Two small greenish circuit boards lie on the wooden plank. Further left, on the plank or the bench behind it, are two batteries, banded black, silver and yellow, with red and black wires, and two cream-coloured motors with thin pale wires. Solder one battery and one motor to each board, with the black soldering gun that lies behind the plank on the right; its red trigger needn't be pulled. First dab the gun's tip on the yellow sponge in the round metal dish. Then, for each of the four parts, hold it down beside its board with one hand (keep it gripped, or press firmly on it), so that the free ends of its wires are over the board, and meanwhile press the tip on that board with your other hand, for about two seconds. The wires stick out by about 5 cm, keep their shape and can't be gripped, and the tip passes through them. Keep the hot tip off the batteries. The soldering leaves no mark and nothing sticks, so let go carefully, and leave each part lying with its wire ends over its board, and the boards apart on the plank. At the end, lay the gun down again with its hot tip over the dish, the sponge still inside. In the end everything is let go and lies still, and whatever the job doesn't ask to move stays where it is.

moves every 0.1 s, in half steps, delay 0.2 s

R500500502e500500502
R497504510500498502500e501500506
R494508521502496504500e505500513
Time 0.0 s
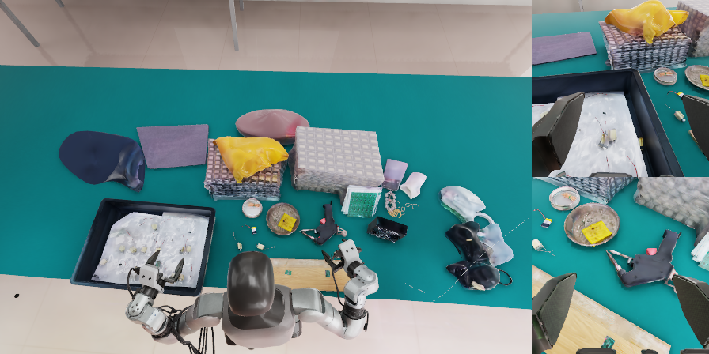C564 R562740300462559571590504544082e567736237 L424721290530529591595499469082e427739233

R490510535501496506500e508500521
R485512547501494508500e511498529
R480518554501492510500e512498535
R478524560499492510500e512496537
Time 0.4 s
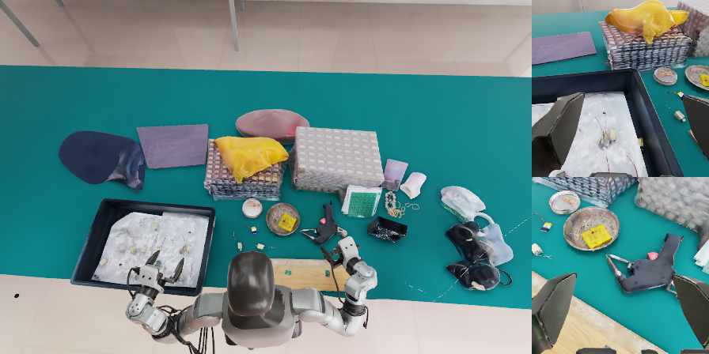C564 R561742306459557571589507545082e568736240 L424721290530529591595499469082e427739233

R473526566497494510500e514494542
R471530569495498510500e513492546
R471536569493500509500e511490547
R473540568491504507500e509488547
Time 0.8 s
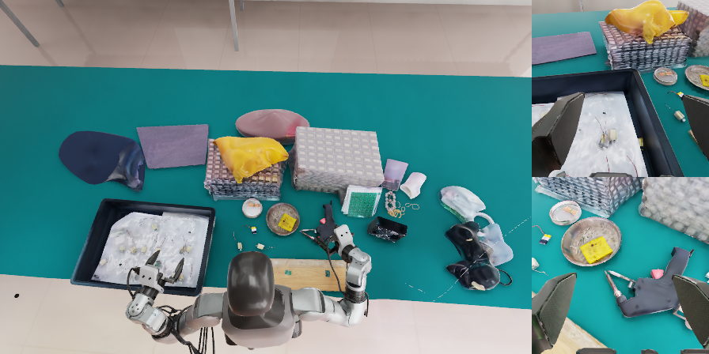C564 R557746317454555570587513547082e570735248 L424721290530529591595499469082e427739233

R479544566489508505500e509484547
R485546563488514501500e507482545
R496550558486518497500e507480545
R507550551485522492500e506478543
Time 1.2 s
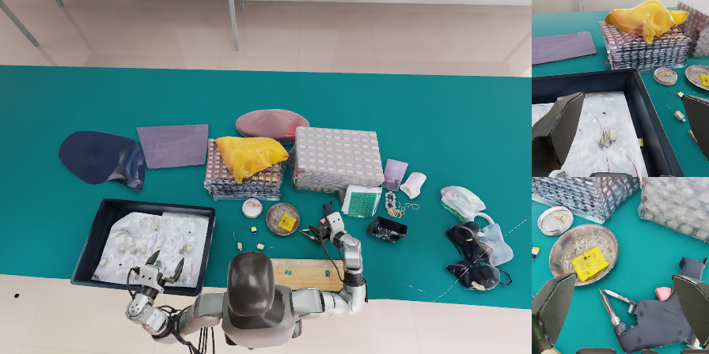C564 R553754329456558568589518542082e572733256 L424721290530529591595499469082e427739233

R520550544485526490500e504478539
R531546535485528486500e504476535
R541540530486530484500e503476530
R550534523488530483500e503476528
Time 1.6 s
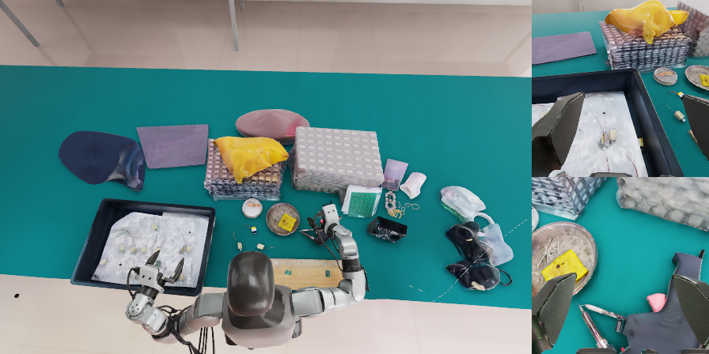C564 R556764337470567568595515527082e572729264 L424721290530529591595499469082e427739233

R552526517490530483500e502478524
R553518514492528483500e502480520
R547510513494524483500e500482518
R539502510497520488500e501486512
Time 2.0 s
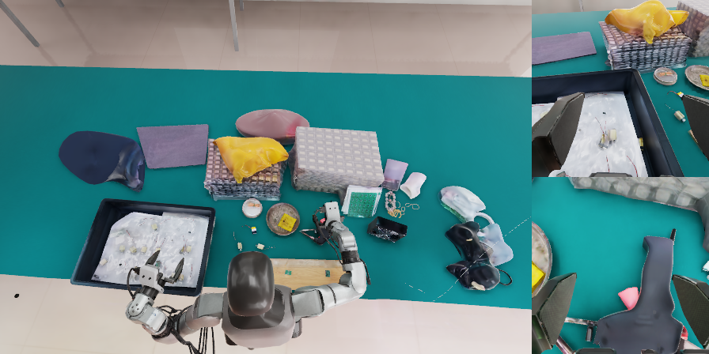C564 R565771340490576565599506509082e573726268 L424721290530529591595499469082e427739233

R527496507499514492500e501490508
R515490508502506496500e502492504
R507484511
R503482512
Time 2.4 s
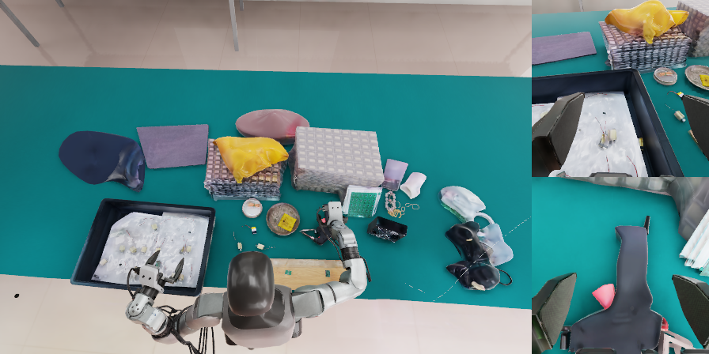C564 R570773339500578562600500500082e573725269 L424721290530529591595499469082e427739233

R501482512
R503482512
R503482510
R501486508
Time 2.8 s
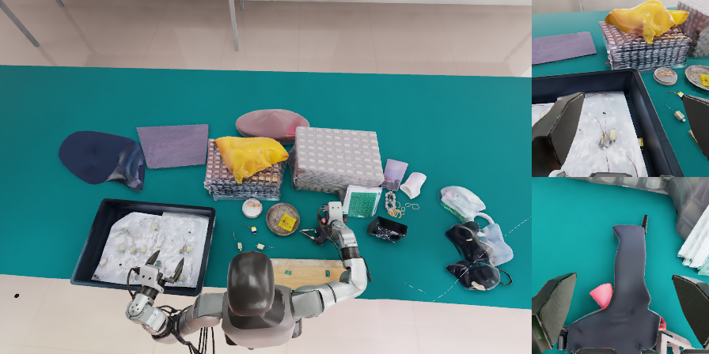C564 R570773340500578562600500500082e573724270 L424721290530529591595499469082e427739233

R499490506
R499492506
R500494504
hold
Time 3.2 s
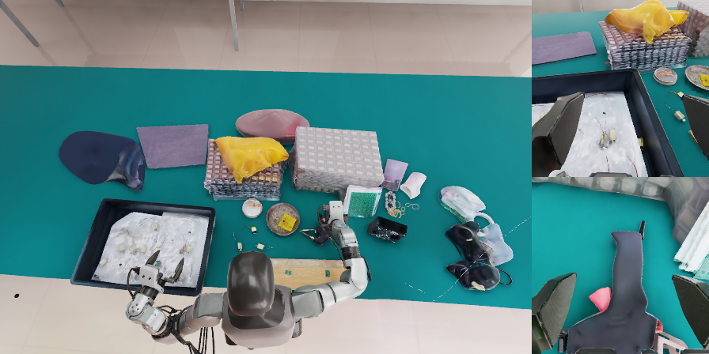C564 R570771341500577564600500500082e573724270 L424721290530529591595499469082e427739233

hold
hold
hold
R502512504500500500482
R503522510500500500482
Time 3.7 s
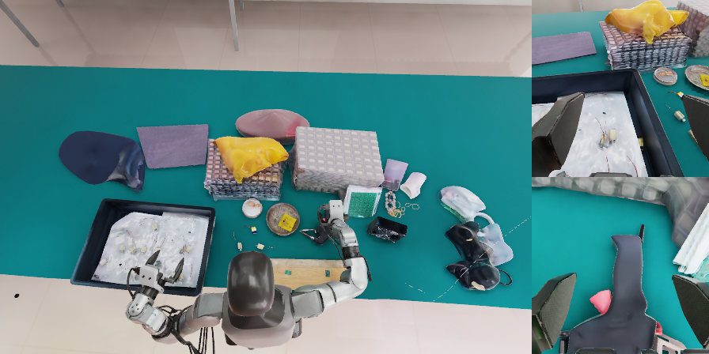C564 R570771341500577564600500500082e573724270 L424721290530529591595499469082e427739233

R504530517500500500491
R507536515
R507534513
R505536509
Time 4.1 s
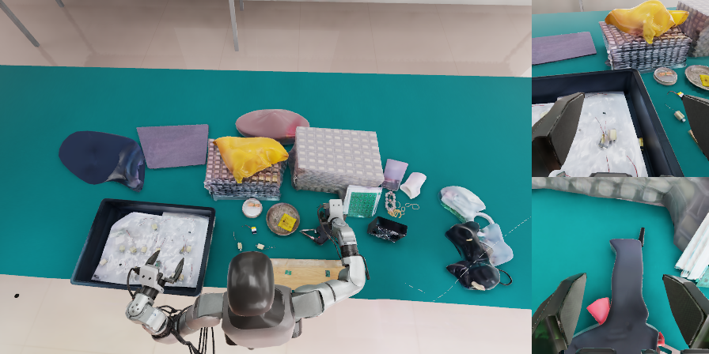C564 R571774344500576565600501499065e571725272 L424721290530529591595499469082e427739233

R502536504
R498538504
R498534504
R498532504
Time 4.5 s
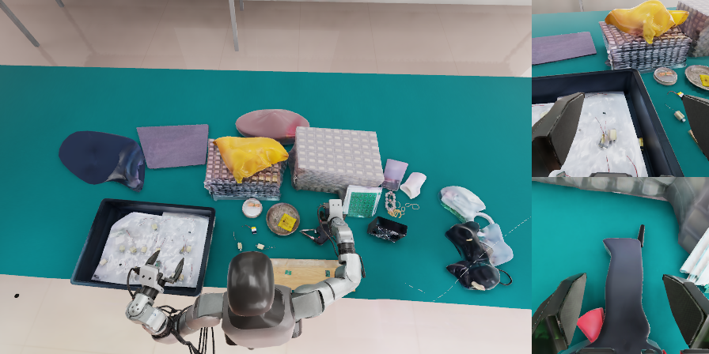C564 R572780345501576564600500498065e569728274 L424721290530529591595499469082e427739233

R498522502
R496512500498498500460
R494506499498498500460
R492506499498498500460
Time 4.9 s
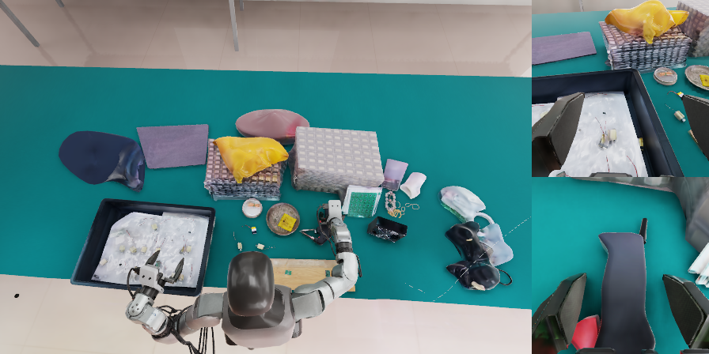C564 R572783346501576565600500498058e568729275 L424721290530529591595499469082e427739233

R494506499498498500460
R494506499498498500460
R494506499498498500460
R496496498
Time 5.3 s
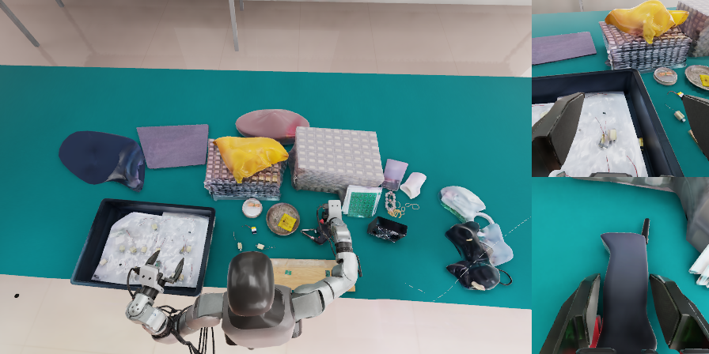C564 R572783346501577564600500499041e568729275 L424721290530529591595499469082e427739233

R496484498
R494458497
R500434502
R499446506
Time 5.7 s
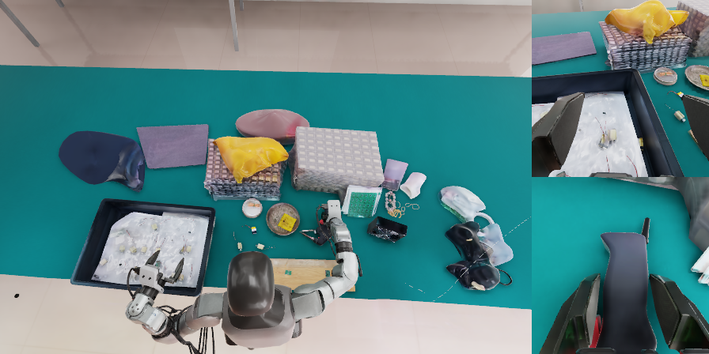C564 R571781345500578562600500500041e568728275 L424721290530529591595499469082e427739233

R498472504
R499486506
R501488506
R503488506
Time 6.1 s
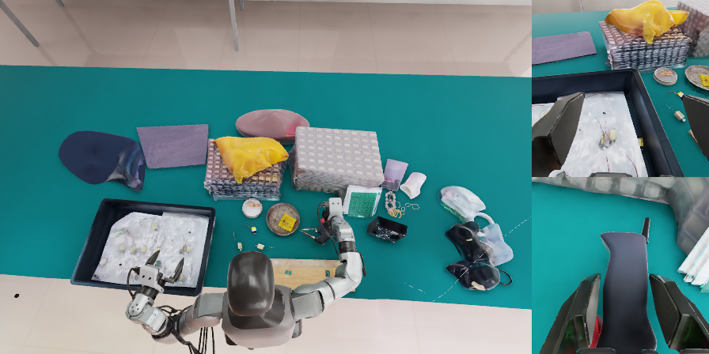C564 R571776345500578562600500500041e570725275 L424721290530529591595499469082e427739233

R503488506
R503492506
R502494504
R502496502
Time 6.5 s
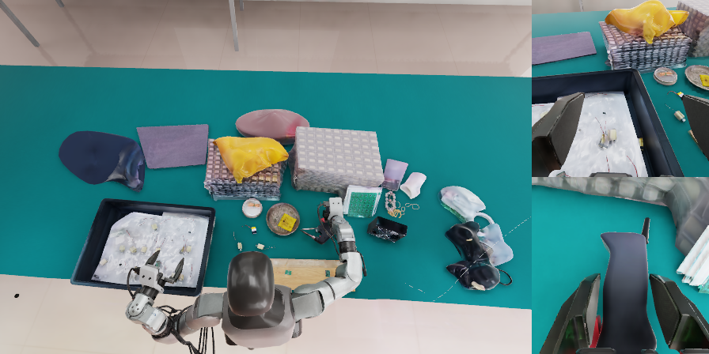C564 R571775345500578563600500500041e570725275 L424721290530529591595499469082e427739233

hold
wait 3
R491496505499500492490
R481490510497500486490
R471490513496498481490
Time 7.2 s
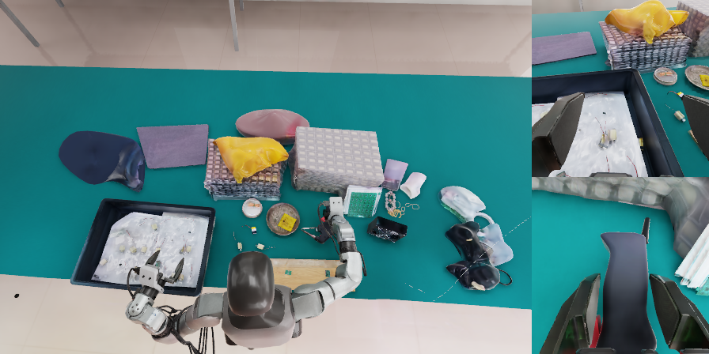C564 R572774346502577564600499499041e570725276 L424721290530529591595499469082e427739233

R467496511494496481490
R477500506493498487490
R481500504495498487490
R481500504495498487490
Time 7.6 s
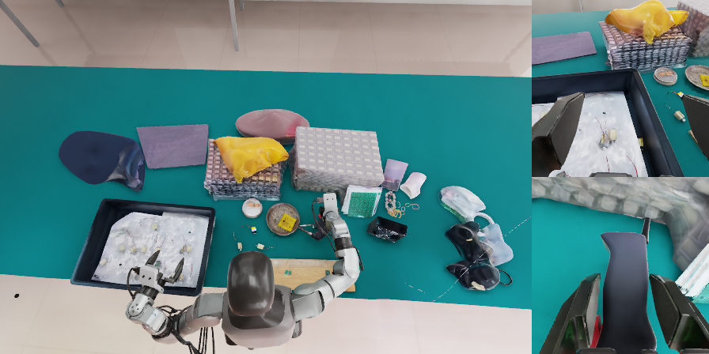C564 R568771349509577563599488500041e568725278 L424721290530529591595499469082e427739233

R475498507495496485490
R477496508495498487490
R479498506495498487490
R481498506495498487490
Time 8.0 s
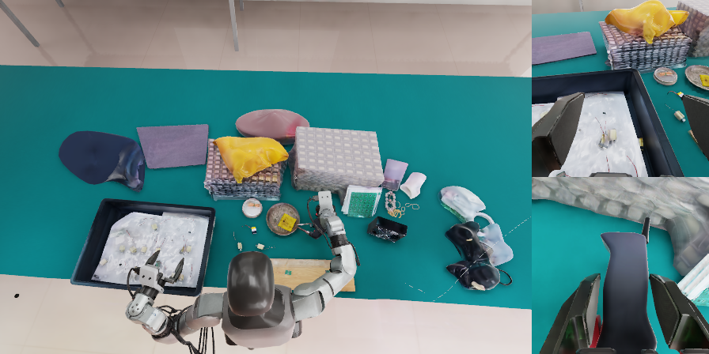C564 R565770350515577562598481500041e566725281 L424721290530529591595499469082e427739233

R483500504495498489490
R486500503495498491490
R488502503497498492490
R485500505497498492490
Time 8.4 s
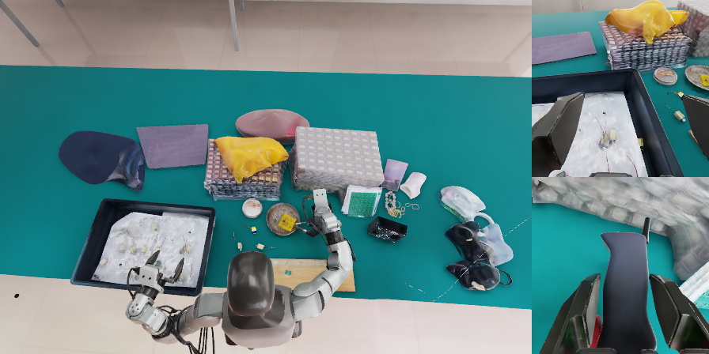C564 R563769351519577561597476501041e564725284 L424721290530529591595499469082e427739233

R485500505497498492490
R487500505497498492490
R490502503497498492490
R490500503497498492490
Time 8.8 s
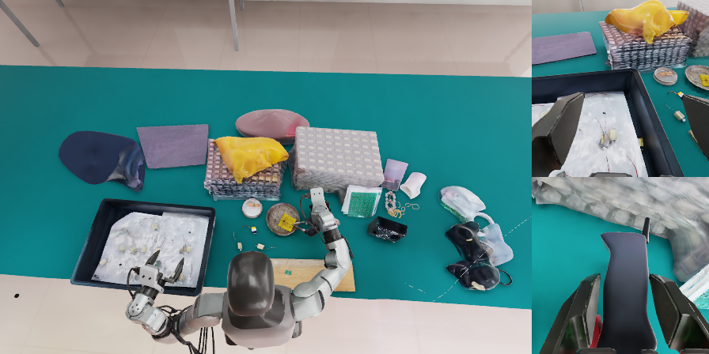C564 R561769352521577560596472501041e562725286 L424721290530529591595499469082e427739233

R490498503499498492490
R489498505499498492490
R487498505499498494490
R487498507497498494490
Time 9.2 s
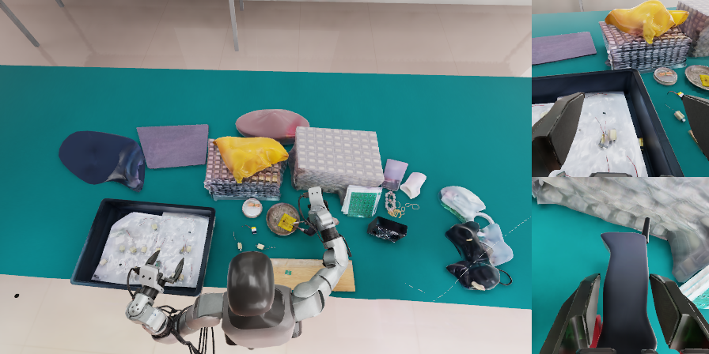C564 R560768352524577559595469502041e561725287 L424721290530529591595499469082e427739233

R489500505497498492490
R490500503497498492490
R490498503497498492490
R492498503499498494490
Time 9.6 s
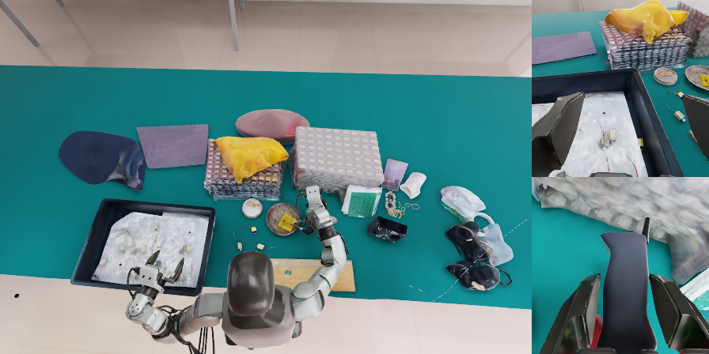C564 R559768353526577559594467502041e559725288 L424721290530529591595499469082e427739233

R494500503499496494490
R496502502
R494502501
R492500501
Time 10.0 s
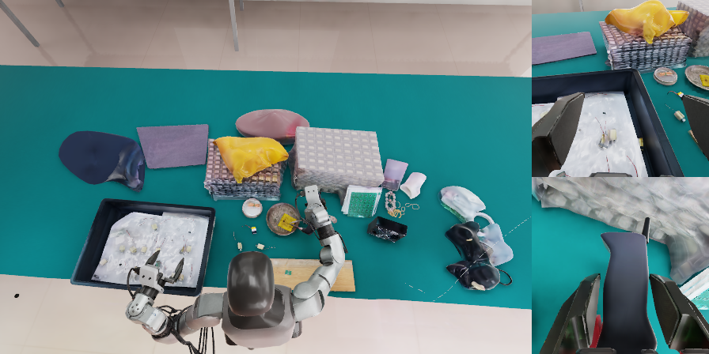C564 R559767354528576558593464502041e558725289 L424721290530529591595499469082e427739233

R492500501
R494500501
R496498502
hold
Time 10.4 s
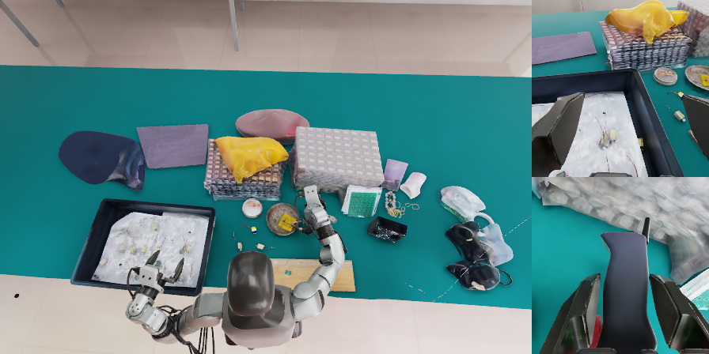C564 R558768354528576558593464503041e558725289 L424721290530529591595499469082e427739233

hold
hold
hold
R500504500
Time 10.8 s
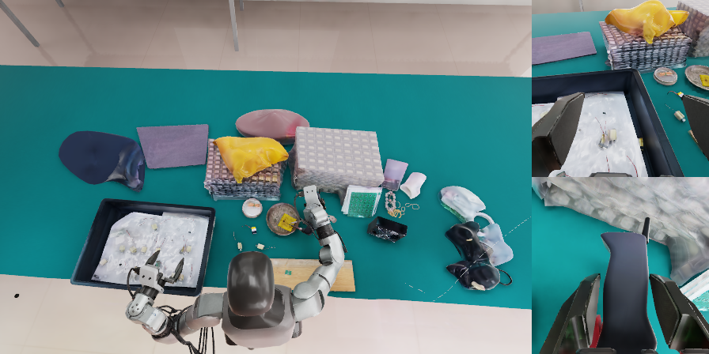C564 R558767354528576558593463504041e558725289 L424721290530529591595499469082e427739233

R500506500
R502508500
R502512500
R502514498
R500514496
R500514496
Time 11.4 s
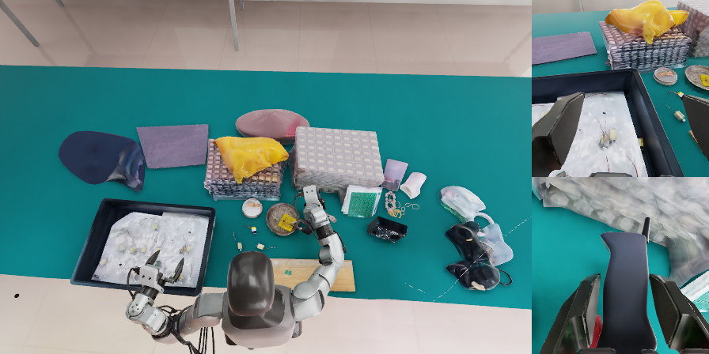C564 R558768354528576559593463504041e558726289 L424721290530529591595499469082e427739233

R500514498
R500514498
R502514498
R500516498
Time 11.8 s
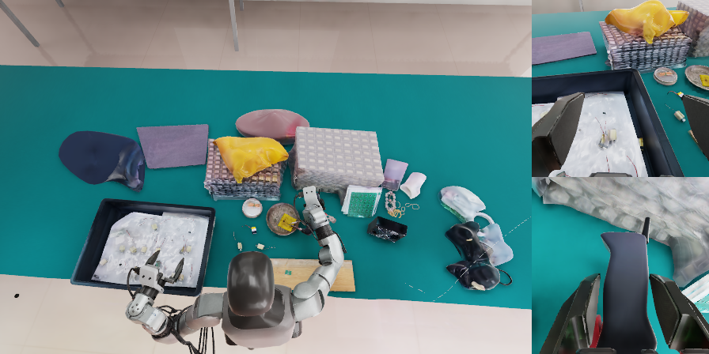C564 R558770354528576559593463504041e557726289 L424721290530529591595499469082e427739233

R500514498
R500514498
R500514496
R500514496
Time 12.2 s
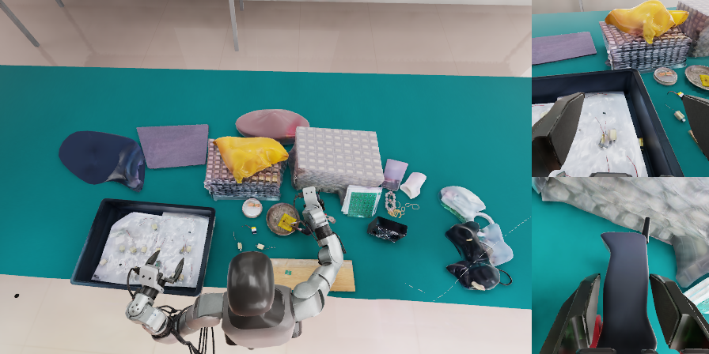C564 R558771354528576559593463504041e557727289 L424721290530529591595499469082e427739233

R500516496
R500518496
R500500500500500500490
R500500500
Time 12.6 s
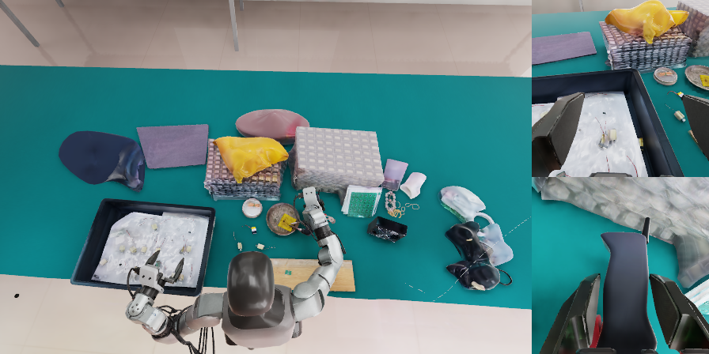C564 R558772354528575559593463503041e557727289 L424721290530529591595499469082e427739233

hold
hold
R500504498
R500506498
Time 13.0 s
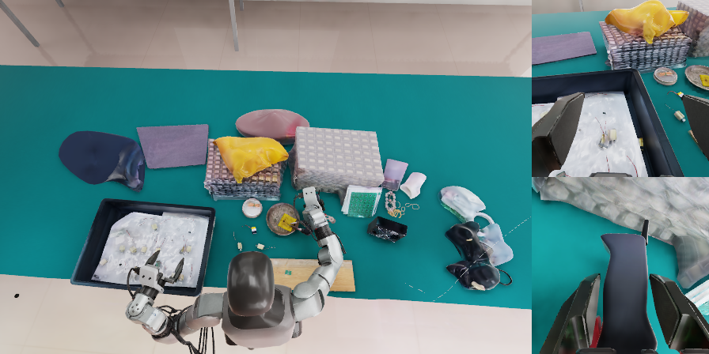C564 R558772354528575559593463504041e557727289 L424721290530529591595499469082e427739233

R500504498
R500504500
R500504498
R500504498
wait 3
R500490500
R500478500
R500468498
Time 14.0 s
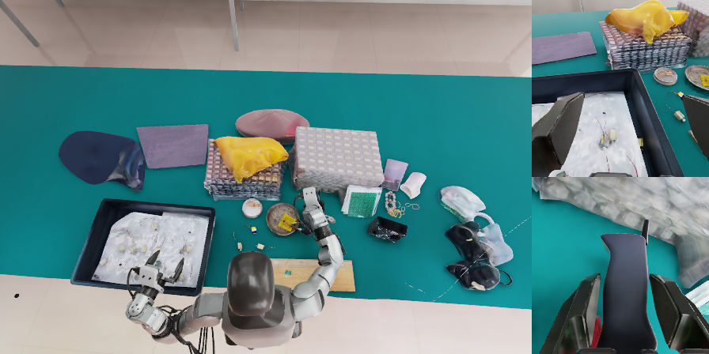C564 R558772354528575560593463504041e557727289 L424721290530529591595499469082e427739233

R504458502
R504454504 Le504494482
R504456504 Le504492478
R502470498502500500490 L511504507500506500464
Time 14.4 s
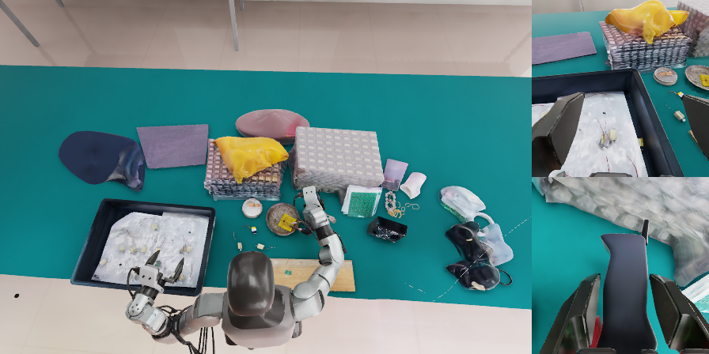C564 R557768354527576559593463505041e558726289 L424721290529529591595499470082e427739232

R499482494502498500490 L516508516500508502464
R497488494504496500490 L522516520496510502478
R495490491502494498490 L524518521494510501500
R497488492502494498490 L524520521494510501500e501496490
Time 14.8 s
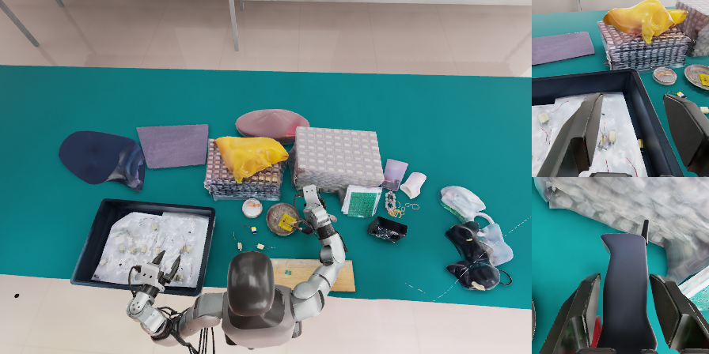C564 R556765353526576559593463507041e559725289 L426722292532529590594499467047e427739231

R497488492502494498490 L524520521494510501500e501492486
R497490492502496500490 L526518519496512502500
R497490492502496500490 L526516521498510500500
R499490492504496500490e515488491 L524516519496510502500
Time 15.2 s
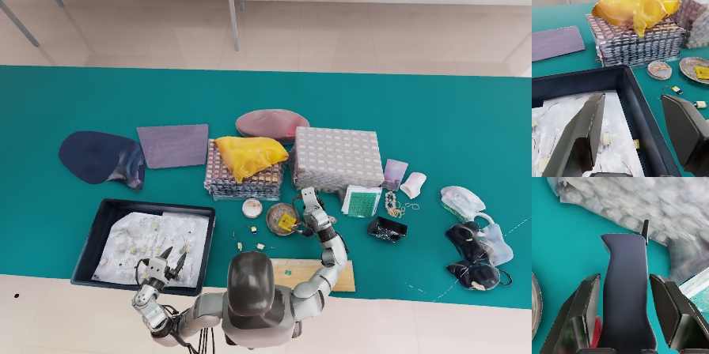C564 R555765351524576560592463511041e561725287 L430726296537533587592499461047e427739231

R499490492504494500490e517488490 L526518519496510502500
R495494491502494500490 L526520519494510501500e497490492
R489496491500494500490 L526520519496510502500e497488490
R495494491502494500490 L528518517496512500500
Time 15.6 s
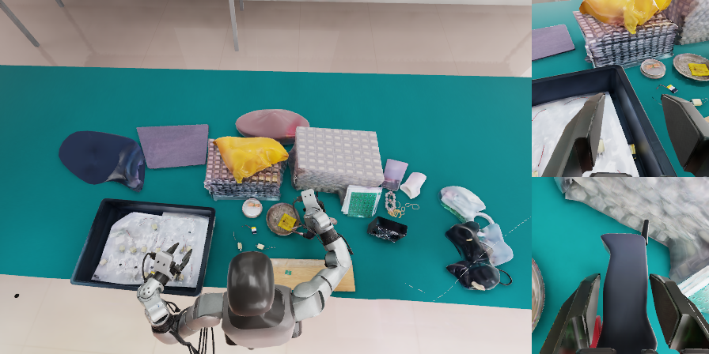C564 R554764349521576562592463514041e563724285 L434729299541535584590499456047e427739233

R499494490 L526514519498512500500
R499492492502496500490 L524516519496512502500
R497488494504496500490 L522516516496510502500
R499490494502494498490 L520518516496508502500
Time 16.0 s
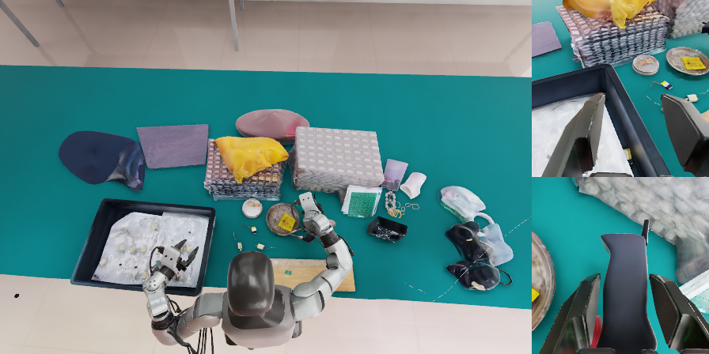C564 R552765346518576562591463518041e564725284 L439732302548538579586499448047e426738233

R497490492 L520518516496508502500
R497490492502496500490 L520520516496508504500
R499494490502496500490e515486490 L522520516496508504500
R497492492502494500490e515484490 L522518516496510504500e492488503
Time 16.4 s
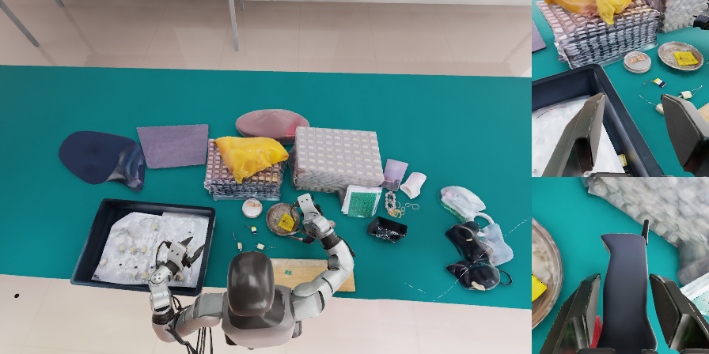C564 R551765344516576563590463522041e565724283 L443735305553541574582498443047e425738235

R495494491502494500490 L524518517496510504500e490486503
R491496491502494502490 L525518515496510502500
R499494494 L521512510498508498500
R499492494502496500490 L519512510498508500500
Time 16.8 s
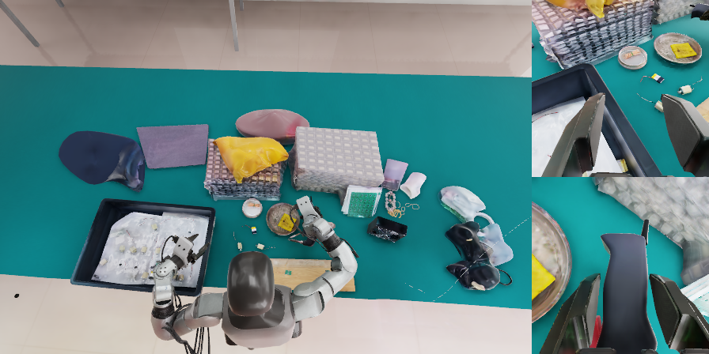C564 R549765342513576563589463526041e567723281 L447738307556545570578499438047e423737237

R497492494502496500490 L521514512498508502500
R497492492502496500490 L523518512498510504500
R495492493502496502490 L523520512498510504500
R499492494502496500490 L523520512496510504500
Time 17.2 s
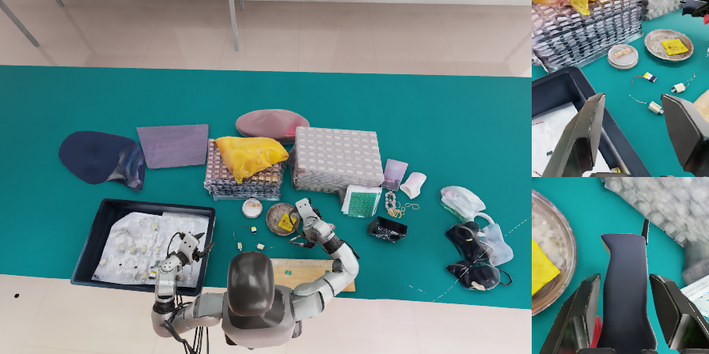C564 R548765341511576564588463529041e568723280 L452741309561547564573498432047e422736240

R499492492502494500490 L523518514496510504500
R497492494 L521516512498508502500
R497492494502496502490 L521518510498508502500
R497492494502496502490 L523518508498508502500e493488511
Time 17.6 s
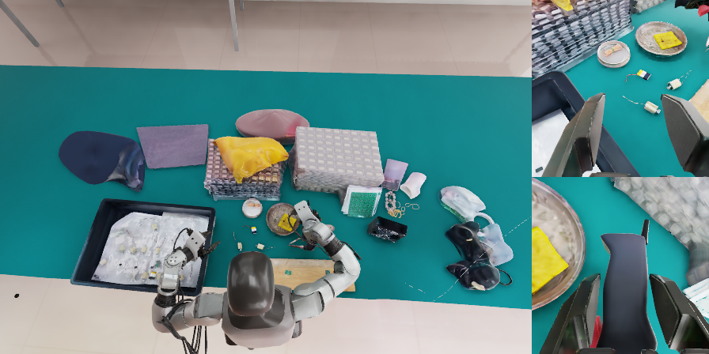C564 R547765338508576564587463533041e569723279 L456744311564550558568498426047e421735243

R497494492502494500490 L523518510498510504500e490486515
R495492491504494502490 L527516509498512502500
R495492491502496502490 L529516509496512502500
R495492493502496500490 L527518509496512504500
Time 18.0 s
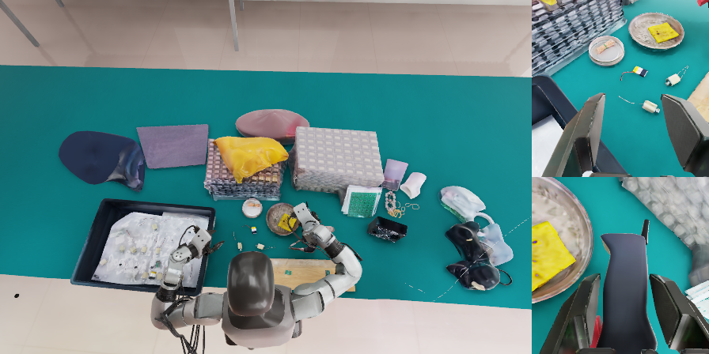C564 R546765336505577564585463537041e570723278 L461748312567553552562499421047e420734246

R498492498 L515514508498506502500
R502492496502498500490 L516514506498506502500
R503494494502498500490 L519514506500508502500
R499494492502496500490 L525516507500512504500
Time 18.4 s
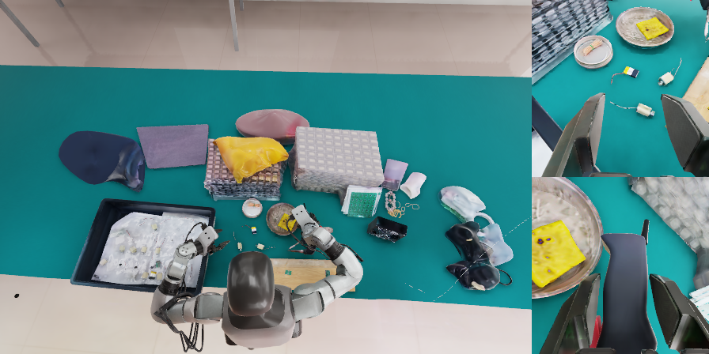C564 R544765335503577564584464540041e570722276 L465751313569556546556498417047e420733250

R495492493502494500490 L525518507498512504500
R497492492502494500490 L527518507497512506500
R499494494 L522516504498510504500
R499494494504496500490 L522518502498510504500
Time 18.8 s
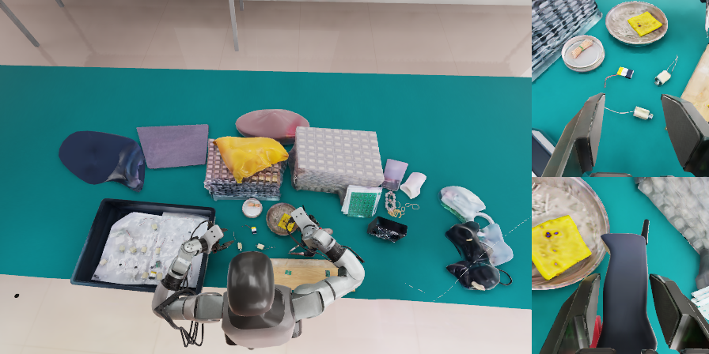C564 R543765333500577564583464543041e571722275 L469753313571558539548499413047e420733254

R498492496504496500490 L524518502498512504500
R499492494502494500490 L528516503497514506500
R497492494 L528518503498514504500
R499494494502496498490 L528520501498514504500
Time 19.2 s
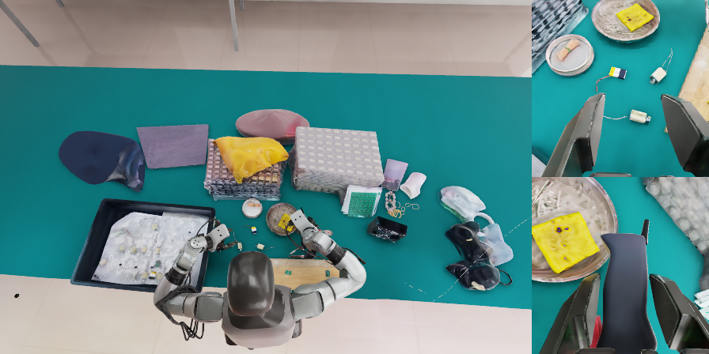C564 R541765330497577564581464547041e572721274 L474757314572562531540499409047e421733259

R500494496 L520514502498508502500
R502494496502498500490 L520512502500510502500
R501496494502496500490 L524514500500512504500
R499494494502494500490 L530516501500516504500
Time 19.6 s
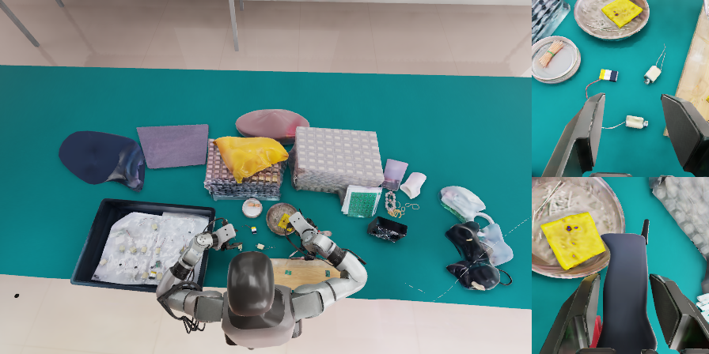C564 R540764329495577564579464549041e572721273 L477760313572565523533498406047e422734264

R497494494504494500490 L530516501499516506500
R499494494 L526514501500514504500
R499494494502496500490 L526514499500514504500
R498492496502496498490 L528516499499516506500
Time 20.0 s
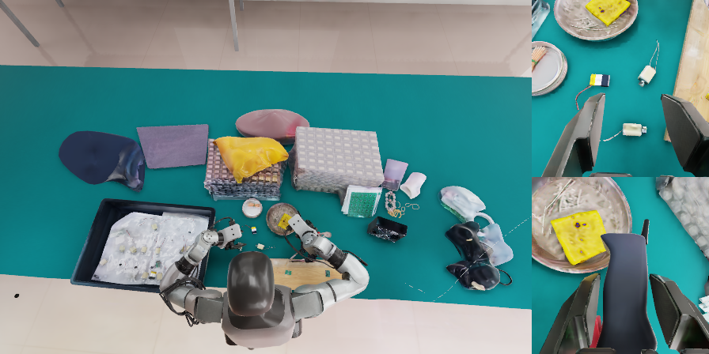C564 R539765326492577564577465553041e573720272 L482763313571569515522498403047e424734268

R499494494502494498490 L530516499501518506500
R497496492 L528516499501518506500
R501496494502498500490 L520510500502512502500
R500496496502498500490 L520508500502512502500
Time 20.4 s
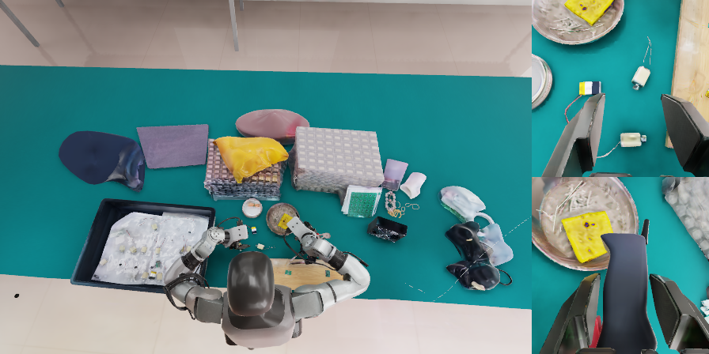C564 R538764325489577563575464556041e574720271 L487767311569572506511498401047e427734273

R502496496502498500490 L522506500502512502500
R500496498502496498490 L526506501504514504500
R500496498 L522506500504514504500
R500496498502498498490 L520504500504512502500
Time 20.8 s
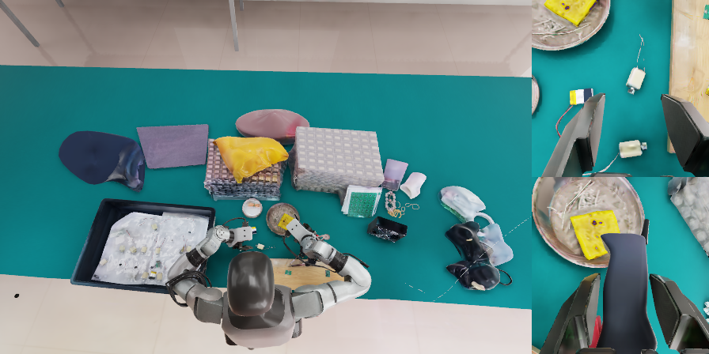C564 R537764323487577563574465558041e574719270 L489769310566575500502497400047e429734276

R502496496 L518502502502510500500
R504498496500498498490 L520502502502510500500
R504498498 L518500504504510500500
R504498498 L518500502504510500500
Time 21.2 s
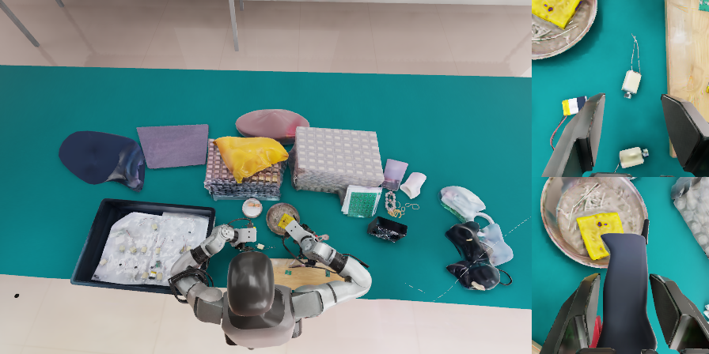C564 R536764322486576563572464559041e574719270 L492771309563578494495497400047e431734279

R502498498502500500490 L516498502504510500500
R504498498 L518498504504510500500
R504496500502500500490 L516496504504508498500
R504496502 L516496504504508498500
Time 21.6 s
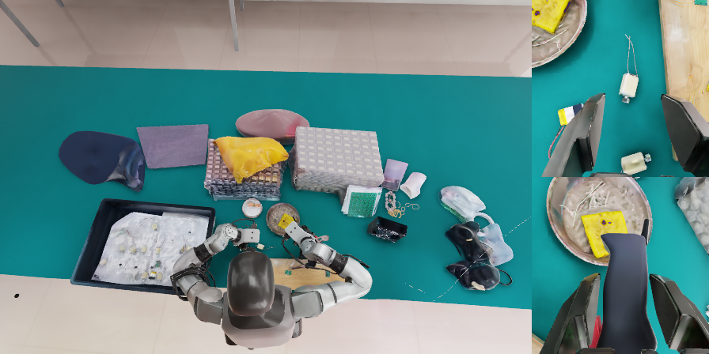C564 R535764321485577562571465561041e575719269 L493772309560580490488497401047e433734281

R504496500502498498490 L516496504504508498500
R506496501 L516496506504506498500
R504498500 L516496504504508498500
R504498500 L516496504504512500500
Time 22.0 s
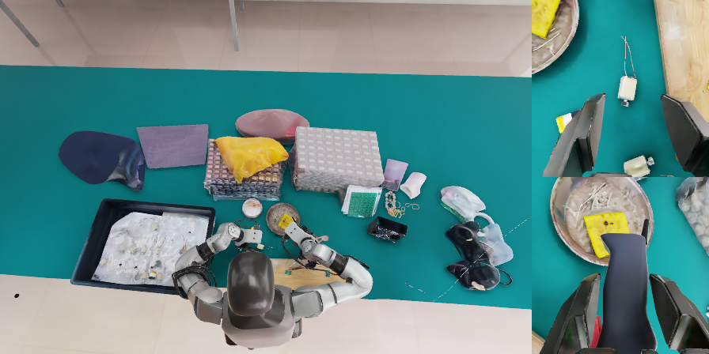C564 R535764321484576562570464562041e575718269 L494773308558581487483497402047e434734283

R504498500502500500490 L518496504506514501500
R504498500 L516496504506514501500
R504496502 L516496504504514500500
R502496500502500498490 L516496504504512500500
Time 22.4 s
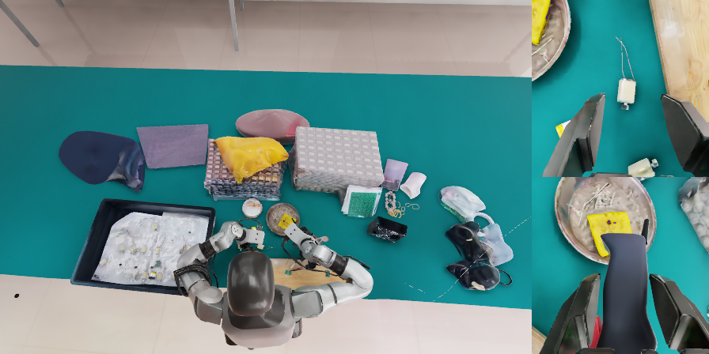C564 R534764320483576562570465562041e575718268 L495774308554583483475497403047e436733284

R504496500e502488500 L514494503504508498500
R506498503e502488500 L512492505504502496500
R506500503 L511490507505500494500
R506502503 L513490507505500494500
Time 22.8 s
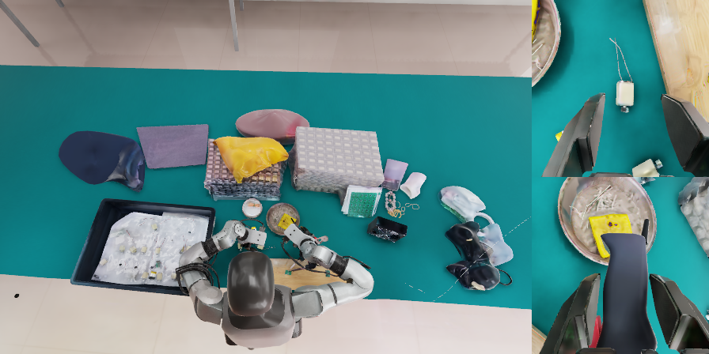C564 R534764320483576563569464563041e575717268 L496775307550584480470496405047e438733286

R508500503 L513490507505500494500
R508498503 L510492505503500494500
R506498503 L506494503
L504494502
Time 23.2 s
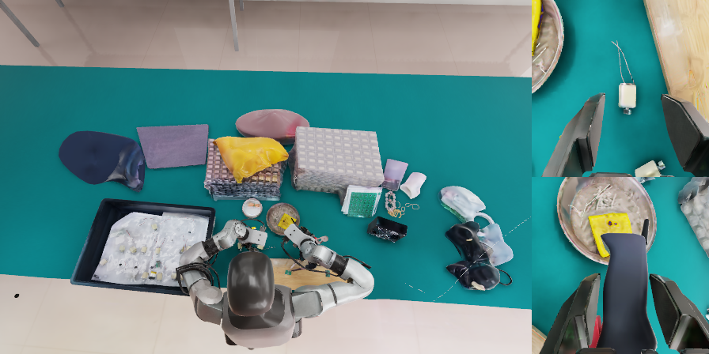C564 R534764320483576563569464563041e575717268 L497774308551584482469498405047e438733286

hold
hold
hold
hold
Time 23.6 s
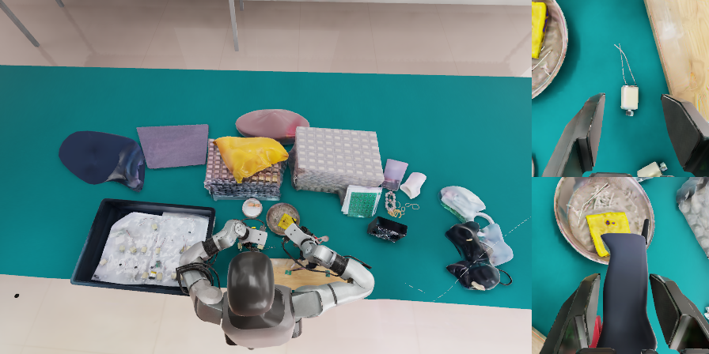C564 R535764320483576563569464562041e575717268 L497774308552583482469499405047e438732286

L500504500
L500506500
L498510500
L498512498
L496514498
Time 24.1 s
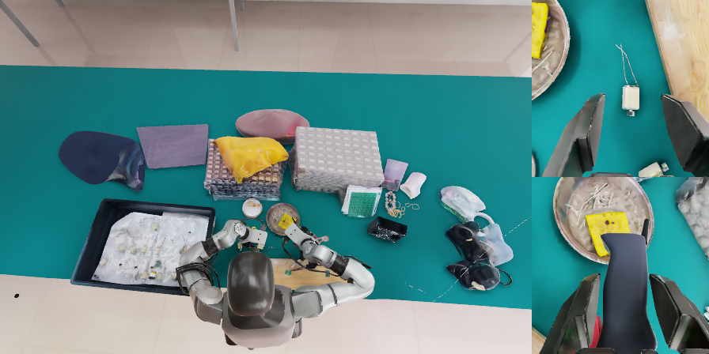C564 R535764320484576563569464562041e575716268 L497774309553583482469499405047e438733286

L496514498
L496514500
L496516500500502502500
L498516498
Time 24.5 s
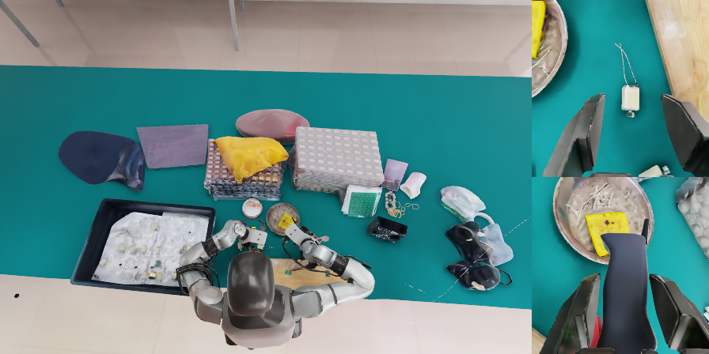C564 R535764320484576563569463562041e575716268 L497775308553583482469499405047e438733286

L496516498
L496514498
L496512500
L496512498
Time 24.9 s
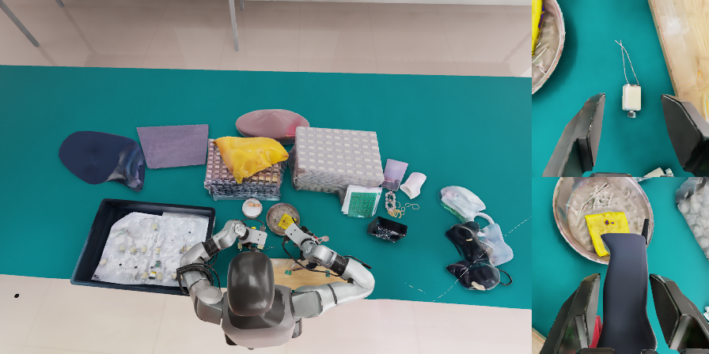C564 R535764320484576563569463562041e575716268 L497777309553583481469499405047e438734285

L498514498
L498516498
L498516498
L496514498
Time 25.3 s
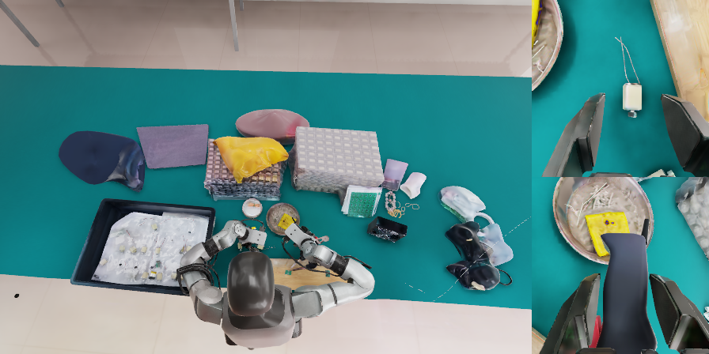C564 R535764320484576563569463562041e575716268 L497778309553583481469499405047e438734285

L496514496
L498514498
L498516498
L498516498
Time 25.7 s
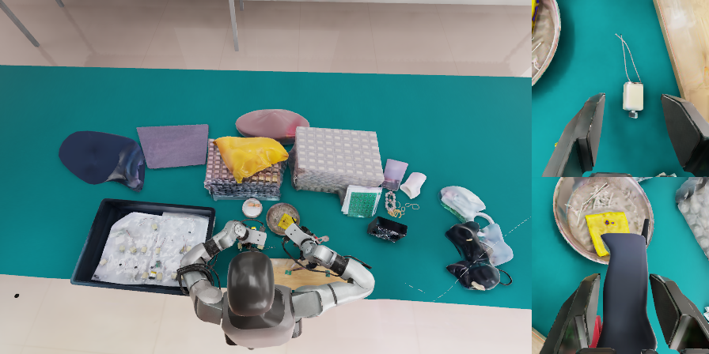C564 R535764320484576563569463562041e575716268 L497780309553583481469499405047e438735285

L496514496
L496514496
L496514496
L496516498
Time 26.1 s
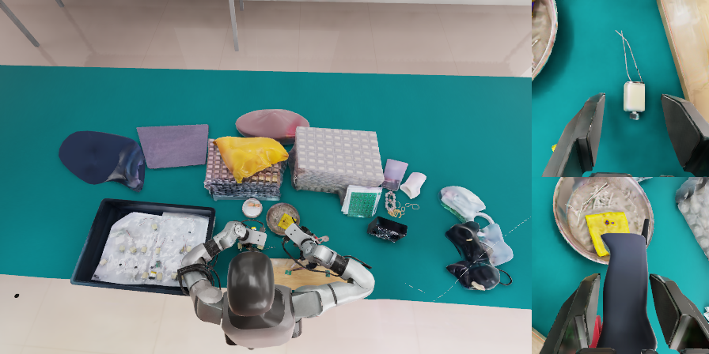C564 R535764320484576563569463562041e575716268 L497781309553583481469499405047e439736285

L498516496
L498514496
L498514496
L498514496
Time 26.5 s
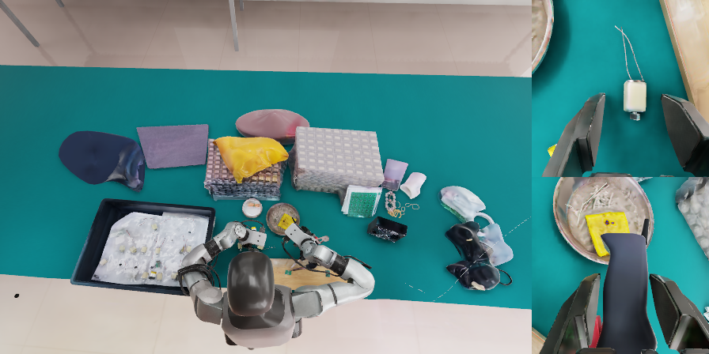C564 R535764320484576563569463562041e575716268 L497783309553583481469499405047e439736284

L498516496
L496516496
L496514496
L496514496
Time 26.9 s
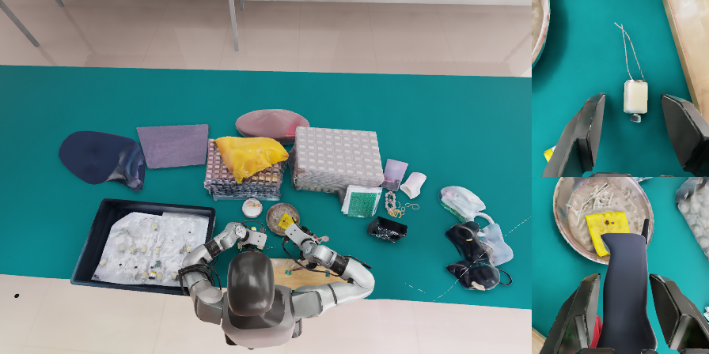C564 R535764320484576563569463562041e575716268 L497784309553583482469499405047e439737284

L498514496
L498516496
L500500500500500500500
hold
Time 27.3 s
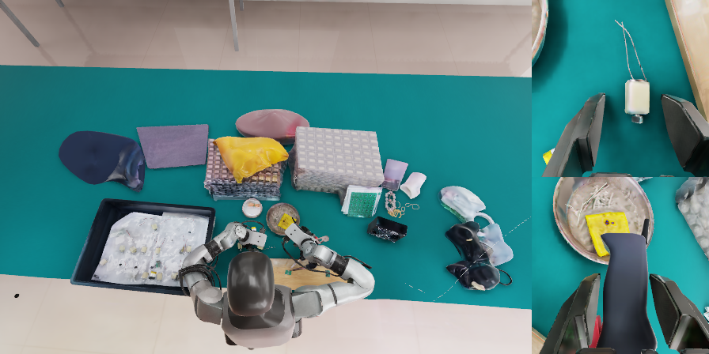C564 R535764320484576563569463562041e575716268 L497785309554582481468499405047e439737284

hold
hold
L498498498
L498494498
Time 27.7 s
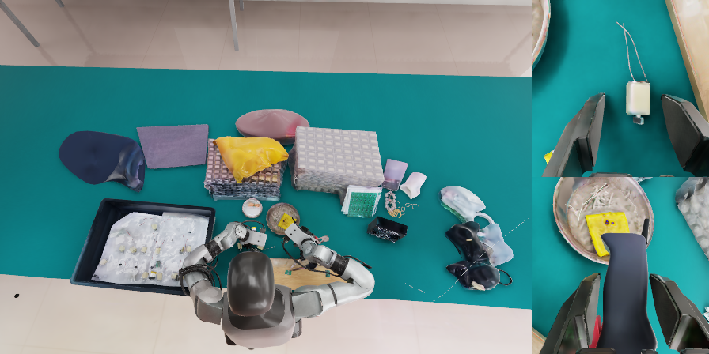C564 R535764320484576563569463562041e575716268 L497784309554582482469500405047e440737284

L500496498500500500463
L500498500500500500463
L500500500500502500478
L500500500500502500492
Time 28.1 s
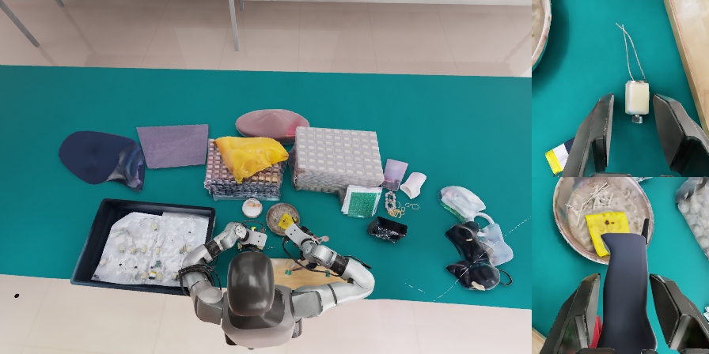C564 R535764320484576563569463562041e575716268 L497784309554582482469500405019e439737284

L500500502500500500492
L500500500500500500492
L500460500
L500420500
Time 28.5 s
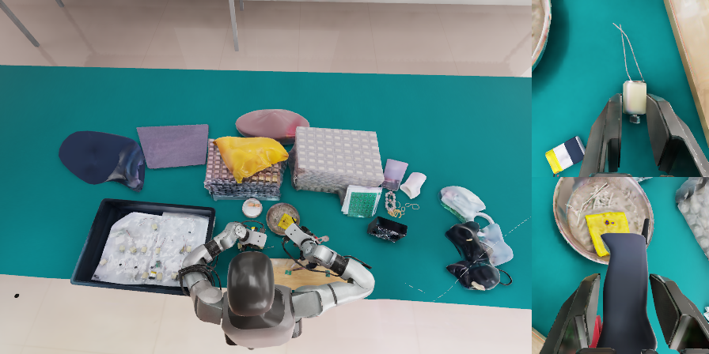C564 R535764320484576563569463562041e575716268 L497784309554582482469500405019e439736284

L502432498
L503468494
L501496494
hold
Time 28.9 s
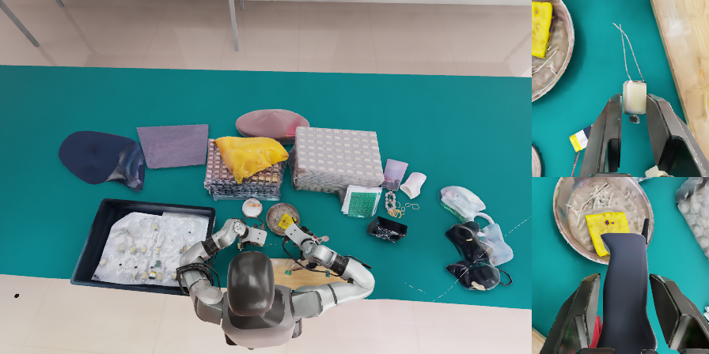C564 R535764320484576563569463562041e575716268 L497774310554583482469500405019e438733286

hold
hold
hold
L507500489500506500490
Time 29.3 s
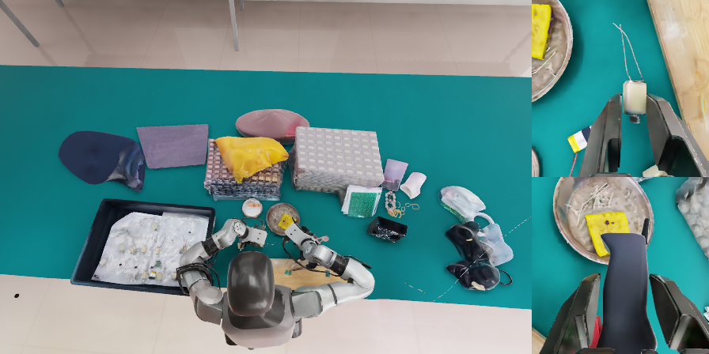C564 R535764320484576563569463562041e575716268 L497774309554582482469500405019e438733286

L512502479500510500490
L517504472500514502490
L519504470500516502490
L519504470500516502490
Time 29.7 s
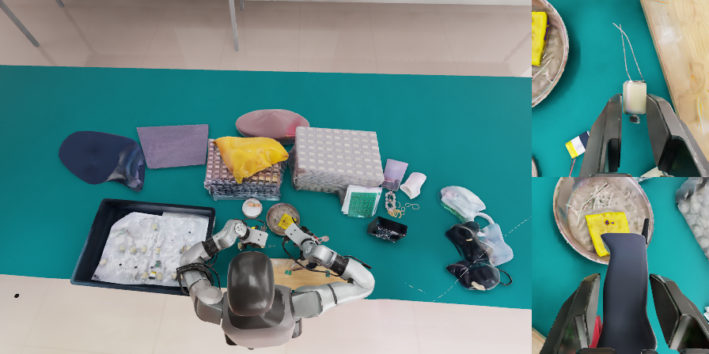C564 R535764320484576563569463562041e575716268 L499774307554582479465500406019e438733286

L514504477502512502490
L514504477502512502490
L516504478502514502490
L519504474502516502490
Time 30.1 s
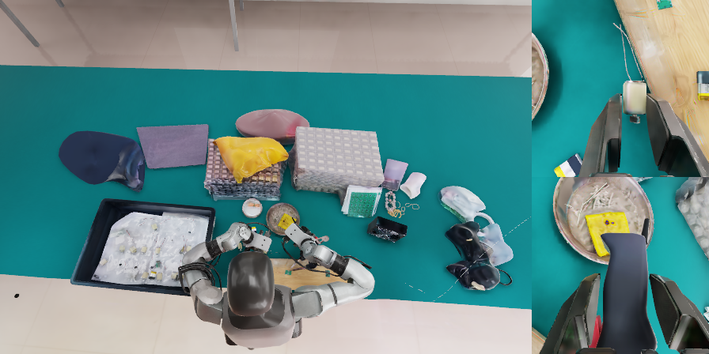C564 R535764320484576563569463562041e575716268 L502774302552582475458499409019e440734287

L519504474502516502490
L517504472502516502490
L514504477502512502490
L514504479502512502490
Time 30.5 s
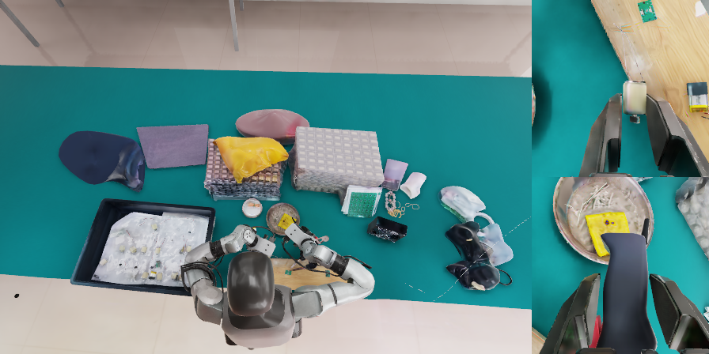C564 R535764320484576563569463562041e575716268 L506774297549582470450498414019e442735287

L514504479502512502490
L514504479502512502490
L512504479502512502490
L512504481504512502490
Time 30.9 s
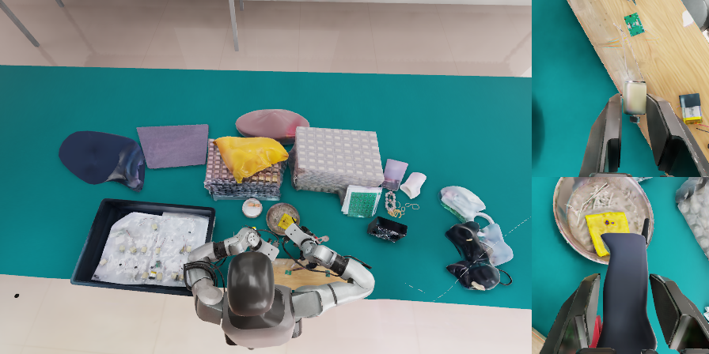C564 R535764320484576563569463562041e575716268 L508774293547582467444498417018e445735288

L510504483504510502490
L509504487502508502490
L509502489502508502490
L507502489502508502490
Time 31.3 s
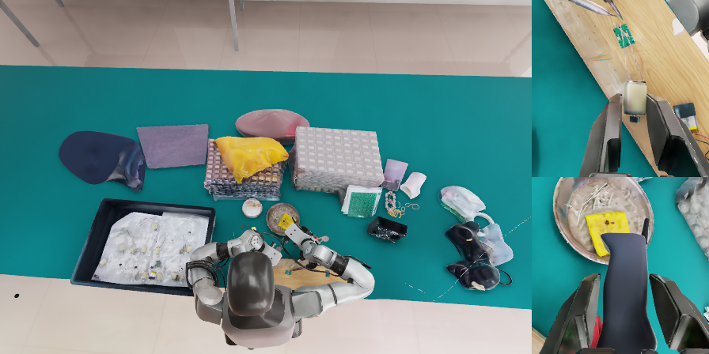C564 R535764320484576563569463562041e575716268 L510775290544582464440498420018e447735289

R498504500 L505508494
R498508500 L502512498
R498510498e500498500 L500514500
R500510498e500496500 L500514500
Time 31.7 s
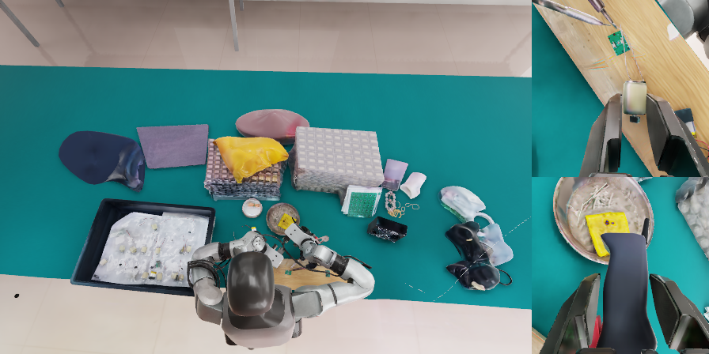C564 R535764320483576563569463562041e575716268 L511775288543583463437497422018e448736289

R500510500 L500512498
R500508502 L502512500
R500508500 L502512498
R498510500 L500514500
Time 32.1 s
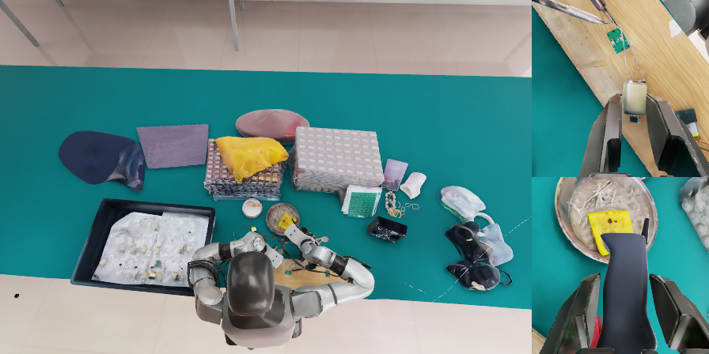C564 R535766320484576563569464562041e575717268 L511777288542583463437497422018e448736289

R500510500 L500514498
R500510500 L502514498
R498510498 L502512498
R496510498 L502512500
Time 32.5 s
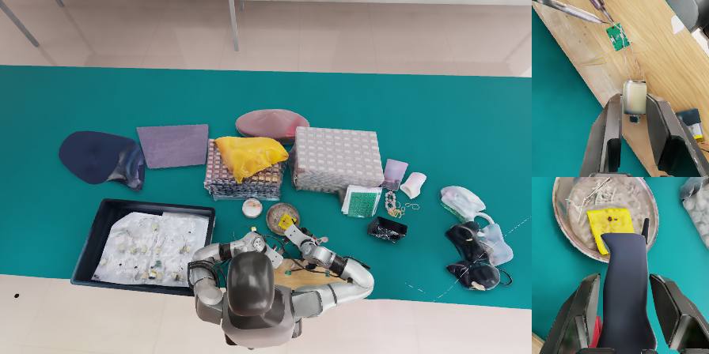C564 R535767320484576563569463562041e575717268 L511778288542583463437497422018e448737288

R496508498 L500512500
R496506500 L500510498
R496504498 L502506498
R496504498 L502504498
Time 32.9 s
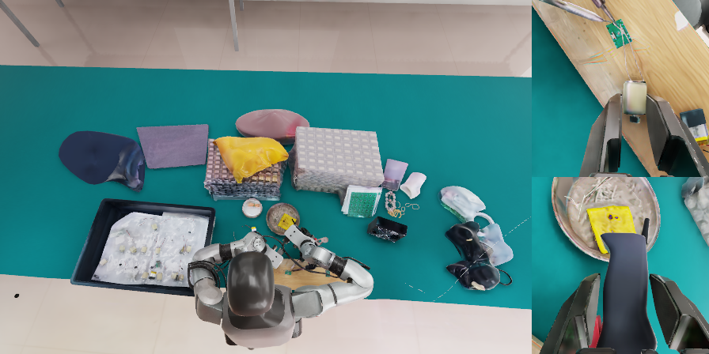C564 R535768320484576563569463562041e575718268 L511780288542583463437497422018e448737288

R498502498 L500504498
L500504498
hold
hold
hold
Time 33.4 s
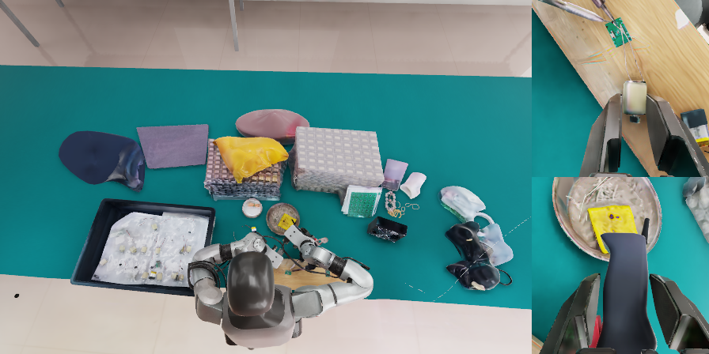C564 R535768320484576563570463562041e575718268 L511780288542583463437498422018e448737288

hold
L500500498
L502500496
L502500496
hold
L500504498
L500506498
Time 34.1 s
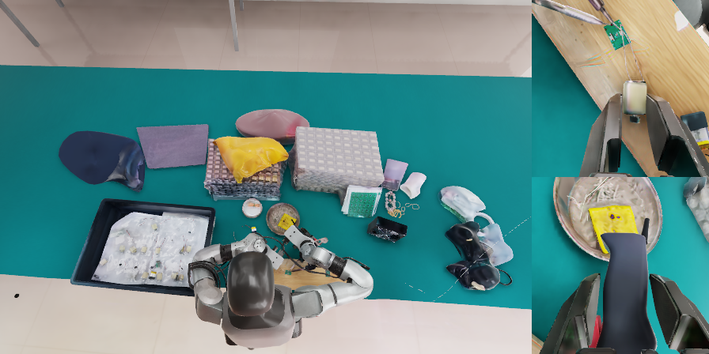C564 R535768319484576563569463562041e575718268 L511780288542583463437498423018e448738288

L500506500
L500506500
L500506500
L500508500
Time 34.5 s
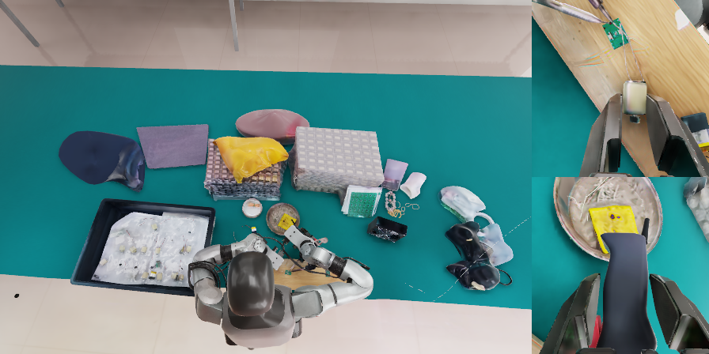C564 R535768319484576563569463562041e575718268 L511781288542583463437498423018e448738288

L500508502
L500506502
L500500500
L500500500500500500490
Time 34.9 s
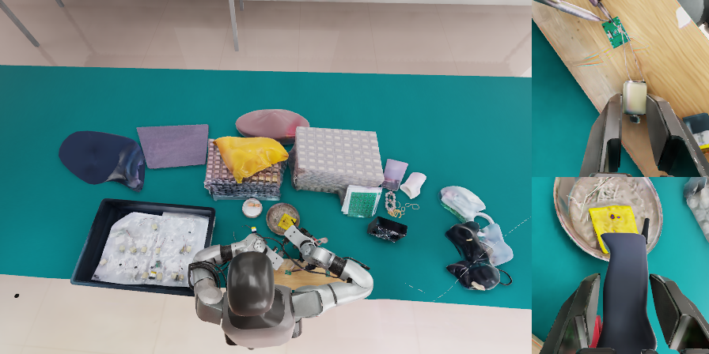C564 R535768319484576563569463562041e575718268 L511782288542583463436498423018e448738287

hold
hold
L500502500
L500504500
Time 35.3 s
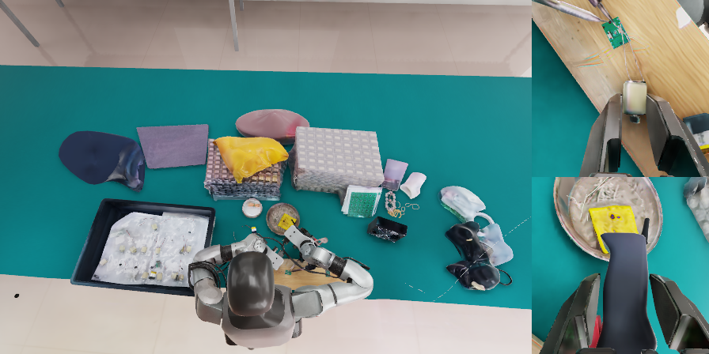C564 R535768319484576563569463562041e575718268 L511782288542583463436498423018e448738287

hold
hold
hold
hold
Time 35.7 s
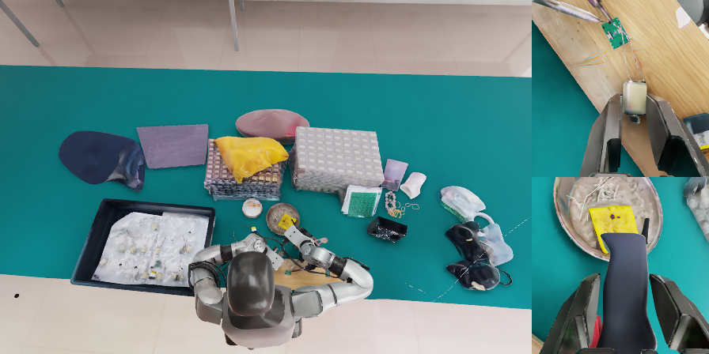C564 R535768319484576563569463562041e575718268 L511782288542583463436498423018e448738287

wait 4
R500502502
R500504502
R500506502
R500506502
R500506500
R500508500
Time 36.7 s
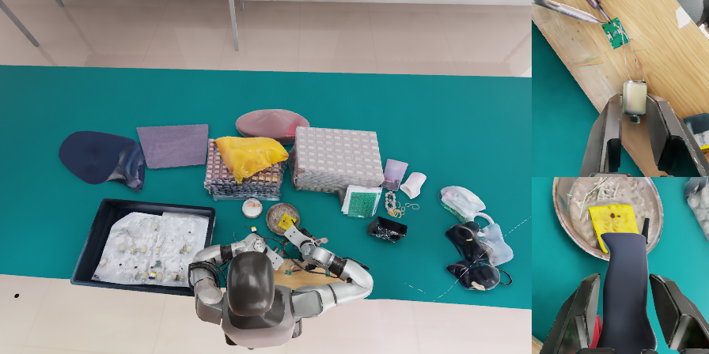C564 R535769320484576563569463562041e575719268 L512782288542583463436498423018e448738287

R500508500
R500508500
R500508500
R498506502
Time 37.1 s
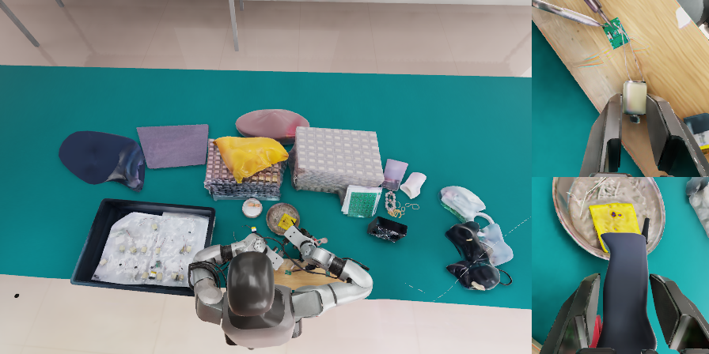C564 R535770319484576563569463562041e575719268 L512782288542583463436498423018e448738287

R498506502
R500500500
R500500500
hold
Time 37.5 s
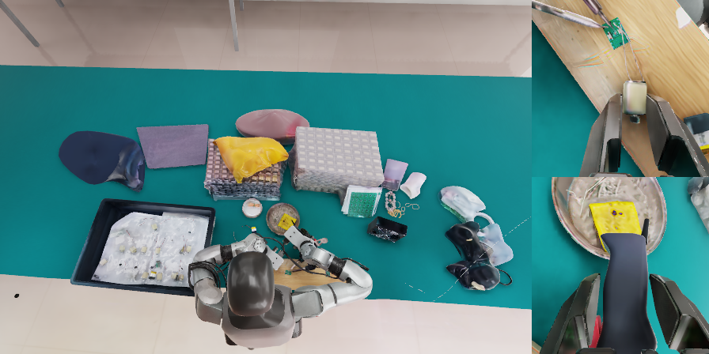C564 R535771320484576563569463562041e575720267 L512782288542583463436498423018e448738287

hold
hold
R500502500
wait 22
R498488500
R498476500
R500464500
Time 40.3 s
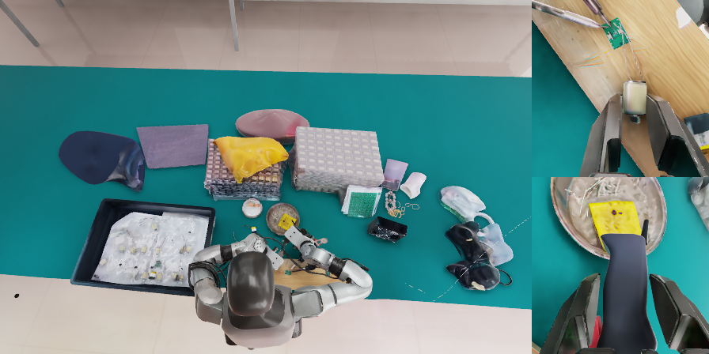C564 R535771320484576563569463562041e575719267 L512782288542583463436498423018e448738287

R504460504
R504460504
R502466504
R504478504 L498504500500500500514
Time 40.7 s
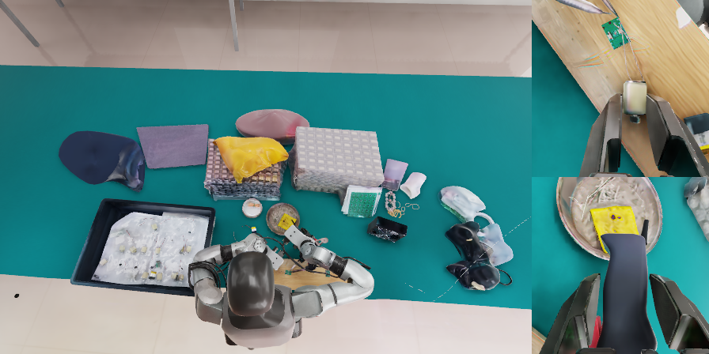C564 R534766319483576562569465563041e575717268 L512782288542583463436498423018e448738287

R504488504 L498504500500500500513
R506492505 L500500500500500500509
R506492505
R506492505
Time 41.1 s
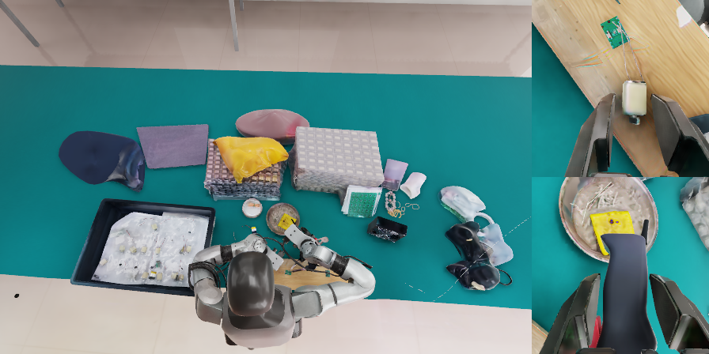C564 R534764319483577562569465563041e576715268 L512782287542583463436498423030e448739287

R506492505
R504494504 L500486500
R502496502 L500474500
L502464500
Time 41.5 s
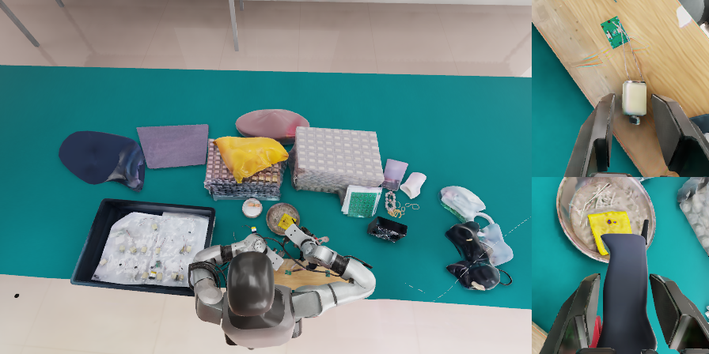C564 R535763319483576563569464562041e576715268 L511782288542583463436498423030e448738288

L502462500
L500462498
L500472498
L493484507502508504526
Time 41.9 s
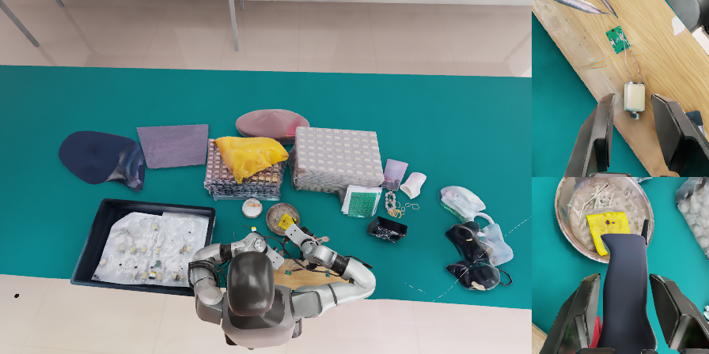C564 R535763319483576563569464562041e576715268 L512777288542583464436499423030e448737289

L488494519507516509526
L483498526511522513514
L486500517507516509500
L486500519509518509500
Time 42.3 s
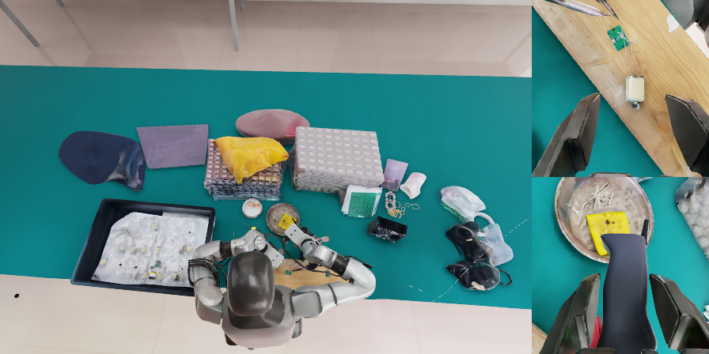C564 R535763319483576563569464562041e576715268 L510774291536586464431498428056e449733291

L484500522511522509500
L481500530515524512500
L481502528515526512500e508462519
L481502530515528512500e510458519
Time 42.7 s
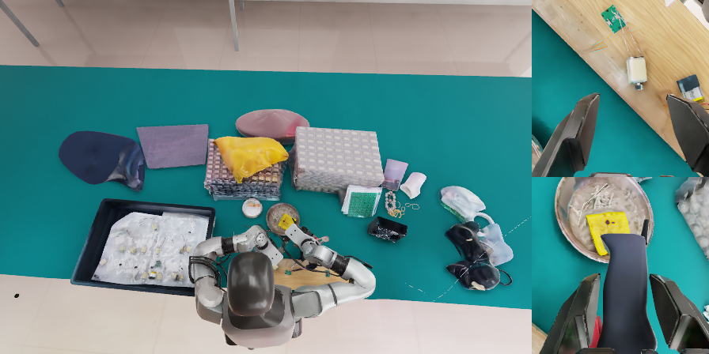C564 R535763319483576563569464562041e576715268 L507774294526590466423498436056e450729294

L481502524513526511500
L482502522511526509500
L481500526513528507500
L483498530515526508500
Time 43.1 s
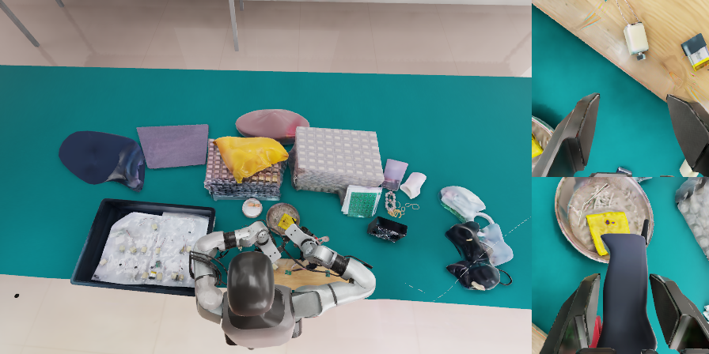C564 R535763319483576563569464562041e576715268 L504775299515595471414498449056e452724296

L483498530517528508500e507468509
L483498530517530508500e507464509
L483500524514526505500
L482502522512526503500
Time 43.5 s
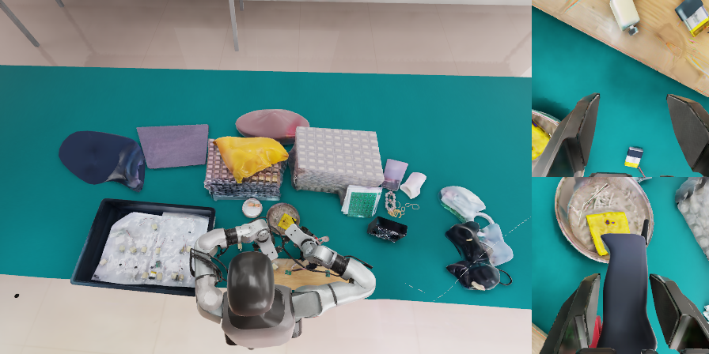C564 R535763319483576563569464562041e576715268 L501774305506598481406498465056e453720297

L483498528516530504500
L485496529516526504500
L485498531516528502500
L483498530518532502500e502474504
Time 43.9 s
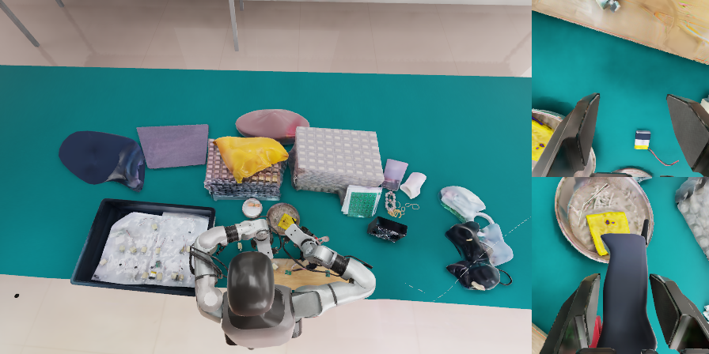C564 R535763319483576563569464562041e576715268 L498775308501599487402498480056e454717298

L485496527516526502500e502474504
L483498526514528501500
L483500526514532499500
L485496525512526501500
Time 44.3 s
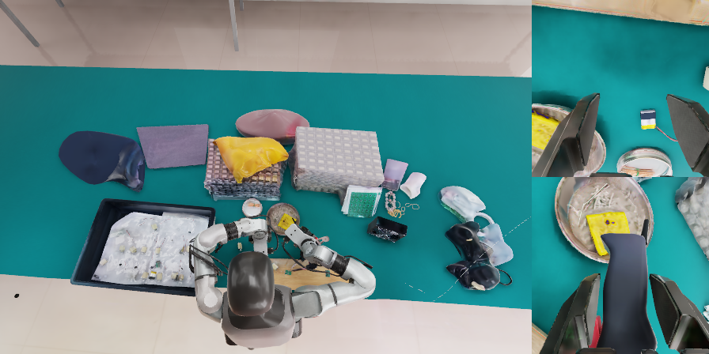C564 R535763319483576563569464562041e576715268 L496775312499600495400499498056e454714298

L485496525514528499500
L487496525514530499500
L488496523512526499500
L488496523512526499500
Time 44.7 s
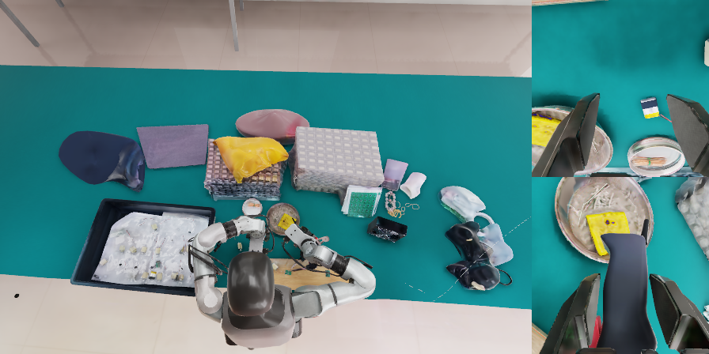C564 R535763319483576563569464562041e576714268 L494775315500600503401499516056e453713298

Re500490504 L488496523512528497500
Re500490504 L488494523510528497500
R498504498 L488494521510528497500
R498506498 L488494521510528497500
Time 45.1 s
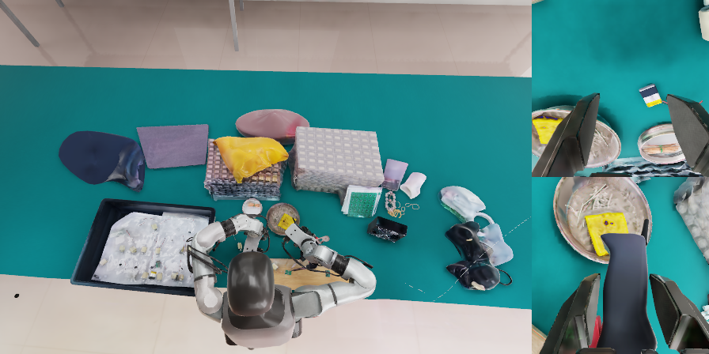C564 R535763320484575564569463562041e576714268 L493775318503600509406499533056e453712298

L490494521510528497500
L494492516506518499500
L492492515506518499500
L494492516506520497500
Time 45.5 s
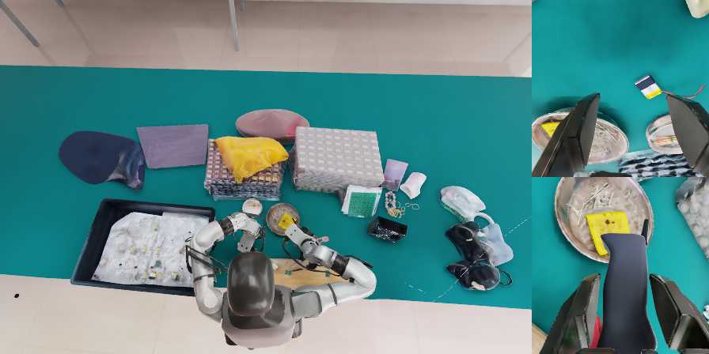C564 R535763319484576563569464562041e576713268 L492775320506599512412499548056e452711298

L492494517508522497500
L492494517506518499500
L492492515506520499500
L492492515506522499500
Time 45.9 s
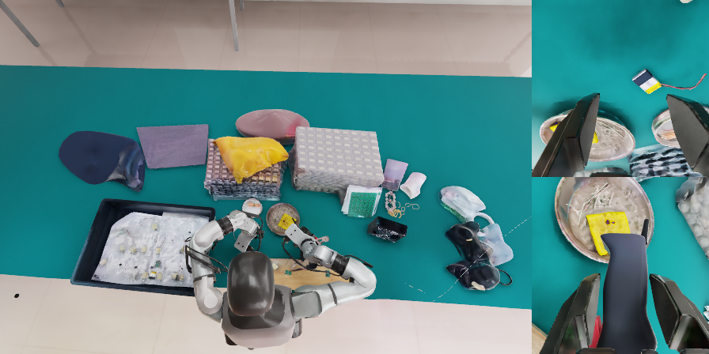C564 R535763319483576563569464562041e576713268 L491775321510599514419500558056e451711298

L494492516506526497500
L492494515506520499500
L492494515506524499500
L493492513504528496500
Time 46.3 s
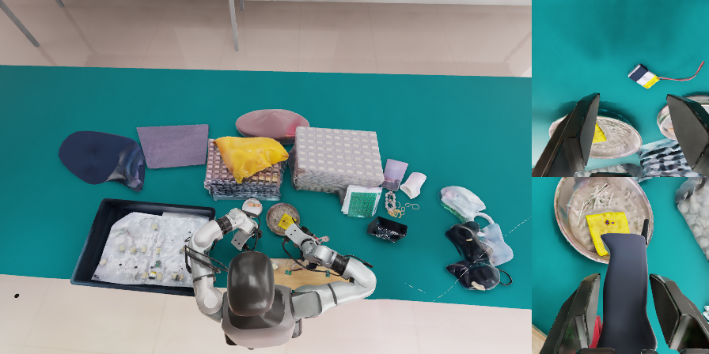C564 R535763320484576563569464562041e576713268 L491775323514598515427500569056e451710298

L492492515506528499500
L492494515506534499500e494498499
L491494513506540499500e492498497
L491494513504544498500
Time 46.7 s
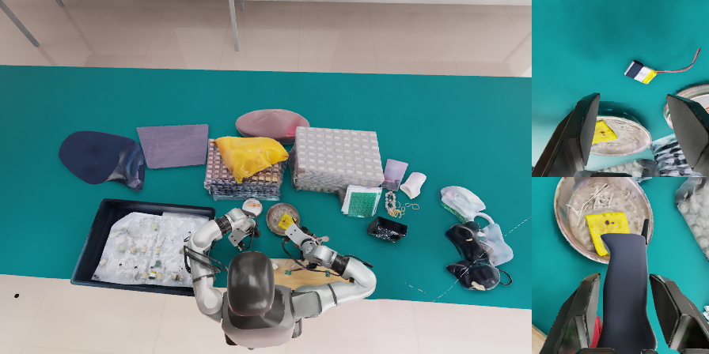C564 R535763320484576563569464562041e576713268 L490775324519597513441501581056e450709298

L491494513504544498500
L493496513506544501500
L493498511504546500500
L493498509504530502500e506476501
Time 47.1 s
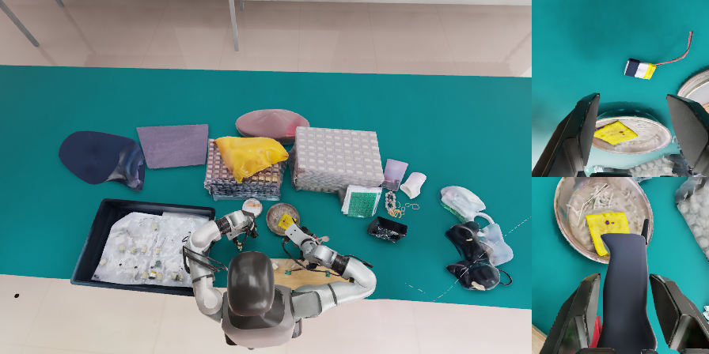C564 R535763320484576563569464562041e576713268 L490774324524597508466501594056e450708298

L491496509504512502500e506480501
L493498507
L496500504
L495496508
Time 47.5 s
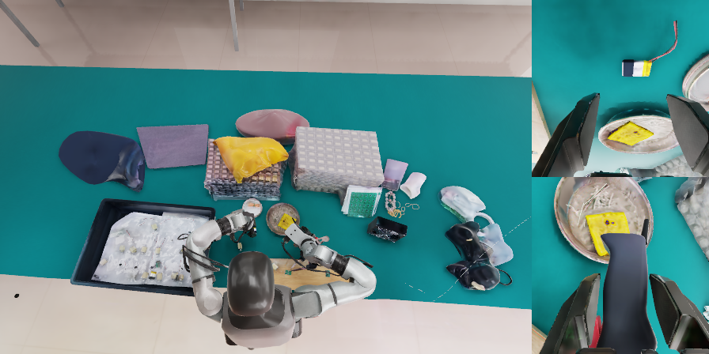C564 R535763320484576563569463562041e576713268 L490774324524597505480500598056e451705298

L497496506
L497496506
L498496504
L498498504
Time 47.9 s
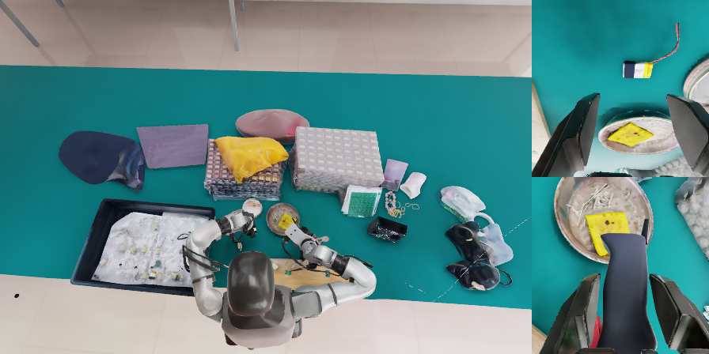C564 R535763320484576563569463562041e576713268 L489774324524597505479500598056e450705298

hold
hold
hold
hold
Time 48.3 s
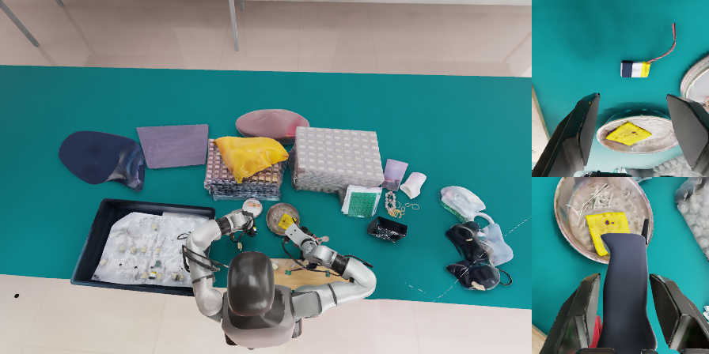C564 R535763320484576563569463562041e576713268 L489774325524597506479500598056e451706298

L500512504
L499522506500504500500
L499532508
L497524508
L497526506e516500504
L500530502e518500504
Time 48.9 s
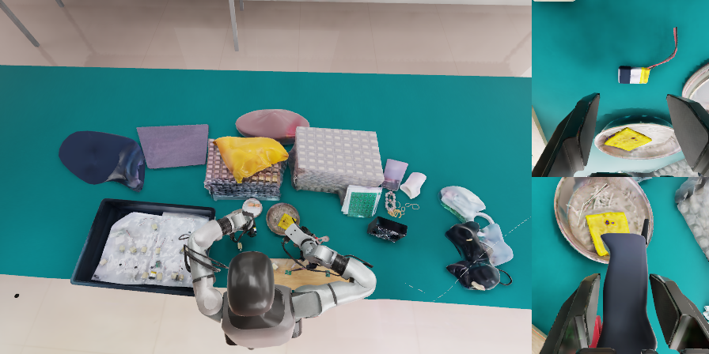C564 R535763320484576563569463562041e576713268 L489778326525597505479500598056e452707298

L500536498
L496536500
L498530500
L500516502500502500463e512502501
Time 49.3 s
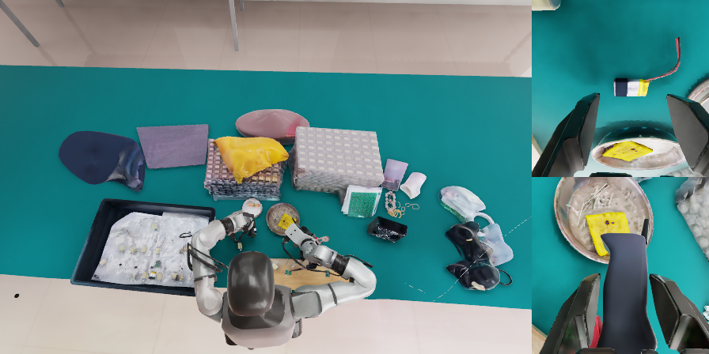C564 R535763320484576563569463562041e576713268 L489783326524597505480500598056e454708299

L500506502500502500463e510494501
L498506496498500500477
L498506496498500500490
L498506496500500502490
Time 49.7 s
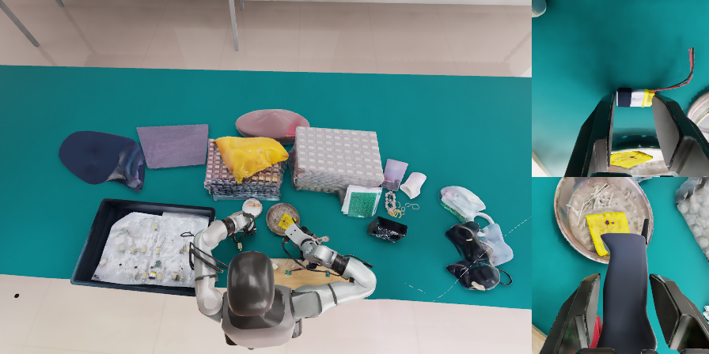C564 R535763320484576563569463562041e576713268 L489785327525597506480499598030e455709299

L498506496498500502490
L498460496
L498414496
L501428492
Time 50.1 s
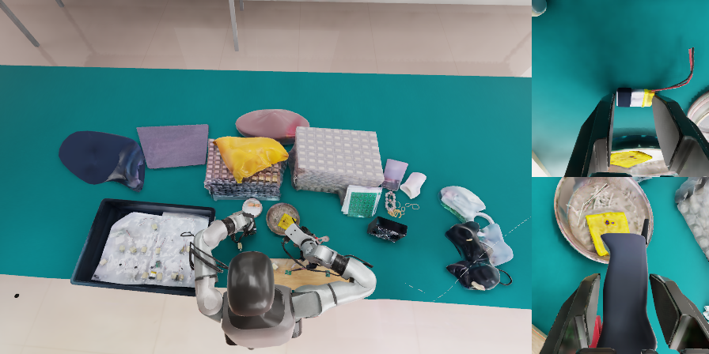C564 R535763320484576563569463562041e576713268 L489783327524597506480499598030e455707299

L505472486
L503500490
hold
hold
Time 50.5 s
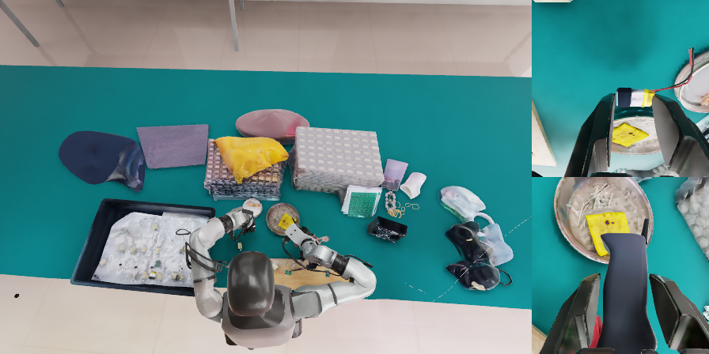C564 R535763320484576563569463562041e576713268 L489774326523597505480499598030e454701298

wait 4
L507502491500504500490
L514502481500506500490
L521502474502508500490
L523500472500508500490
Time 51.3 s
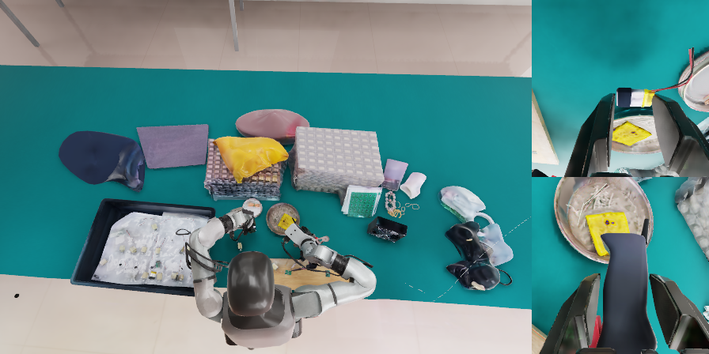C564 R535763320484576563569463562041e576713268 L490774325524597504482500598030e454701298

L525498472500510500490
L525500472500510500490
L525500472500510500490e516486500
L523500474500508498490e516486500
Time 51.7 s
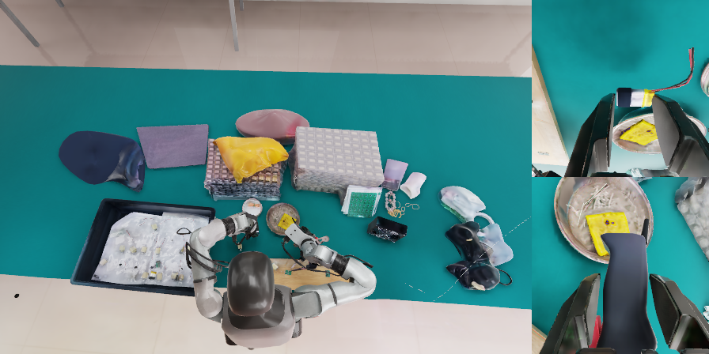C564 R535763320484576563569463562041e576713268 L493774320524597503487500599030e455700298

L521502474500508500490
L517504472500508500490
L521502472500508500490
L521500472500508500490
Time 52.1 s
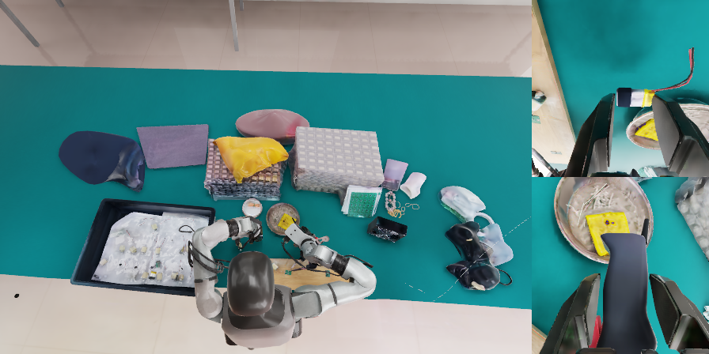C564 R535763320484576563569463562041e576713268 L497774316525597502492500600030e457699298

L525500472500508500490
L523500472500510500490
L523500472500510500490
L521500474500508500490
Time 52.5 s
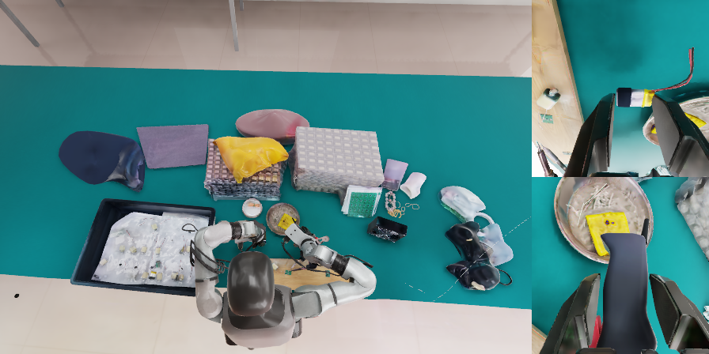C564 R535763320484576563569463562041e576713268 L500775312525597501496500600030e459698298

L521500472500508500490
L521500472500508500490
L523500472500510500490
L523500472500508500490
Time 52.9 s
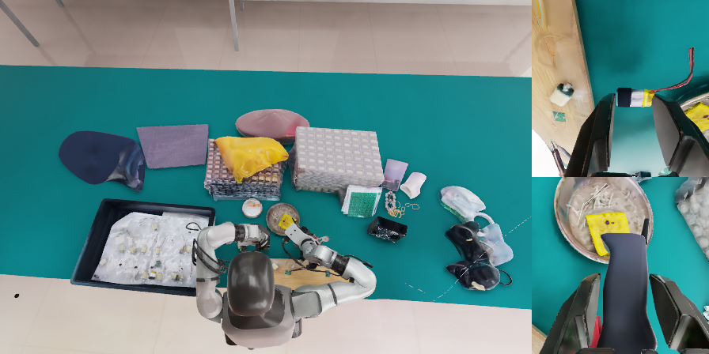C564 R535763320484576563569464562041e576713268 L504775306525597500502500600030e462698298

L523500472500508500490
L521500472500508500490
L521500472500510500490
L521500472500508500490
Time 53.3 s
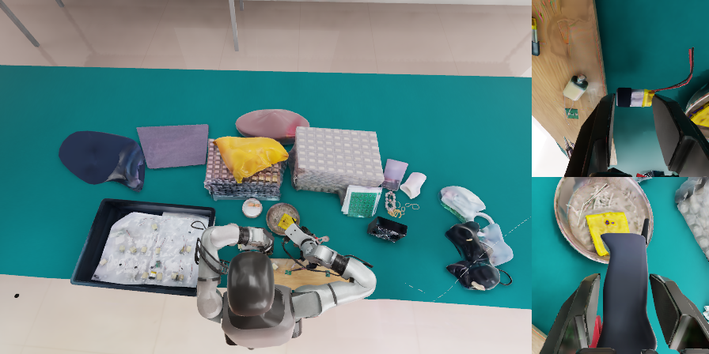C564 R535763320484576563569464562041e576713268 L508775302525597499507500600030e465698298

L521500472500508500490
L521500472500508500490
L521502472500508500490
L523502472498508500490
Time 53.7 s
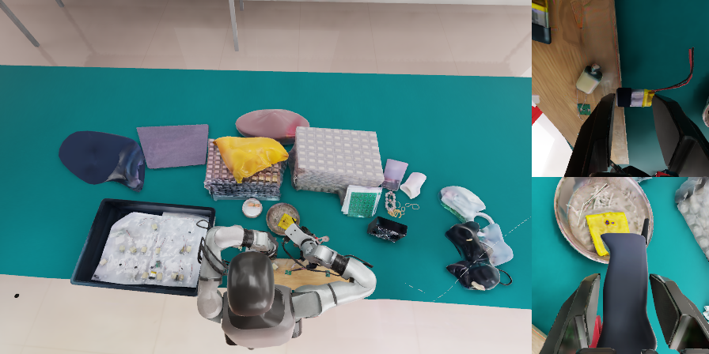C564 R535763320484576563569464562041e576713268 L512775297525597498512499599030e468699298

L521500472498508500490
L523500474500508500490
L521500474500508500490
L521500474500508500490
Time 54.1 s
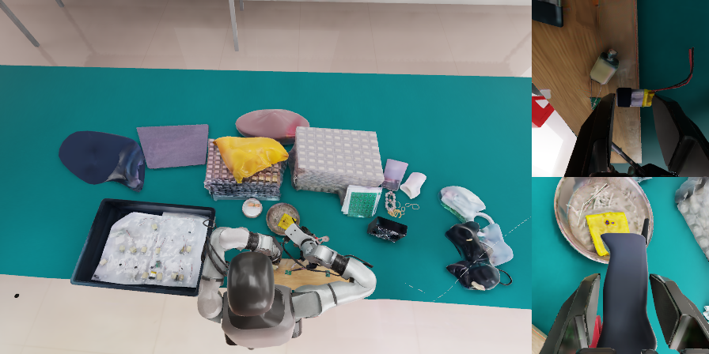C564 R535763320484576563569464562041e576713268 L515775292524597496518500598030e472699297

L521500476500508500490
L521500474500508500490
L521500474500506500490
L521500474500506500490
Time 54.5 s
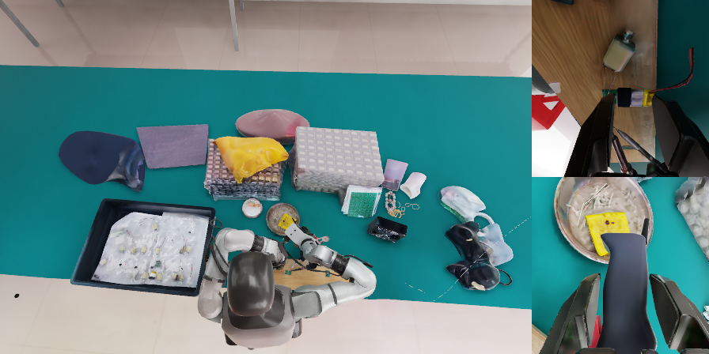C564 R535763320484576563569464562041e576713268 L519776288524597495523500597030e476700296

L523500472500508500490
L523500472500508498490
L523500474500508498490e519512494
L521500476498506500490
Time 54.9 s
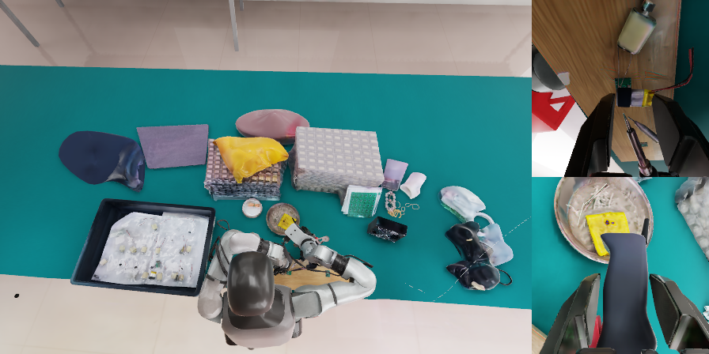C564 R535763320484576563569464562041e576713268 L523776283524597494528499596030e480700295

L521502474498508500490
L521502474500508500490
L523500470498508498490
R496494504 L526498466496508498490
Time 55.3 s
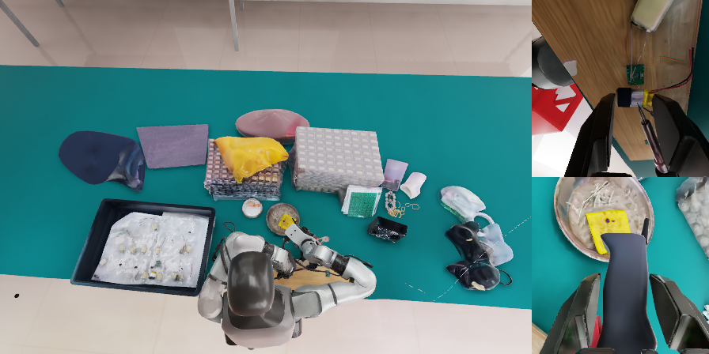C564 R536764319485577562569463563041e576713268 L525776280522597494532499595030e484701293

R493492505 L530498463494508495490
R493494505 L532496459493508493490
R493492507 L529498457491508493490
R493490509506500503490 L529496457489508493490
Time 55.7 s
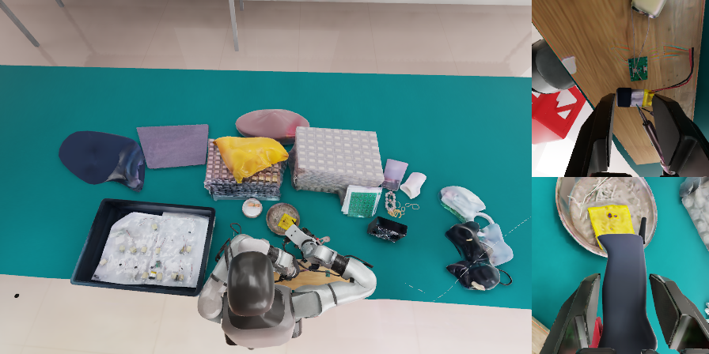C564 R536765318485578561569464563041e576713268 L527777279520598497536496593030e487702291

R495490510506500503490 L529496457489508493490
R493488511508500503490 L529496457489508493490
R491488513508500505490 L529496457489506493490
R490488515508500505490 L526494458487506493490
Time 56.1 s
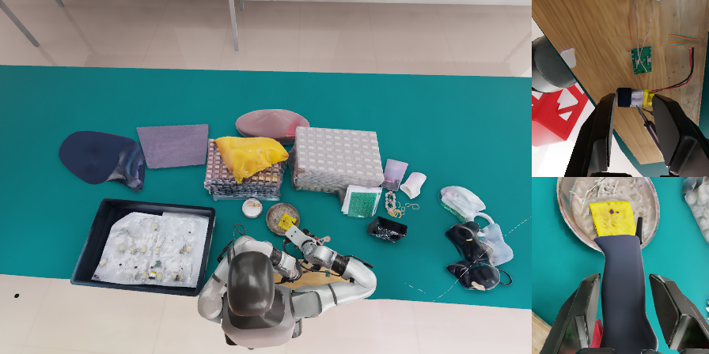C564 R536765317486579560568464564041e576713268 L529777277520598497538495593030e489702290

R488490517509500507490e499494506 L524498460487504491490
R488492517509502507490e499498506 L522502460485504490490
R488494519511502507490 L522504462487504491490
R488494521512502505490 L522506464487504491490
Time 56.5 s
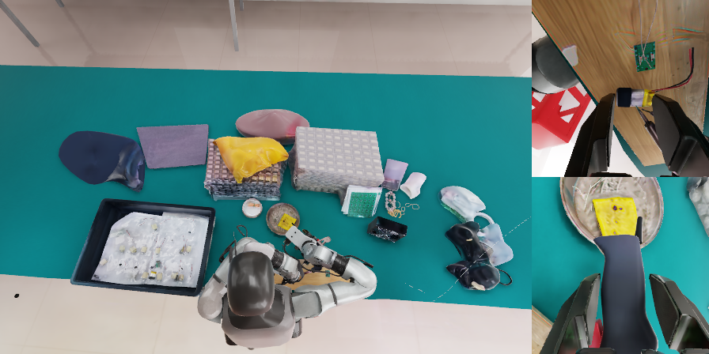C564 R536766316485580558567465565041e576713268 L530777276519598497539495592030e490702289

R490492523512502505490 L524506464487504491490
R490492521512502505490 L526506464487504489490
R490490521512502505490 L524506464487504489490
R488492521511500507490 L524506464487504489490
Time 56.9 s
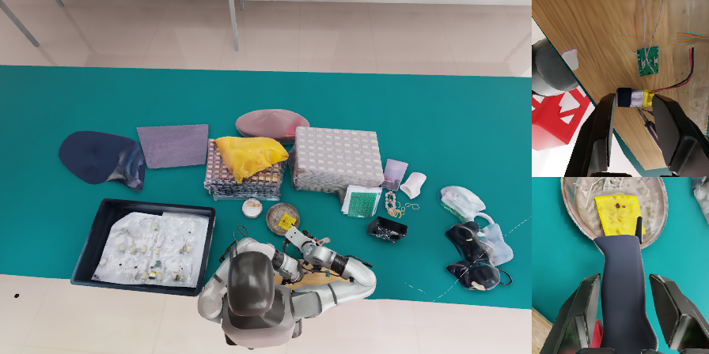C564 R536768317486580558568465565041e576713269 L530779276518598498538495592030e491704289

R488492521511500507490 L522506464487504491490
R486492519511500507490 L522506464487504491490
R486494519509502507490 L522506464487506491490
R486494519509502507490 L522506462487506491490
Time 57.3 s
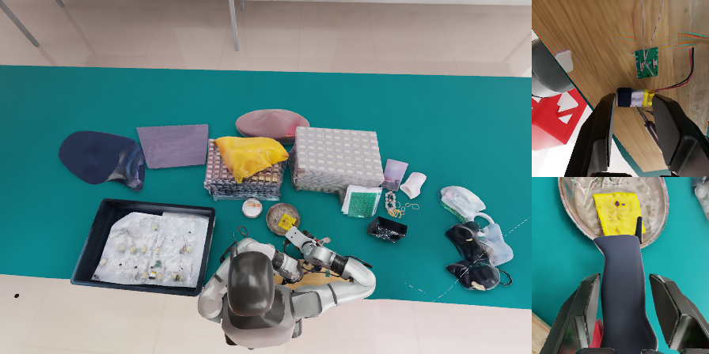C564 R536769317485580559567465565041e576714268 L530780277519598498538495592030e491705289

R486492519509502507490 L522504464487504491490
R488488519512500505490 L524502462487504489490
R488486519512500505490 L524500464487504489490
R486484519511500507490 L524498464487504489490
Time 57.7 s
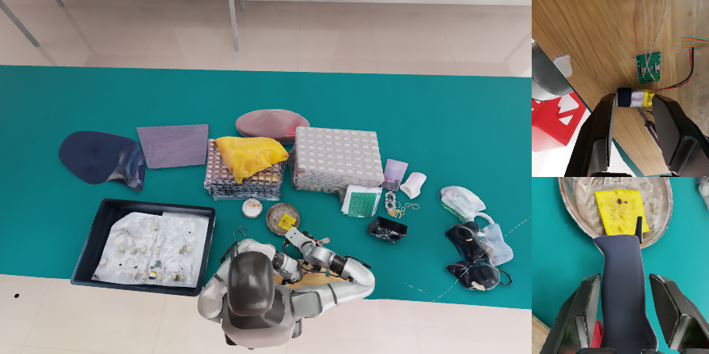C564 R536771317485580558568465565041e575715268 L530782277518598497538495592030e491705289

R486484519511500507490 L522496462487504491490
R486484519511500507490 L522496462487504491490
R486484519509500507490 L522496462487504491490
R486484519509500507490 L522496462487504491490
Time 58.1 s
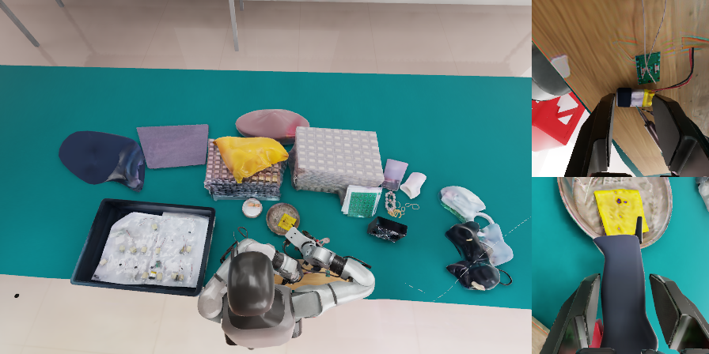C564 R536771317485580558568465565041e575715268 L530782277519598498538495592030e491706289

R486484519509500507490 L522496462487504491490
R486484517511500507490 L522496462487504491490
R486484517512500505490 L522496462487504491490
R482482520512500505490 L522496460487504491490
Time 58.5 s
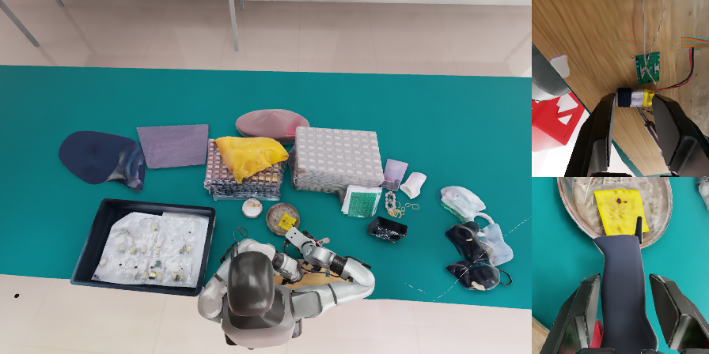C564 R537771317485580558568465565041e575716269 L530782277519598498538495592030e491706289

R480482520510500505490 L522496460487504491490
R478484522509502507490 L522496458487504491490
R478484522509502507490 L523496454485504490490
R476484522511502509490 L523494454485504490490
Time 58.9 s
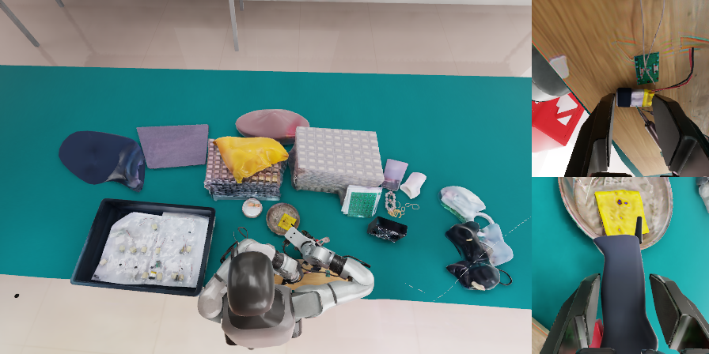C564 R536771317486580558567465565041e575716269 L530782277519598498538494592030e491706289

R475482524511502509490 L525494452485504488490
R475482524511502509490 L525494450485506488490
R475480526511500507490 L525494448483506488490
R479480524511502507490 L523494448483504490490
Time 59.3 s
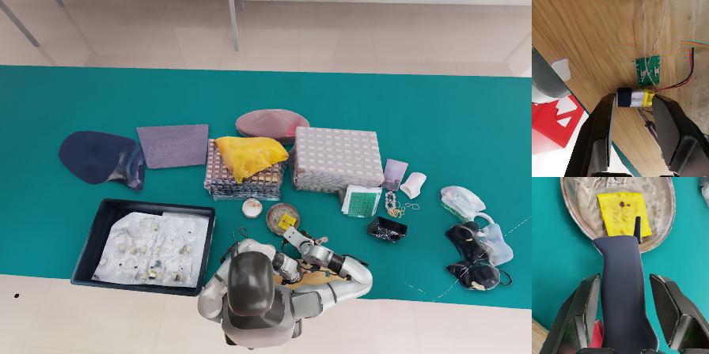C564 R534771317486580558567465565041e574717270 L529782277518598499538493592030e491706289

R481480524513502507490 L525494450483504490490
R483480524513502507490 L525494450483504490490
R483478524515502508490 L525494450483504488490
R483478524515502508490 L525494450483504488490
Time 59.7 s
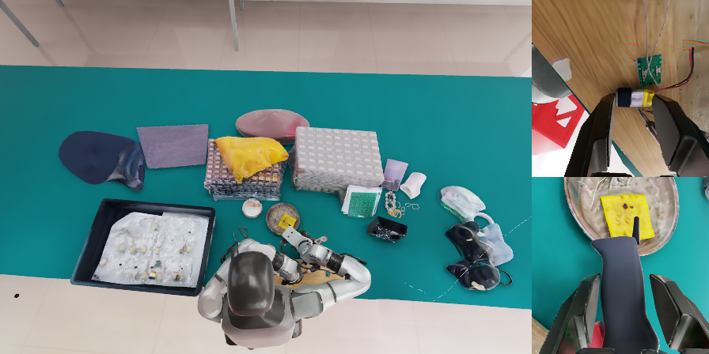C564 R534771317486581557567466566041e574718271 L529782277518598500538493592030e491706289

R483478524515502508490 L525494450483506488490
R483478524513502509490 L525494450481504490490
R483478524513502509490 L525494450481504490490
R483478524513502509490 L525494450481504490490
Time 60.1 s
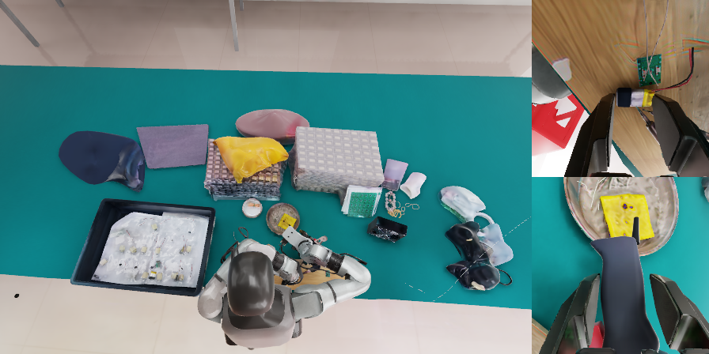C564 R534771317486581557567465566041e574718271 L529782277518598500538493592030e491706289

R483478524513502507490 L525494452483506488490
R483478524513502509490 L525494452483506488490
R488480519511500507490 L520496462487504493490
R495482514508500505490 L515498473490502495490
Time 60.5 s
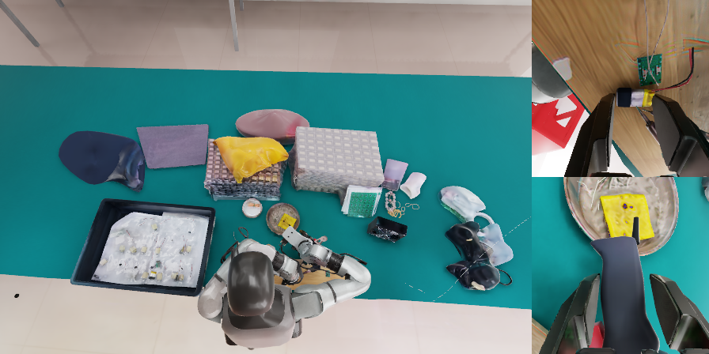C564 R534771317486581557567466566042e574718271 L529782277518598499538494592030e491706288

R499484510506500503490 L510498485494500497490
R502488504502498500490 L501502492496500500490
R502492500500498500490 L497504494498500502490
R512490501502500500490 L497504492
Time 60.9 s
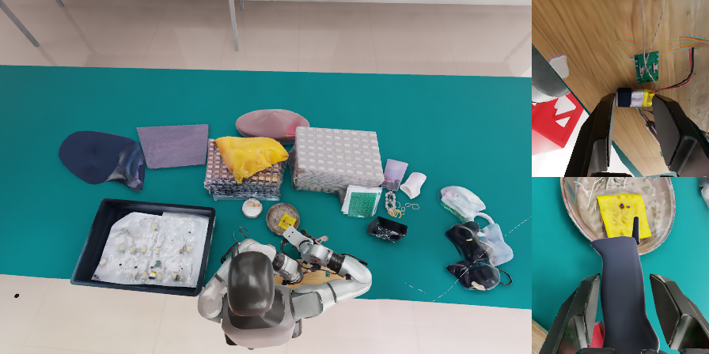C564 R535770318486581558567465565042e575717270 L530782277519598500538492592030e491705288

R522486502504500502490 L497504492
R530484503506500503490 L497504490
R528484503506498503490 L499504492
R524482502508498503490 L499502494
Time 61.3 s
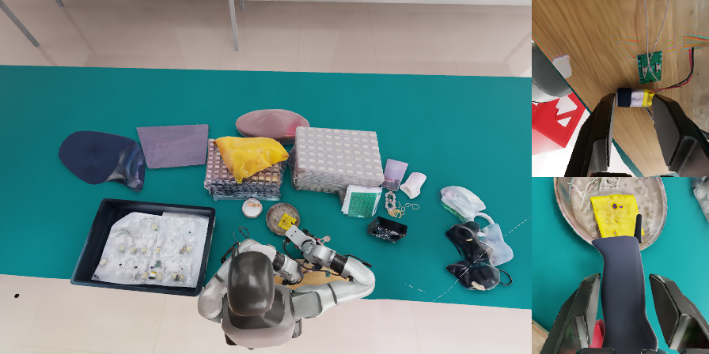C564 R538768318485579559569465564041e576712268 L530782276518598499538494592030e492705288

R526482505508498503490 L498502496
R522486504506498503490
R508490517
R501494526 L500498500
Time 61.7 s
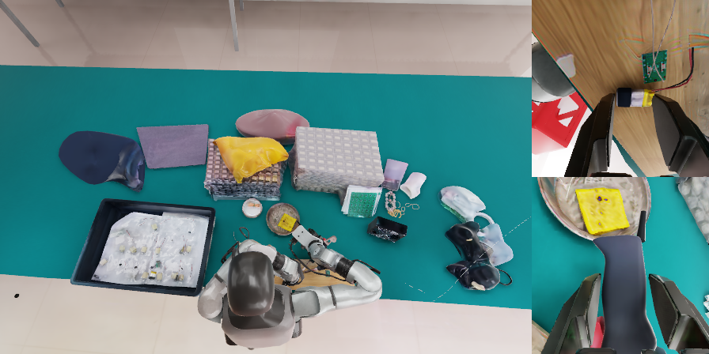C564 R543766318483577562569464563040e577707264 L529782275518598498539494592030e492705288

R503500530 L500496500
R509508525494502495490 L500496500
R510512523494502495490 L500494500
R510510521494502495490 L502494500
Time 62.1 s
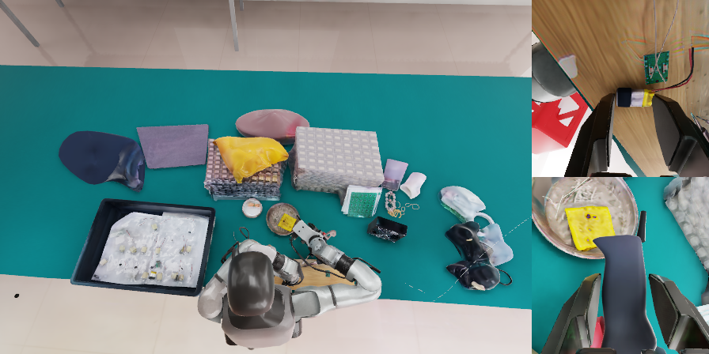C564 R541763325481574564569464562040e577708266 L529782275518598498539495592030e492705288

R503512508494502495490 L507494495498500498490
R494512497494502495490 L509496489494502495490
R489512493494502495490 L512496485493502493490
R487510493 L514498483493504493490
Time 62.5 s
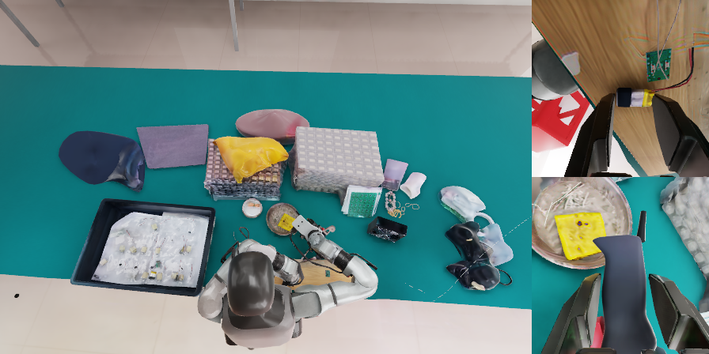C564 R540764328481575563569464563040e576711269 L530781275518598497539496592030e492705288

R489510491 L513498487495504493490
R491510491 L513498489497504494490
R493508493 L513496489497502494490
R493508493 L511496489496502496490
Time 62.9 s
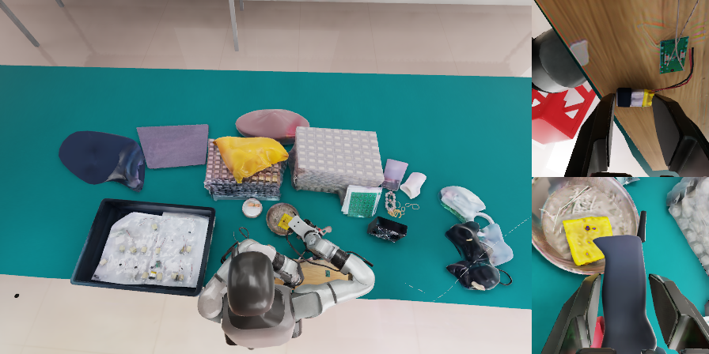C564 R537765327482576563569464563040e575714271 L531781272521597492539499592030e491706288

R497506494 L509498493
R495506493 L507498495
R495506493 L506498499
R495508491 L504498500
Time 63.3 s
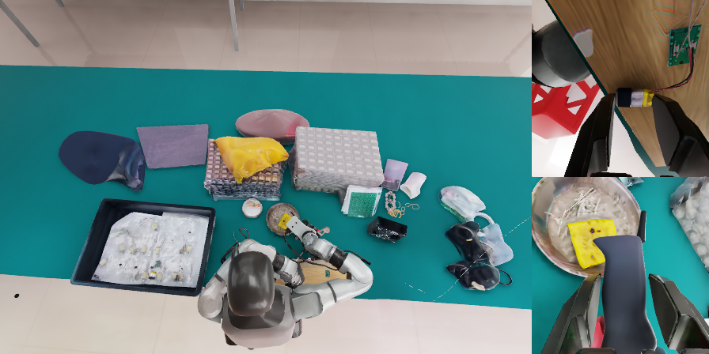C564 R536765327482576563569464562040e574715272 L532781270522597490540500592030e491706288

R497508492 L504498500
R495506493 L504498500
R493506491
R493506491
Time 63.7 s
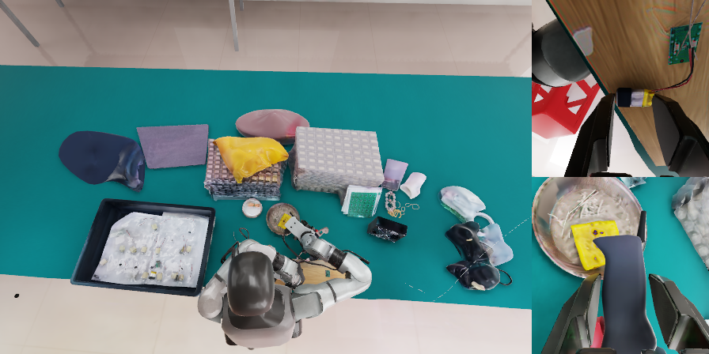C564 R534766327482576563570464562040e574716272 L532781270522597490540500592030e491706288

R495506491
R495506493
R495506493
R493508491
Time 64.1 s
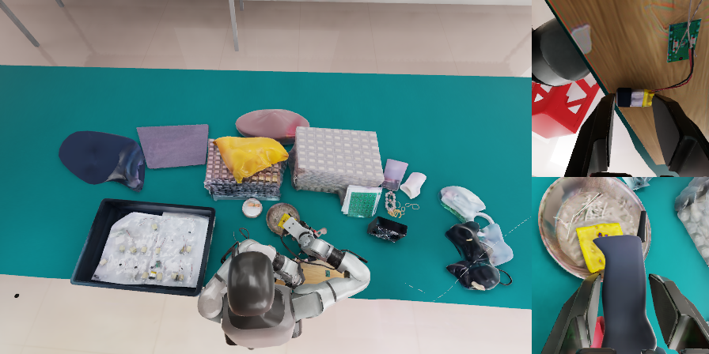C564 R533766326483576563570464562040e573718273 L532781270523597490540500592030e491706288

R495506491
R497506492
R501504494
R501504494
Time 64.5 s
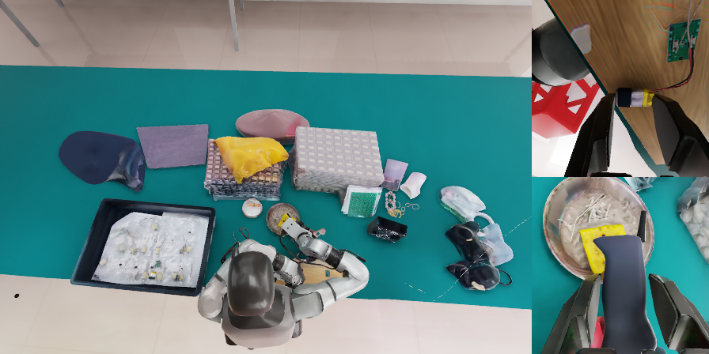C564 R532766326483576563570464562040e573718274 L532781270523597490540500592030e491706288

R503504494
R502504496
R500504496
R500504498
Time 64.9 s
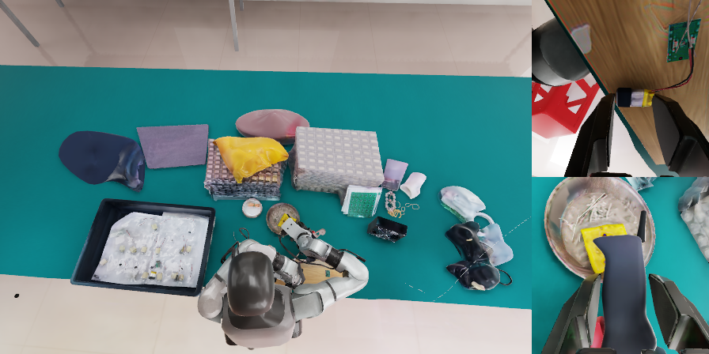C564 R532766326483576563569464563040e573719274 L532781270523597490540500592030e491706288

R500502500
hold
hold
hold
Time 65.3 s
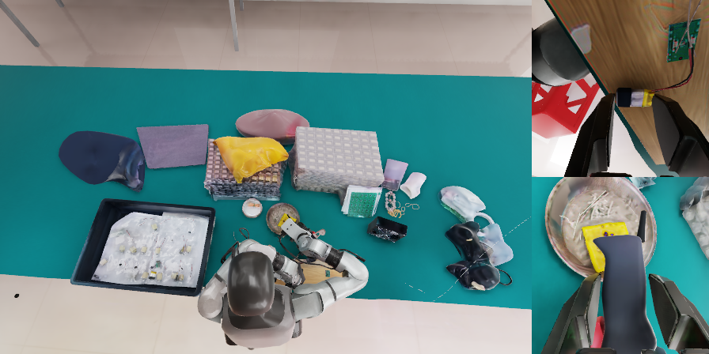C564 R532767325483577562569464563040e573719274 L532781270523597490540500592030e491706288

R500490500
R500480500
R503484494498504500490
R505494492496506498490
R507502491494508495490
R507504493492508497490
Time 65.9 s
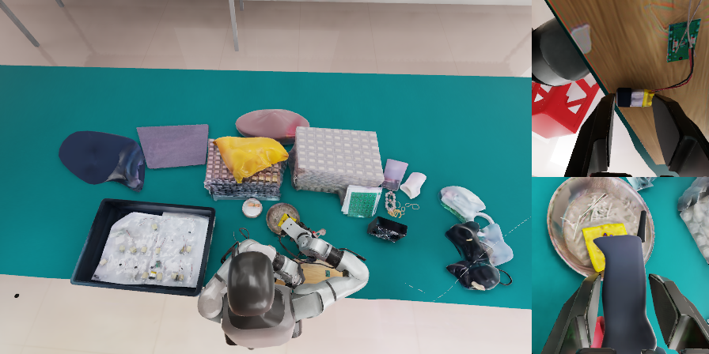C564 R532765324485578561570465562040e573718275 L532781270523597490540500592030e491706288

R507506493492508497490
R507504493494508497490
R505502494496506498490
R505504492494506497490
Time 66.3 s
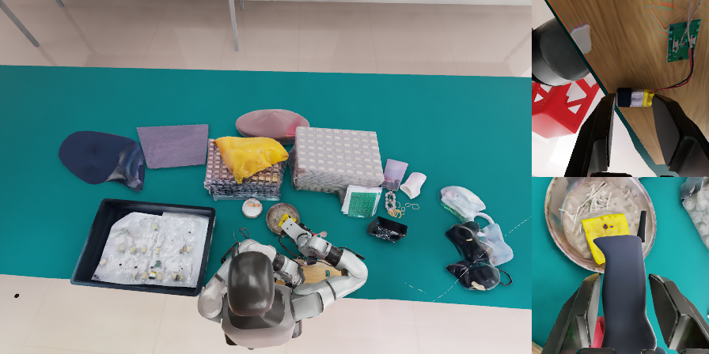C564 R533766323489580559571465561040e572718276 L532781270523597490540500592030e491706288

R505504494494506497490
R503506490492506497490
R505508490492506497490
R505508490492506497490
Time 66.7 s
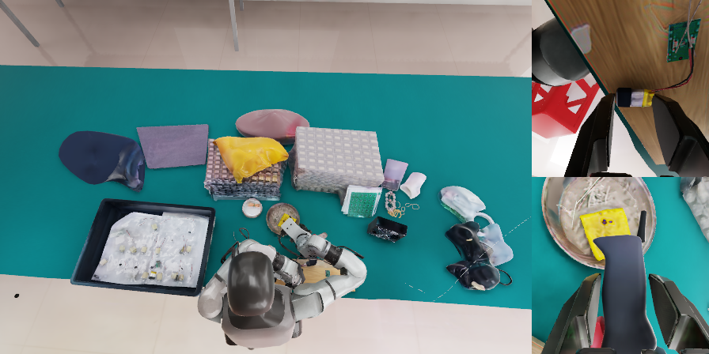C564 R534766323492581557573465559040e571719276 L532781270523597490540500592030e491706288

R505508490494506497490
R503506490494506497490
R503506490492506497490
R503506490494504497490
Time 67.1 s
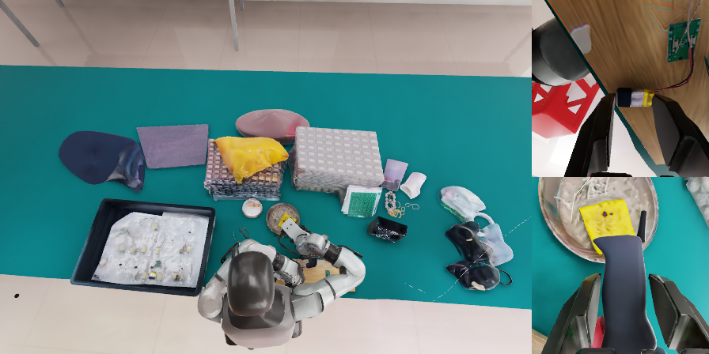C564 R535767321495583555574466558040e571719277 L532781270523597490540500592030e491706288

R503506492
R503504494
R500502496
hold
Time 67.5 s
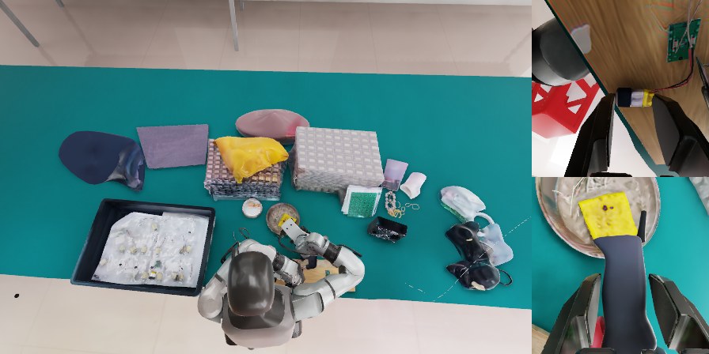C564 R535768321497584554575466557040e570719278 L532781270523597490540500592030e492706288

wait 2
L502500500
L504500502
L504502502
hold
L500504502
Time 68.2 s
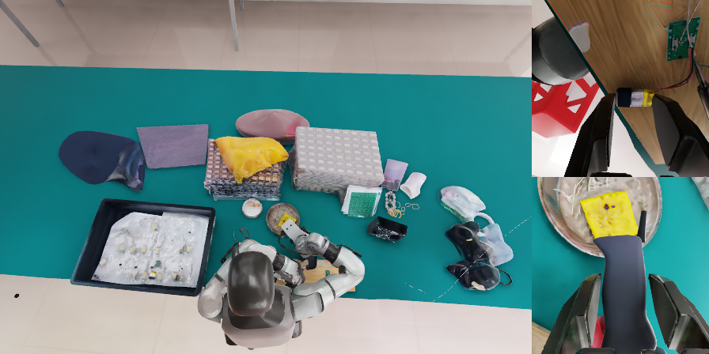C564 R535768320497585553575467557040e570719278 L533781271523597490540500592030e492706288

L498508502
L498508502
L498508500
L498508500
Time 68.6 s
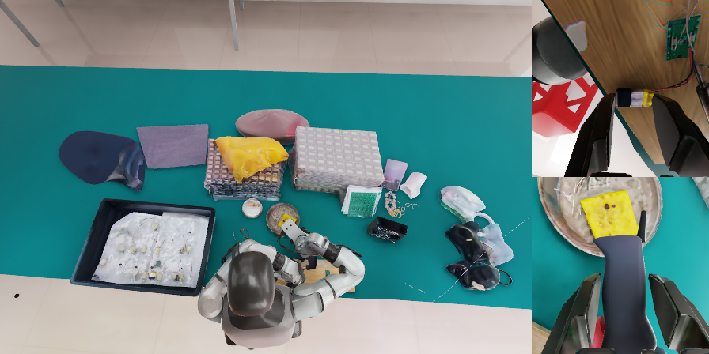C564 R535768320497585553575467557040e571719278 L533782271523597490540500592030e492707288

L498510500
L500508502
L500508504
L500500500
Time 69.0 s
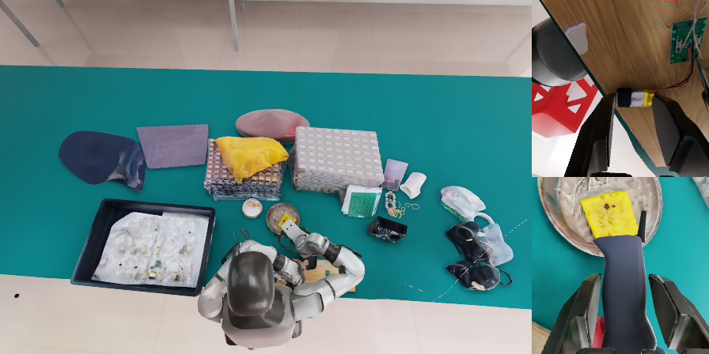C564 R535768320497585553575467557040e571719278 L533782270523597490540500592030e492708288

L500500500500500500490
hold
hold
L498502500
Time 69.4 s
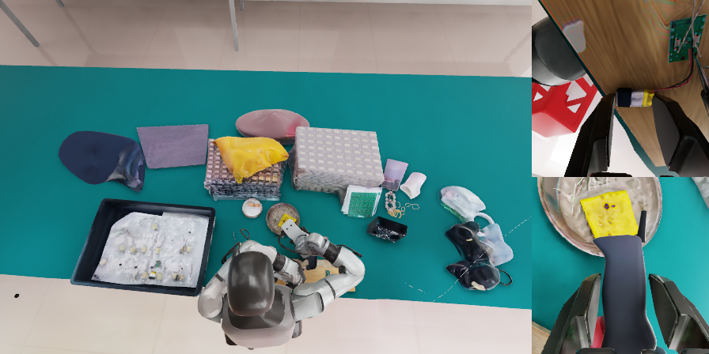C564 R535768320497585553575467557040e571719278 L534782271523597490540500592030e492708288

L498504500
L498504500
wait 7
R500502500
R500504500
R500506500
R498506500
R496508502
R496508500
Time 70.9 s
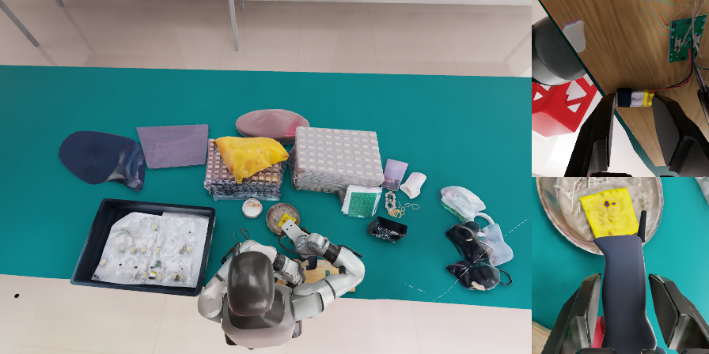C564 R535768320498585553575466557040e571720277 L534782271523597489540500592030e492708288

R496508500
R496508500
R496508500
R496508500
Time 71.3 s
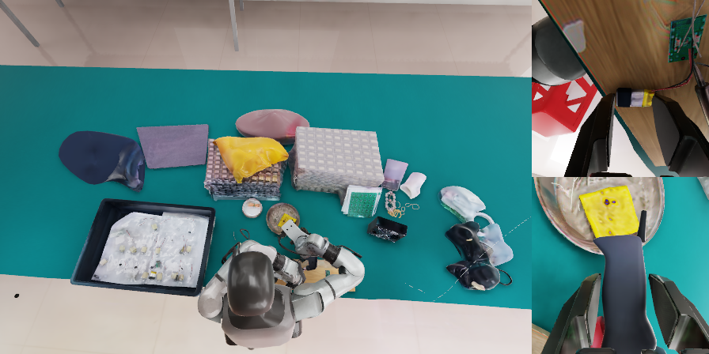C564 R535769320498585553575466557040e571720277 L534782271523597489540500592030e492708288

R496508500
R494508501
R496508500
R500500500500500500490
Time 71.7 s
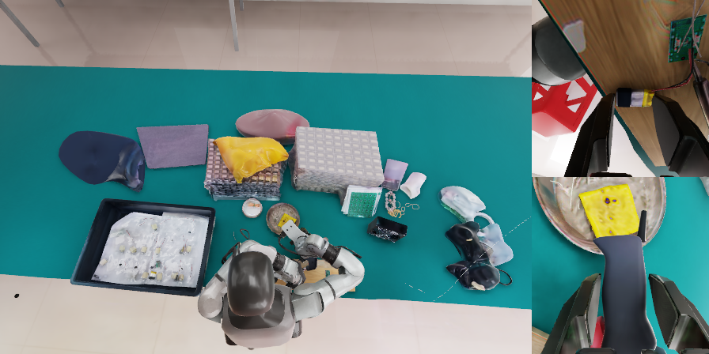C564 R535770320498585553575466557040e570721277 L534782271523597489540500592030e492708288

R500500500
hold
hold
hold
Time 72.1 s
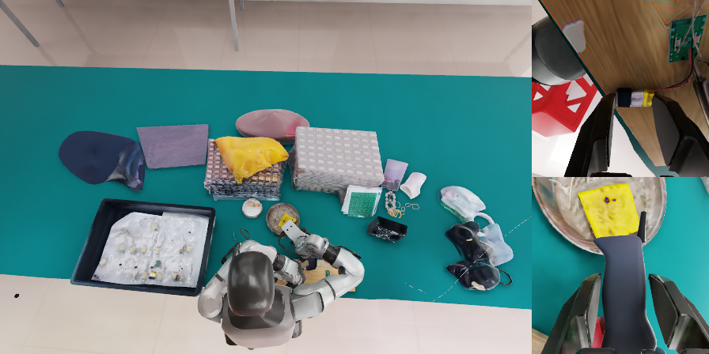C564 R536771320498585553575466557040e570721277 L534782271523597489540500592030e492708288

R500502500
hold
hold
hold
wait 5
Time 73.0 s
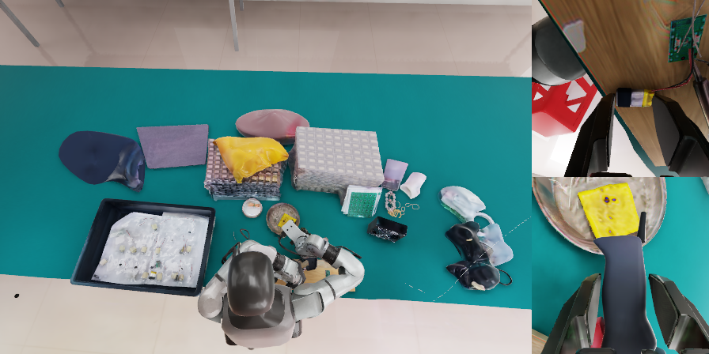C564 R536771320498585553575466557040e570721277 L534782271523597489540500592030e492708288

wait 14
R497490506
R497480514
R498472520
R504470524
R504468524
R505468525
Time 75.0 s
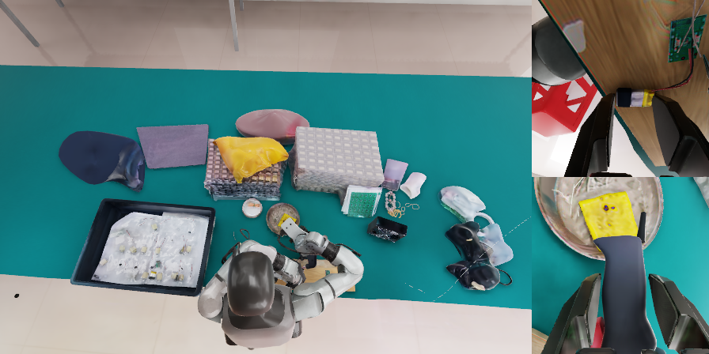C564 R535768322497585553574467558040e570719279 L534782271523597489540500592030e492708288

R506472521
R509482515 L498504500500500500514
R507490509 L498504500500500500513
R507492509 L498504502502500500509
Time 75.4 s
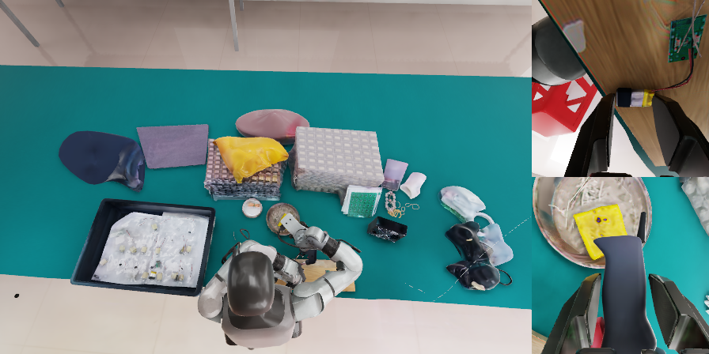C564 R534764325497585552574467558040e569718281 L534782270523597489540501592033e492708288

R507490509 L498504504
R507490509 L498504504
R507490509 L496504504
R503492508 L496492504
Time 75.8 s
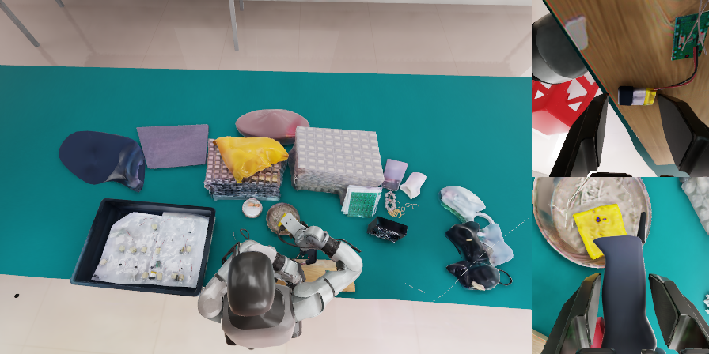C564 R535764325497585552574467558040e569717281 L534782270524596489540501592041e492707288

R503496506 L496480504
R502498504 L498468502
Re502488500 L498466496
Re502486500 L498466496
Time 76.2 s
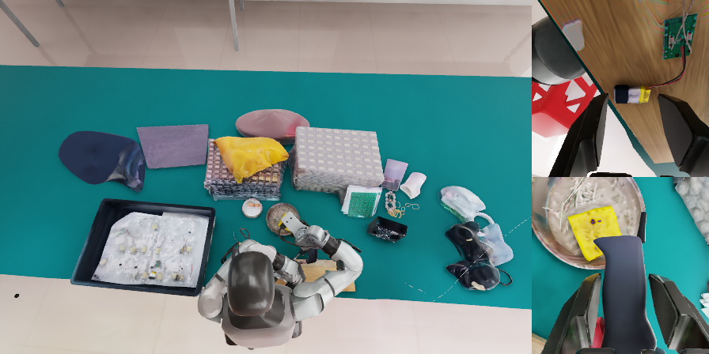C564 R535763325498585553575466557040e569716281 L534780271524597491540499592041e492706288

R498504496 L498472496
R507506491 L488484499499500506505
R523502492498502500490 L480492502501500510505
R532496497 L473496505503500512500
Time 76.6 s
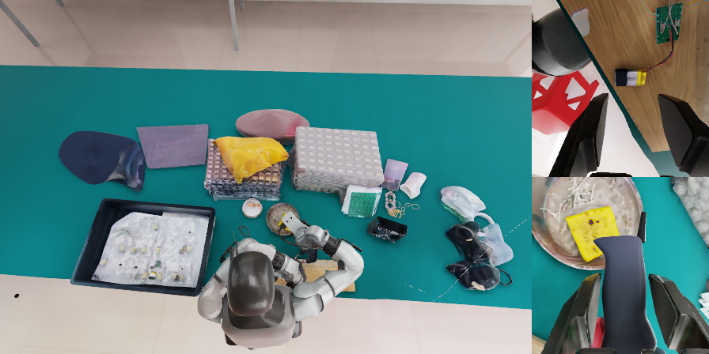C564 R535764325498585552575467557040e570715281 L533775271524597491540499592044e491702288

R530494501504504500490 L471496505503500510500
R530494499 L471498505503500510500
R530494499504504502490 L471498507505498511500
R532494501 L471498507505498513500
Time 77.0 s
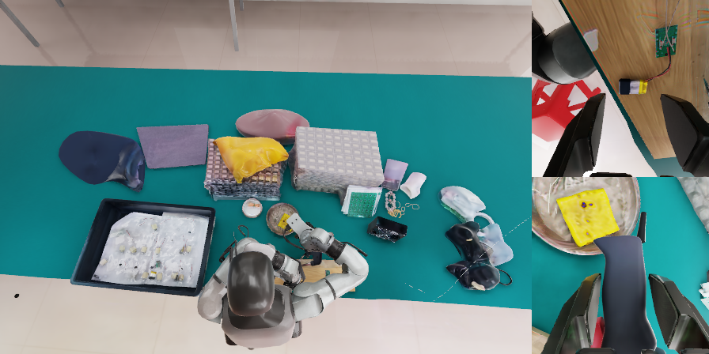C564 R541764323500586552576467556040e572713277 L529775272517598492541500591046e491701288

R528494503 L471498509505498513500
R528494503504502500490 L471498509505500513500
R528494501 L469498509505500513500
R532494499504504500490 L467500511505500513500
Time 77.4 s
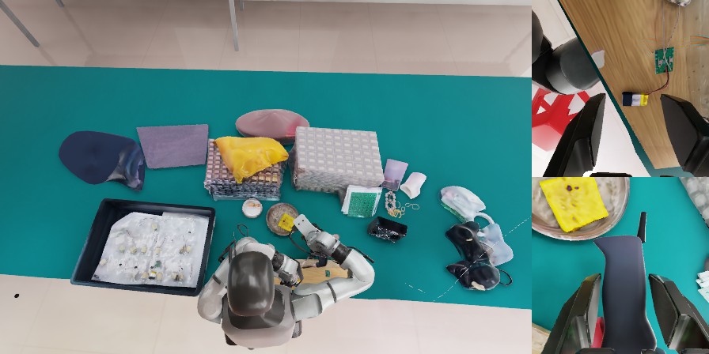C564 R547764322500586552578467554040e575710272 L525774273511599495541500591046e490699288

R532492501 L467500511505498513500
R530492503504502500490 L467498511505498513500
R532494503 L467498511505498513500
R532494501504504500490 L469498511507500513500
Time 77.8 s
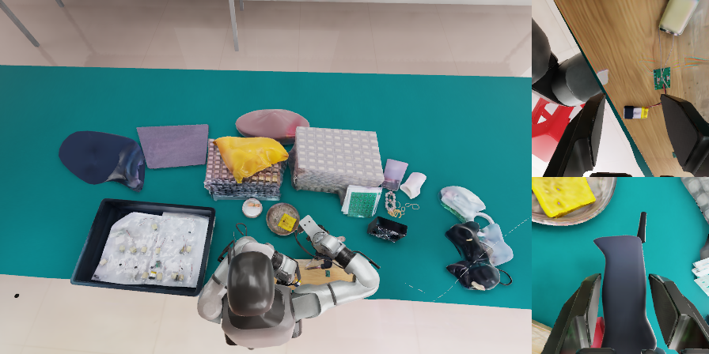C564 R553764321501586552579467552040e576706268 L520774274505600498541500591046e490698288

R532494501 L469500509507500513500
R530492503 L469500509505500513500
R534494503504502500490 L467500509505498513500
R536494504504504500490 L467498511505498513500
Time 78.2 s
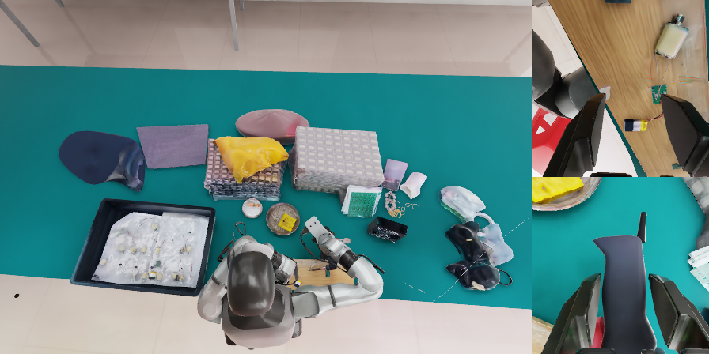C564 R558764320502586552580468551040e576701265 L515774276499600501541500591046e489697288

R536494502 L467498511507498513500
R536494502502504500490 L467498511507500513500
R536496500 L467498511507500515500
R536498498 L467498511505498515500
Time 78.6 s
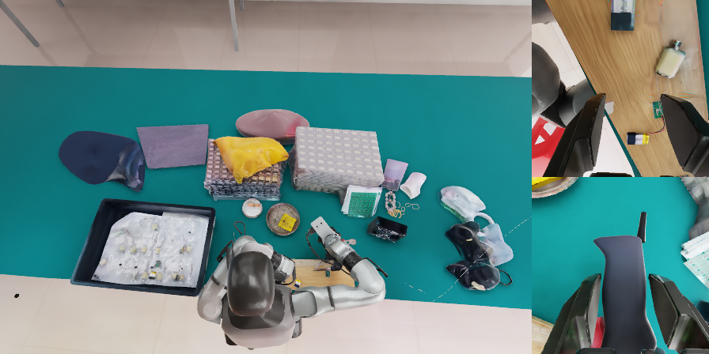C564 R564764319502585552581468549040e576696263 L511774277493600504541499591046e489696288

R539498496500504498490 L469498511505498513500
R537498496 L469498509505498511500
R532498497 L471498511505500511500
R533500495500504498490 L473498509505500511500
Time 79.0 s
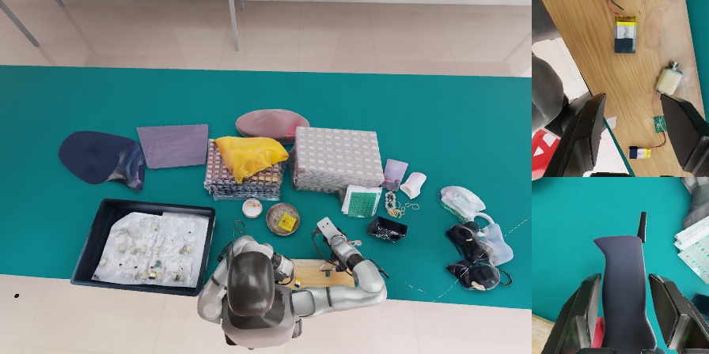C564 R568764319502585552582469547040e575693262 L506774278487599506542500591046e489695288

R530500497 L477498510505498511500
R531498495 L477498510505498509500
R531498495 L479498508503498508500
R529498495500502496490 L479498506503498508500
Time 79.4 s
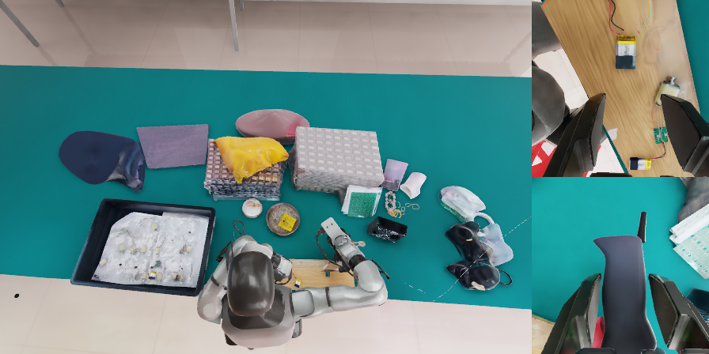C564 R572764318503585552583469546040e574691262 L503773279483598509542499591046e489695288

R527498495 L481498506503498508500
R525498495 L481498506503498506500
R525498495500504496490 L483498506503500506500
R523498496 L483498506503500506500
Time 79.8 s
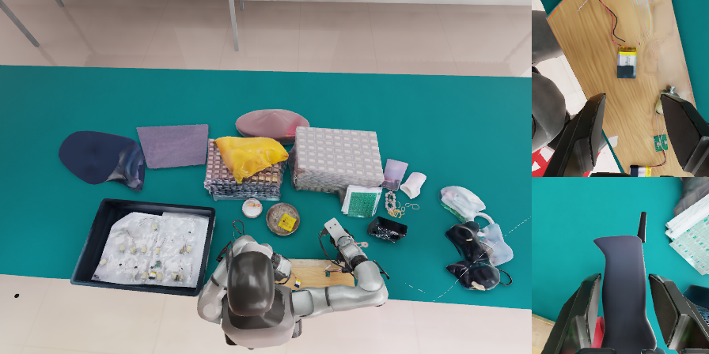C564 R574764318503585553584469545040e574690262 L501773280480598510542499591046e489694288

R524498496 L485498507503500506500
R524498496 L485498505503498506500
R523498494 L485498505503498506500
R523498494 L485500505501498506500e498506504
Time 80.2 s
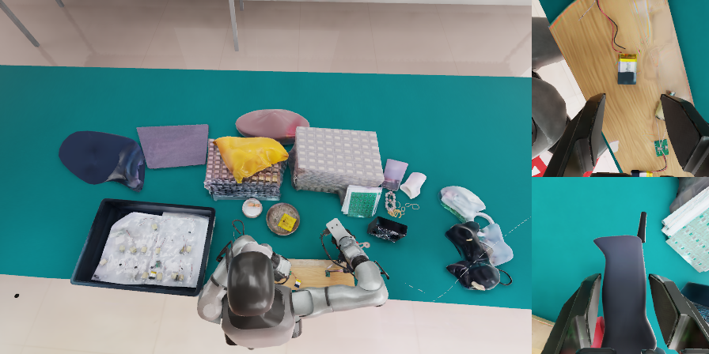C564 R576764318504585553584469544040e573690262 L500773280479597511542499591046e489694288

R523496494 L485500505501500506500e495506506
R523498494 L485498507501500506500
R523498494498502496490 L489496509
R525498495 L489498507504498504500
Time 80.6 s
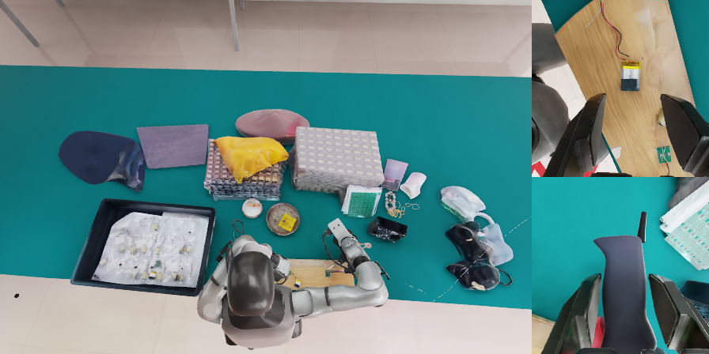C564 R577764317504585553584469544040e573690262 L498773280476596511542500591046e489695288

R523498494 L489500505
R521498494 L489500505
R519498494 L490498503
R517496496 L492498503
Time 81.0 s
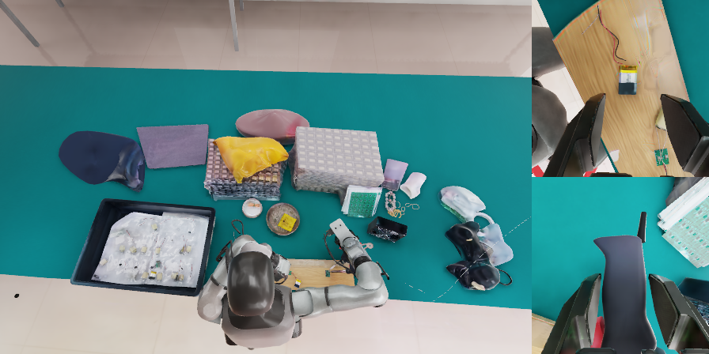C564 R579764317504585553585469544040e573690262 L497773281475596512542499591046e488695288

R517496496 L492500503
R515496495 L494500503
R515496495 L494500503
R510498497 L496498502
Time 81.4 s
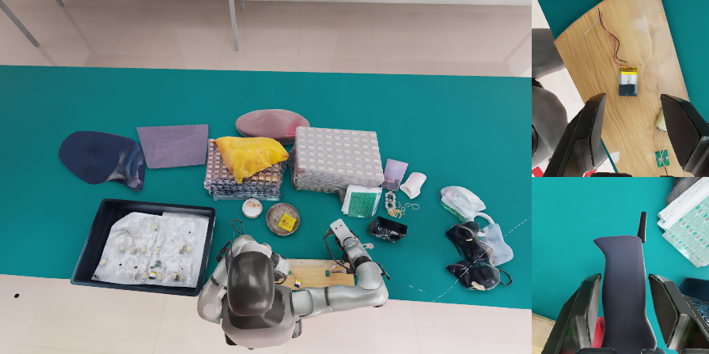C564 R579764317504585553584469544040e573689262 L497773281475596512542499591046e488695288

R506500499
R504500500
R502500500
hold
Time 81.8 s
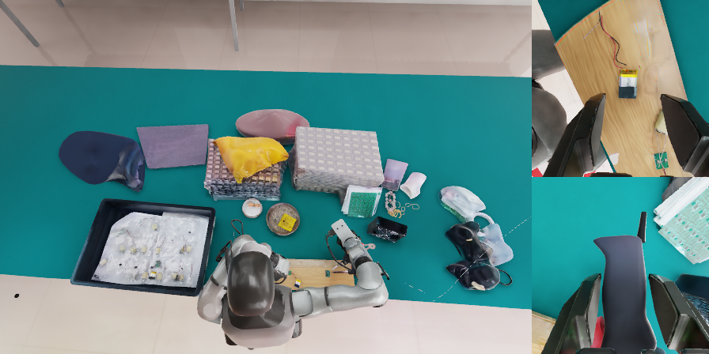C564 R581764317505585552584468544040e573689262 L496773281474596512541499591046e488695288

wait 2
L498512496500506500500
L497524494500510500500
L499526494500510500500
L502528498502506500500
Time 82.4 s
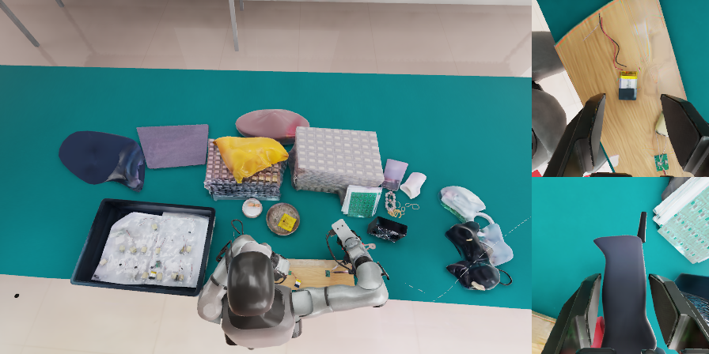C564 R581764316505585552584468544040e573689262 L496774281474596512542500591046e489696288

L504530500
L504534502
L506530505
L506528505
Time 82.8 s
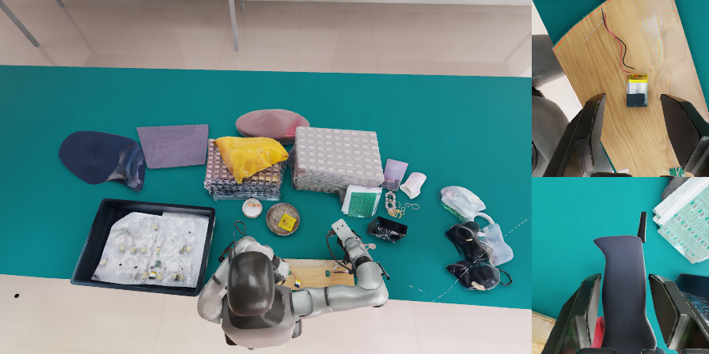C564 R581764316506585552584468544040e573689262 L495779280473595513545501590046e490699288

L506520505
L504512502500502496464
L504504502500502498464
L504502500500502498478
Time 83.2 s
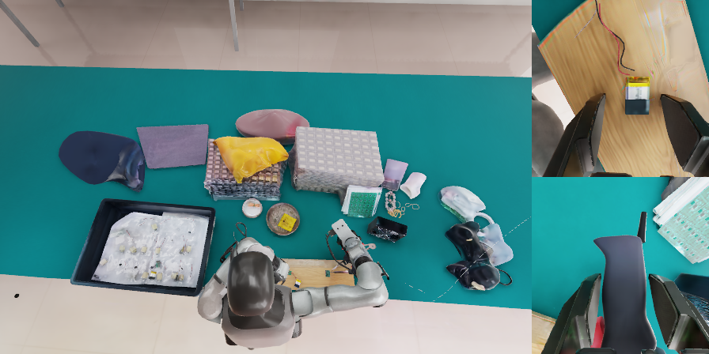C564 R581764316505585552584468544040e573689262 L495783280473595513544500590032e491702288

L504502500500502498491
L502502498500502500491
L502502498500502500491
L502466498
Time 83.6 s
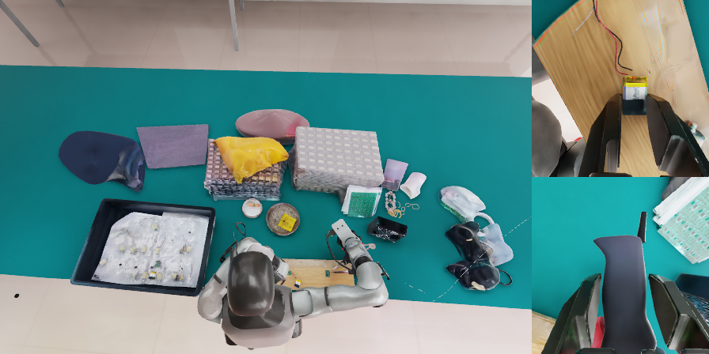C564 R581764316505585552584468544040e573689262 L496783281474596514544499590019e491701288

L500430498
L501440494
L497474486
L499496488
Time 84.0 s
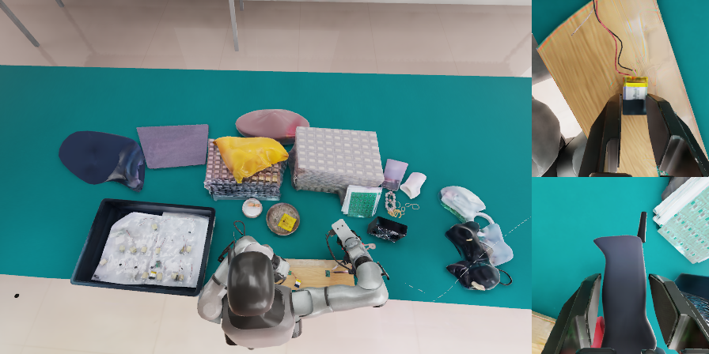C564 R581764316505585552584468544040e573689262 L496774283475595516545497589019e490697288

L499498494
L500498496
L500498496
hold
hold
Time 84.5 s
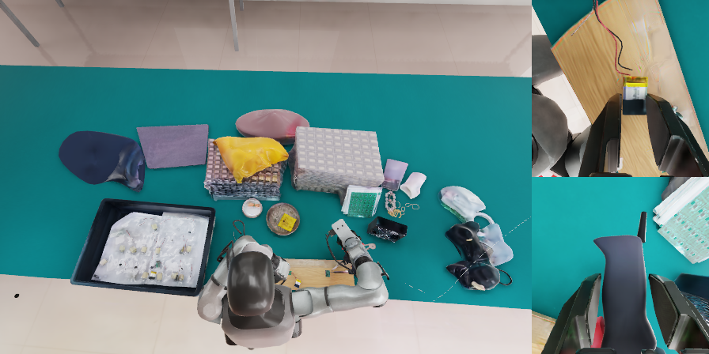C564 R581764316505585552584468544040e573689262 L496774281474596514546499589019e489695288

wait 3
L504500500500484498490
L508500501500466498490
L512502503500454498490
L514502503502452500490
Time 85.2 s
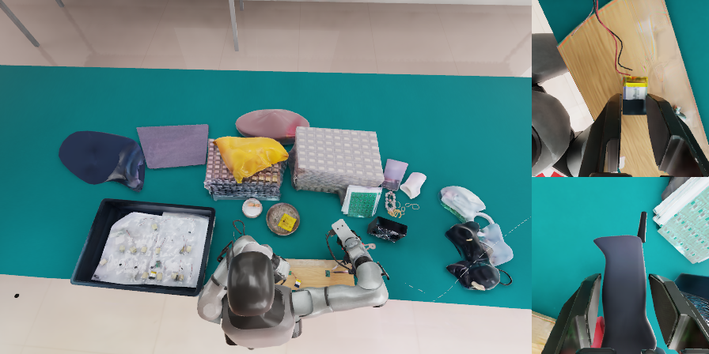C564 R581764316505585552584468544040e573689262 L496774280473596511538500592019e489695288

L514504501502452500490
L516504502502452500490
L516504504500452500490
L517502506500452500490
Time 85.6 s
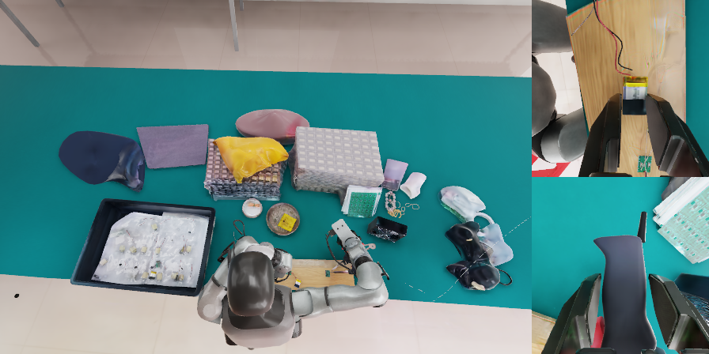C564 R581764316505585552584468544040e573689262 L499774280471596504510499599019e490695287

L517502506502452500490
L519502506502452500490
L519504506502450500490
L521502508502450500490
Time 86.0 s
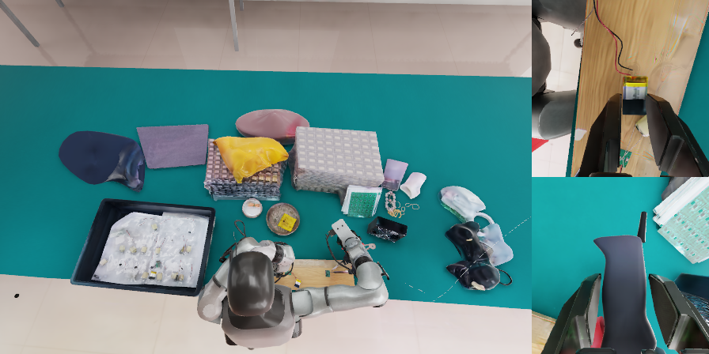C564 R581764316505585552584468544040e573689262 L502774280471595495482500598019e492696286

L521502508504450500490e500510504
L523502508504452500490e497510506
L524502504502452500490
L525502509502452500490
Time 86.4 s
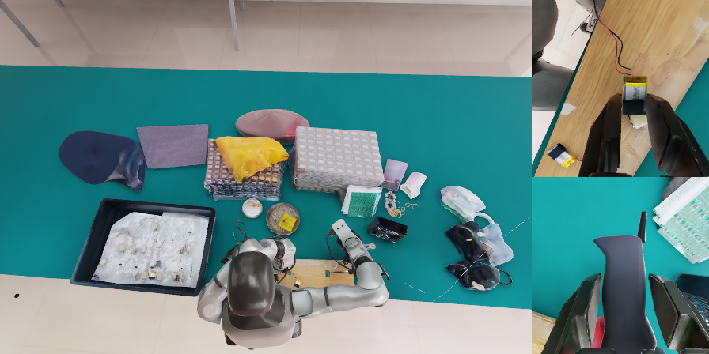C564 R581764316505585552584468544040e573689262 L506775281473595487454499589019e493697285

L525502507502450498490
L527502509502450498490
L527504507502450500490e484514516
L529504509502450500490e480516520
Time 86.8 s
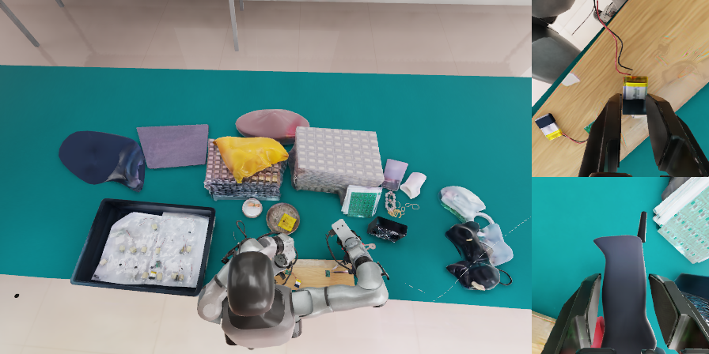C564 R581764316505585552584468544040e573689262 L510775281478595480431499572019e492699286

L531502507502450500490
L531500507504452500490
L532502505502452500490
L531502507502452500490e487510513
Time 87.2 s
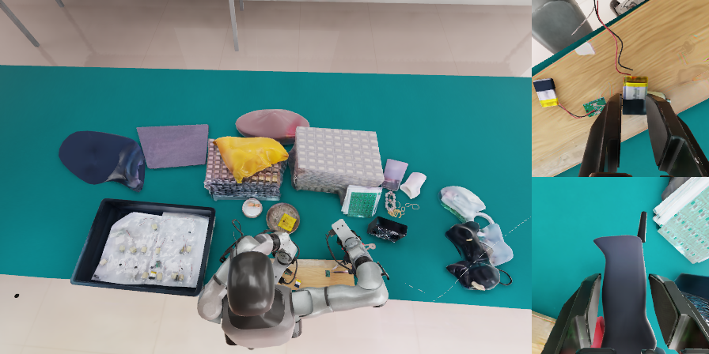C564 R581764316505585552584468544040e573689262 L515775282485596475413499549019e490700289

L533502509502450500490e487512513
L536500506500450500490
L536500504502452500490
L536502504500452500490
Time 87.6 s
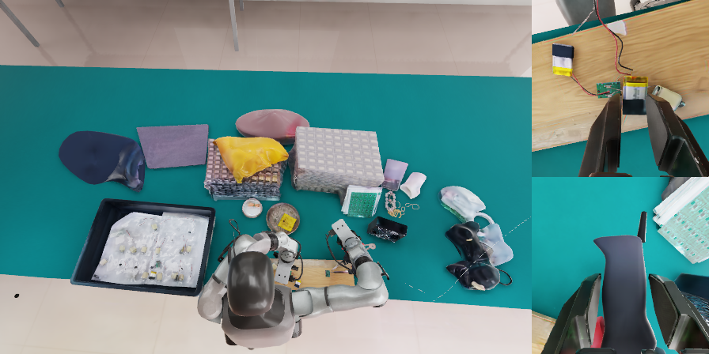C564 R581764316505585552584468544040e573689262 L521775283492596472403498522019e489701290

L524502502500468500490
L526500505500468500490
L532500505502464500490
L526500505502470500490
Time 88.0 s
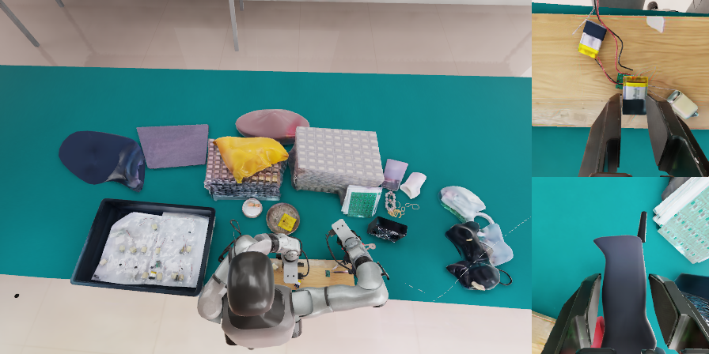C564 R581764316505585552584468544040e573689262 L525776283498596471400498500019e489702290

L528500505500468500490e500508500
L531500507500464498490e502510500
L527500507500470500490
L527498507502468500490
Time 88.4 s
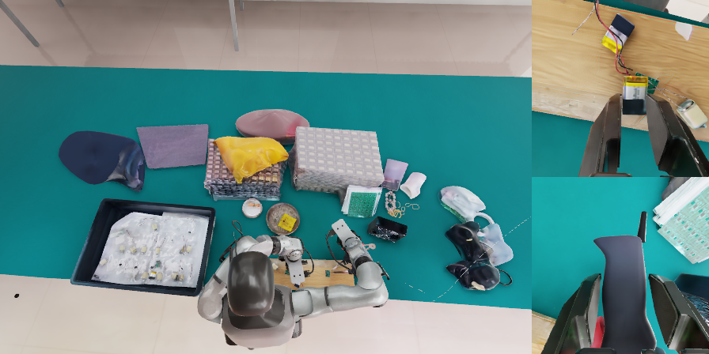C564 R581764316505585552584468544040e573689262 L529776284503596471401498483019e490702289

L532500503502464500490
L528500505502468500490
L529498507502468498490
L533498509502464498490
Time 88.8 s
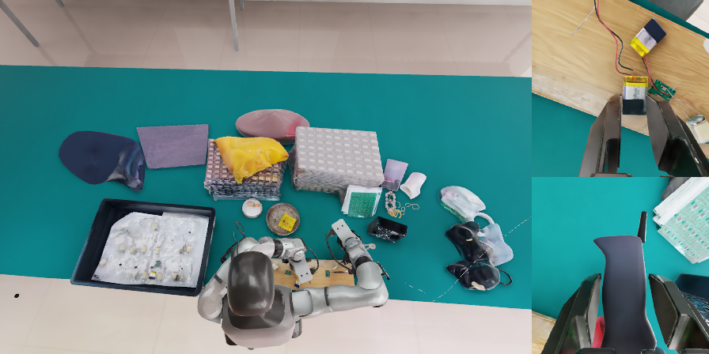C564 R581764316505585552584468544040e573689262 L534776284508596473407497462019e492704288

L529498507500468500490
L529498507500470500490
L529498507500470498490
L530500505500470498490
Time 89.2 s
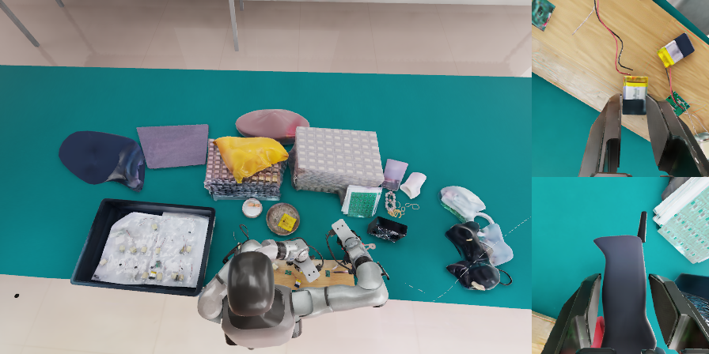C564 R581764316505585552584468544040e573689262 L539776285513596476416498446019e494705286

L521500506500476500490
L519500506500480500490
L517498508500480500490e505516494
L519498506500478500490
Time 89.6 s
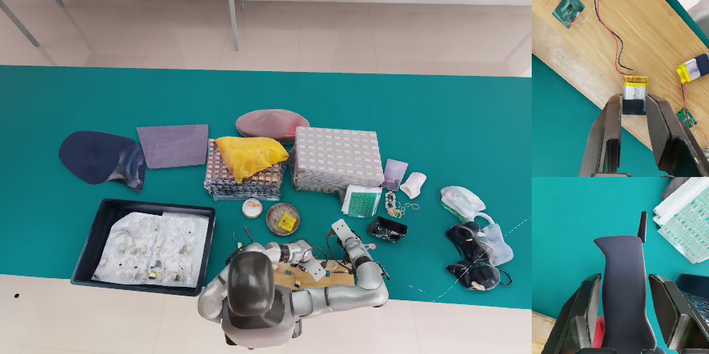C564 R581764316505585552584468544040e573689262 L543776286517596478424498435019e496707284

L517500508504480500490
L517500508504484500490
L511500507502488500490
R500502500 L508502505500492500490
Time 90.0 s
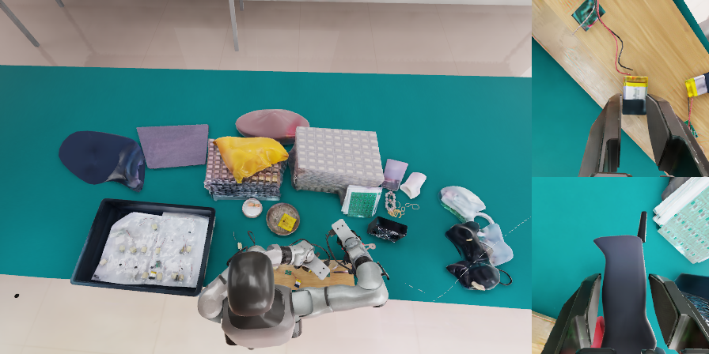C564 R581764316505585552584468544040e573689262 L546776286519596480432498427019e497709283

R500506500 L502506504
R502508500 L500510500
R504508500 L500512504
R504506500 L500512502
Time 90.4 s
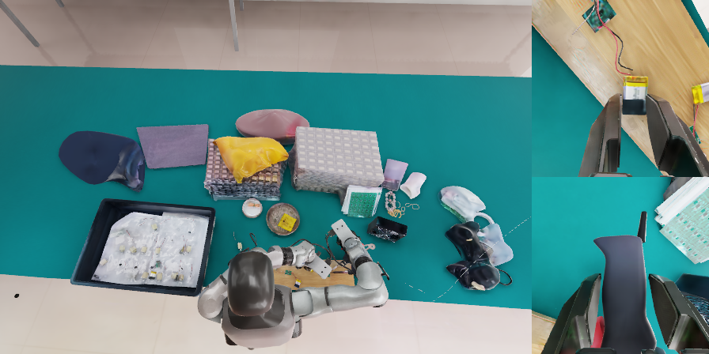C564 R581765316505585552584469544040e573690262 L547777286520596480434498425019e498710282

R502506500 L500510504
R504508500 L500510504
R504508500 L500510504
R504506500 L501510506
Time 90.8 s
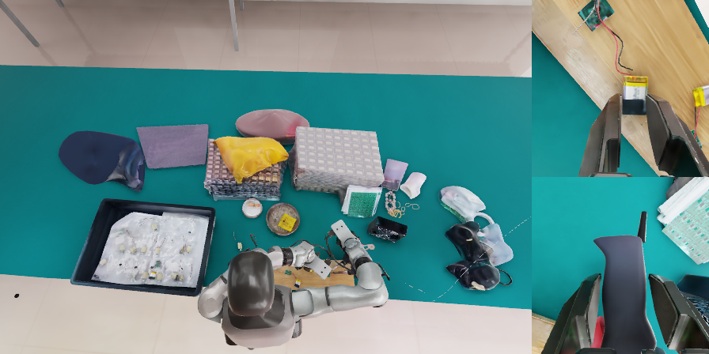C564 R580766316504585552584469544040e574691262 L546779285520596479435497424019e498712282

R504506500 L499510506
R504508500 L499510506
R504508500 L499510506
R504506502 L499510506
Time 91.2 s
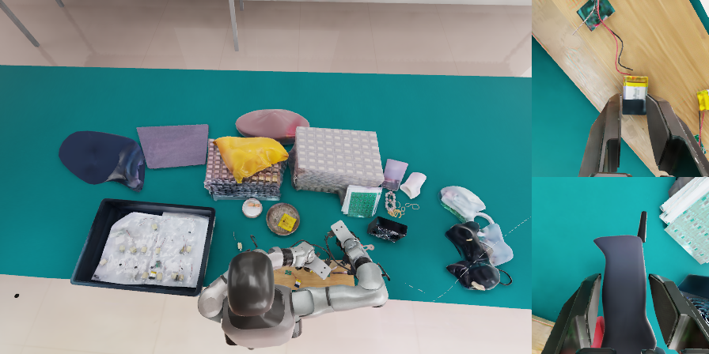C564 R581768316504585552584469544040e575692262 L547780286520596479435497424019e498713281

R504502502 L499506506
R504500502 L499504506
R504498502 L500502504
R502498502
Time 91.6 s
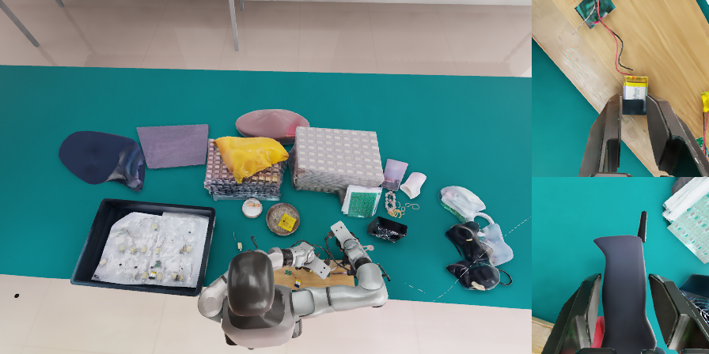C564 R581769316505585552584469544040e575693262 L547781286520596480435498424019e498714281

hold
hold
hold
hold
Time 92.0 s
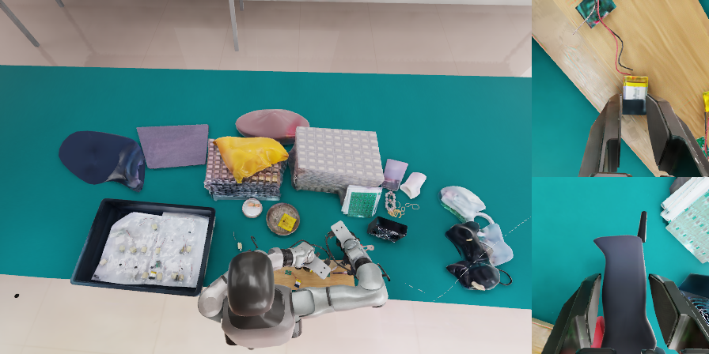C564 R581768316505585552584468544040e575693262 L547781286520596480434498424019e498714281

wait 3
L500500502
L500500504
hold
L500502502
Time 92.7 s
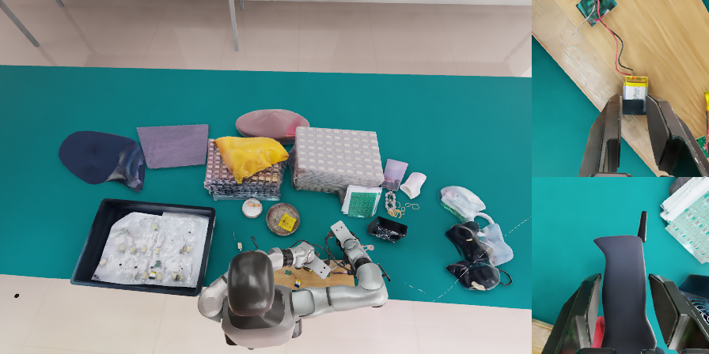C564 R581768316505585552584468544040e575693262 L547782287520596481435498424019e498714281

L500504500
L502506500
L502506500
L502504502
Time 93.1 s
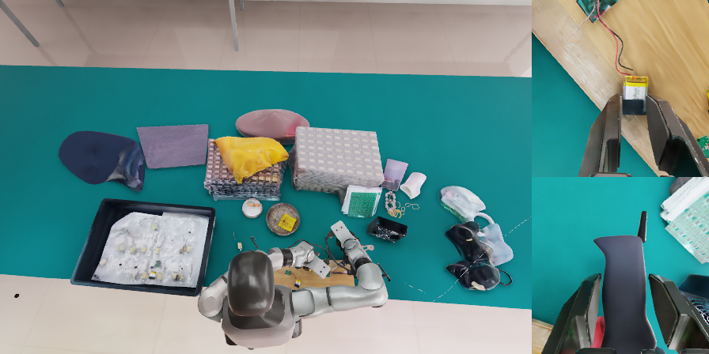C564 R581768316505585552584468544040e575693262 L546782287520596480435498424019e498715281

L500504502
L500506502
L500500500
L500500500500500500490
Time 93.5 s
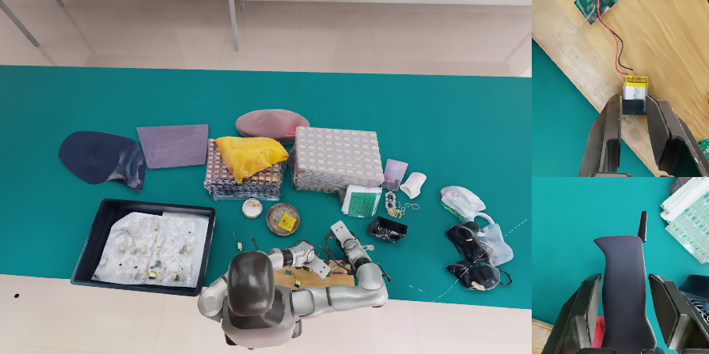C564 R581768316505585552584468544040e575693262 L547783287520596479435497424019e498716280

hold
hold
L500502500
L500504500
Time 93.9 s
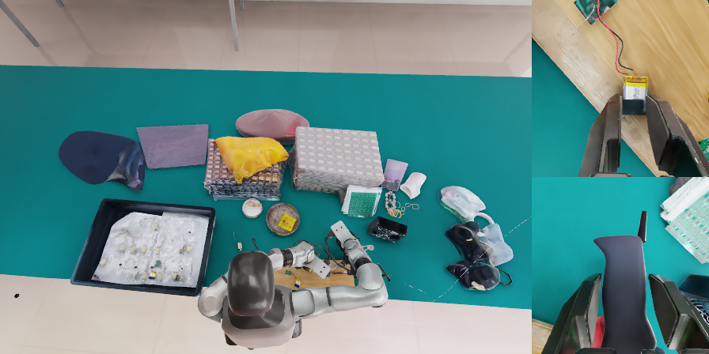C564 R581768316505585552584468544040e575693262 L547783287520596480434497425019e498716280

L500504500
L500504500
hold
hold
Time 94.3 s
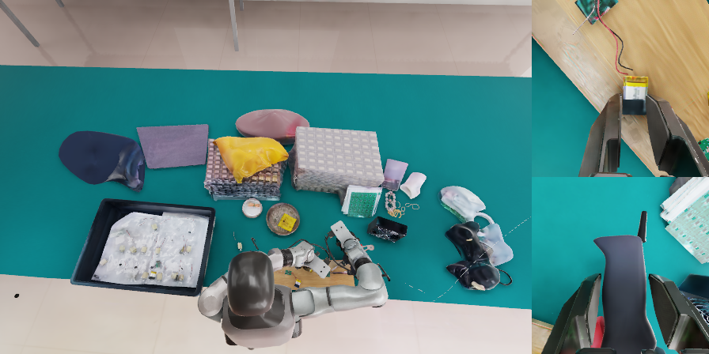C564 R581768316505585552584468544040e575693262 L547783287520596479435497424019e498716280

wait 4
R500502500
R500504500
R502506500
R500508500
R502508500
R500508500
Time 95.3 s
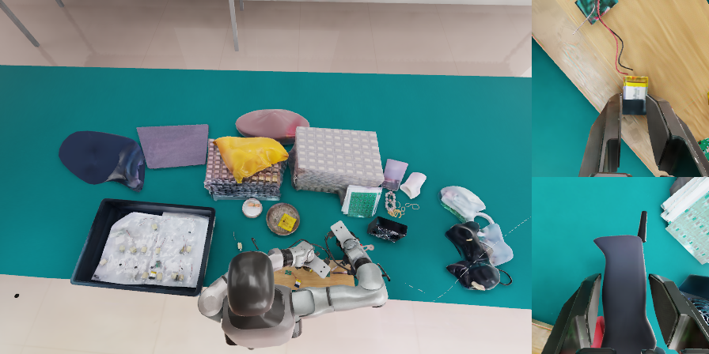C564 R581769316505585552584468544040e575694262 L547783287520596479435497424019e498716280

R502508500
R500508500
R500508502
R500508500
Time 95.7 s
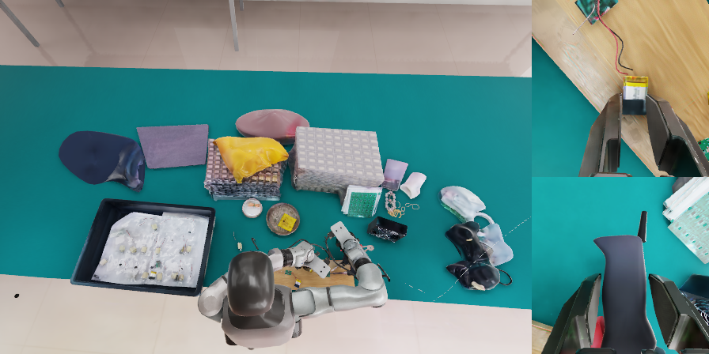C564 R581770316505585552584468544040e576695262 L547783287520596479435497424019e498716280

R500508500
R500508500
R500510500
R500510500
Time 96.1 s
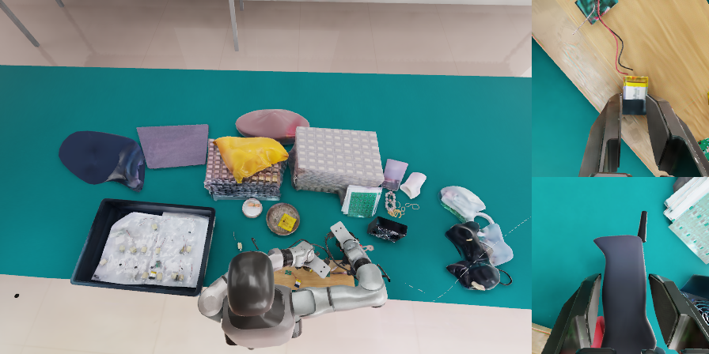C564 R581771316505585552584468544040e576696262 L547783287520596479435497424019e498716280

R500510500
R498510498
R498512498
R498512498
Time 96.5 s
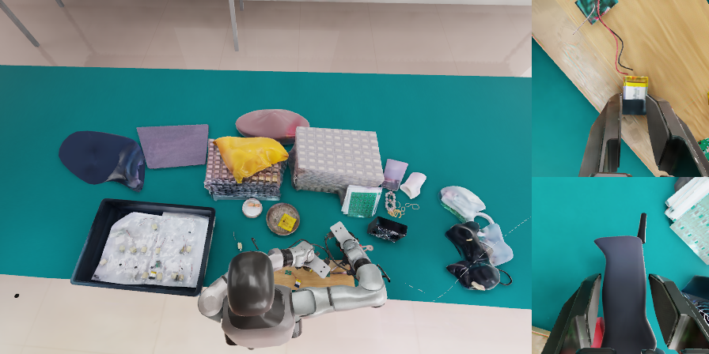C564 R581772317506585553584467544040e576697262 L547783287520596479435497424019e498716280

R498512498
R496512498
R496514498
R500500500500500500490
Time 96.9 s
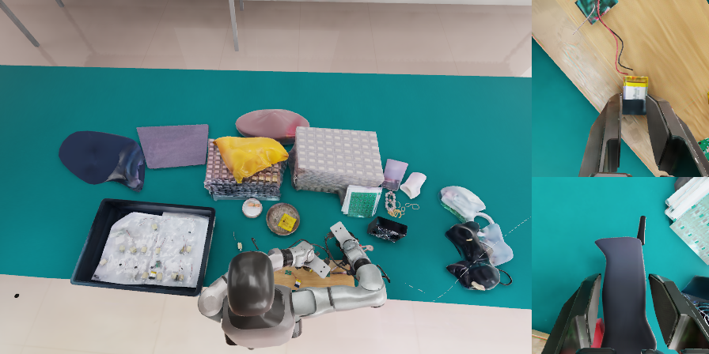C564 R582773317506585553583467544040e576698262 L547783287520596479435497424019e498716280

R500500500
hold
R496504500
R496504498
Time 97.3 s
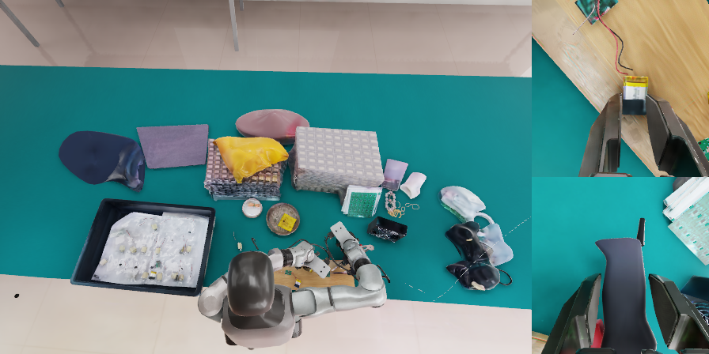C564 R582772317507584553583466544040e576698262 L547783287520596479435497424019e498716280

R496506498
R498506498
R500504498
hold
hold
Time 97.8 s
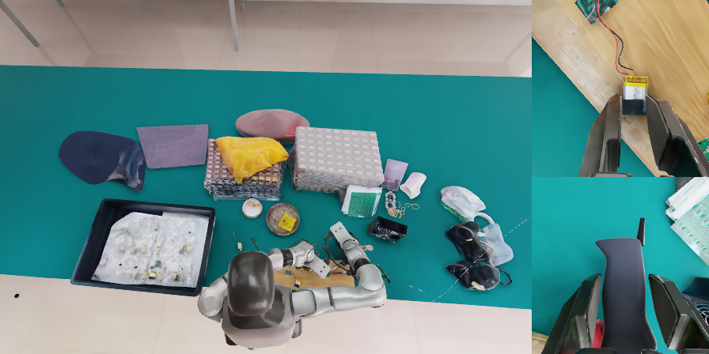C564 R582773317506585553583467544040e576698262 L547783287520596479435497424019e498716280

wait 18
R500488500
R500476500
R498466502
R494464503
R494464503
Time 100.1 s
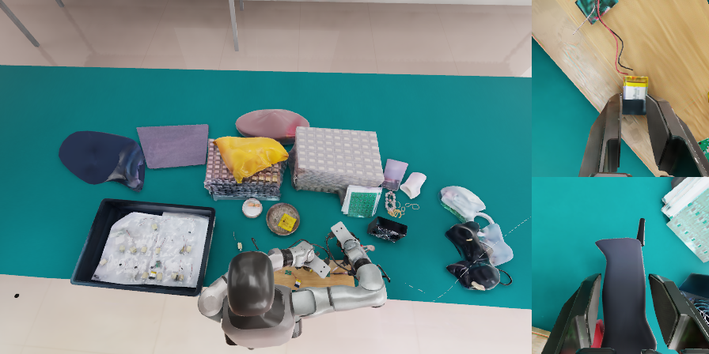C564 R583770316507585552583466544039e576695262 L547783287520596479435497424019e498716280

R494468503
R494482501 L500504500502500500514
R496494500 L500504500502500500513
L500504500502500500509
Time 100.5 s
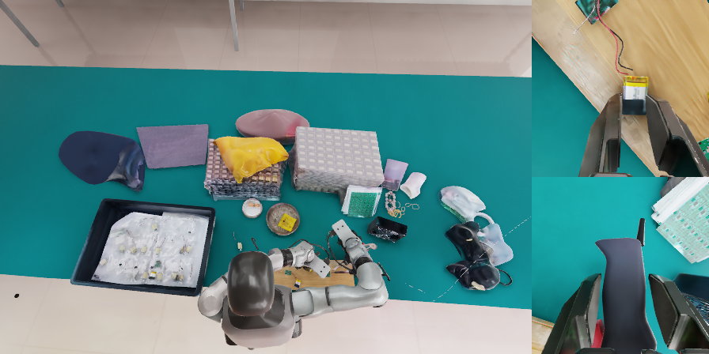C564 R582765317507585553583466544039e574691262 L547783286520596479435497424021e498716280

hold
hold
R500496502
L498492500
L498480500
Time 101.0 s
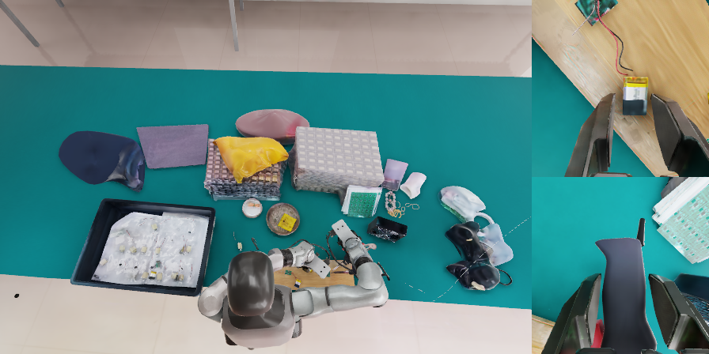C564 R582765317506585553583467544039e574690262 L547783286520596479434497425029e498715280

L498468496
L503464492
L503464490
L503470492
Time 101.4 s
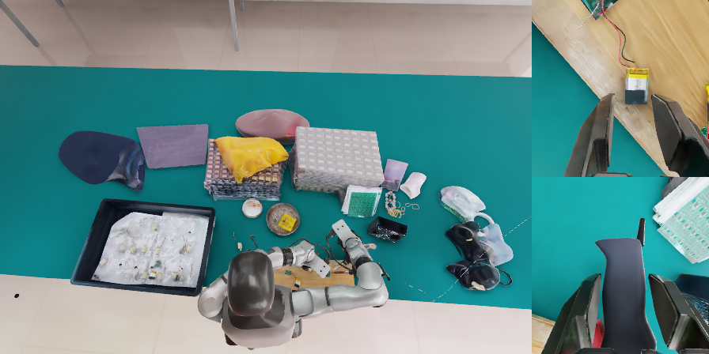C564 R582765317506585553583467544039e574690262 L546779288519597482434499425030e498712281

L492482497496502500513
L480490502500504502513
L474494503502508502507
L472494501502510504500
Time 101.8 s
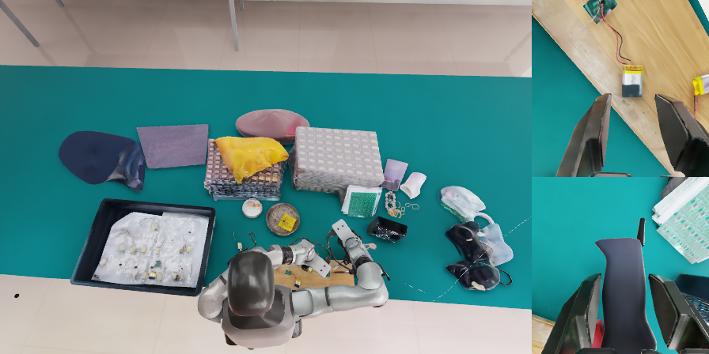C564 R582765317506585553583467544039e574690262 L544776288518597482434498425042e497708283

L472496501502510504500
L471496505504510504500
L469496509504510504500
L479496506502508502500
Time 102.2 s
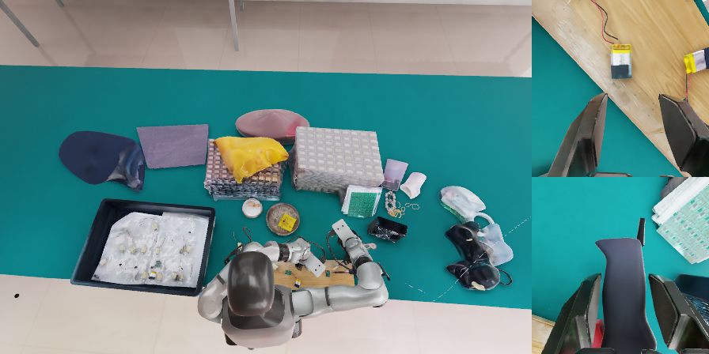C564 R582765317506585553583466544039e574690262 L539776289514598483430497428043e494705286

L479496506504508502500
L477494508506508503500
L471494511506508503500e476488518
L469494509504510502500e476490518
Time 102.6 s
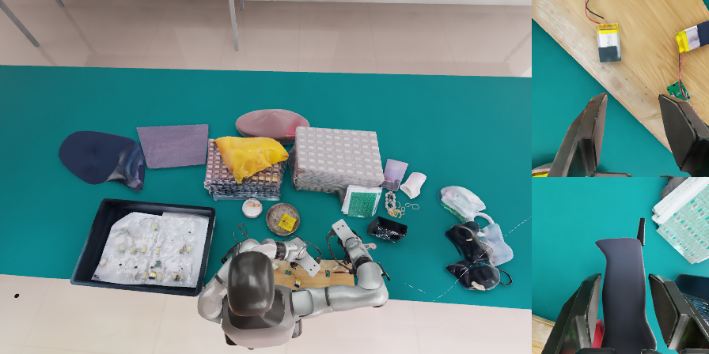C564 R582765317506585553583466544039e574690262 L534776291510598485427497431043e491703288

L471494507504510502500
L473494505506510503500
L473494507506510503500
L479494506504508502500
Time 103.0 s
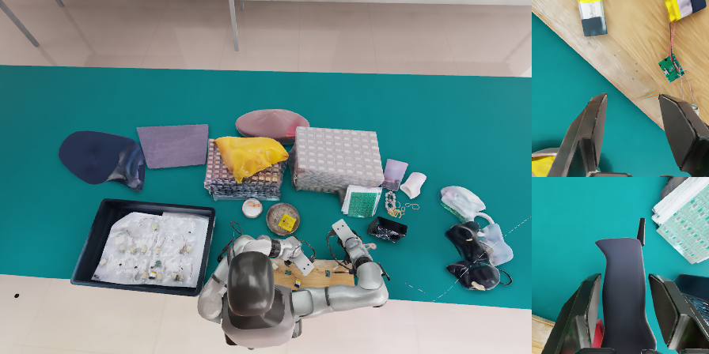C564 R582765317506585553583466544039e574690262 L528776292507599487424497435043e488701290

L479494506504508502500
L477494508506508503500
L471494511506510503500
L471494509506510503500
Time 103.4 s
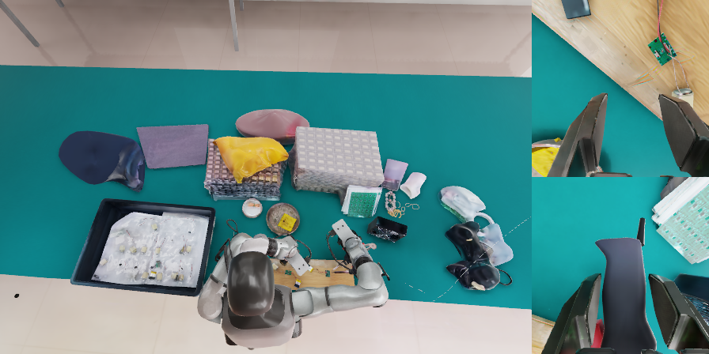C564 R582765317506585553583466544039e574690262 L523776294505599490422497438043e486699291

L471494509506510503500
L471494509506510503500
L471496511506510503500
L479496506504508502500
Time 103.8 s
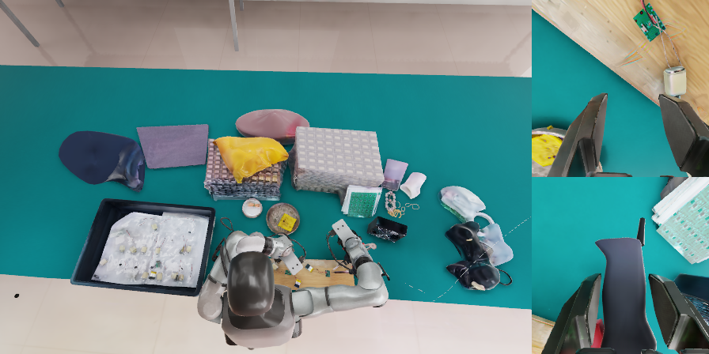C564 R582765317506585553583466544039e574690262 L518775296502600493419497442043e483696292

L479494506504508502500
L477494510506508503500e479492508
L471494511508510503500e475492507
L471494509508510503500
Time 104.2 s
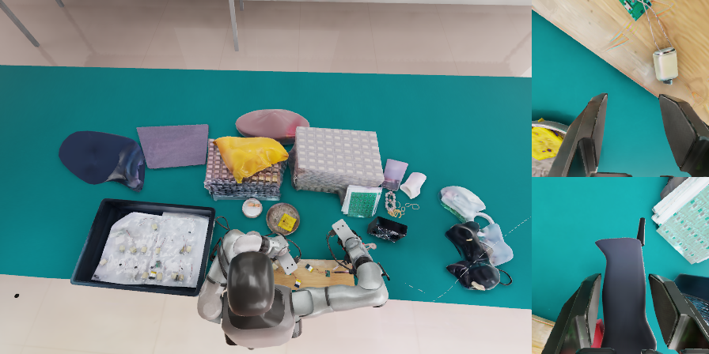C564 R582765317506585553583466544039e574690262 L513775297500600495416497445043e480695293

L473494507506512503500
L471494511506510503500
L471494511506510503500
L479494506506508501500
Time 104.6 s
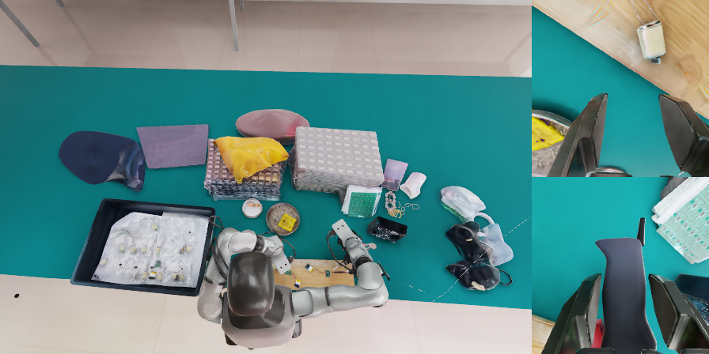C564 R582765317506585553583466544039e574690262 L507775299497600499414497449043e477694294

L479494506506508501500
L475494507506508503500
L471494511506510503500
L469496511506510503500
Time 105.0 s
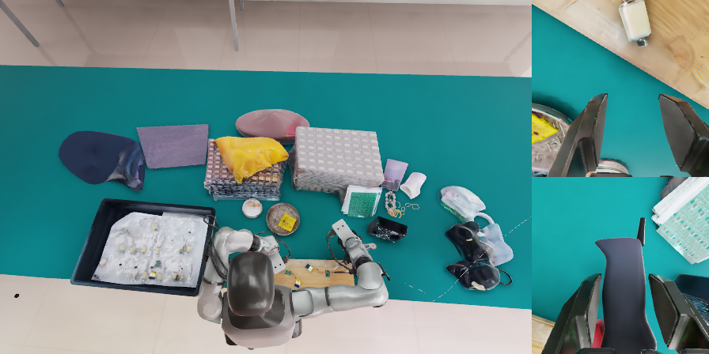C564 R582765317506585553583466544039e574690262 L503775301496600503412498453043e474692294

L469494511508510503500
L469494511508510503500
L469494509506512503500e476492502
L479496506504508502500
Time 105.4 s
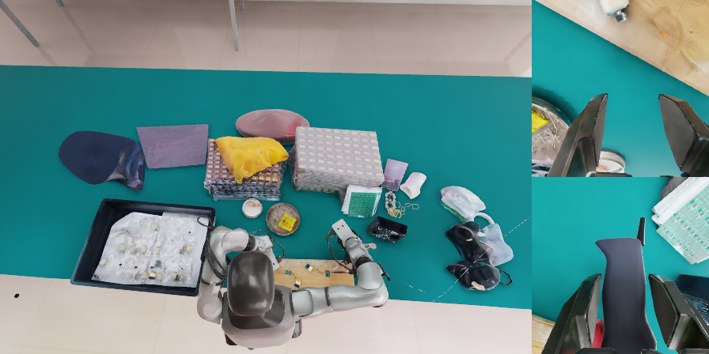C564 R582765317506585553583466544039e574690262 L497775303495600507410498457043e472691294

L479496506506508503500
L475498507506508503500
L469496511508510503500
L469494511508510503500
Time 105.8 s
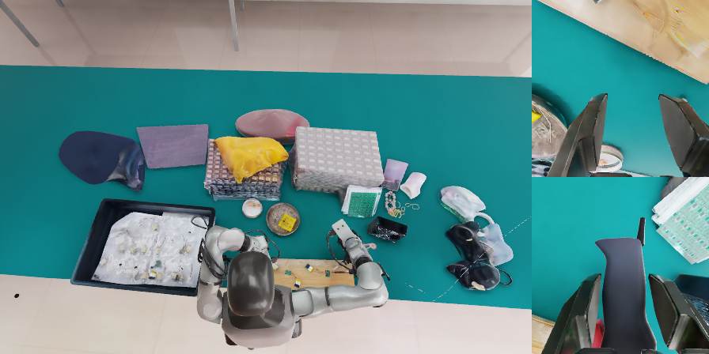C564 R582765317506585553583466544039e574690262 L493775304494599510408498461043e468690295

L469494509508510503500e470496501
L469496509506510503500e466500502
L471496511506510503500
L479496508506510503500
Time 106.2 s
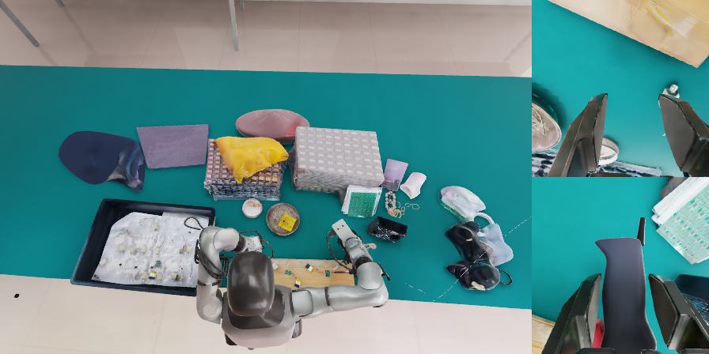C564 R582765317506585553583466544039e574690262 L487775306493599514406499465043e465689295

L479496506504508502500
L481496506506508501500
L479494506506508501500e472502499
L481496506504506502500e470504501
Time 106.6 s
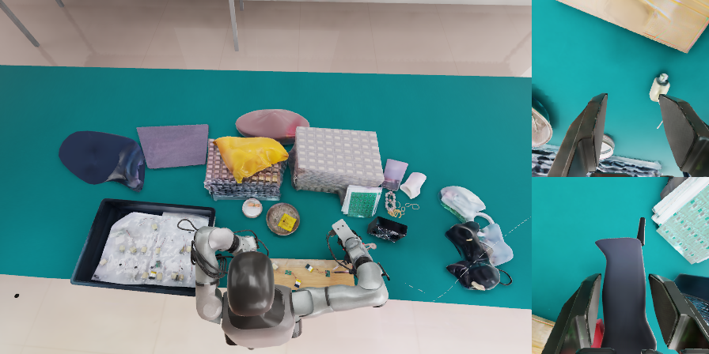C564 R582765317506585553583466544039e574690262 L483775308493598518405499469043e461689295

L485496505504506502500
L491494505504508500500
L487494505504506500500
L487496505e476504498
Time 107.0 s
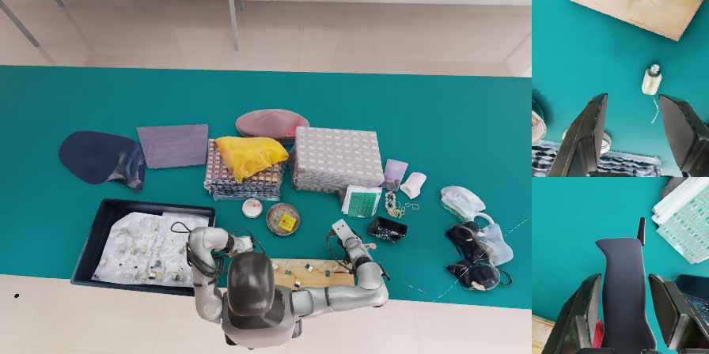C564 R582765317506585553583466544039e574690262 L480775309493598520404499472043e457690295

L492496503504504500500e474508499
L494496503
L498492504504506500500
L496494502502506500500
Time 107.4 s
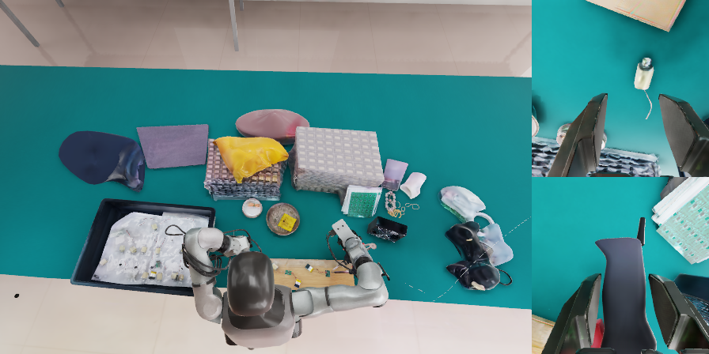C564 R582765317506585553583466544039e574690262 L477775309493597522404499473043e454690295

L494496501
L494494503502504502500e476508498
L494494503e474510497
L496494504504506500500
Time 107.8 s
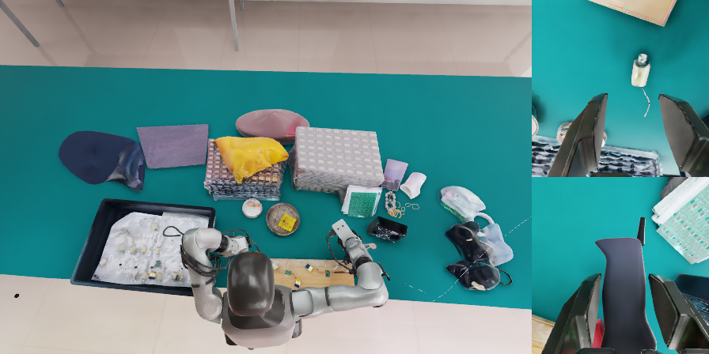C564 R582765317506585553583466544039e574690262 L476775310493597522403499475043e452691294

L498494504504508500500
L496494504504506500500
L494494501
L498494502e478508496
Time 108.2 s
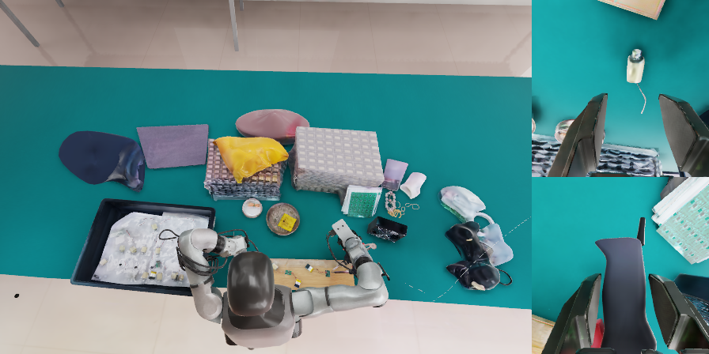C564 R582765317506585553583466544039e574690262 L474775311493597524403498476043e449692294

L500496502e480510496
L506494501
L508492503
L506494501
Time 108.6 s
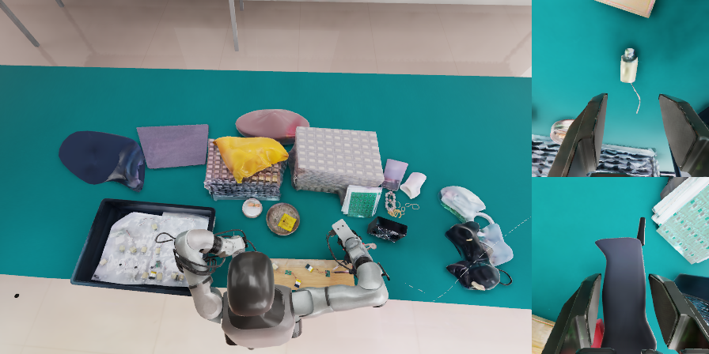C564 R582765317506585553583466544039e574690262 L473775311493597524403498477043e446693294

L506494501
L504494500
L502496500
hold
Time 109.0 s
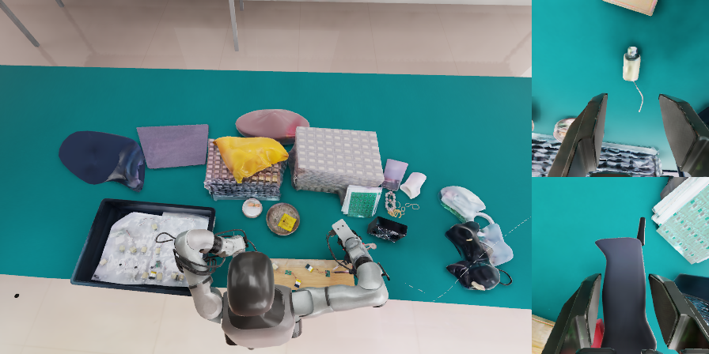C564 R582765317506585553583466544039e574690262 L474774311493597525403499477043e446693294

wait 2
L500512498
L501524494
L501532492500498500500
L498534496
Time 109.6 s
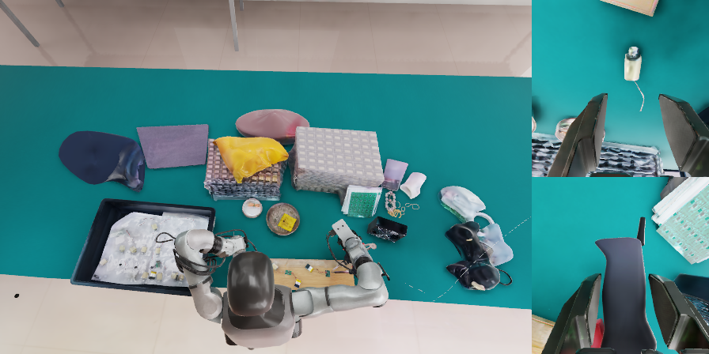C564 R582765317506585553583466544039e574690262 L474776310493597525402499478043e447695294

L496534500e493540507
L496532502e489542505
L499528506
L503520508
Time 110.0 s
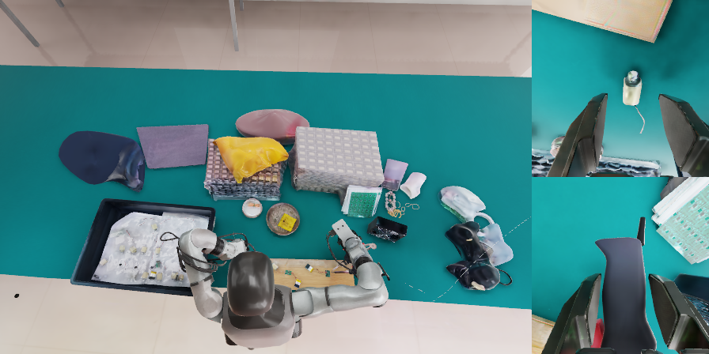C564 R582765317506585553583466544039e574690262 L474782308493597523403499477043e447700296

L502512504502500500465
L500504502502498500465
L500502500500498500480
L498504498500500500494
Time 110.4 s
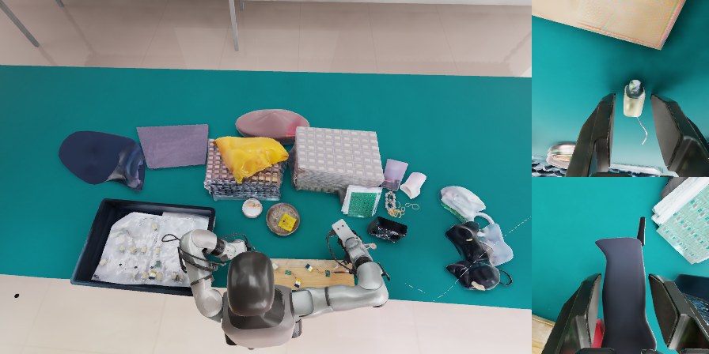C564 R582765317506585553583466544039e574690262 L474784309493597525403499477015e447703296

L500504498500500500494
L498504496498500500494
L498460500
L498418498
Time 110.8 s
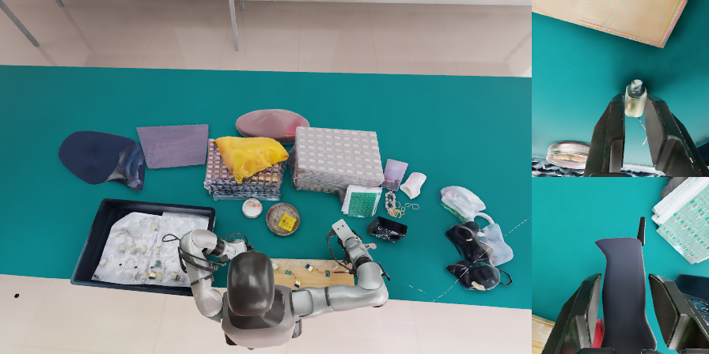C564 R582765317506585553583466544039e574690262 L474784309493597525403499477015e446702296

L501432494e472456479
L504476482e483490490
L505500488
L504498498
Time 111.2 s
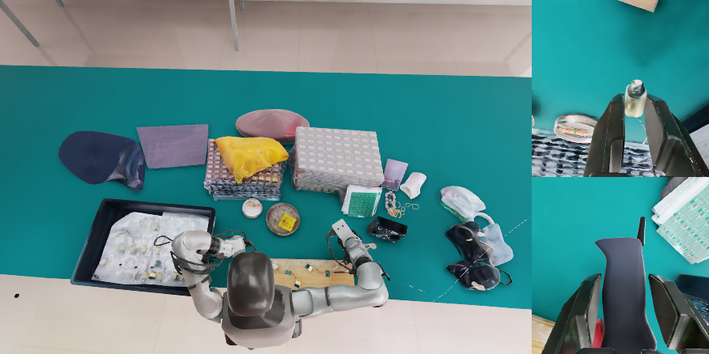C564 R582765317506585553583466544039e574690262 L474774310493597525403499476015e443696293

hold
hold
L514500499500508500490
L524500498500516500490
L532500497500522500490
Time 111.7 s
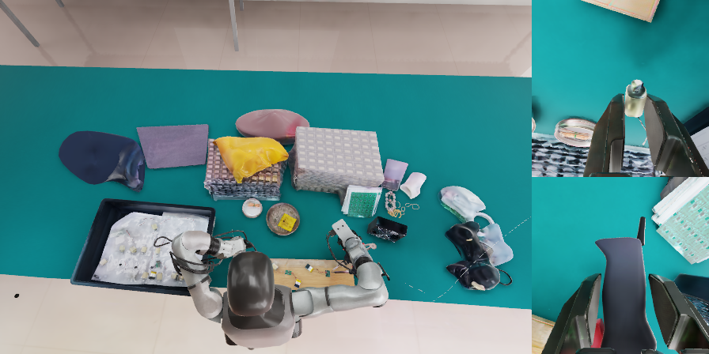C564 R582765317506585553583466544039e574690262 L475774309493597525403499477015e444697294

L532498499502520500490
L534498500502522500490
L534498500502520500490
L534498500502522498490
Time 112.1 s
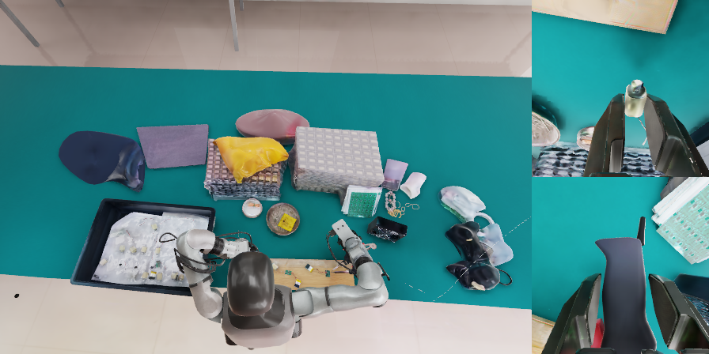C564 R582765317506585553583466544039e574690262 L481775308496597525400499491015e447697295

L534496500502522498490
L522496502502514498490
L524496500502514500490
L528498499502516500490
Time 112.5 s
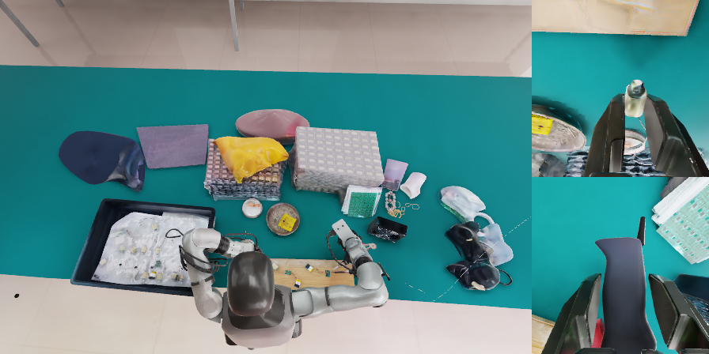C564 R582765317506585553583466544039e574690262 L486775307500597525400499504015e451697296

L534498498502520500490
L532496499502520498490
L522496500502514498490e508506503
L524496498502514498490
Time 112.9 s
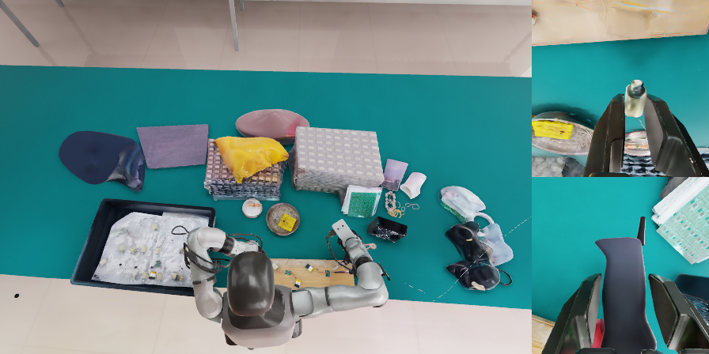C564 R582765317506585553583466544039e574690262 L491775305502597525401498515015e454697297

L528498497500516500490
L533498495500520500490
L533498495502520500490
L524498498502514498490
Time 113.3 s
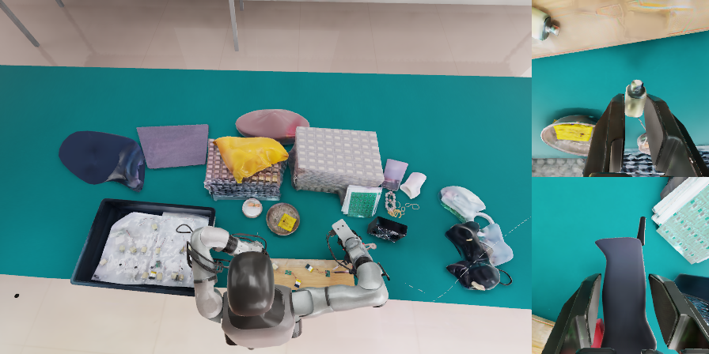C564 R582765317506585553583466544039e574690262 L496775304505597524403499525015e457698298

L524496496502514498490
L529496495502516498490
L535496492502520500490
L535496494502520500490
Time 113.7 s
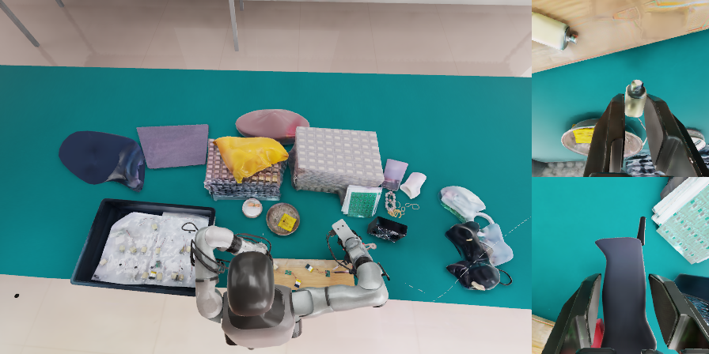C564 R582765317506585553583466544039e574690262 L500775302507597524406499534015e460698298

L526496499500514498490
L524498496500514498490
L529498495502516498490
L533498491502520500490
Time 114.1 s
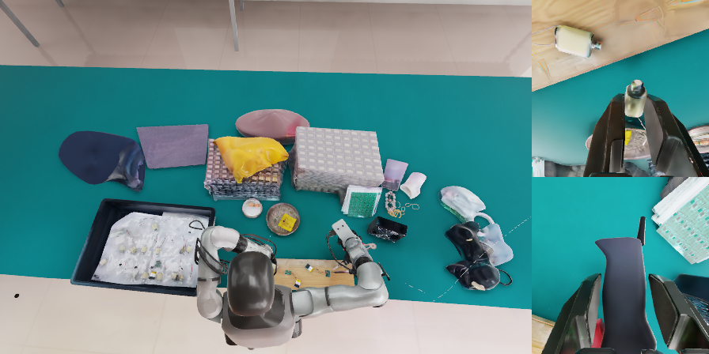C564 R582765317506585553583466544039e574690262 L504775301509597523410499543015e464699298

L533496491502520498490
L527496495500514498490e512506499
L527496493500514498490
L531498491500516498490
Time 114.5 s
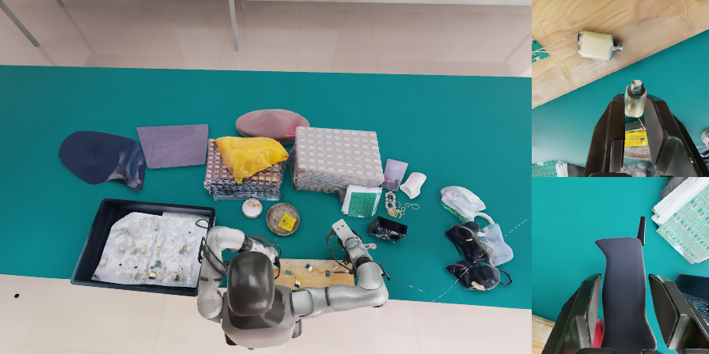C564 R582765317506585553583466544039e574690262 L510775298513597522416499554015e469699298

L533498487502518500490
L533496489502518500490
L527496493502516498490
L527496493500516498490
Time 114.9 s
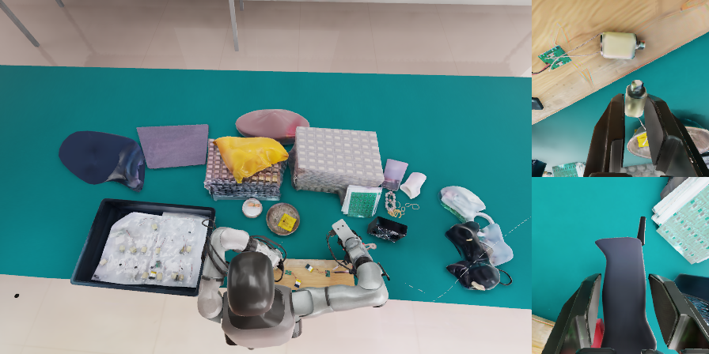C564 R582765317506585553583466544039e574690262 L515775296514597520423498563015e472700297

L529498491500516498490
L533496487500516498490
L531496487500516498490
L529496489500516498490
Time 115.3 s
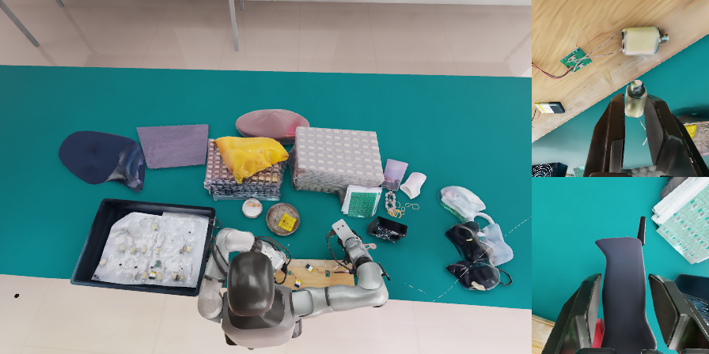C564 R582765317506585553583466544039e574690262 L520775293517597518430499571015e476700296

L529496489502516498490
L531496489502516500490
L531496487500516500490
L531496489500516498490e519510492
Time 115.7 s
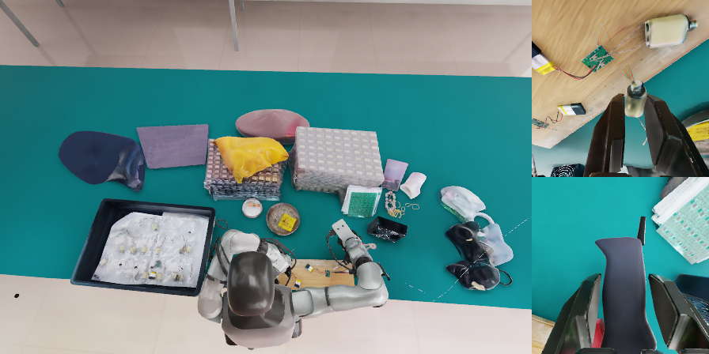C564 R582765317506585553583466544039e574690262 L524775290518597517438498578015e480701295

L529496489500516498490e517510494
L530498485500516498490
L530498485500516498490
L532498485500514498490
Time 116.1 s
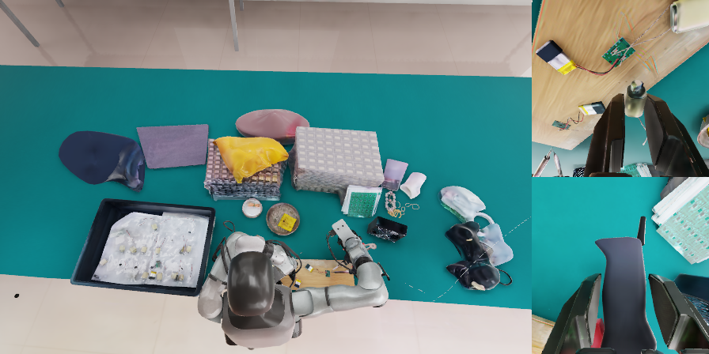C564 R582765317506585553583466544039e574690262 L529775287520597515447498585015e484702293

L531496487500514498490
L532496485500514500490
L521496492500510500490
L521496492500510498490
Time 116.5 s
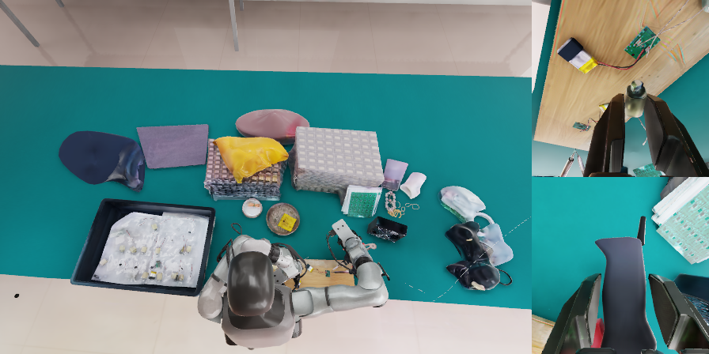C564 R582765317506585553583466544039e574690262 L534776283522597513456498590015e488703290

L523496488500512498490
L530498483500514498490
L530498485500514498490
L529496487500514498490
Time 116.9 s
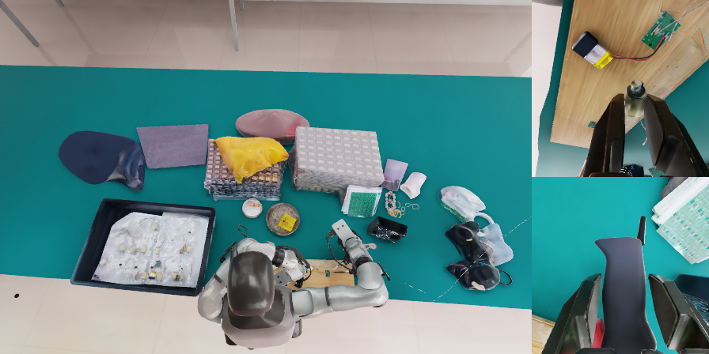C564 R582765317506585553583466544039e574690262 L538776280523597511464498593015e492703287

L523496492500510500490
L521496492498508500490
L521498490498508500490
L521498488500510498490
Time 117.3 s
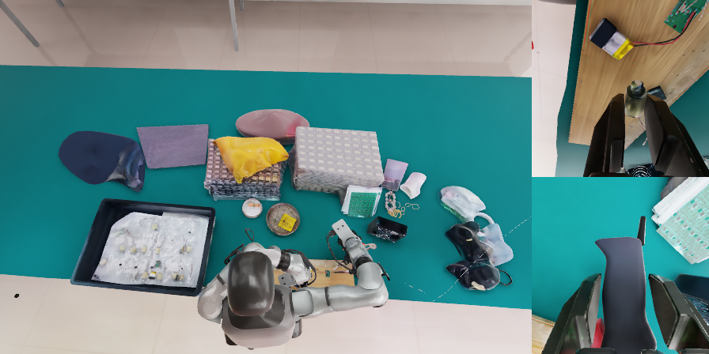C564 R582765317506585553583466544039e574690262 L542776278523597509472498596015e496704284

L521498490500510498490
L519496492500508498490
L519496494500506500490
L517496494500506500490
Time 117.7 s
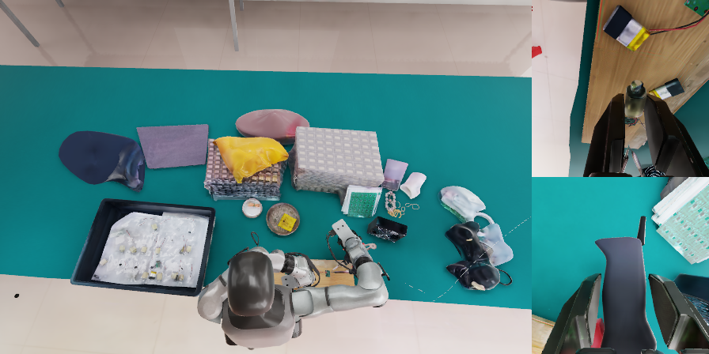C564 R582765317506585553583466544039e574690262 L545776275524597507479498598015e498705281

L515498495498506498490
L512498497
R500504500502500502490 L510502501
R498506500504498502490 L506506501
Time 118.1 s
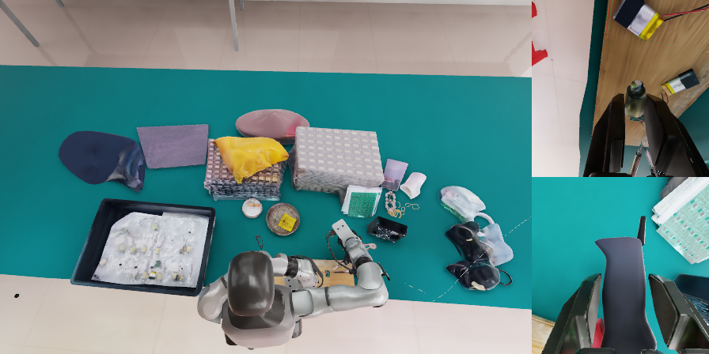C564 R582765317506585553583466544039e574690262 L548776273525597506484498599015e500706278

R498508500504498504490 L503508506
R498512498 L501510506
R500510498502498504490 L501510506
R500510498502498504490 L501510506
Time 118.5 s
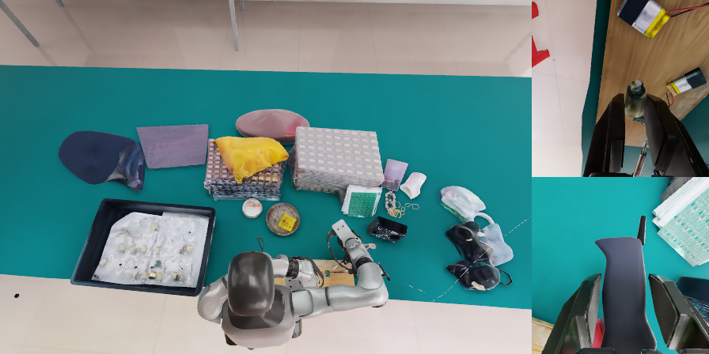C564 R581765317504584555584467544039e574691262 L548777272525597505484499599015e501707277

R498510496502498504490 L501508506
R496512498502498504490 L502508504
R496512496501498506490 L502508504
R498512498503498506490 L502510504
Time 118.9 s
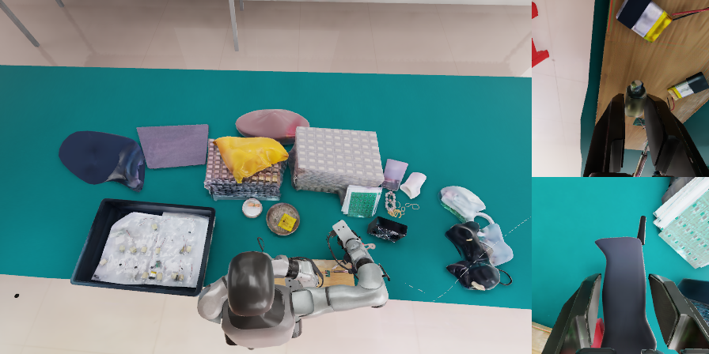C564 R581766317502583556584468544039e574692262 L548778272525597505484499599015e501708277

R498510498504496504490 L503510506
R496512498502496504490 L503510506
R496510496 L501508506
R498508496 L501506506
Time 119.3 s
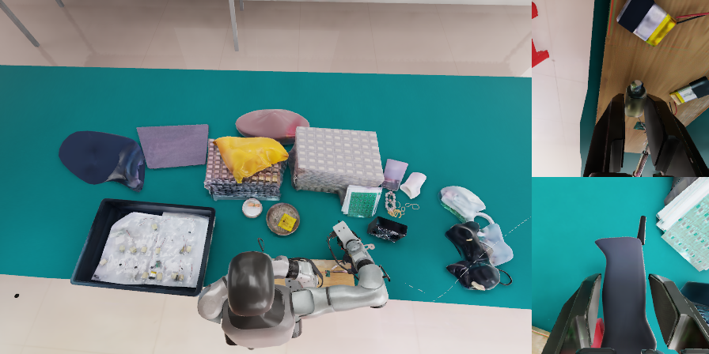C564 R581768318499581558584469544039e575693261 L548780272525597505484499599015e501709277

R498506496 L501502506
R498506496 L502502504
R498506496 L502500504
R498504496 L501500506
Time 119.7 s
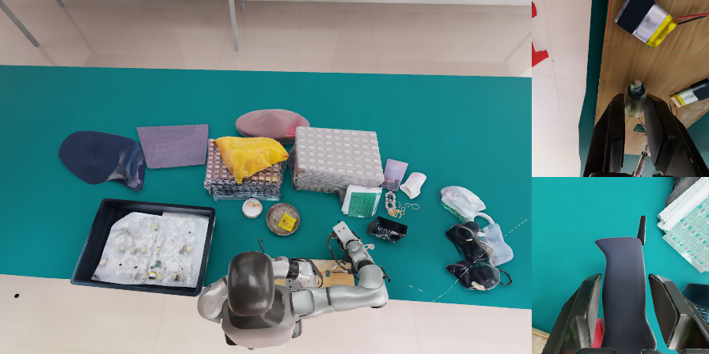C564 R581768318499581558584469545039e575694261 L548781272525597505484499599015e501709277

R498504496
hold
hold
hold
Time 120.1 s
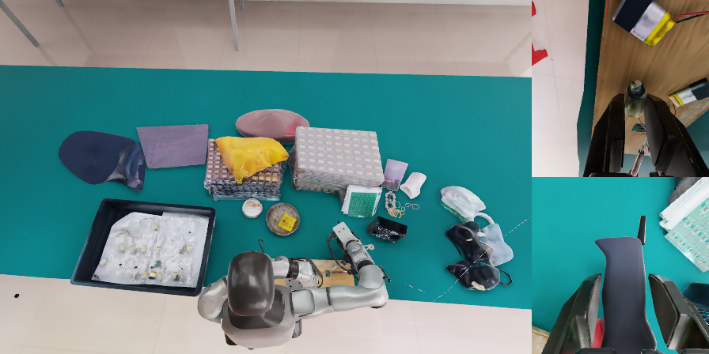C564 R581769317498582558584470545039e575694261 L548781273525597506483499599015e501709277

hold
L502500502
L504500502
L506500503
L504502500
L502502502
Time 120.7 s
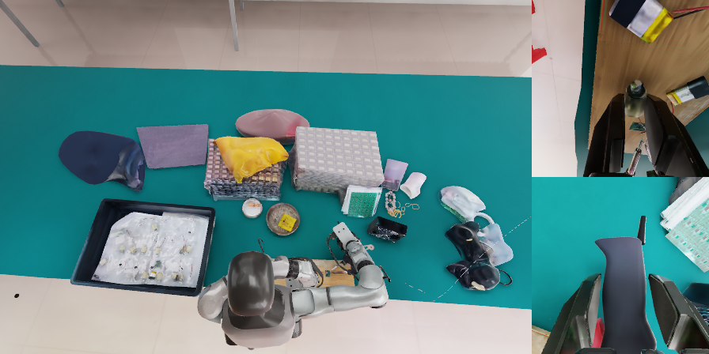C564 R581769317498582558584470545039e575694261 L549780273525597505483499598015e502710276

L500504502
L500506498
L500508500
L500508500
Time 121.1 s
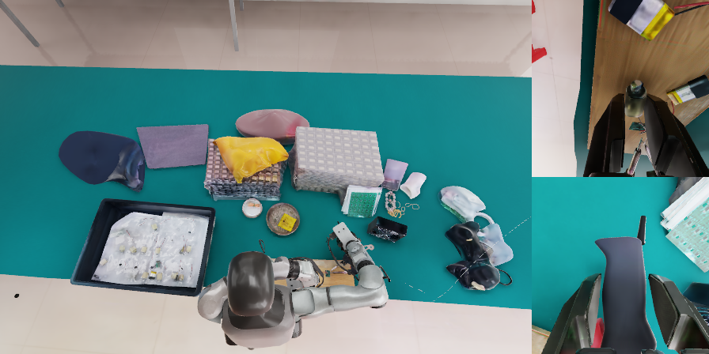C564 R581769317498582558584470545039e575694261 L549781274525597505482499598015e502710276

L500508500
L500506500
L502506500
L500500500500500500490
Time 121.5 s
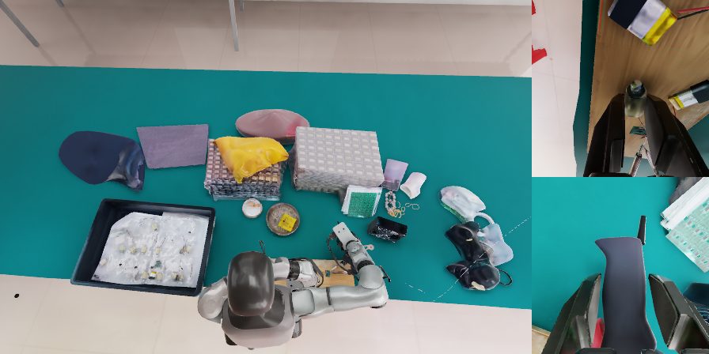C564 R581769317498582558584470545039e575694261 L549782274525597505482500598015e502711275

hold
hold
hold
L500502500
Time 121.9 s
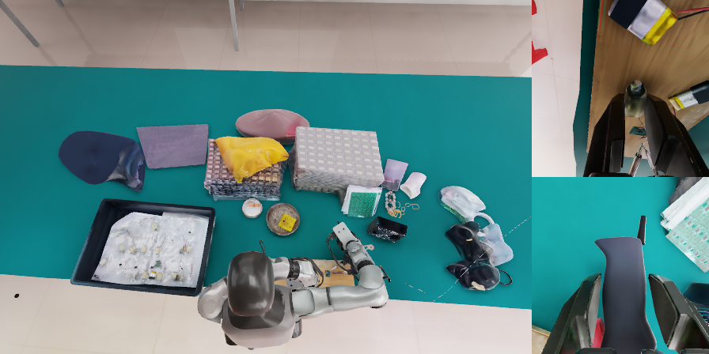C564 R581769317498582558584470545039e575694261 L549782274525597504482500598015e502711276

L500504500
L500504500
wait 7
R500502500
R500504500
R502506502
R504504502
R506504503
R502502504
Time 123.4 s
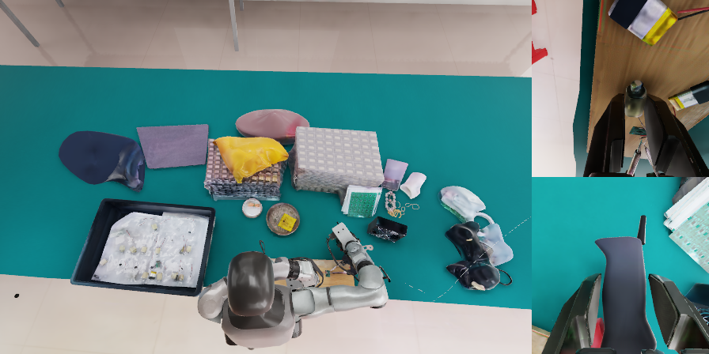C564 R581770317497582557584471545039e576695261 L549782274525597504482500598015e502711276

R502504504
R504502504
R504502504
R504502504
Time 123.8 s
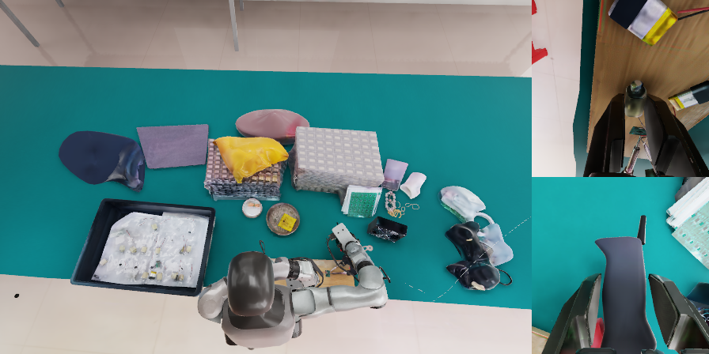C564 R580771316497582557584471545039e576696261 L549782274525597504482500598015e502711276

R502502504
R504502504
R502504504
R502506504
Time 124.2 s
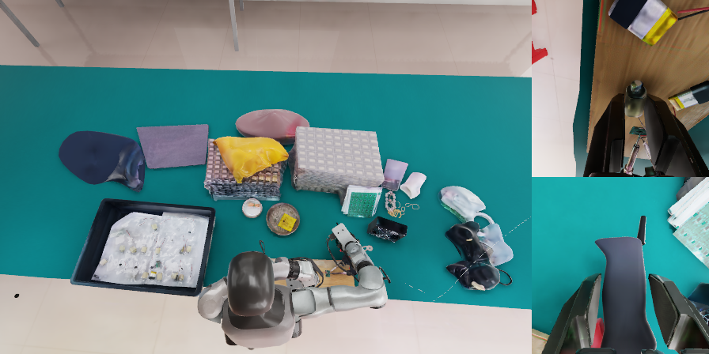C564 R581772317497582557584471546039e576697261 L549782274525597504482500598015e502711276

R502506502
R500500500
R500500500
hold
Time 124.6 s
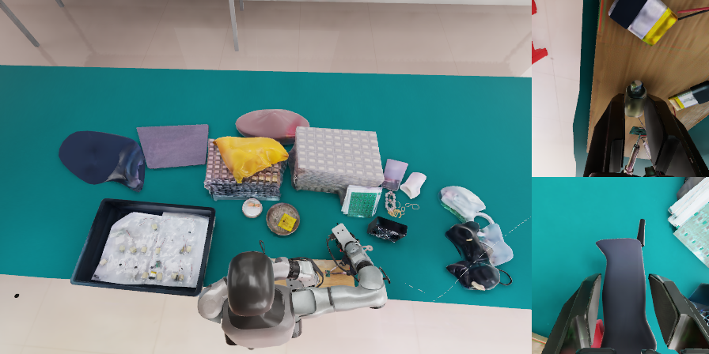C564 R581773317498582557584470545039e576698261 L549782274525597504482500598015e502711276

hold
hold
R500504500
hold
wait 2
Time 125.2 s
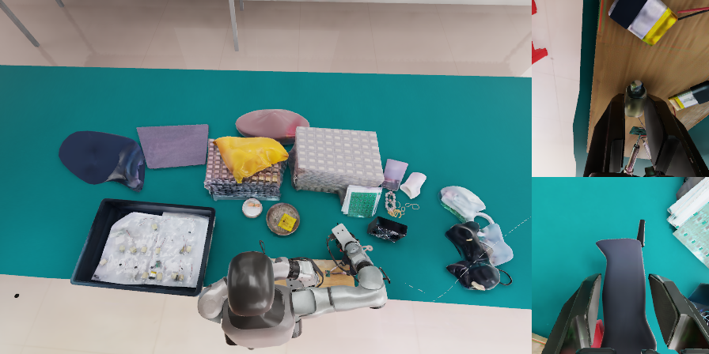C564 R581773317498582558584470545039e576698261 L549782274525597504482500598015e502711276

hold
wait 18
R500486500
R500474500
R502466500
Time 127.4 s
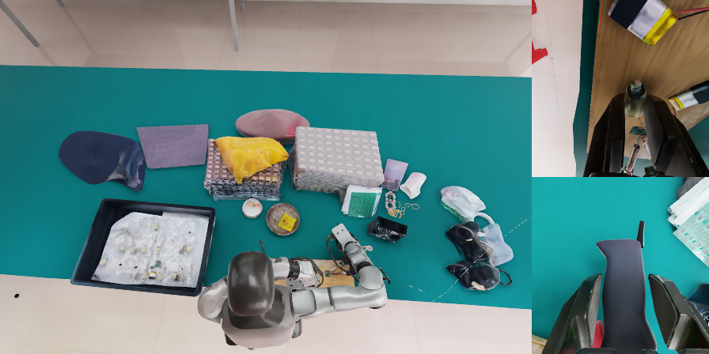C564 R581773317498582557584470546039e576697261 L549782274525597504482500598015e502711276

R504464502
R504464502
R504472500
R504484500 L500504500500500500514
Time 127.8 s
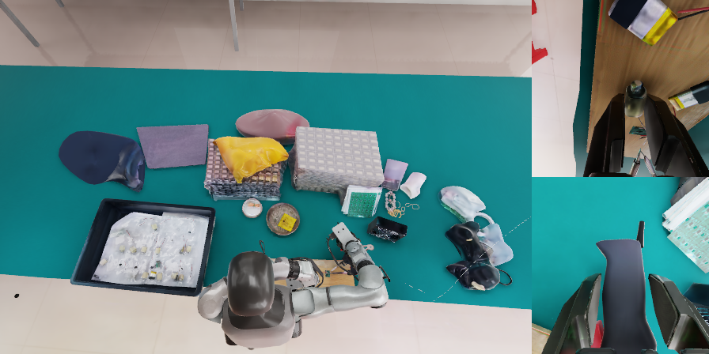C564 R580767317497582557584471546039e575693261 L549782274525597504482500598015e502711276

R506492501 L500504500500500500513
R508494501 L500502498500500500509
R508494501
R510494501
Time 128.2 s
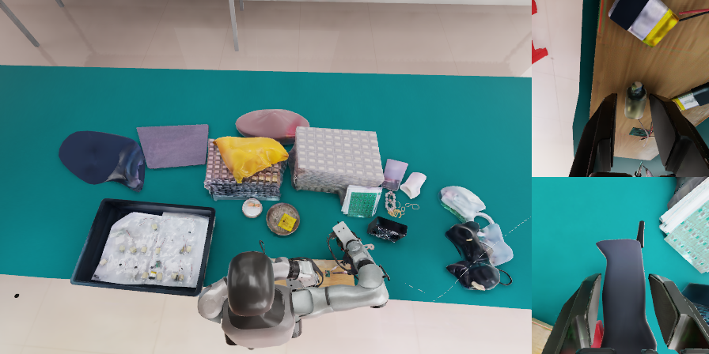C564 R580766317497582557584471546039e574691262 L549782274525597504482500598026e502711276

R510494501
R508496503 L500488498
R506496501 L500476498
R504498500 L500466498
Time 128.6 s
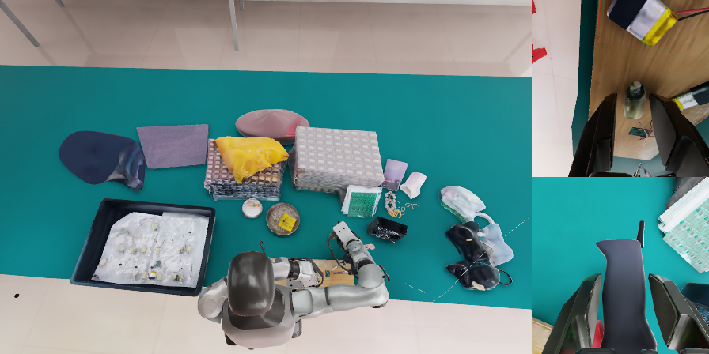C564 R580765317497582557584471546039e574691262 L549782274525597505482499598027e502710276

L500466496
L499466492
L499476494
R495502508500504504490 L488484497498500502514
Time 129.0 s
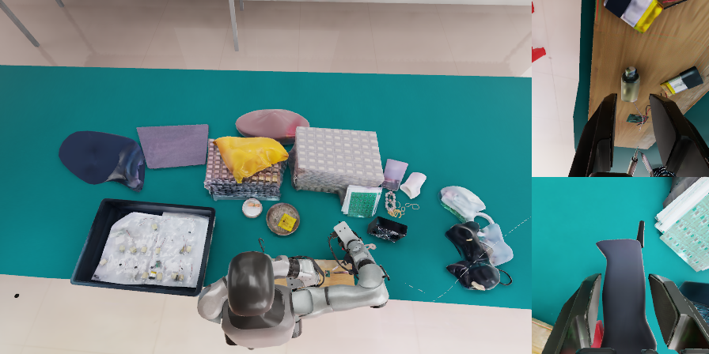C564 R581765317498582558584470545039e574691262 L549777275525597506483498598027e501707277

R492504515499510506490 L479490504498500502514
R492504521501514508490 L473490507498500502507
R494504523501514508490 L471490505
R496502524503514506490 L470492503
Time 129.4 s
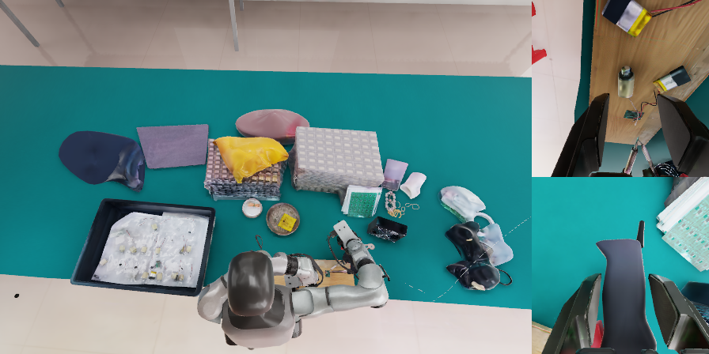C564 R580766318498582557587473542039e575692262 L546775276524597506483498598040e499704280

R498500520504510504490 L480494500
R496498520504510504490 L480494498496500502500
R496500522503512506490 L477492504
R491500525503514506490 L471490509
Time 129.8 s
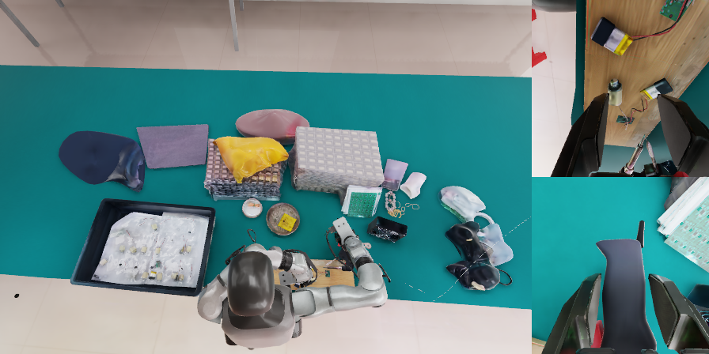C564 R579767321498582557590477536039e576696262 L541774277523597505483499599040e495702284

R493500525503514506490 L469492505498500502500
R493500525503514506490 L469492505
R496498520502510504490 L479494504
R496498520502510504490 L479494506500500502500
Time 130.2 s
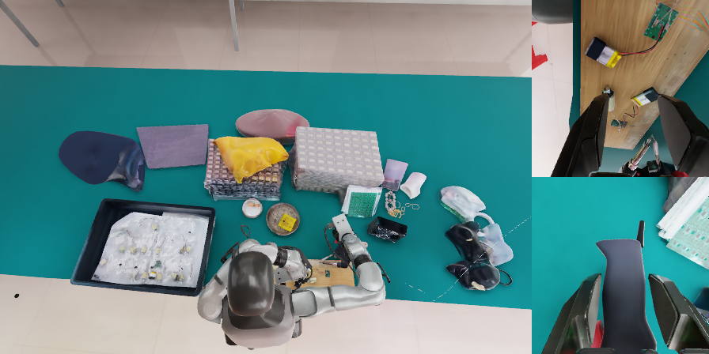C564 R578768324499581558594481528039e577700263 L536773279522597505482499598040e492700287

R496498522503512506490 L477494508
R491498525503514508490 L471490511500500502500e472498519
R493496527503514506490 L471492509e472498519
R491496527503514506490 L471490507498502502500
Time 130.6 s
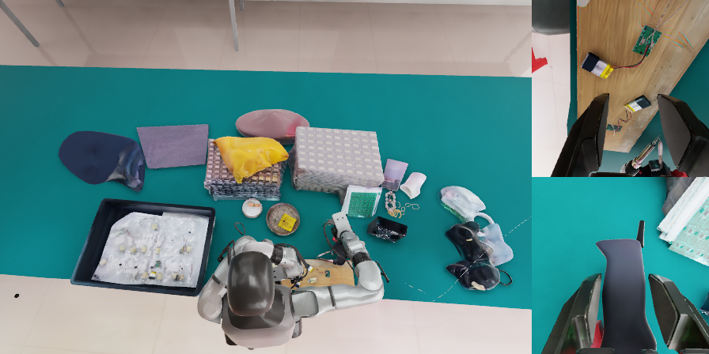C564 R577769327500582558597485521039e577703264 L532772281520598505481499598040e488699290

R494496519504510504490 L481490504
R494496521504510504490 L479492504
R493496525505512507490 L477492506500502502500
R489496529505512509490 L471490509
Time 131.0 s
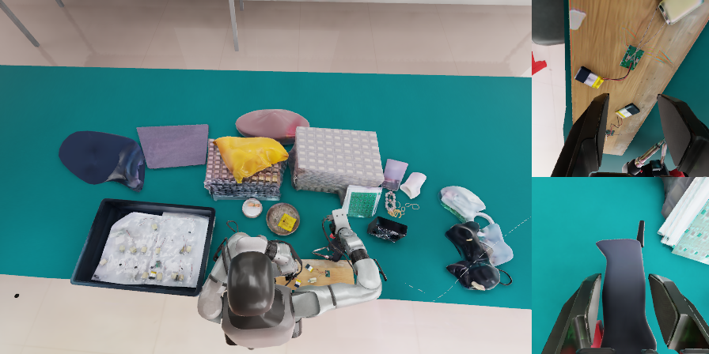C564 R576770330501582558598488514039e577707266 L527771282519598504481500598040e484698292

R491496527505514509490 L471490509
R491496527505514509490 L469490511500502502500
R492494523504510504490 L479494506
R492494523504510504490 L477494506
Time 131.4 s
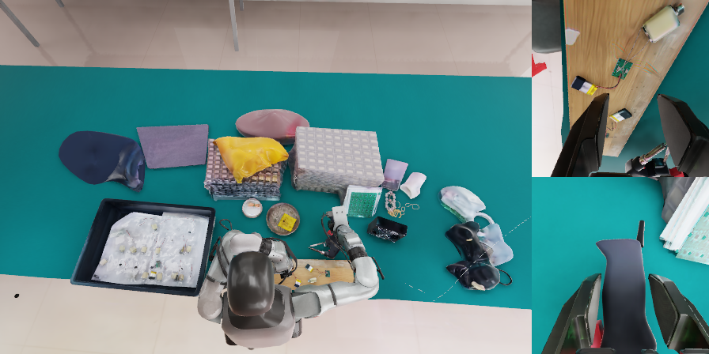C564 R575772333502581558600494506039e576710268 L522770284518598504481500598040e480697294

R489494525505510507490 L475492507500502502500
R487496527505512509490 L471490509
R489494529505514509490 L469492507
R489492531505514509490 L469490509502504502500
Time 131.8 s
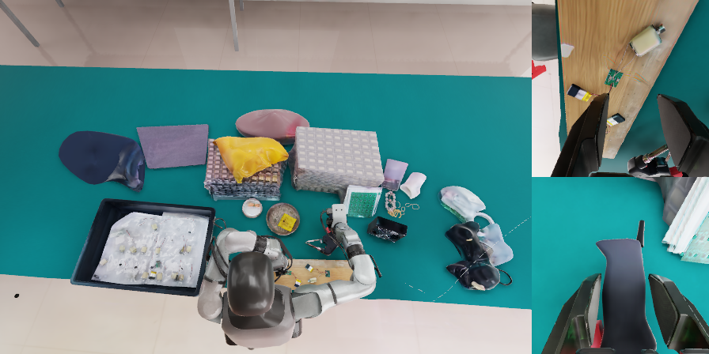C564 R574773336503581559600497499039e575713270 L517769286517598503481500598040e476696295

R492492523505510507490 L479494506
R492492523505508507490 L479494506e481500504
R489492525505510507490 L475490509500502502500
R485492531505512509490 L471488509
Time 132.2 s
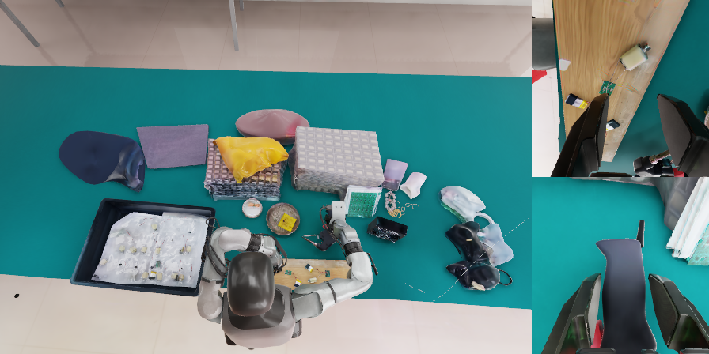C564 R573773339505581559600501491039e574715273 L513768288516599503481500598040e471695296

R485494531505514511490 L473488509
R487494531505514511490 L473490509500502502500
R490492523505508507490 L481492506
R488490523505508507490 L479492506
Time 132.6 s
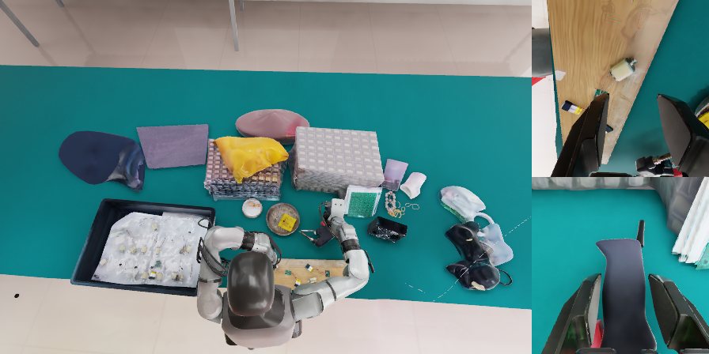C564 R572775343506581559598506482039e572718275 L507767290515599503481500598040e467694297

R485490527505510507490e487522513 L475490507
R483492532505512511490e482524518 L471490511502502502500
R489488531505512509490 L473492509
R497488528506512505490 L475492509
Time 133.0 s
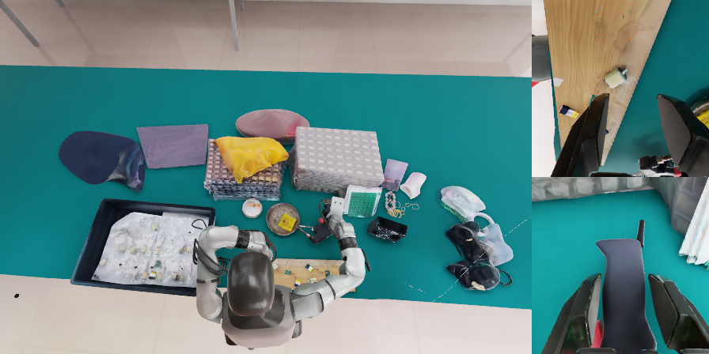C564 R569776345505581559596512476039e570720277 L503766291514599503480500598040e463693296

R487490525505508507490 L477492508502504502500
R488494521506504505490 L479492506
R490494517506500503490 L481492506
R490496515506498501490 L483492508500502502500
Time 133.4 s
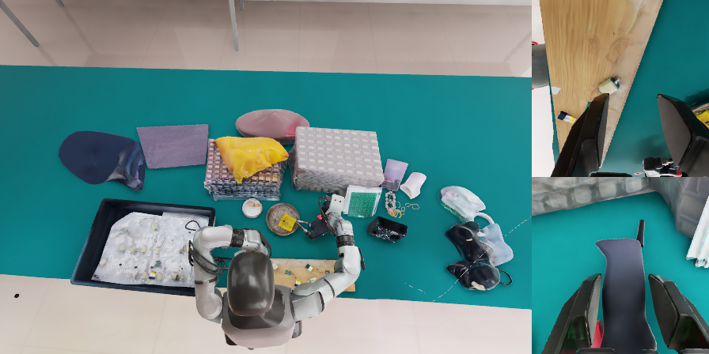C564 R570777347507581558594514469039e568723279 L499765293513599503481500598040e459692296

R489496513506496501490 L485492507
R485498512506496501490 L485492507e486504501
R485498512506496501490 L487492509e484504500
R485498512504496500490 L491492505
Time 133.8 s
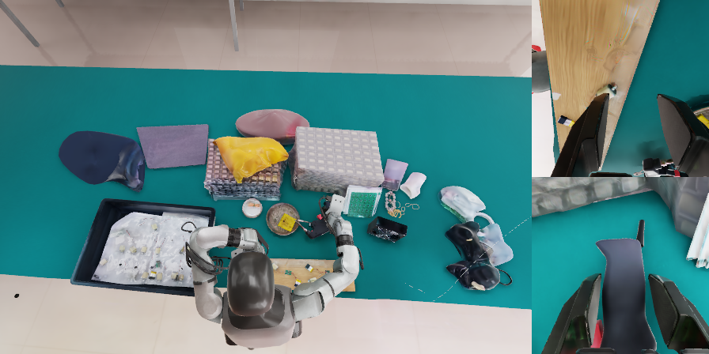C564 R571778348508581558594513468039e568724280 L496765294512599502481501598040e456692296

R489498513504496500490 L493492505
R487496511504496502490 L494494503502502500500
R487494513506496503490 L494494503
R484492514506496503490 L496494504
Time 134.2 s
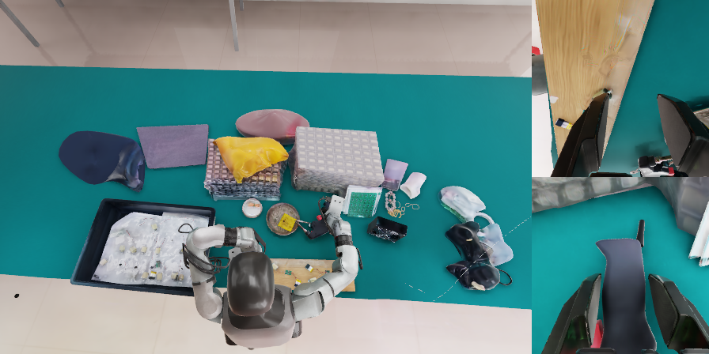C564 R571780347509581558594513468039e567724280 L494764295511599502481500598040e454693296

R487496513506496503490 L494492503
R487496511504496500490 L494492503
R485494512506494501490 L494492503
R485496510504494500490 L496494504502502500500
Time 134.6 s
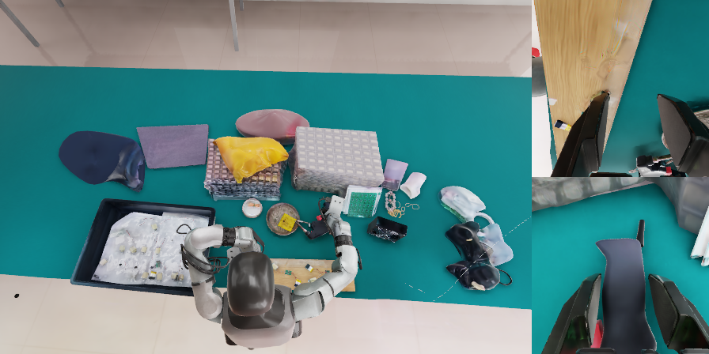C564 R571781348508581558594514468039e567725280 L492764295511599502481500598040e453693295

R485496512504496502490 L496494504
R485496512504496502490 L496494504
R485494512506496503490 L494494503
R485494512506494501490 L496494502
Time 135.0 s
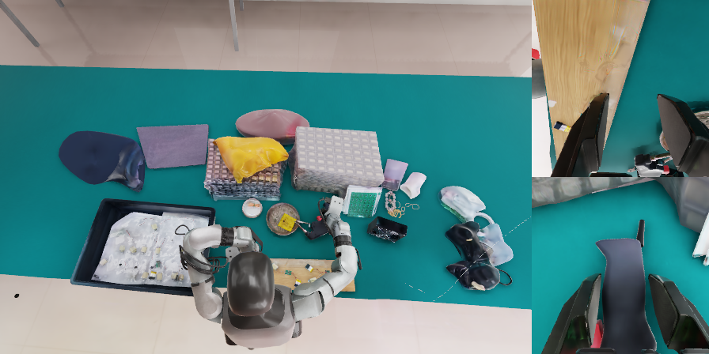C564 R571782347509581558594513468039e567725280 L491764296511599502481500598040e452693295

R485492512506496501490 L498494502
R485492512504496500490 L502494500
R485492512504496502490 L504494500
R485492512504496502490 L504494500
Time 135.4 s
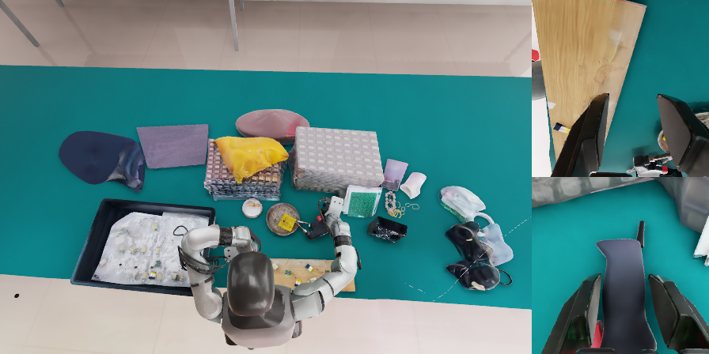C564 R571782348508581558594513468039e566725280 L490764296510599502481500598040e451692295

R485492510504496502490 L504494500
R485492510504496502490 L502496500
R487492509
R495494506
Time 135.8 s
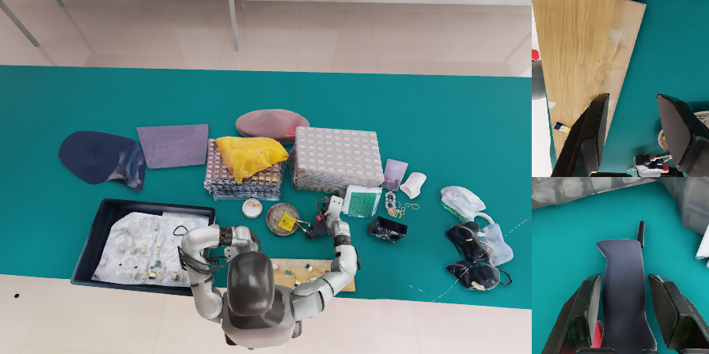C564 R570782348507580559594514469039e566725281 L490763296511599503481499598040e451692295

R500496502
hold
hold
hold
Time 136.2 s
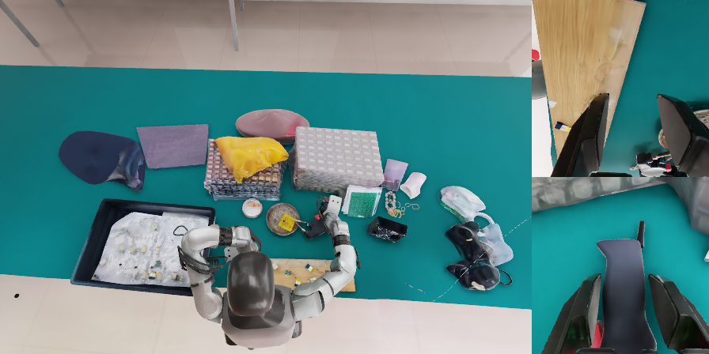C564 R569781349506580560594515470039e566726281 L490763296511599503482499598040e451692295

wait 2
R502504500
R502508500
R502508500500500498523
R498506498498500500523
R496506498498498500520
R497510494
R499510494
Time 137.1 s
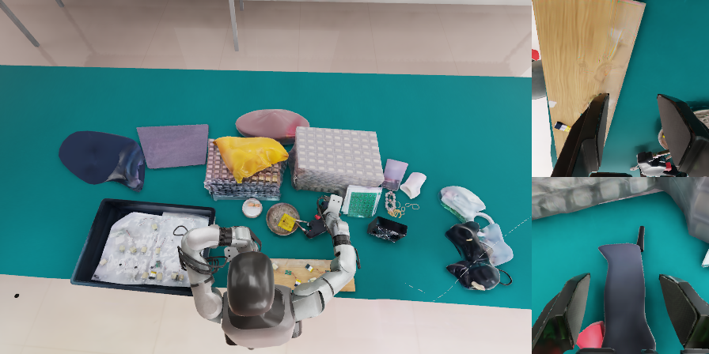C564 R569780350507579561594515470061e566726281 L490763296511599503482499598040e451692295

R499510494
R498506496
R499466492
R497426486
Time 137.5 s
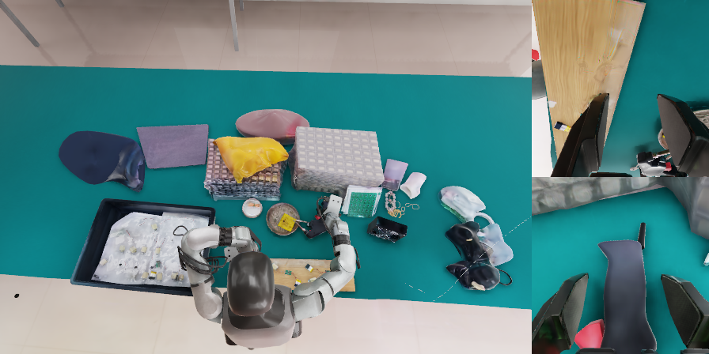C564 R569781350507579561594515470062e567725280 L490763296511599503482499598040e451692295

R493410485
R487416489
R491424489
R495424487e509490489
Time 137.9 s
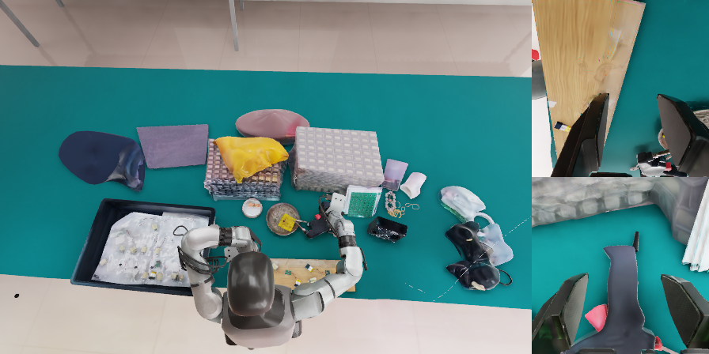C564 R570770347507580560595513471062e570721278 L490763296511599503482499598040e451692295

R495450491e503502494
R498472498
R504488500
R502496500
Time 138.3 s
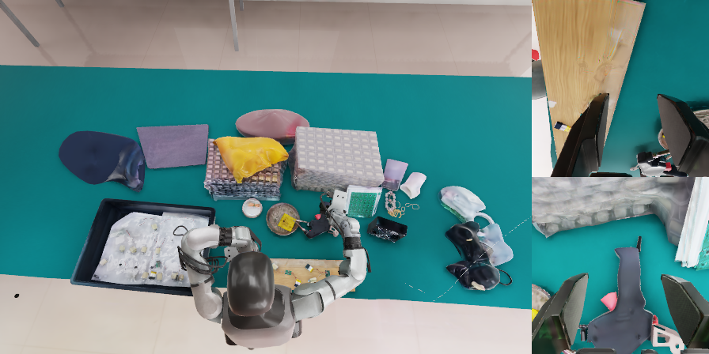C564 R568760346506580560595515471062e571719277 L490763296511599503482499598040e451692295

hold
hold
hold
hold
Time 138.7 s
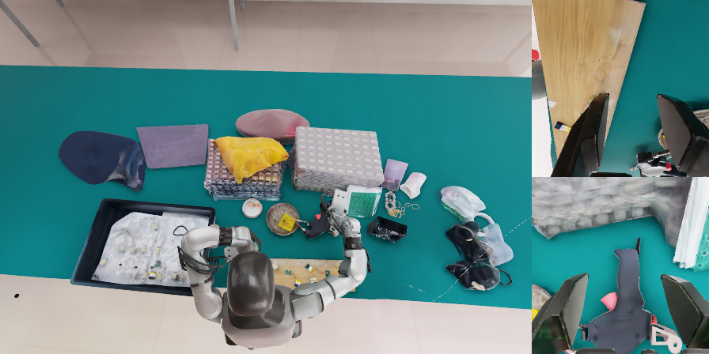C564 R569759346506580560595515471062e571718276 L490763296511599503482499598040e451692295

hold
hold
hold
hold
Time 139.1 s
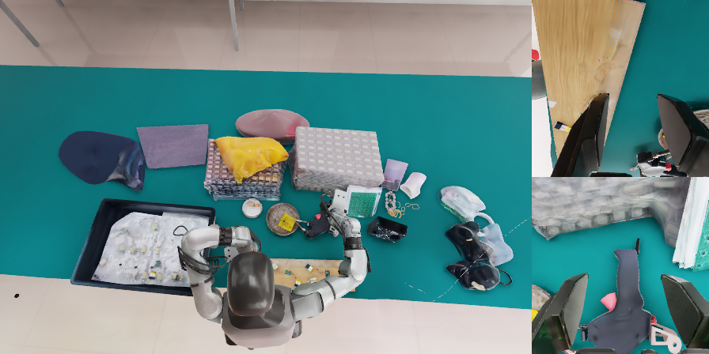C564 R569759346506580560594515471062e571719276 L490763296511599503482499598040e451692295

hold
hold
hold
hold
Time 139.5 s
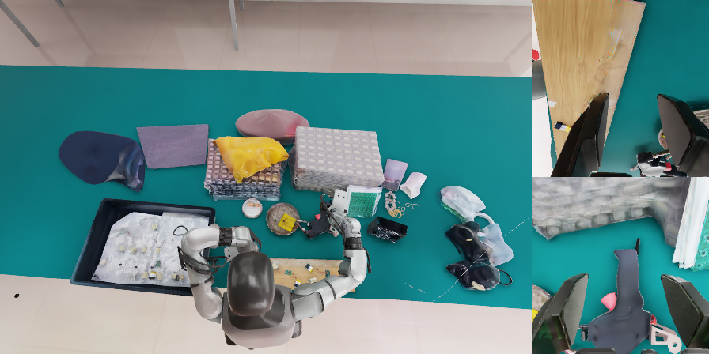C564 R569759346506580560594515471062e571719276 L490763296511599503482499598040e451692295

hold
hold
hold
hold
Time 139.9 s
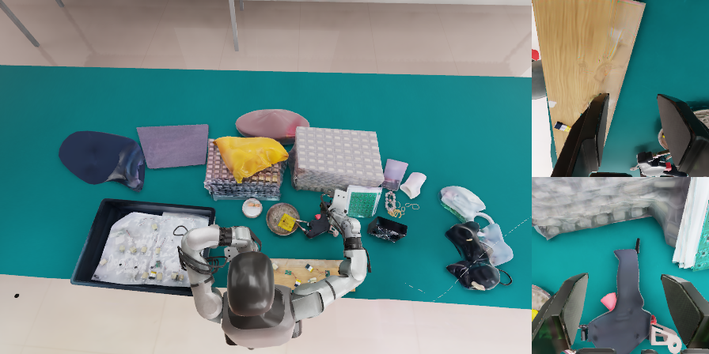C564 R569759346506580560594515471062e571719276 L490763296511599503482499598040e451692295

done
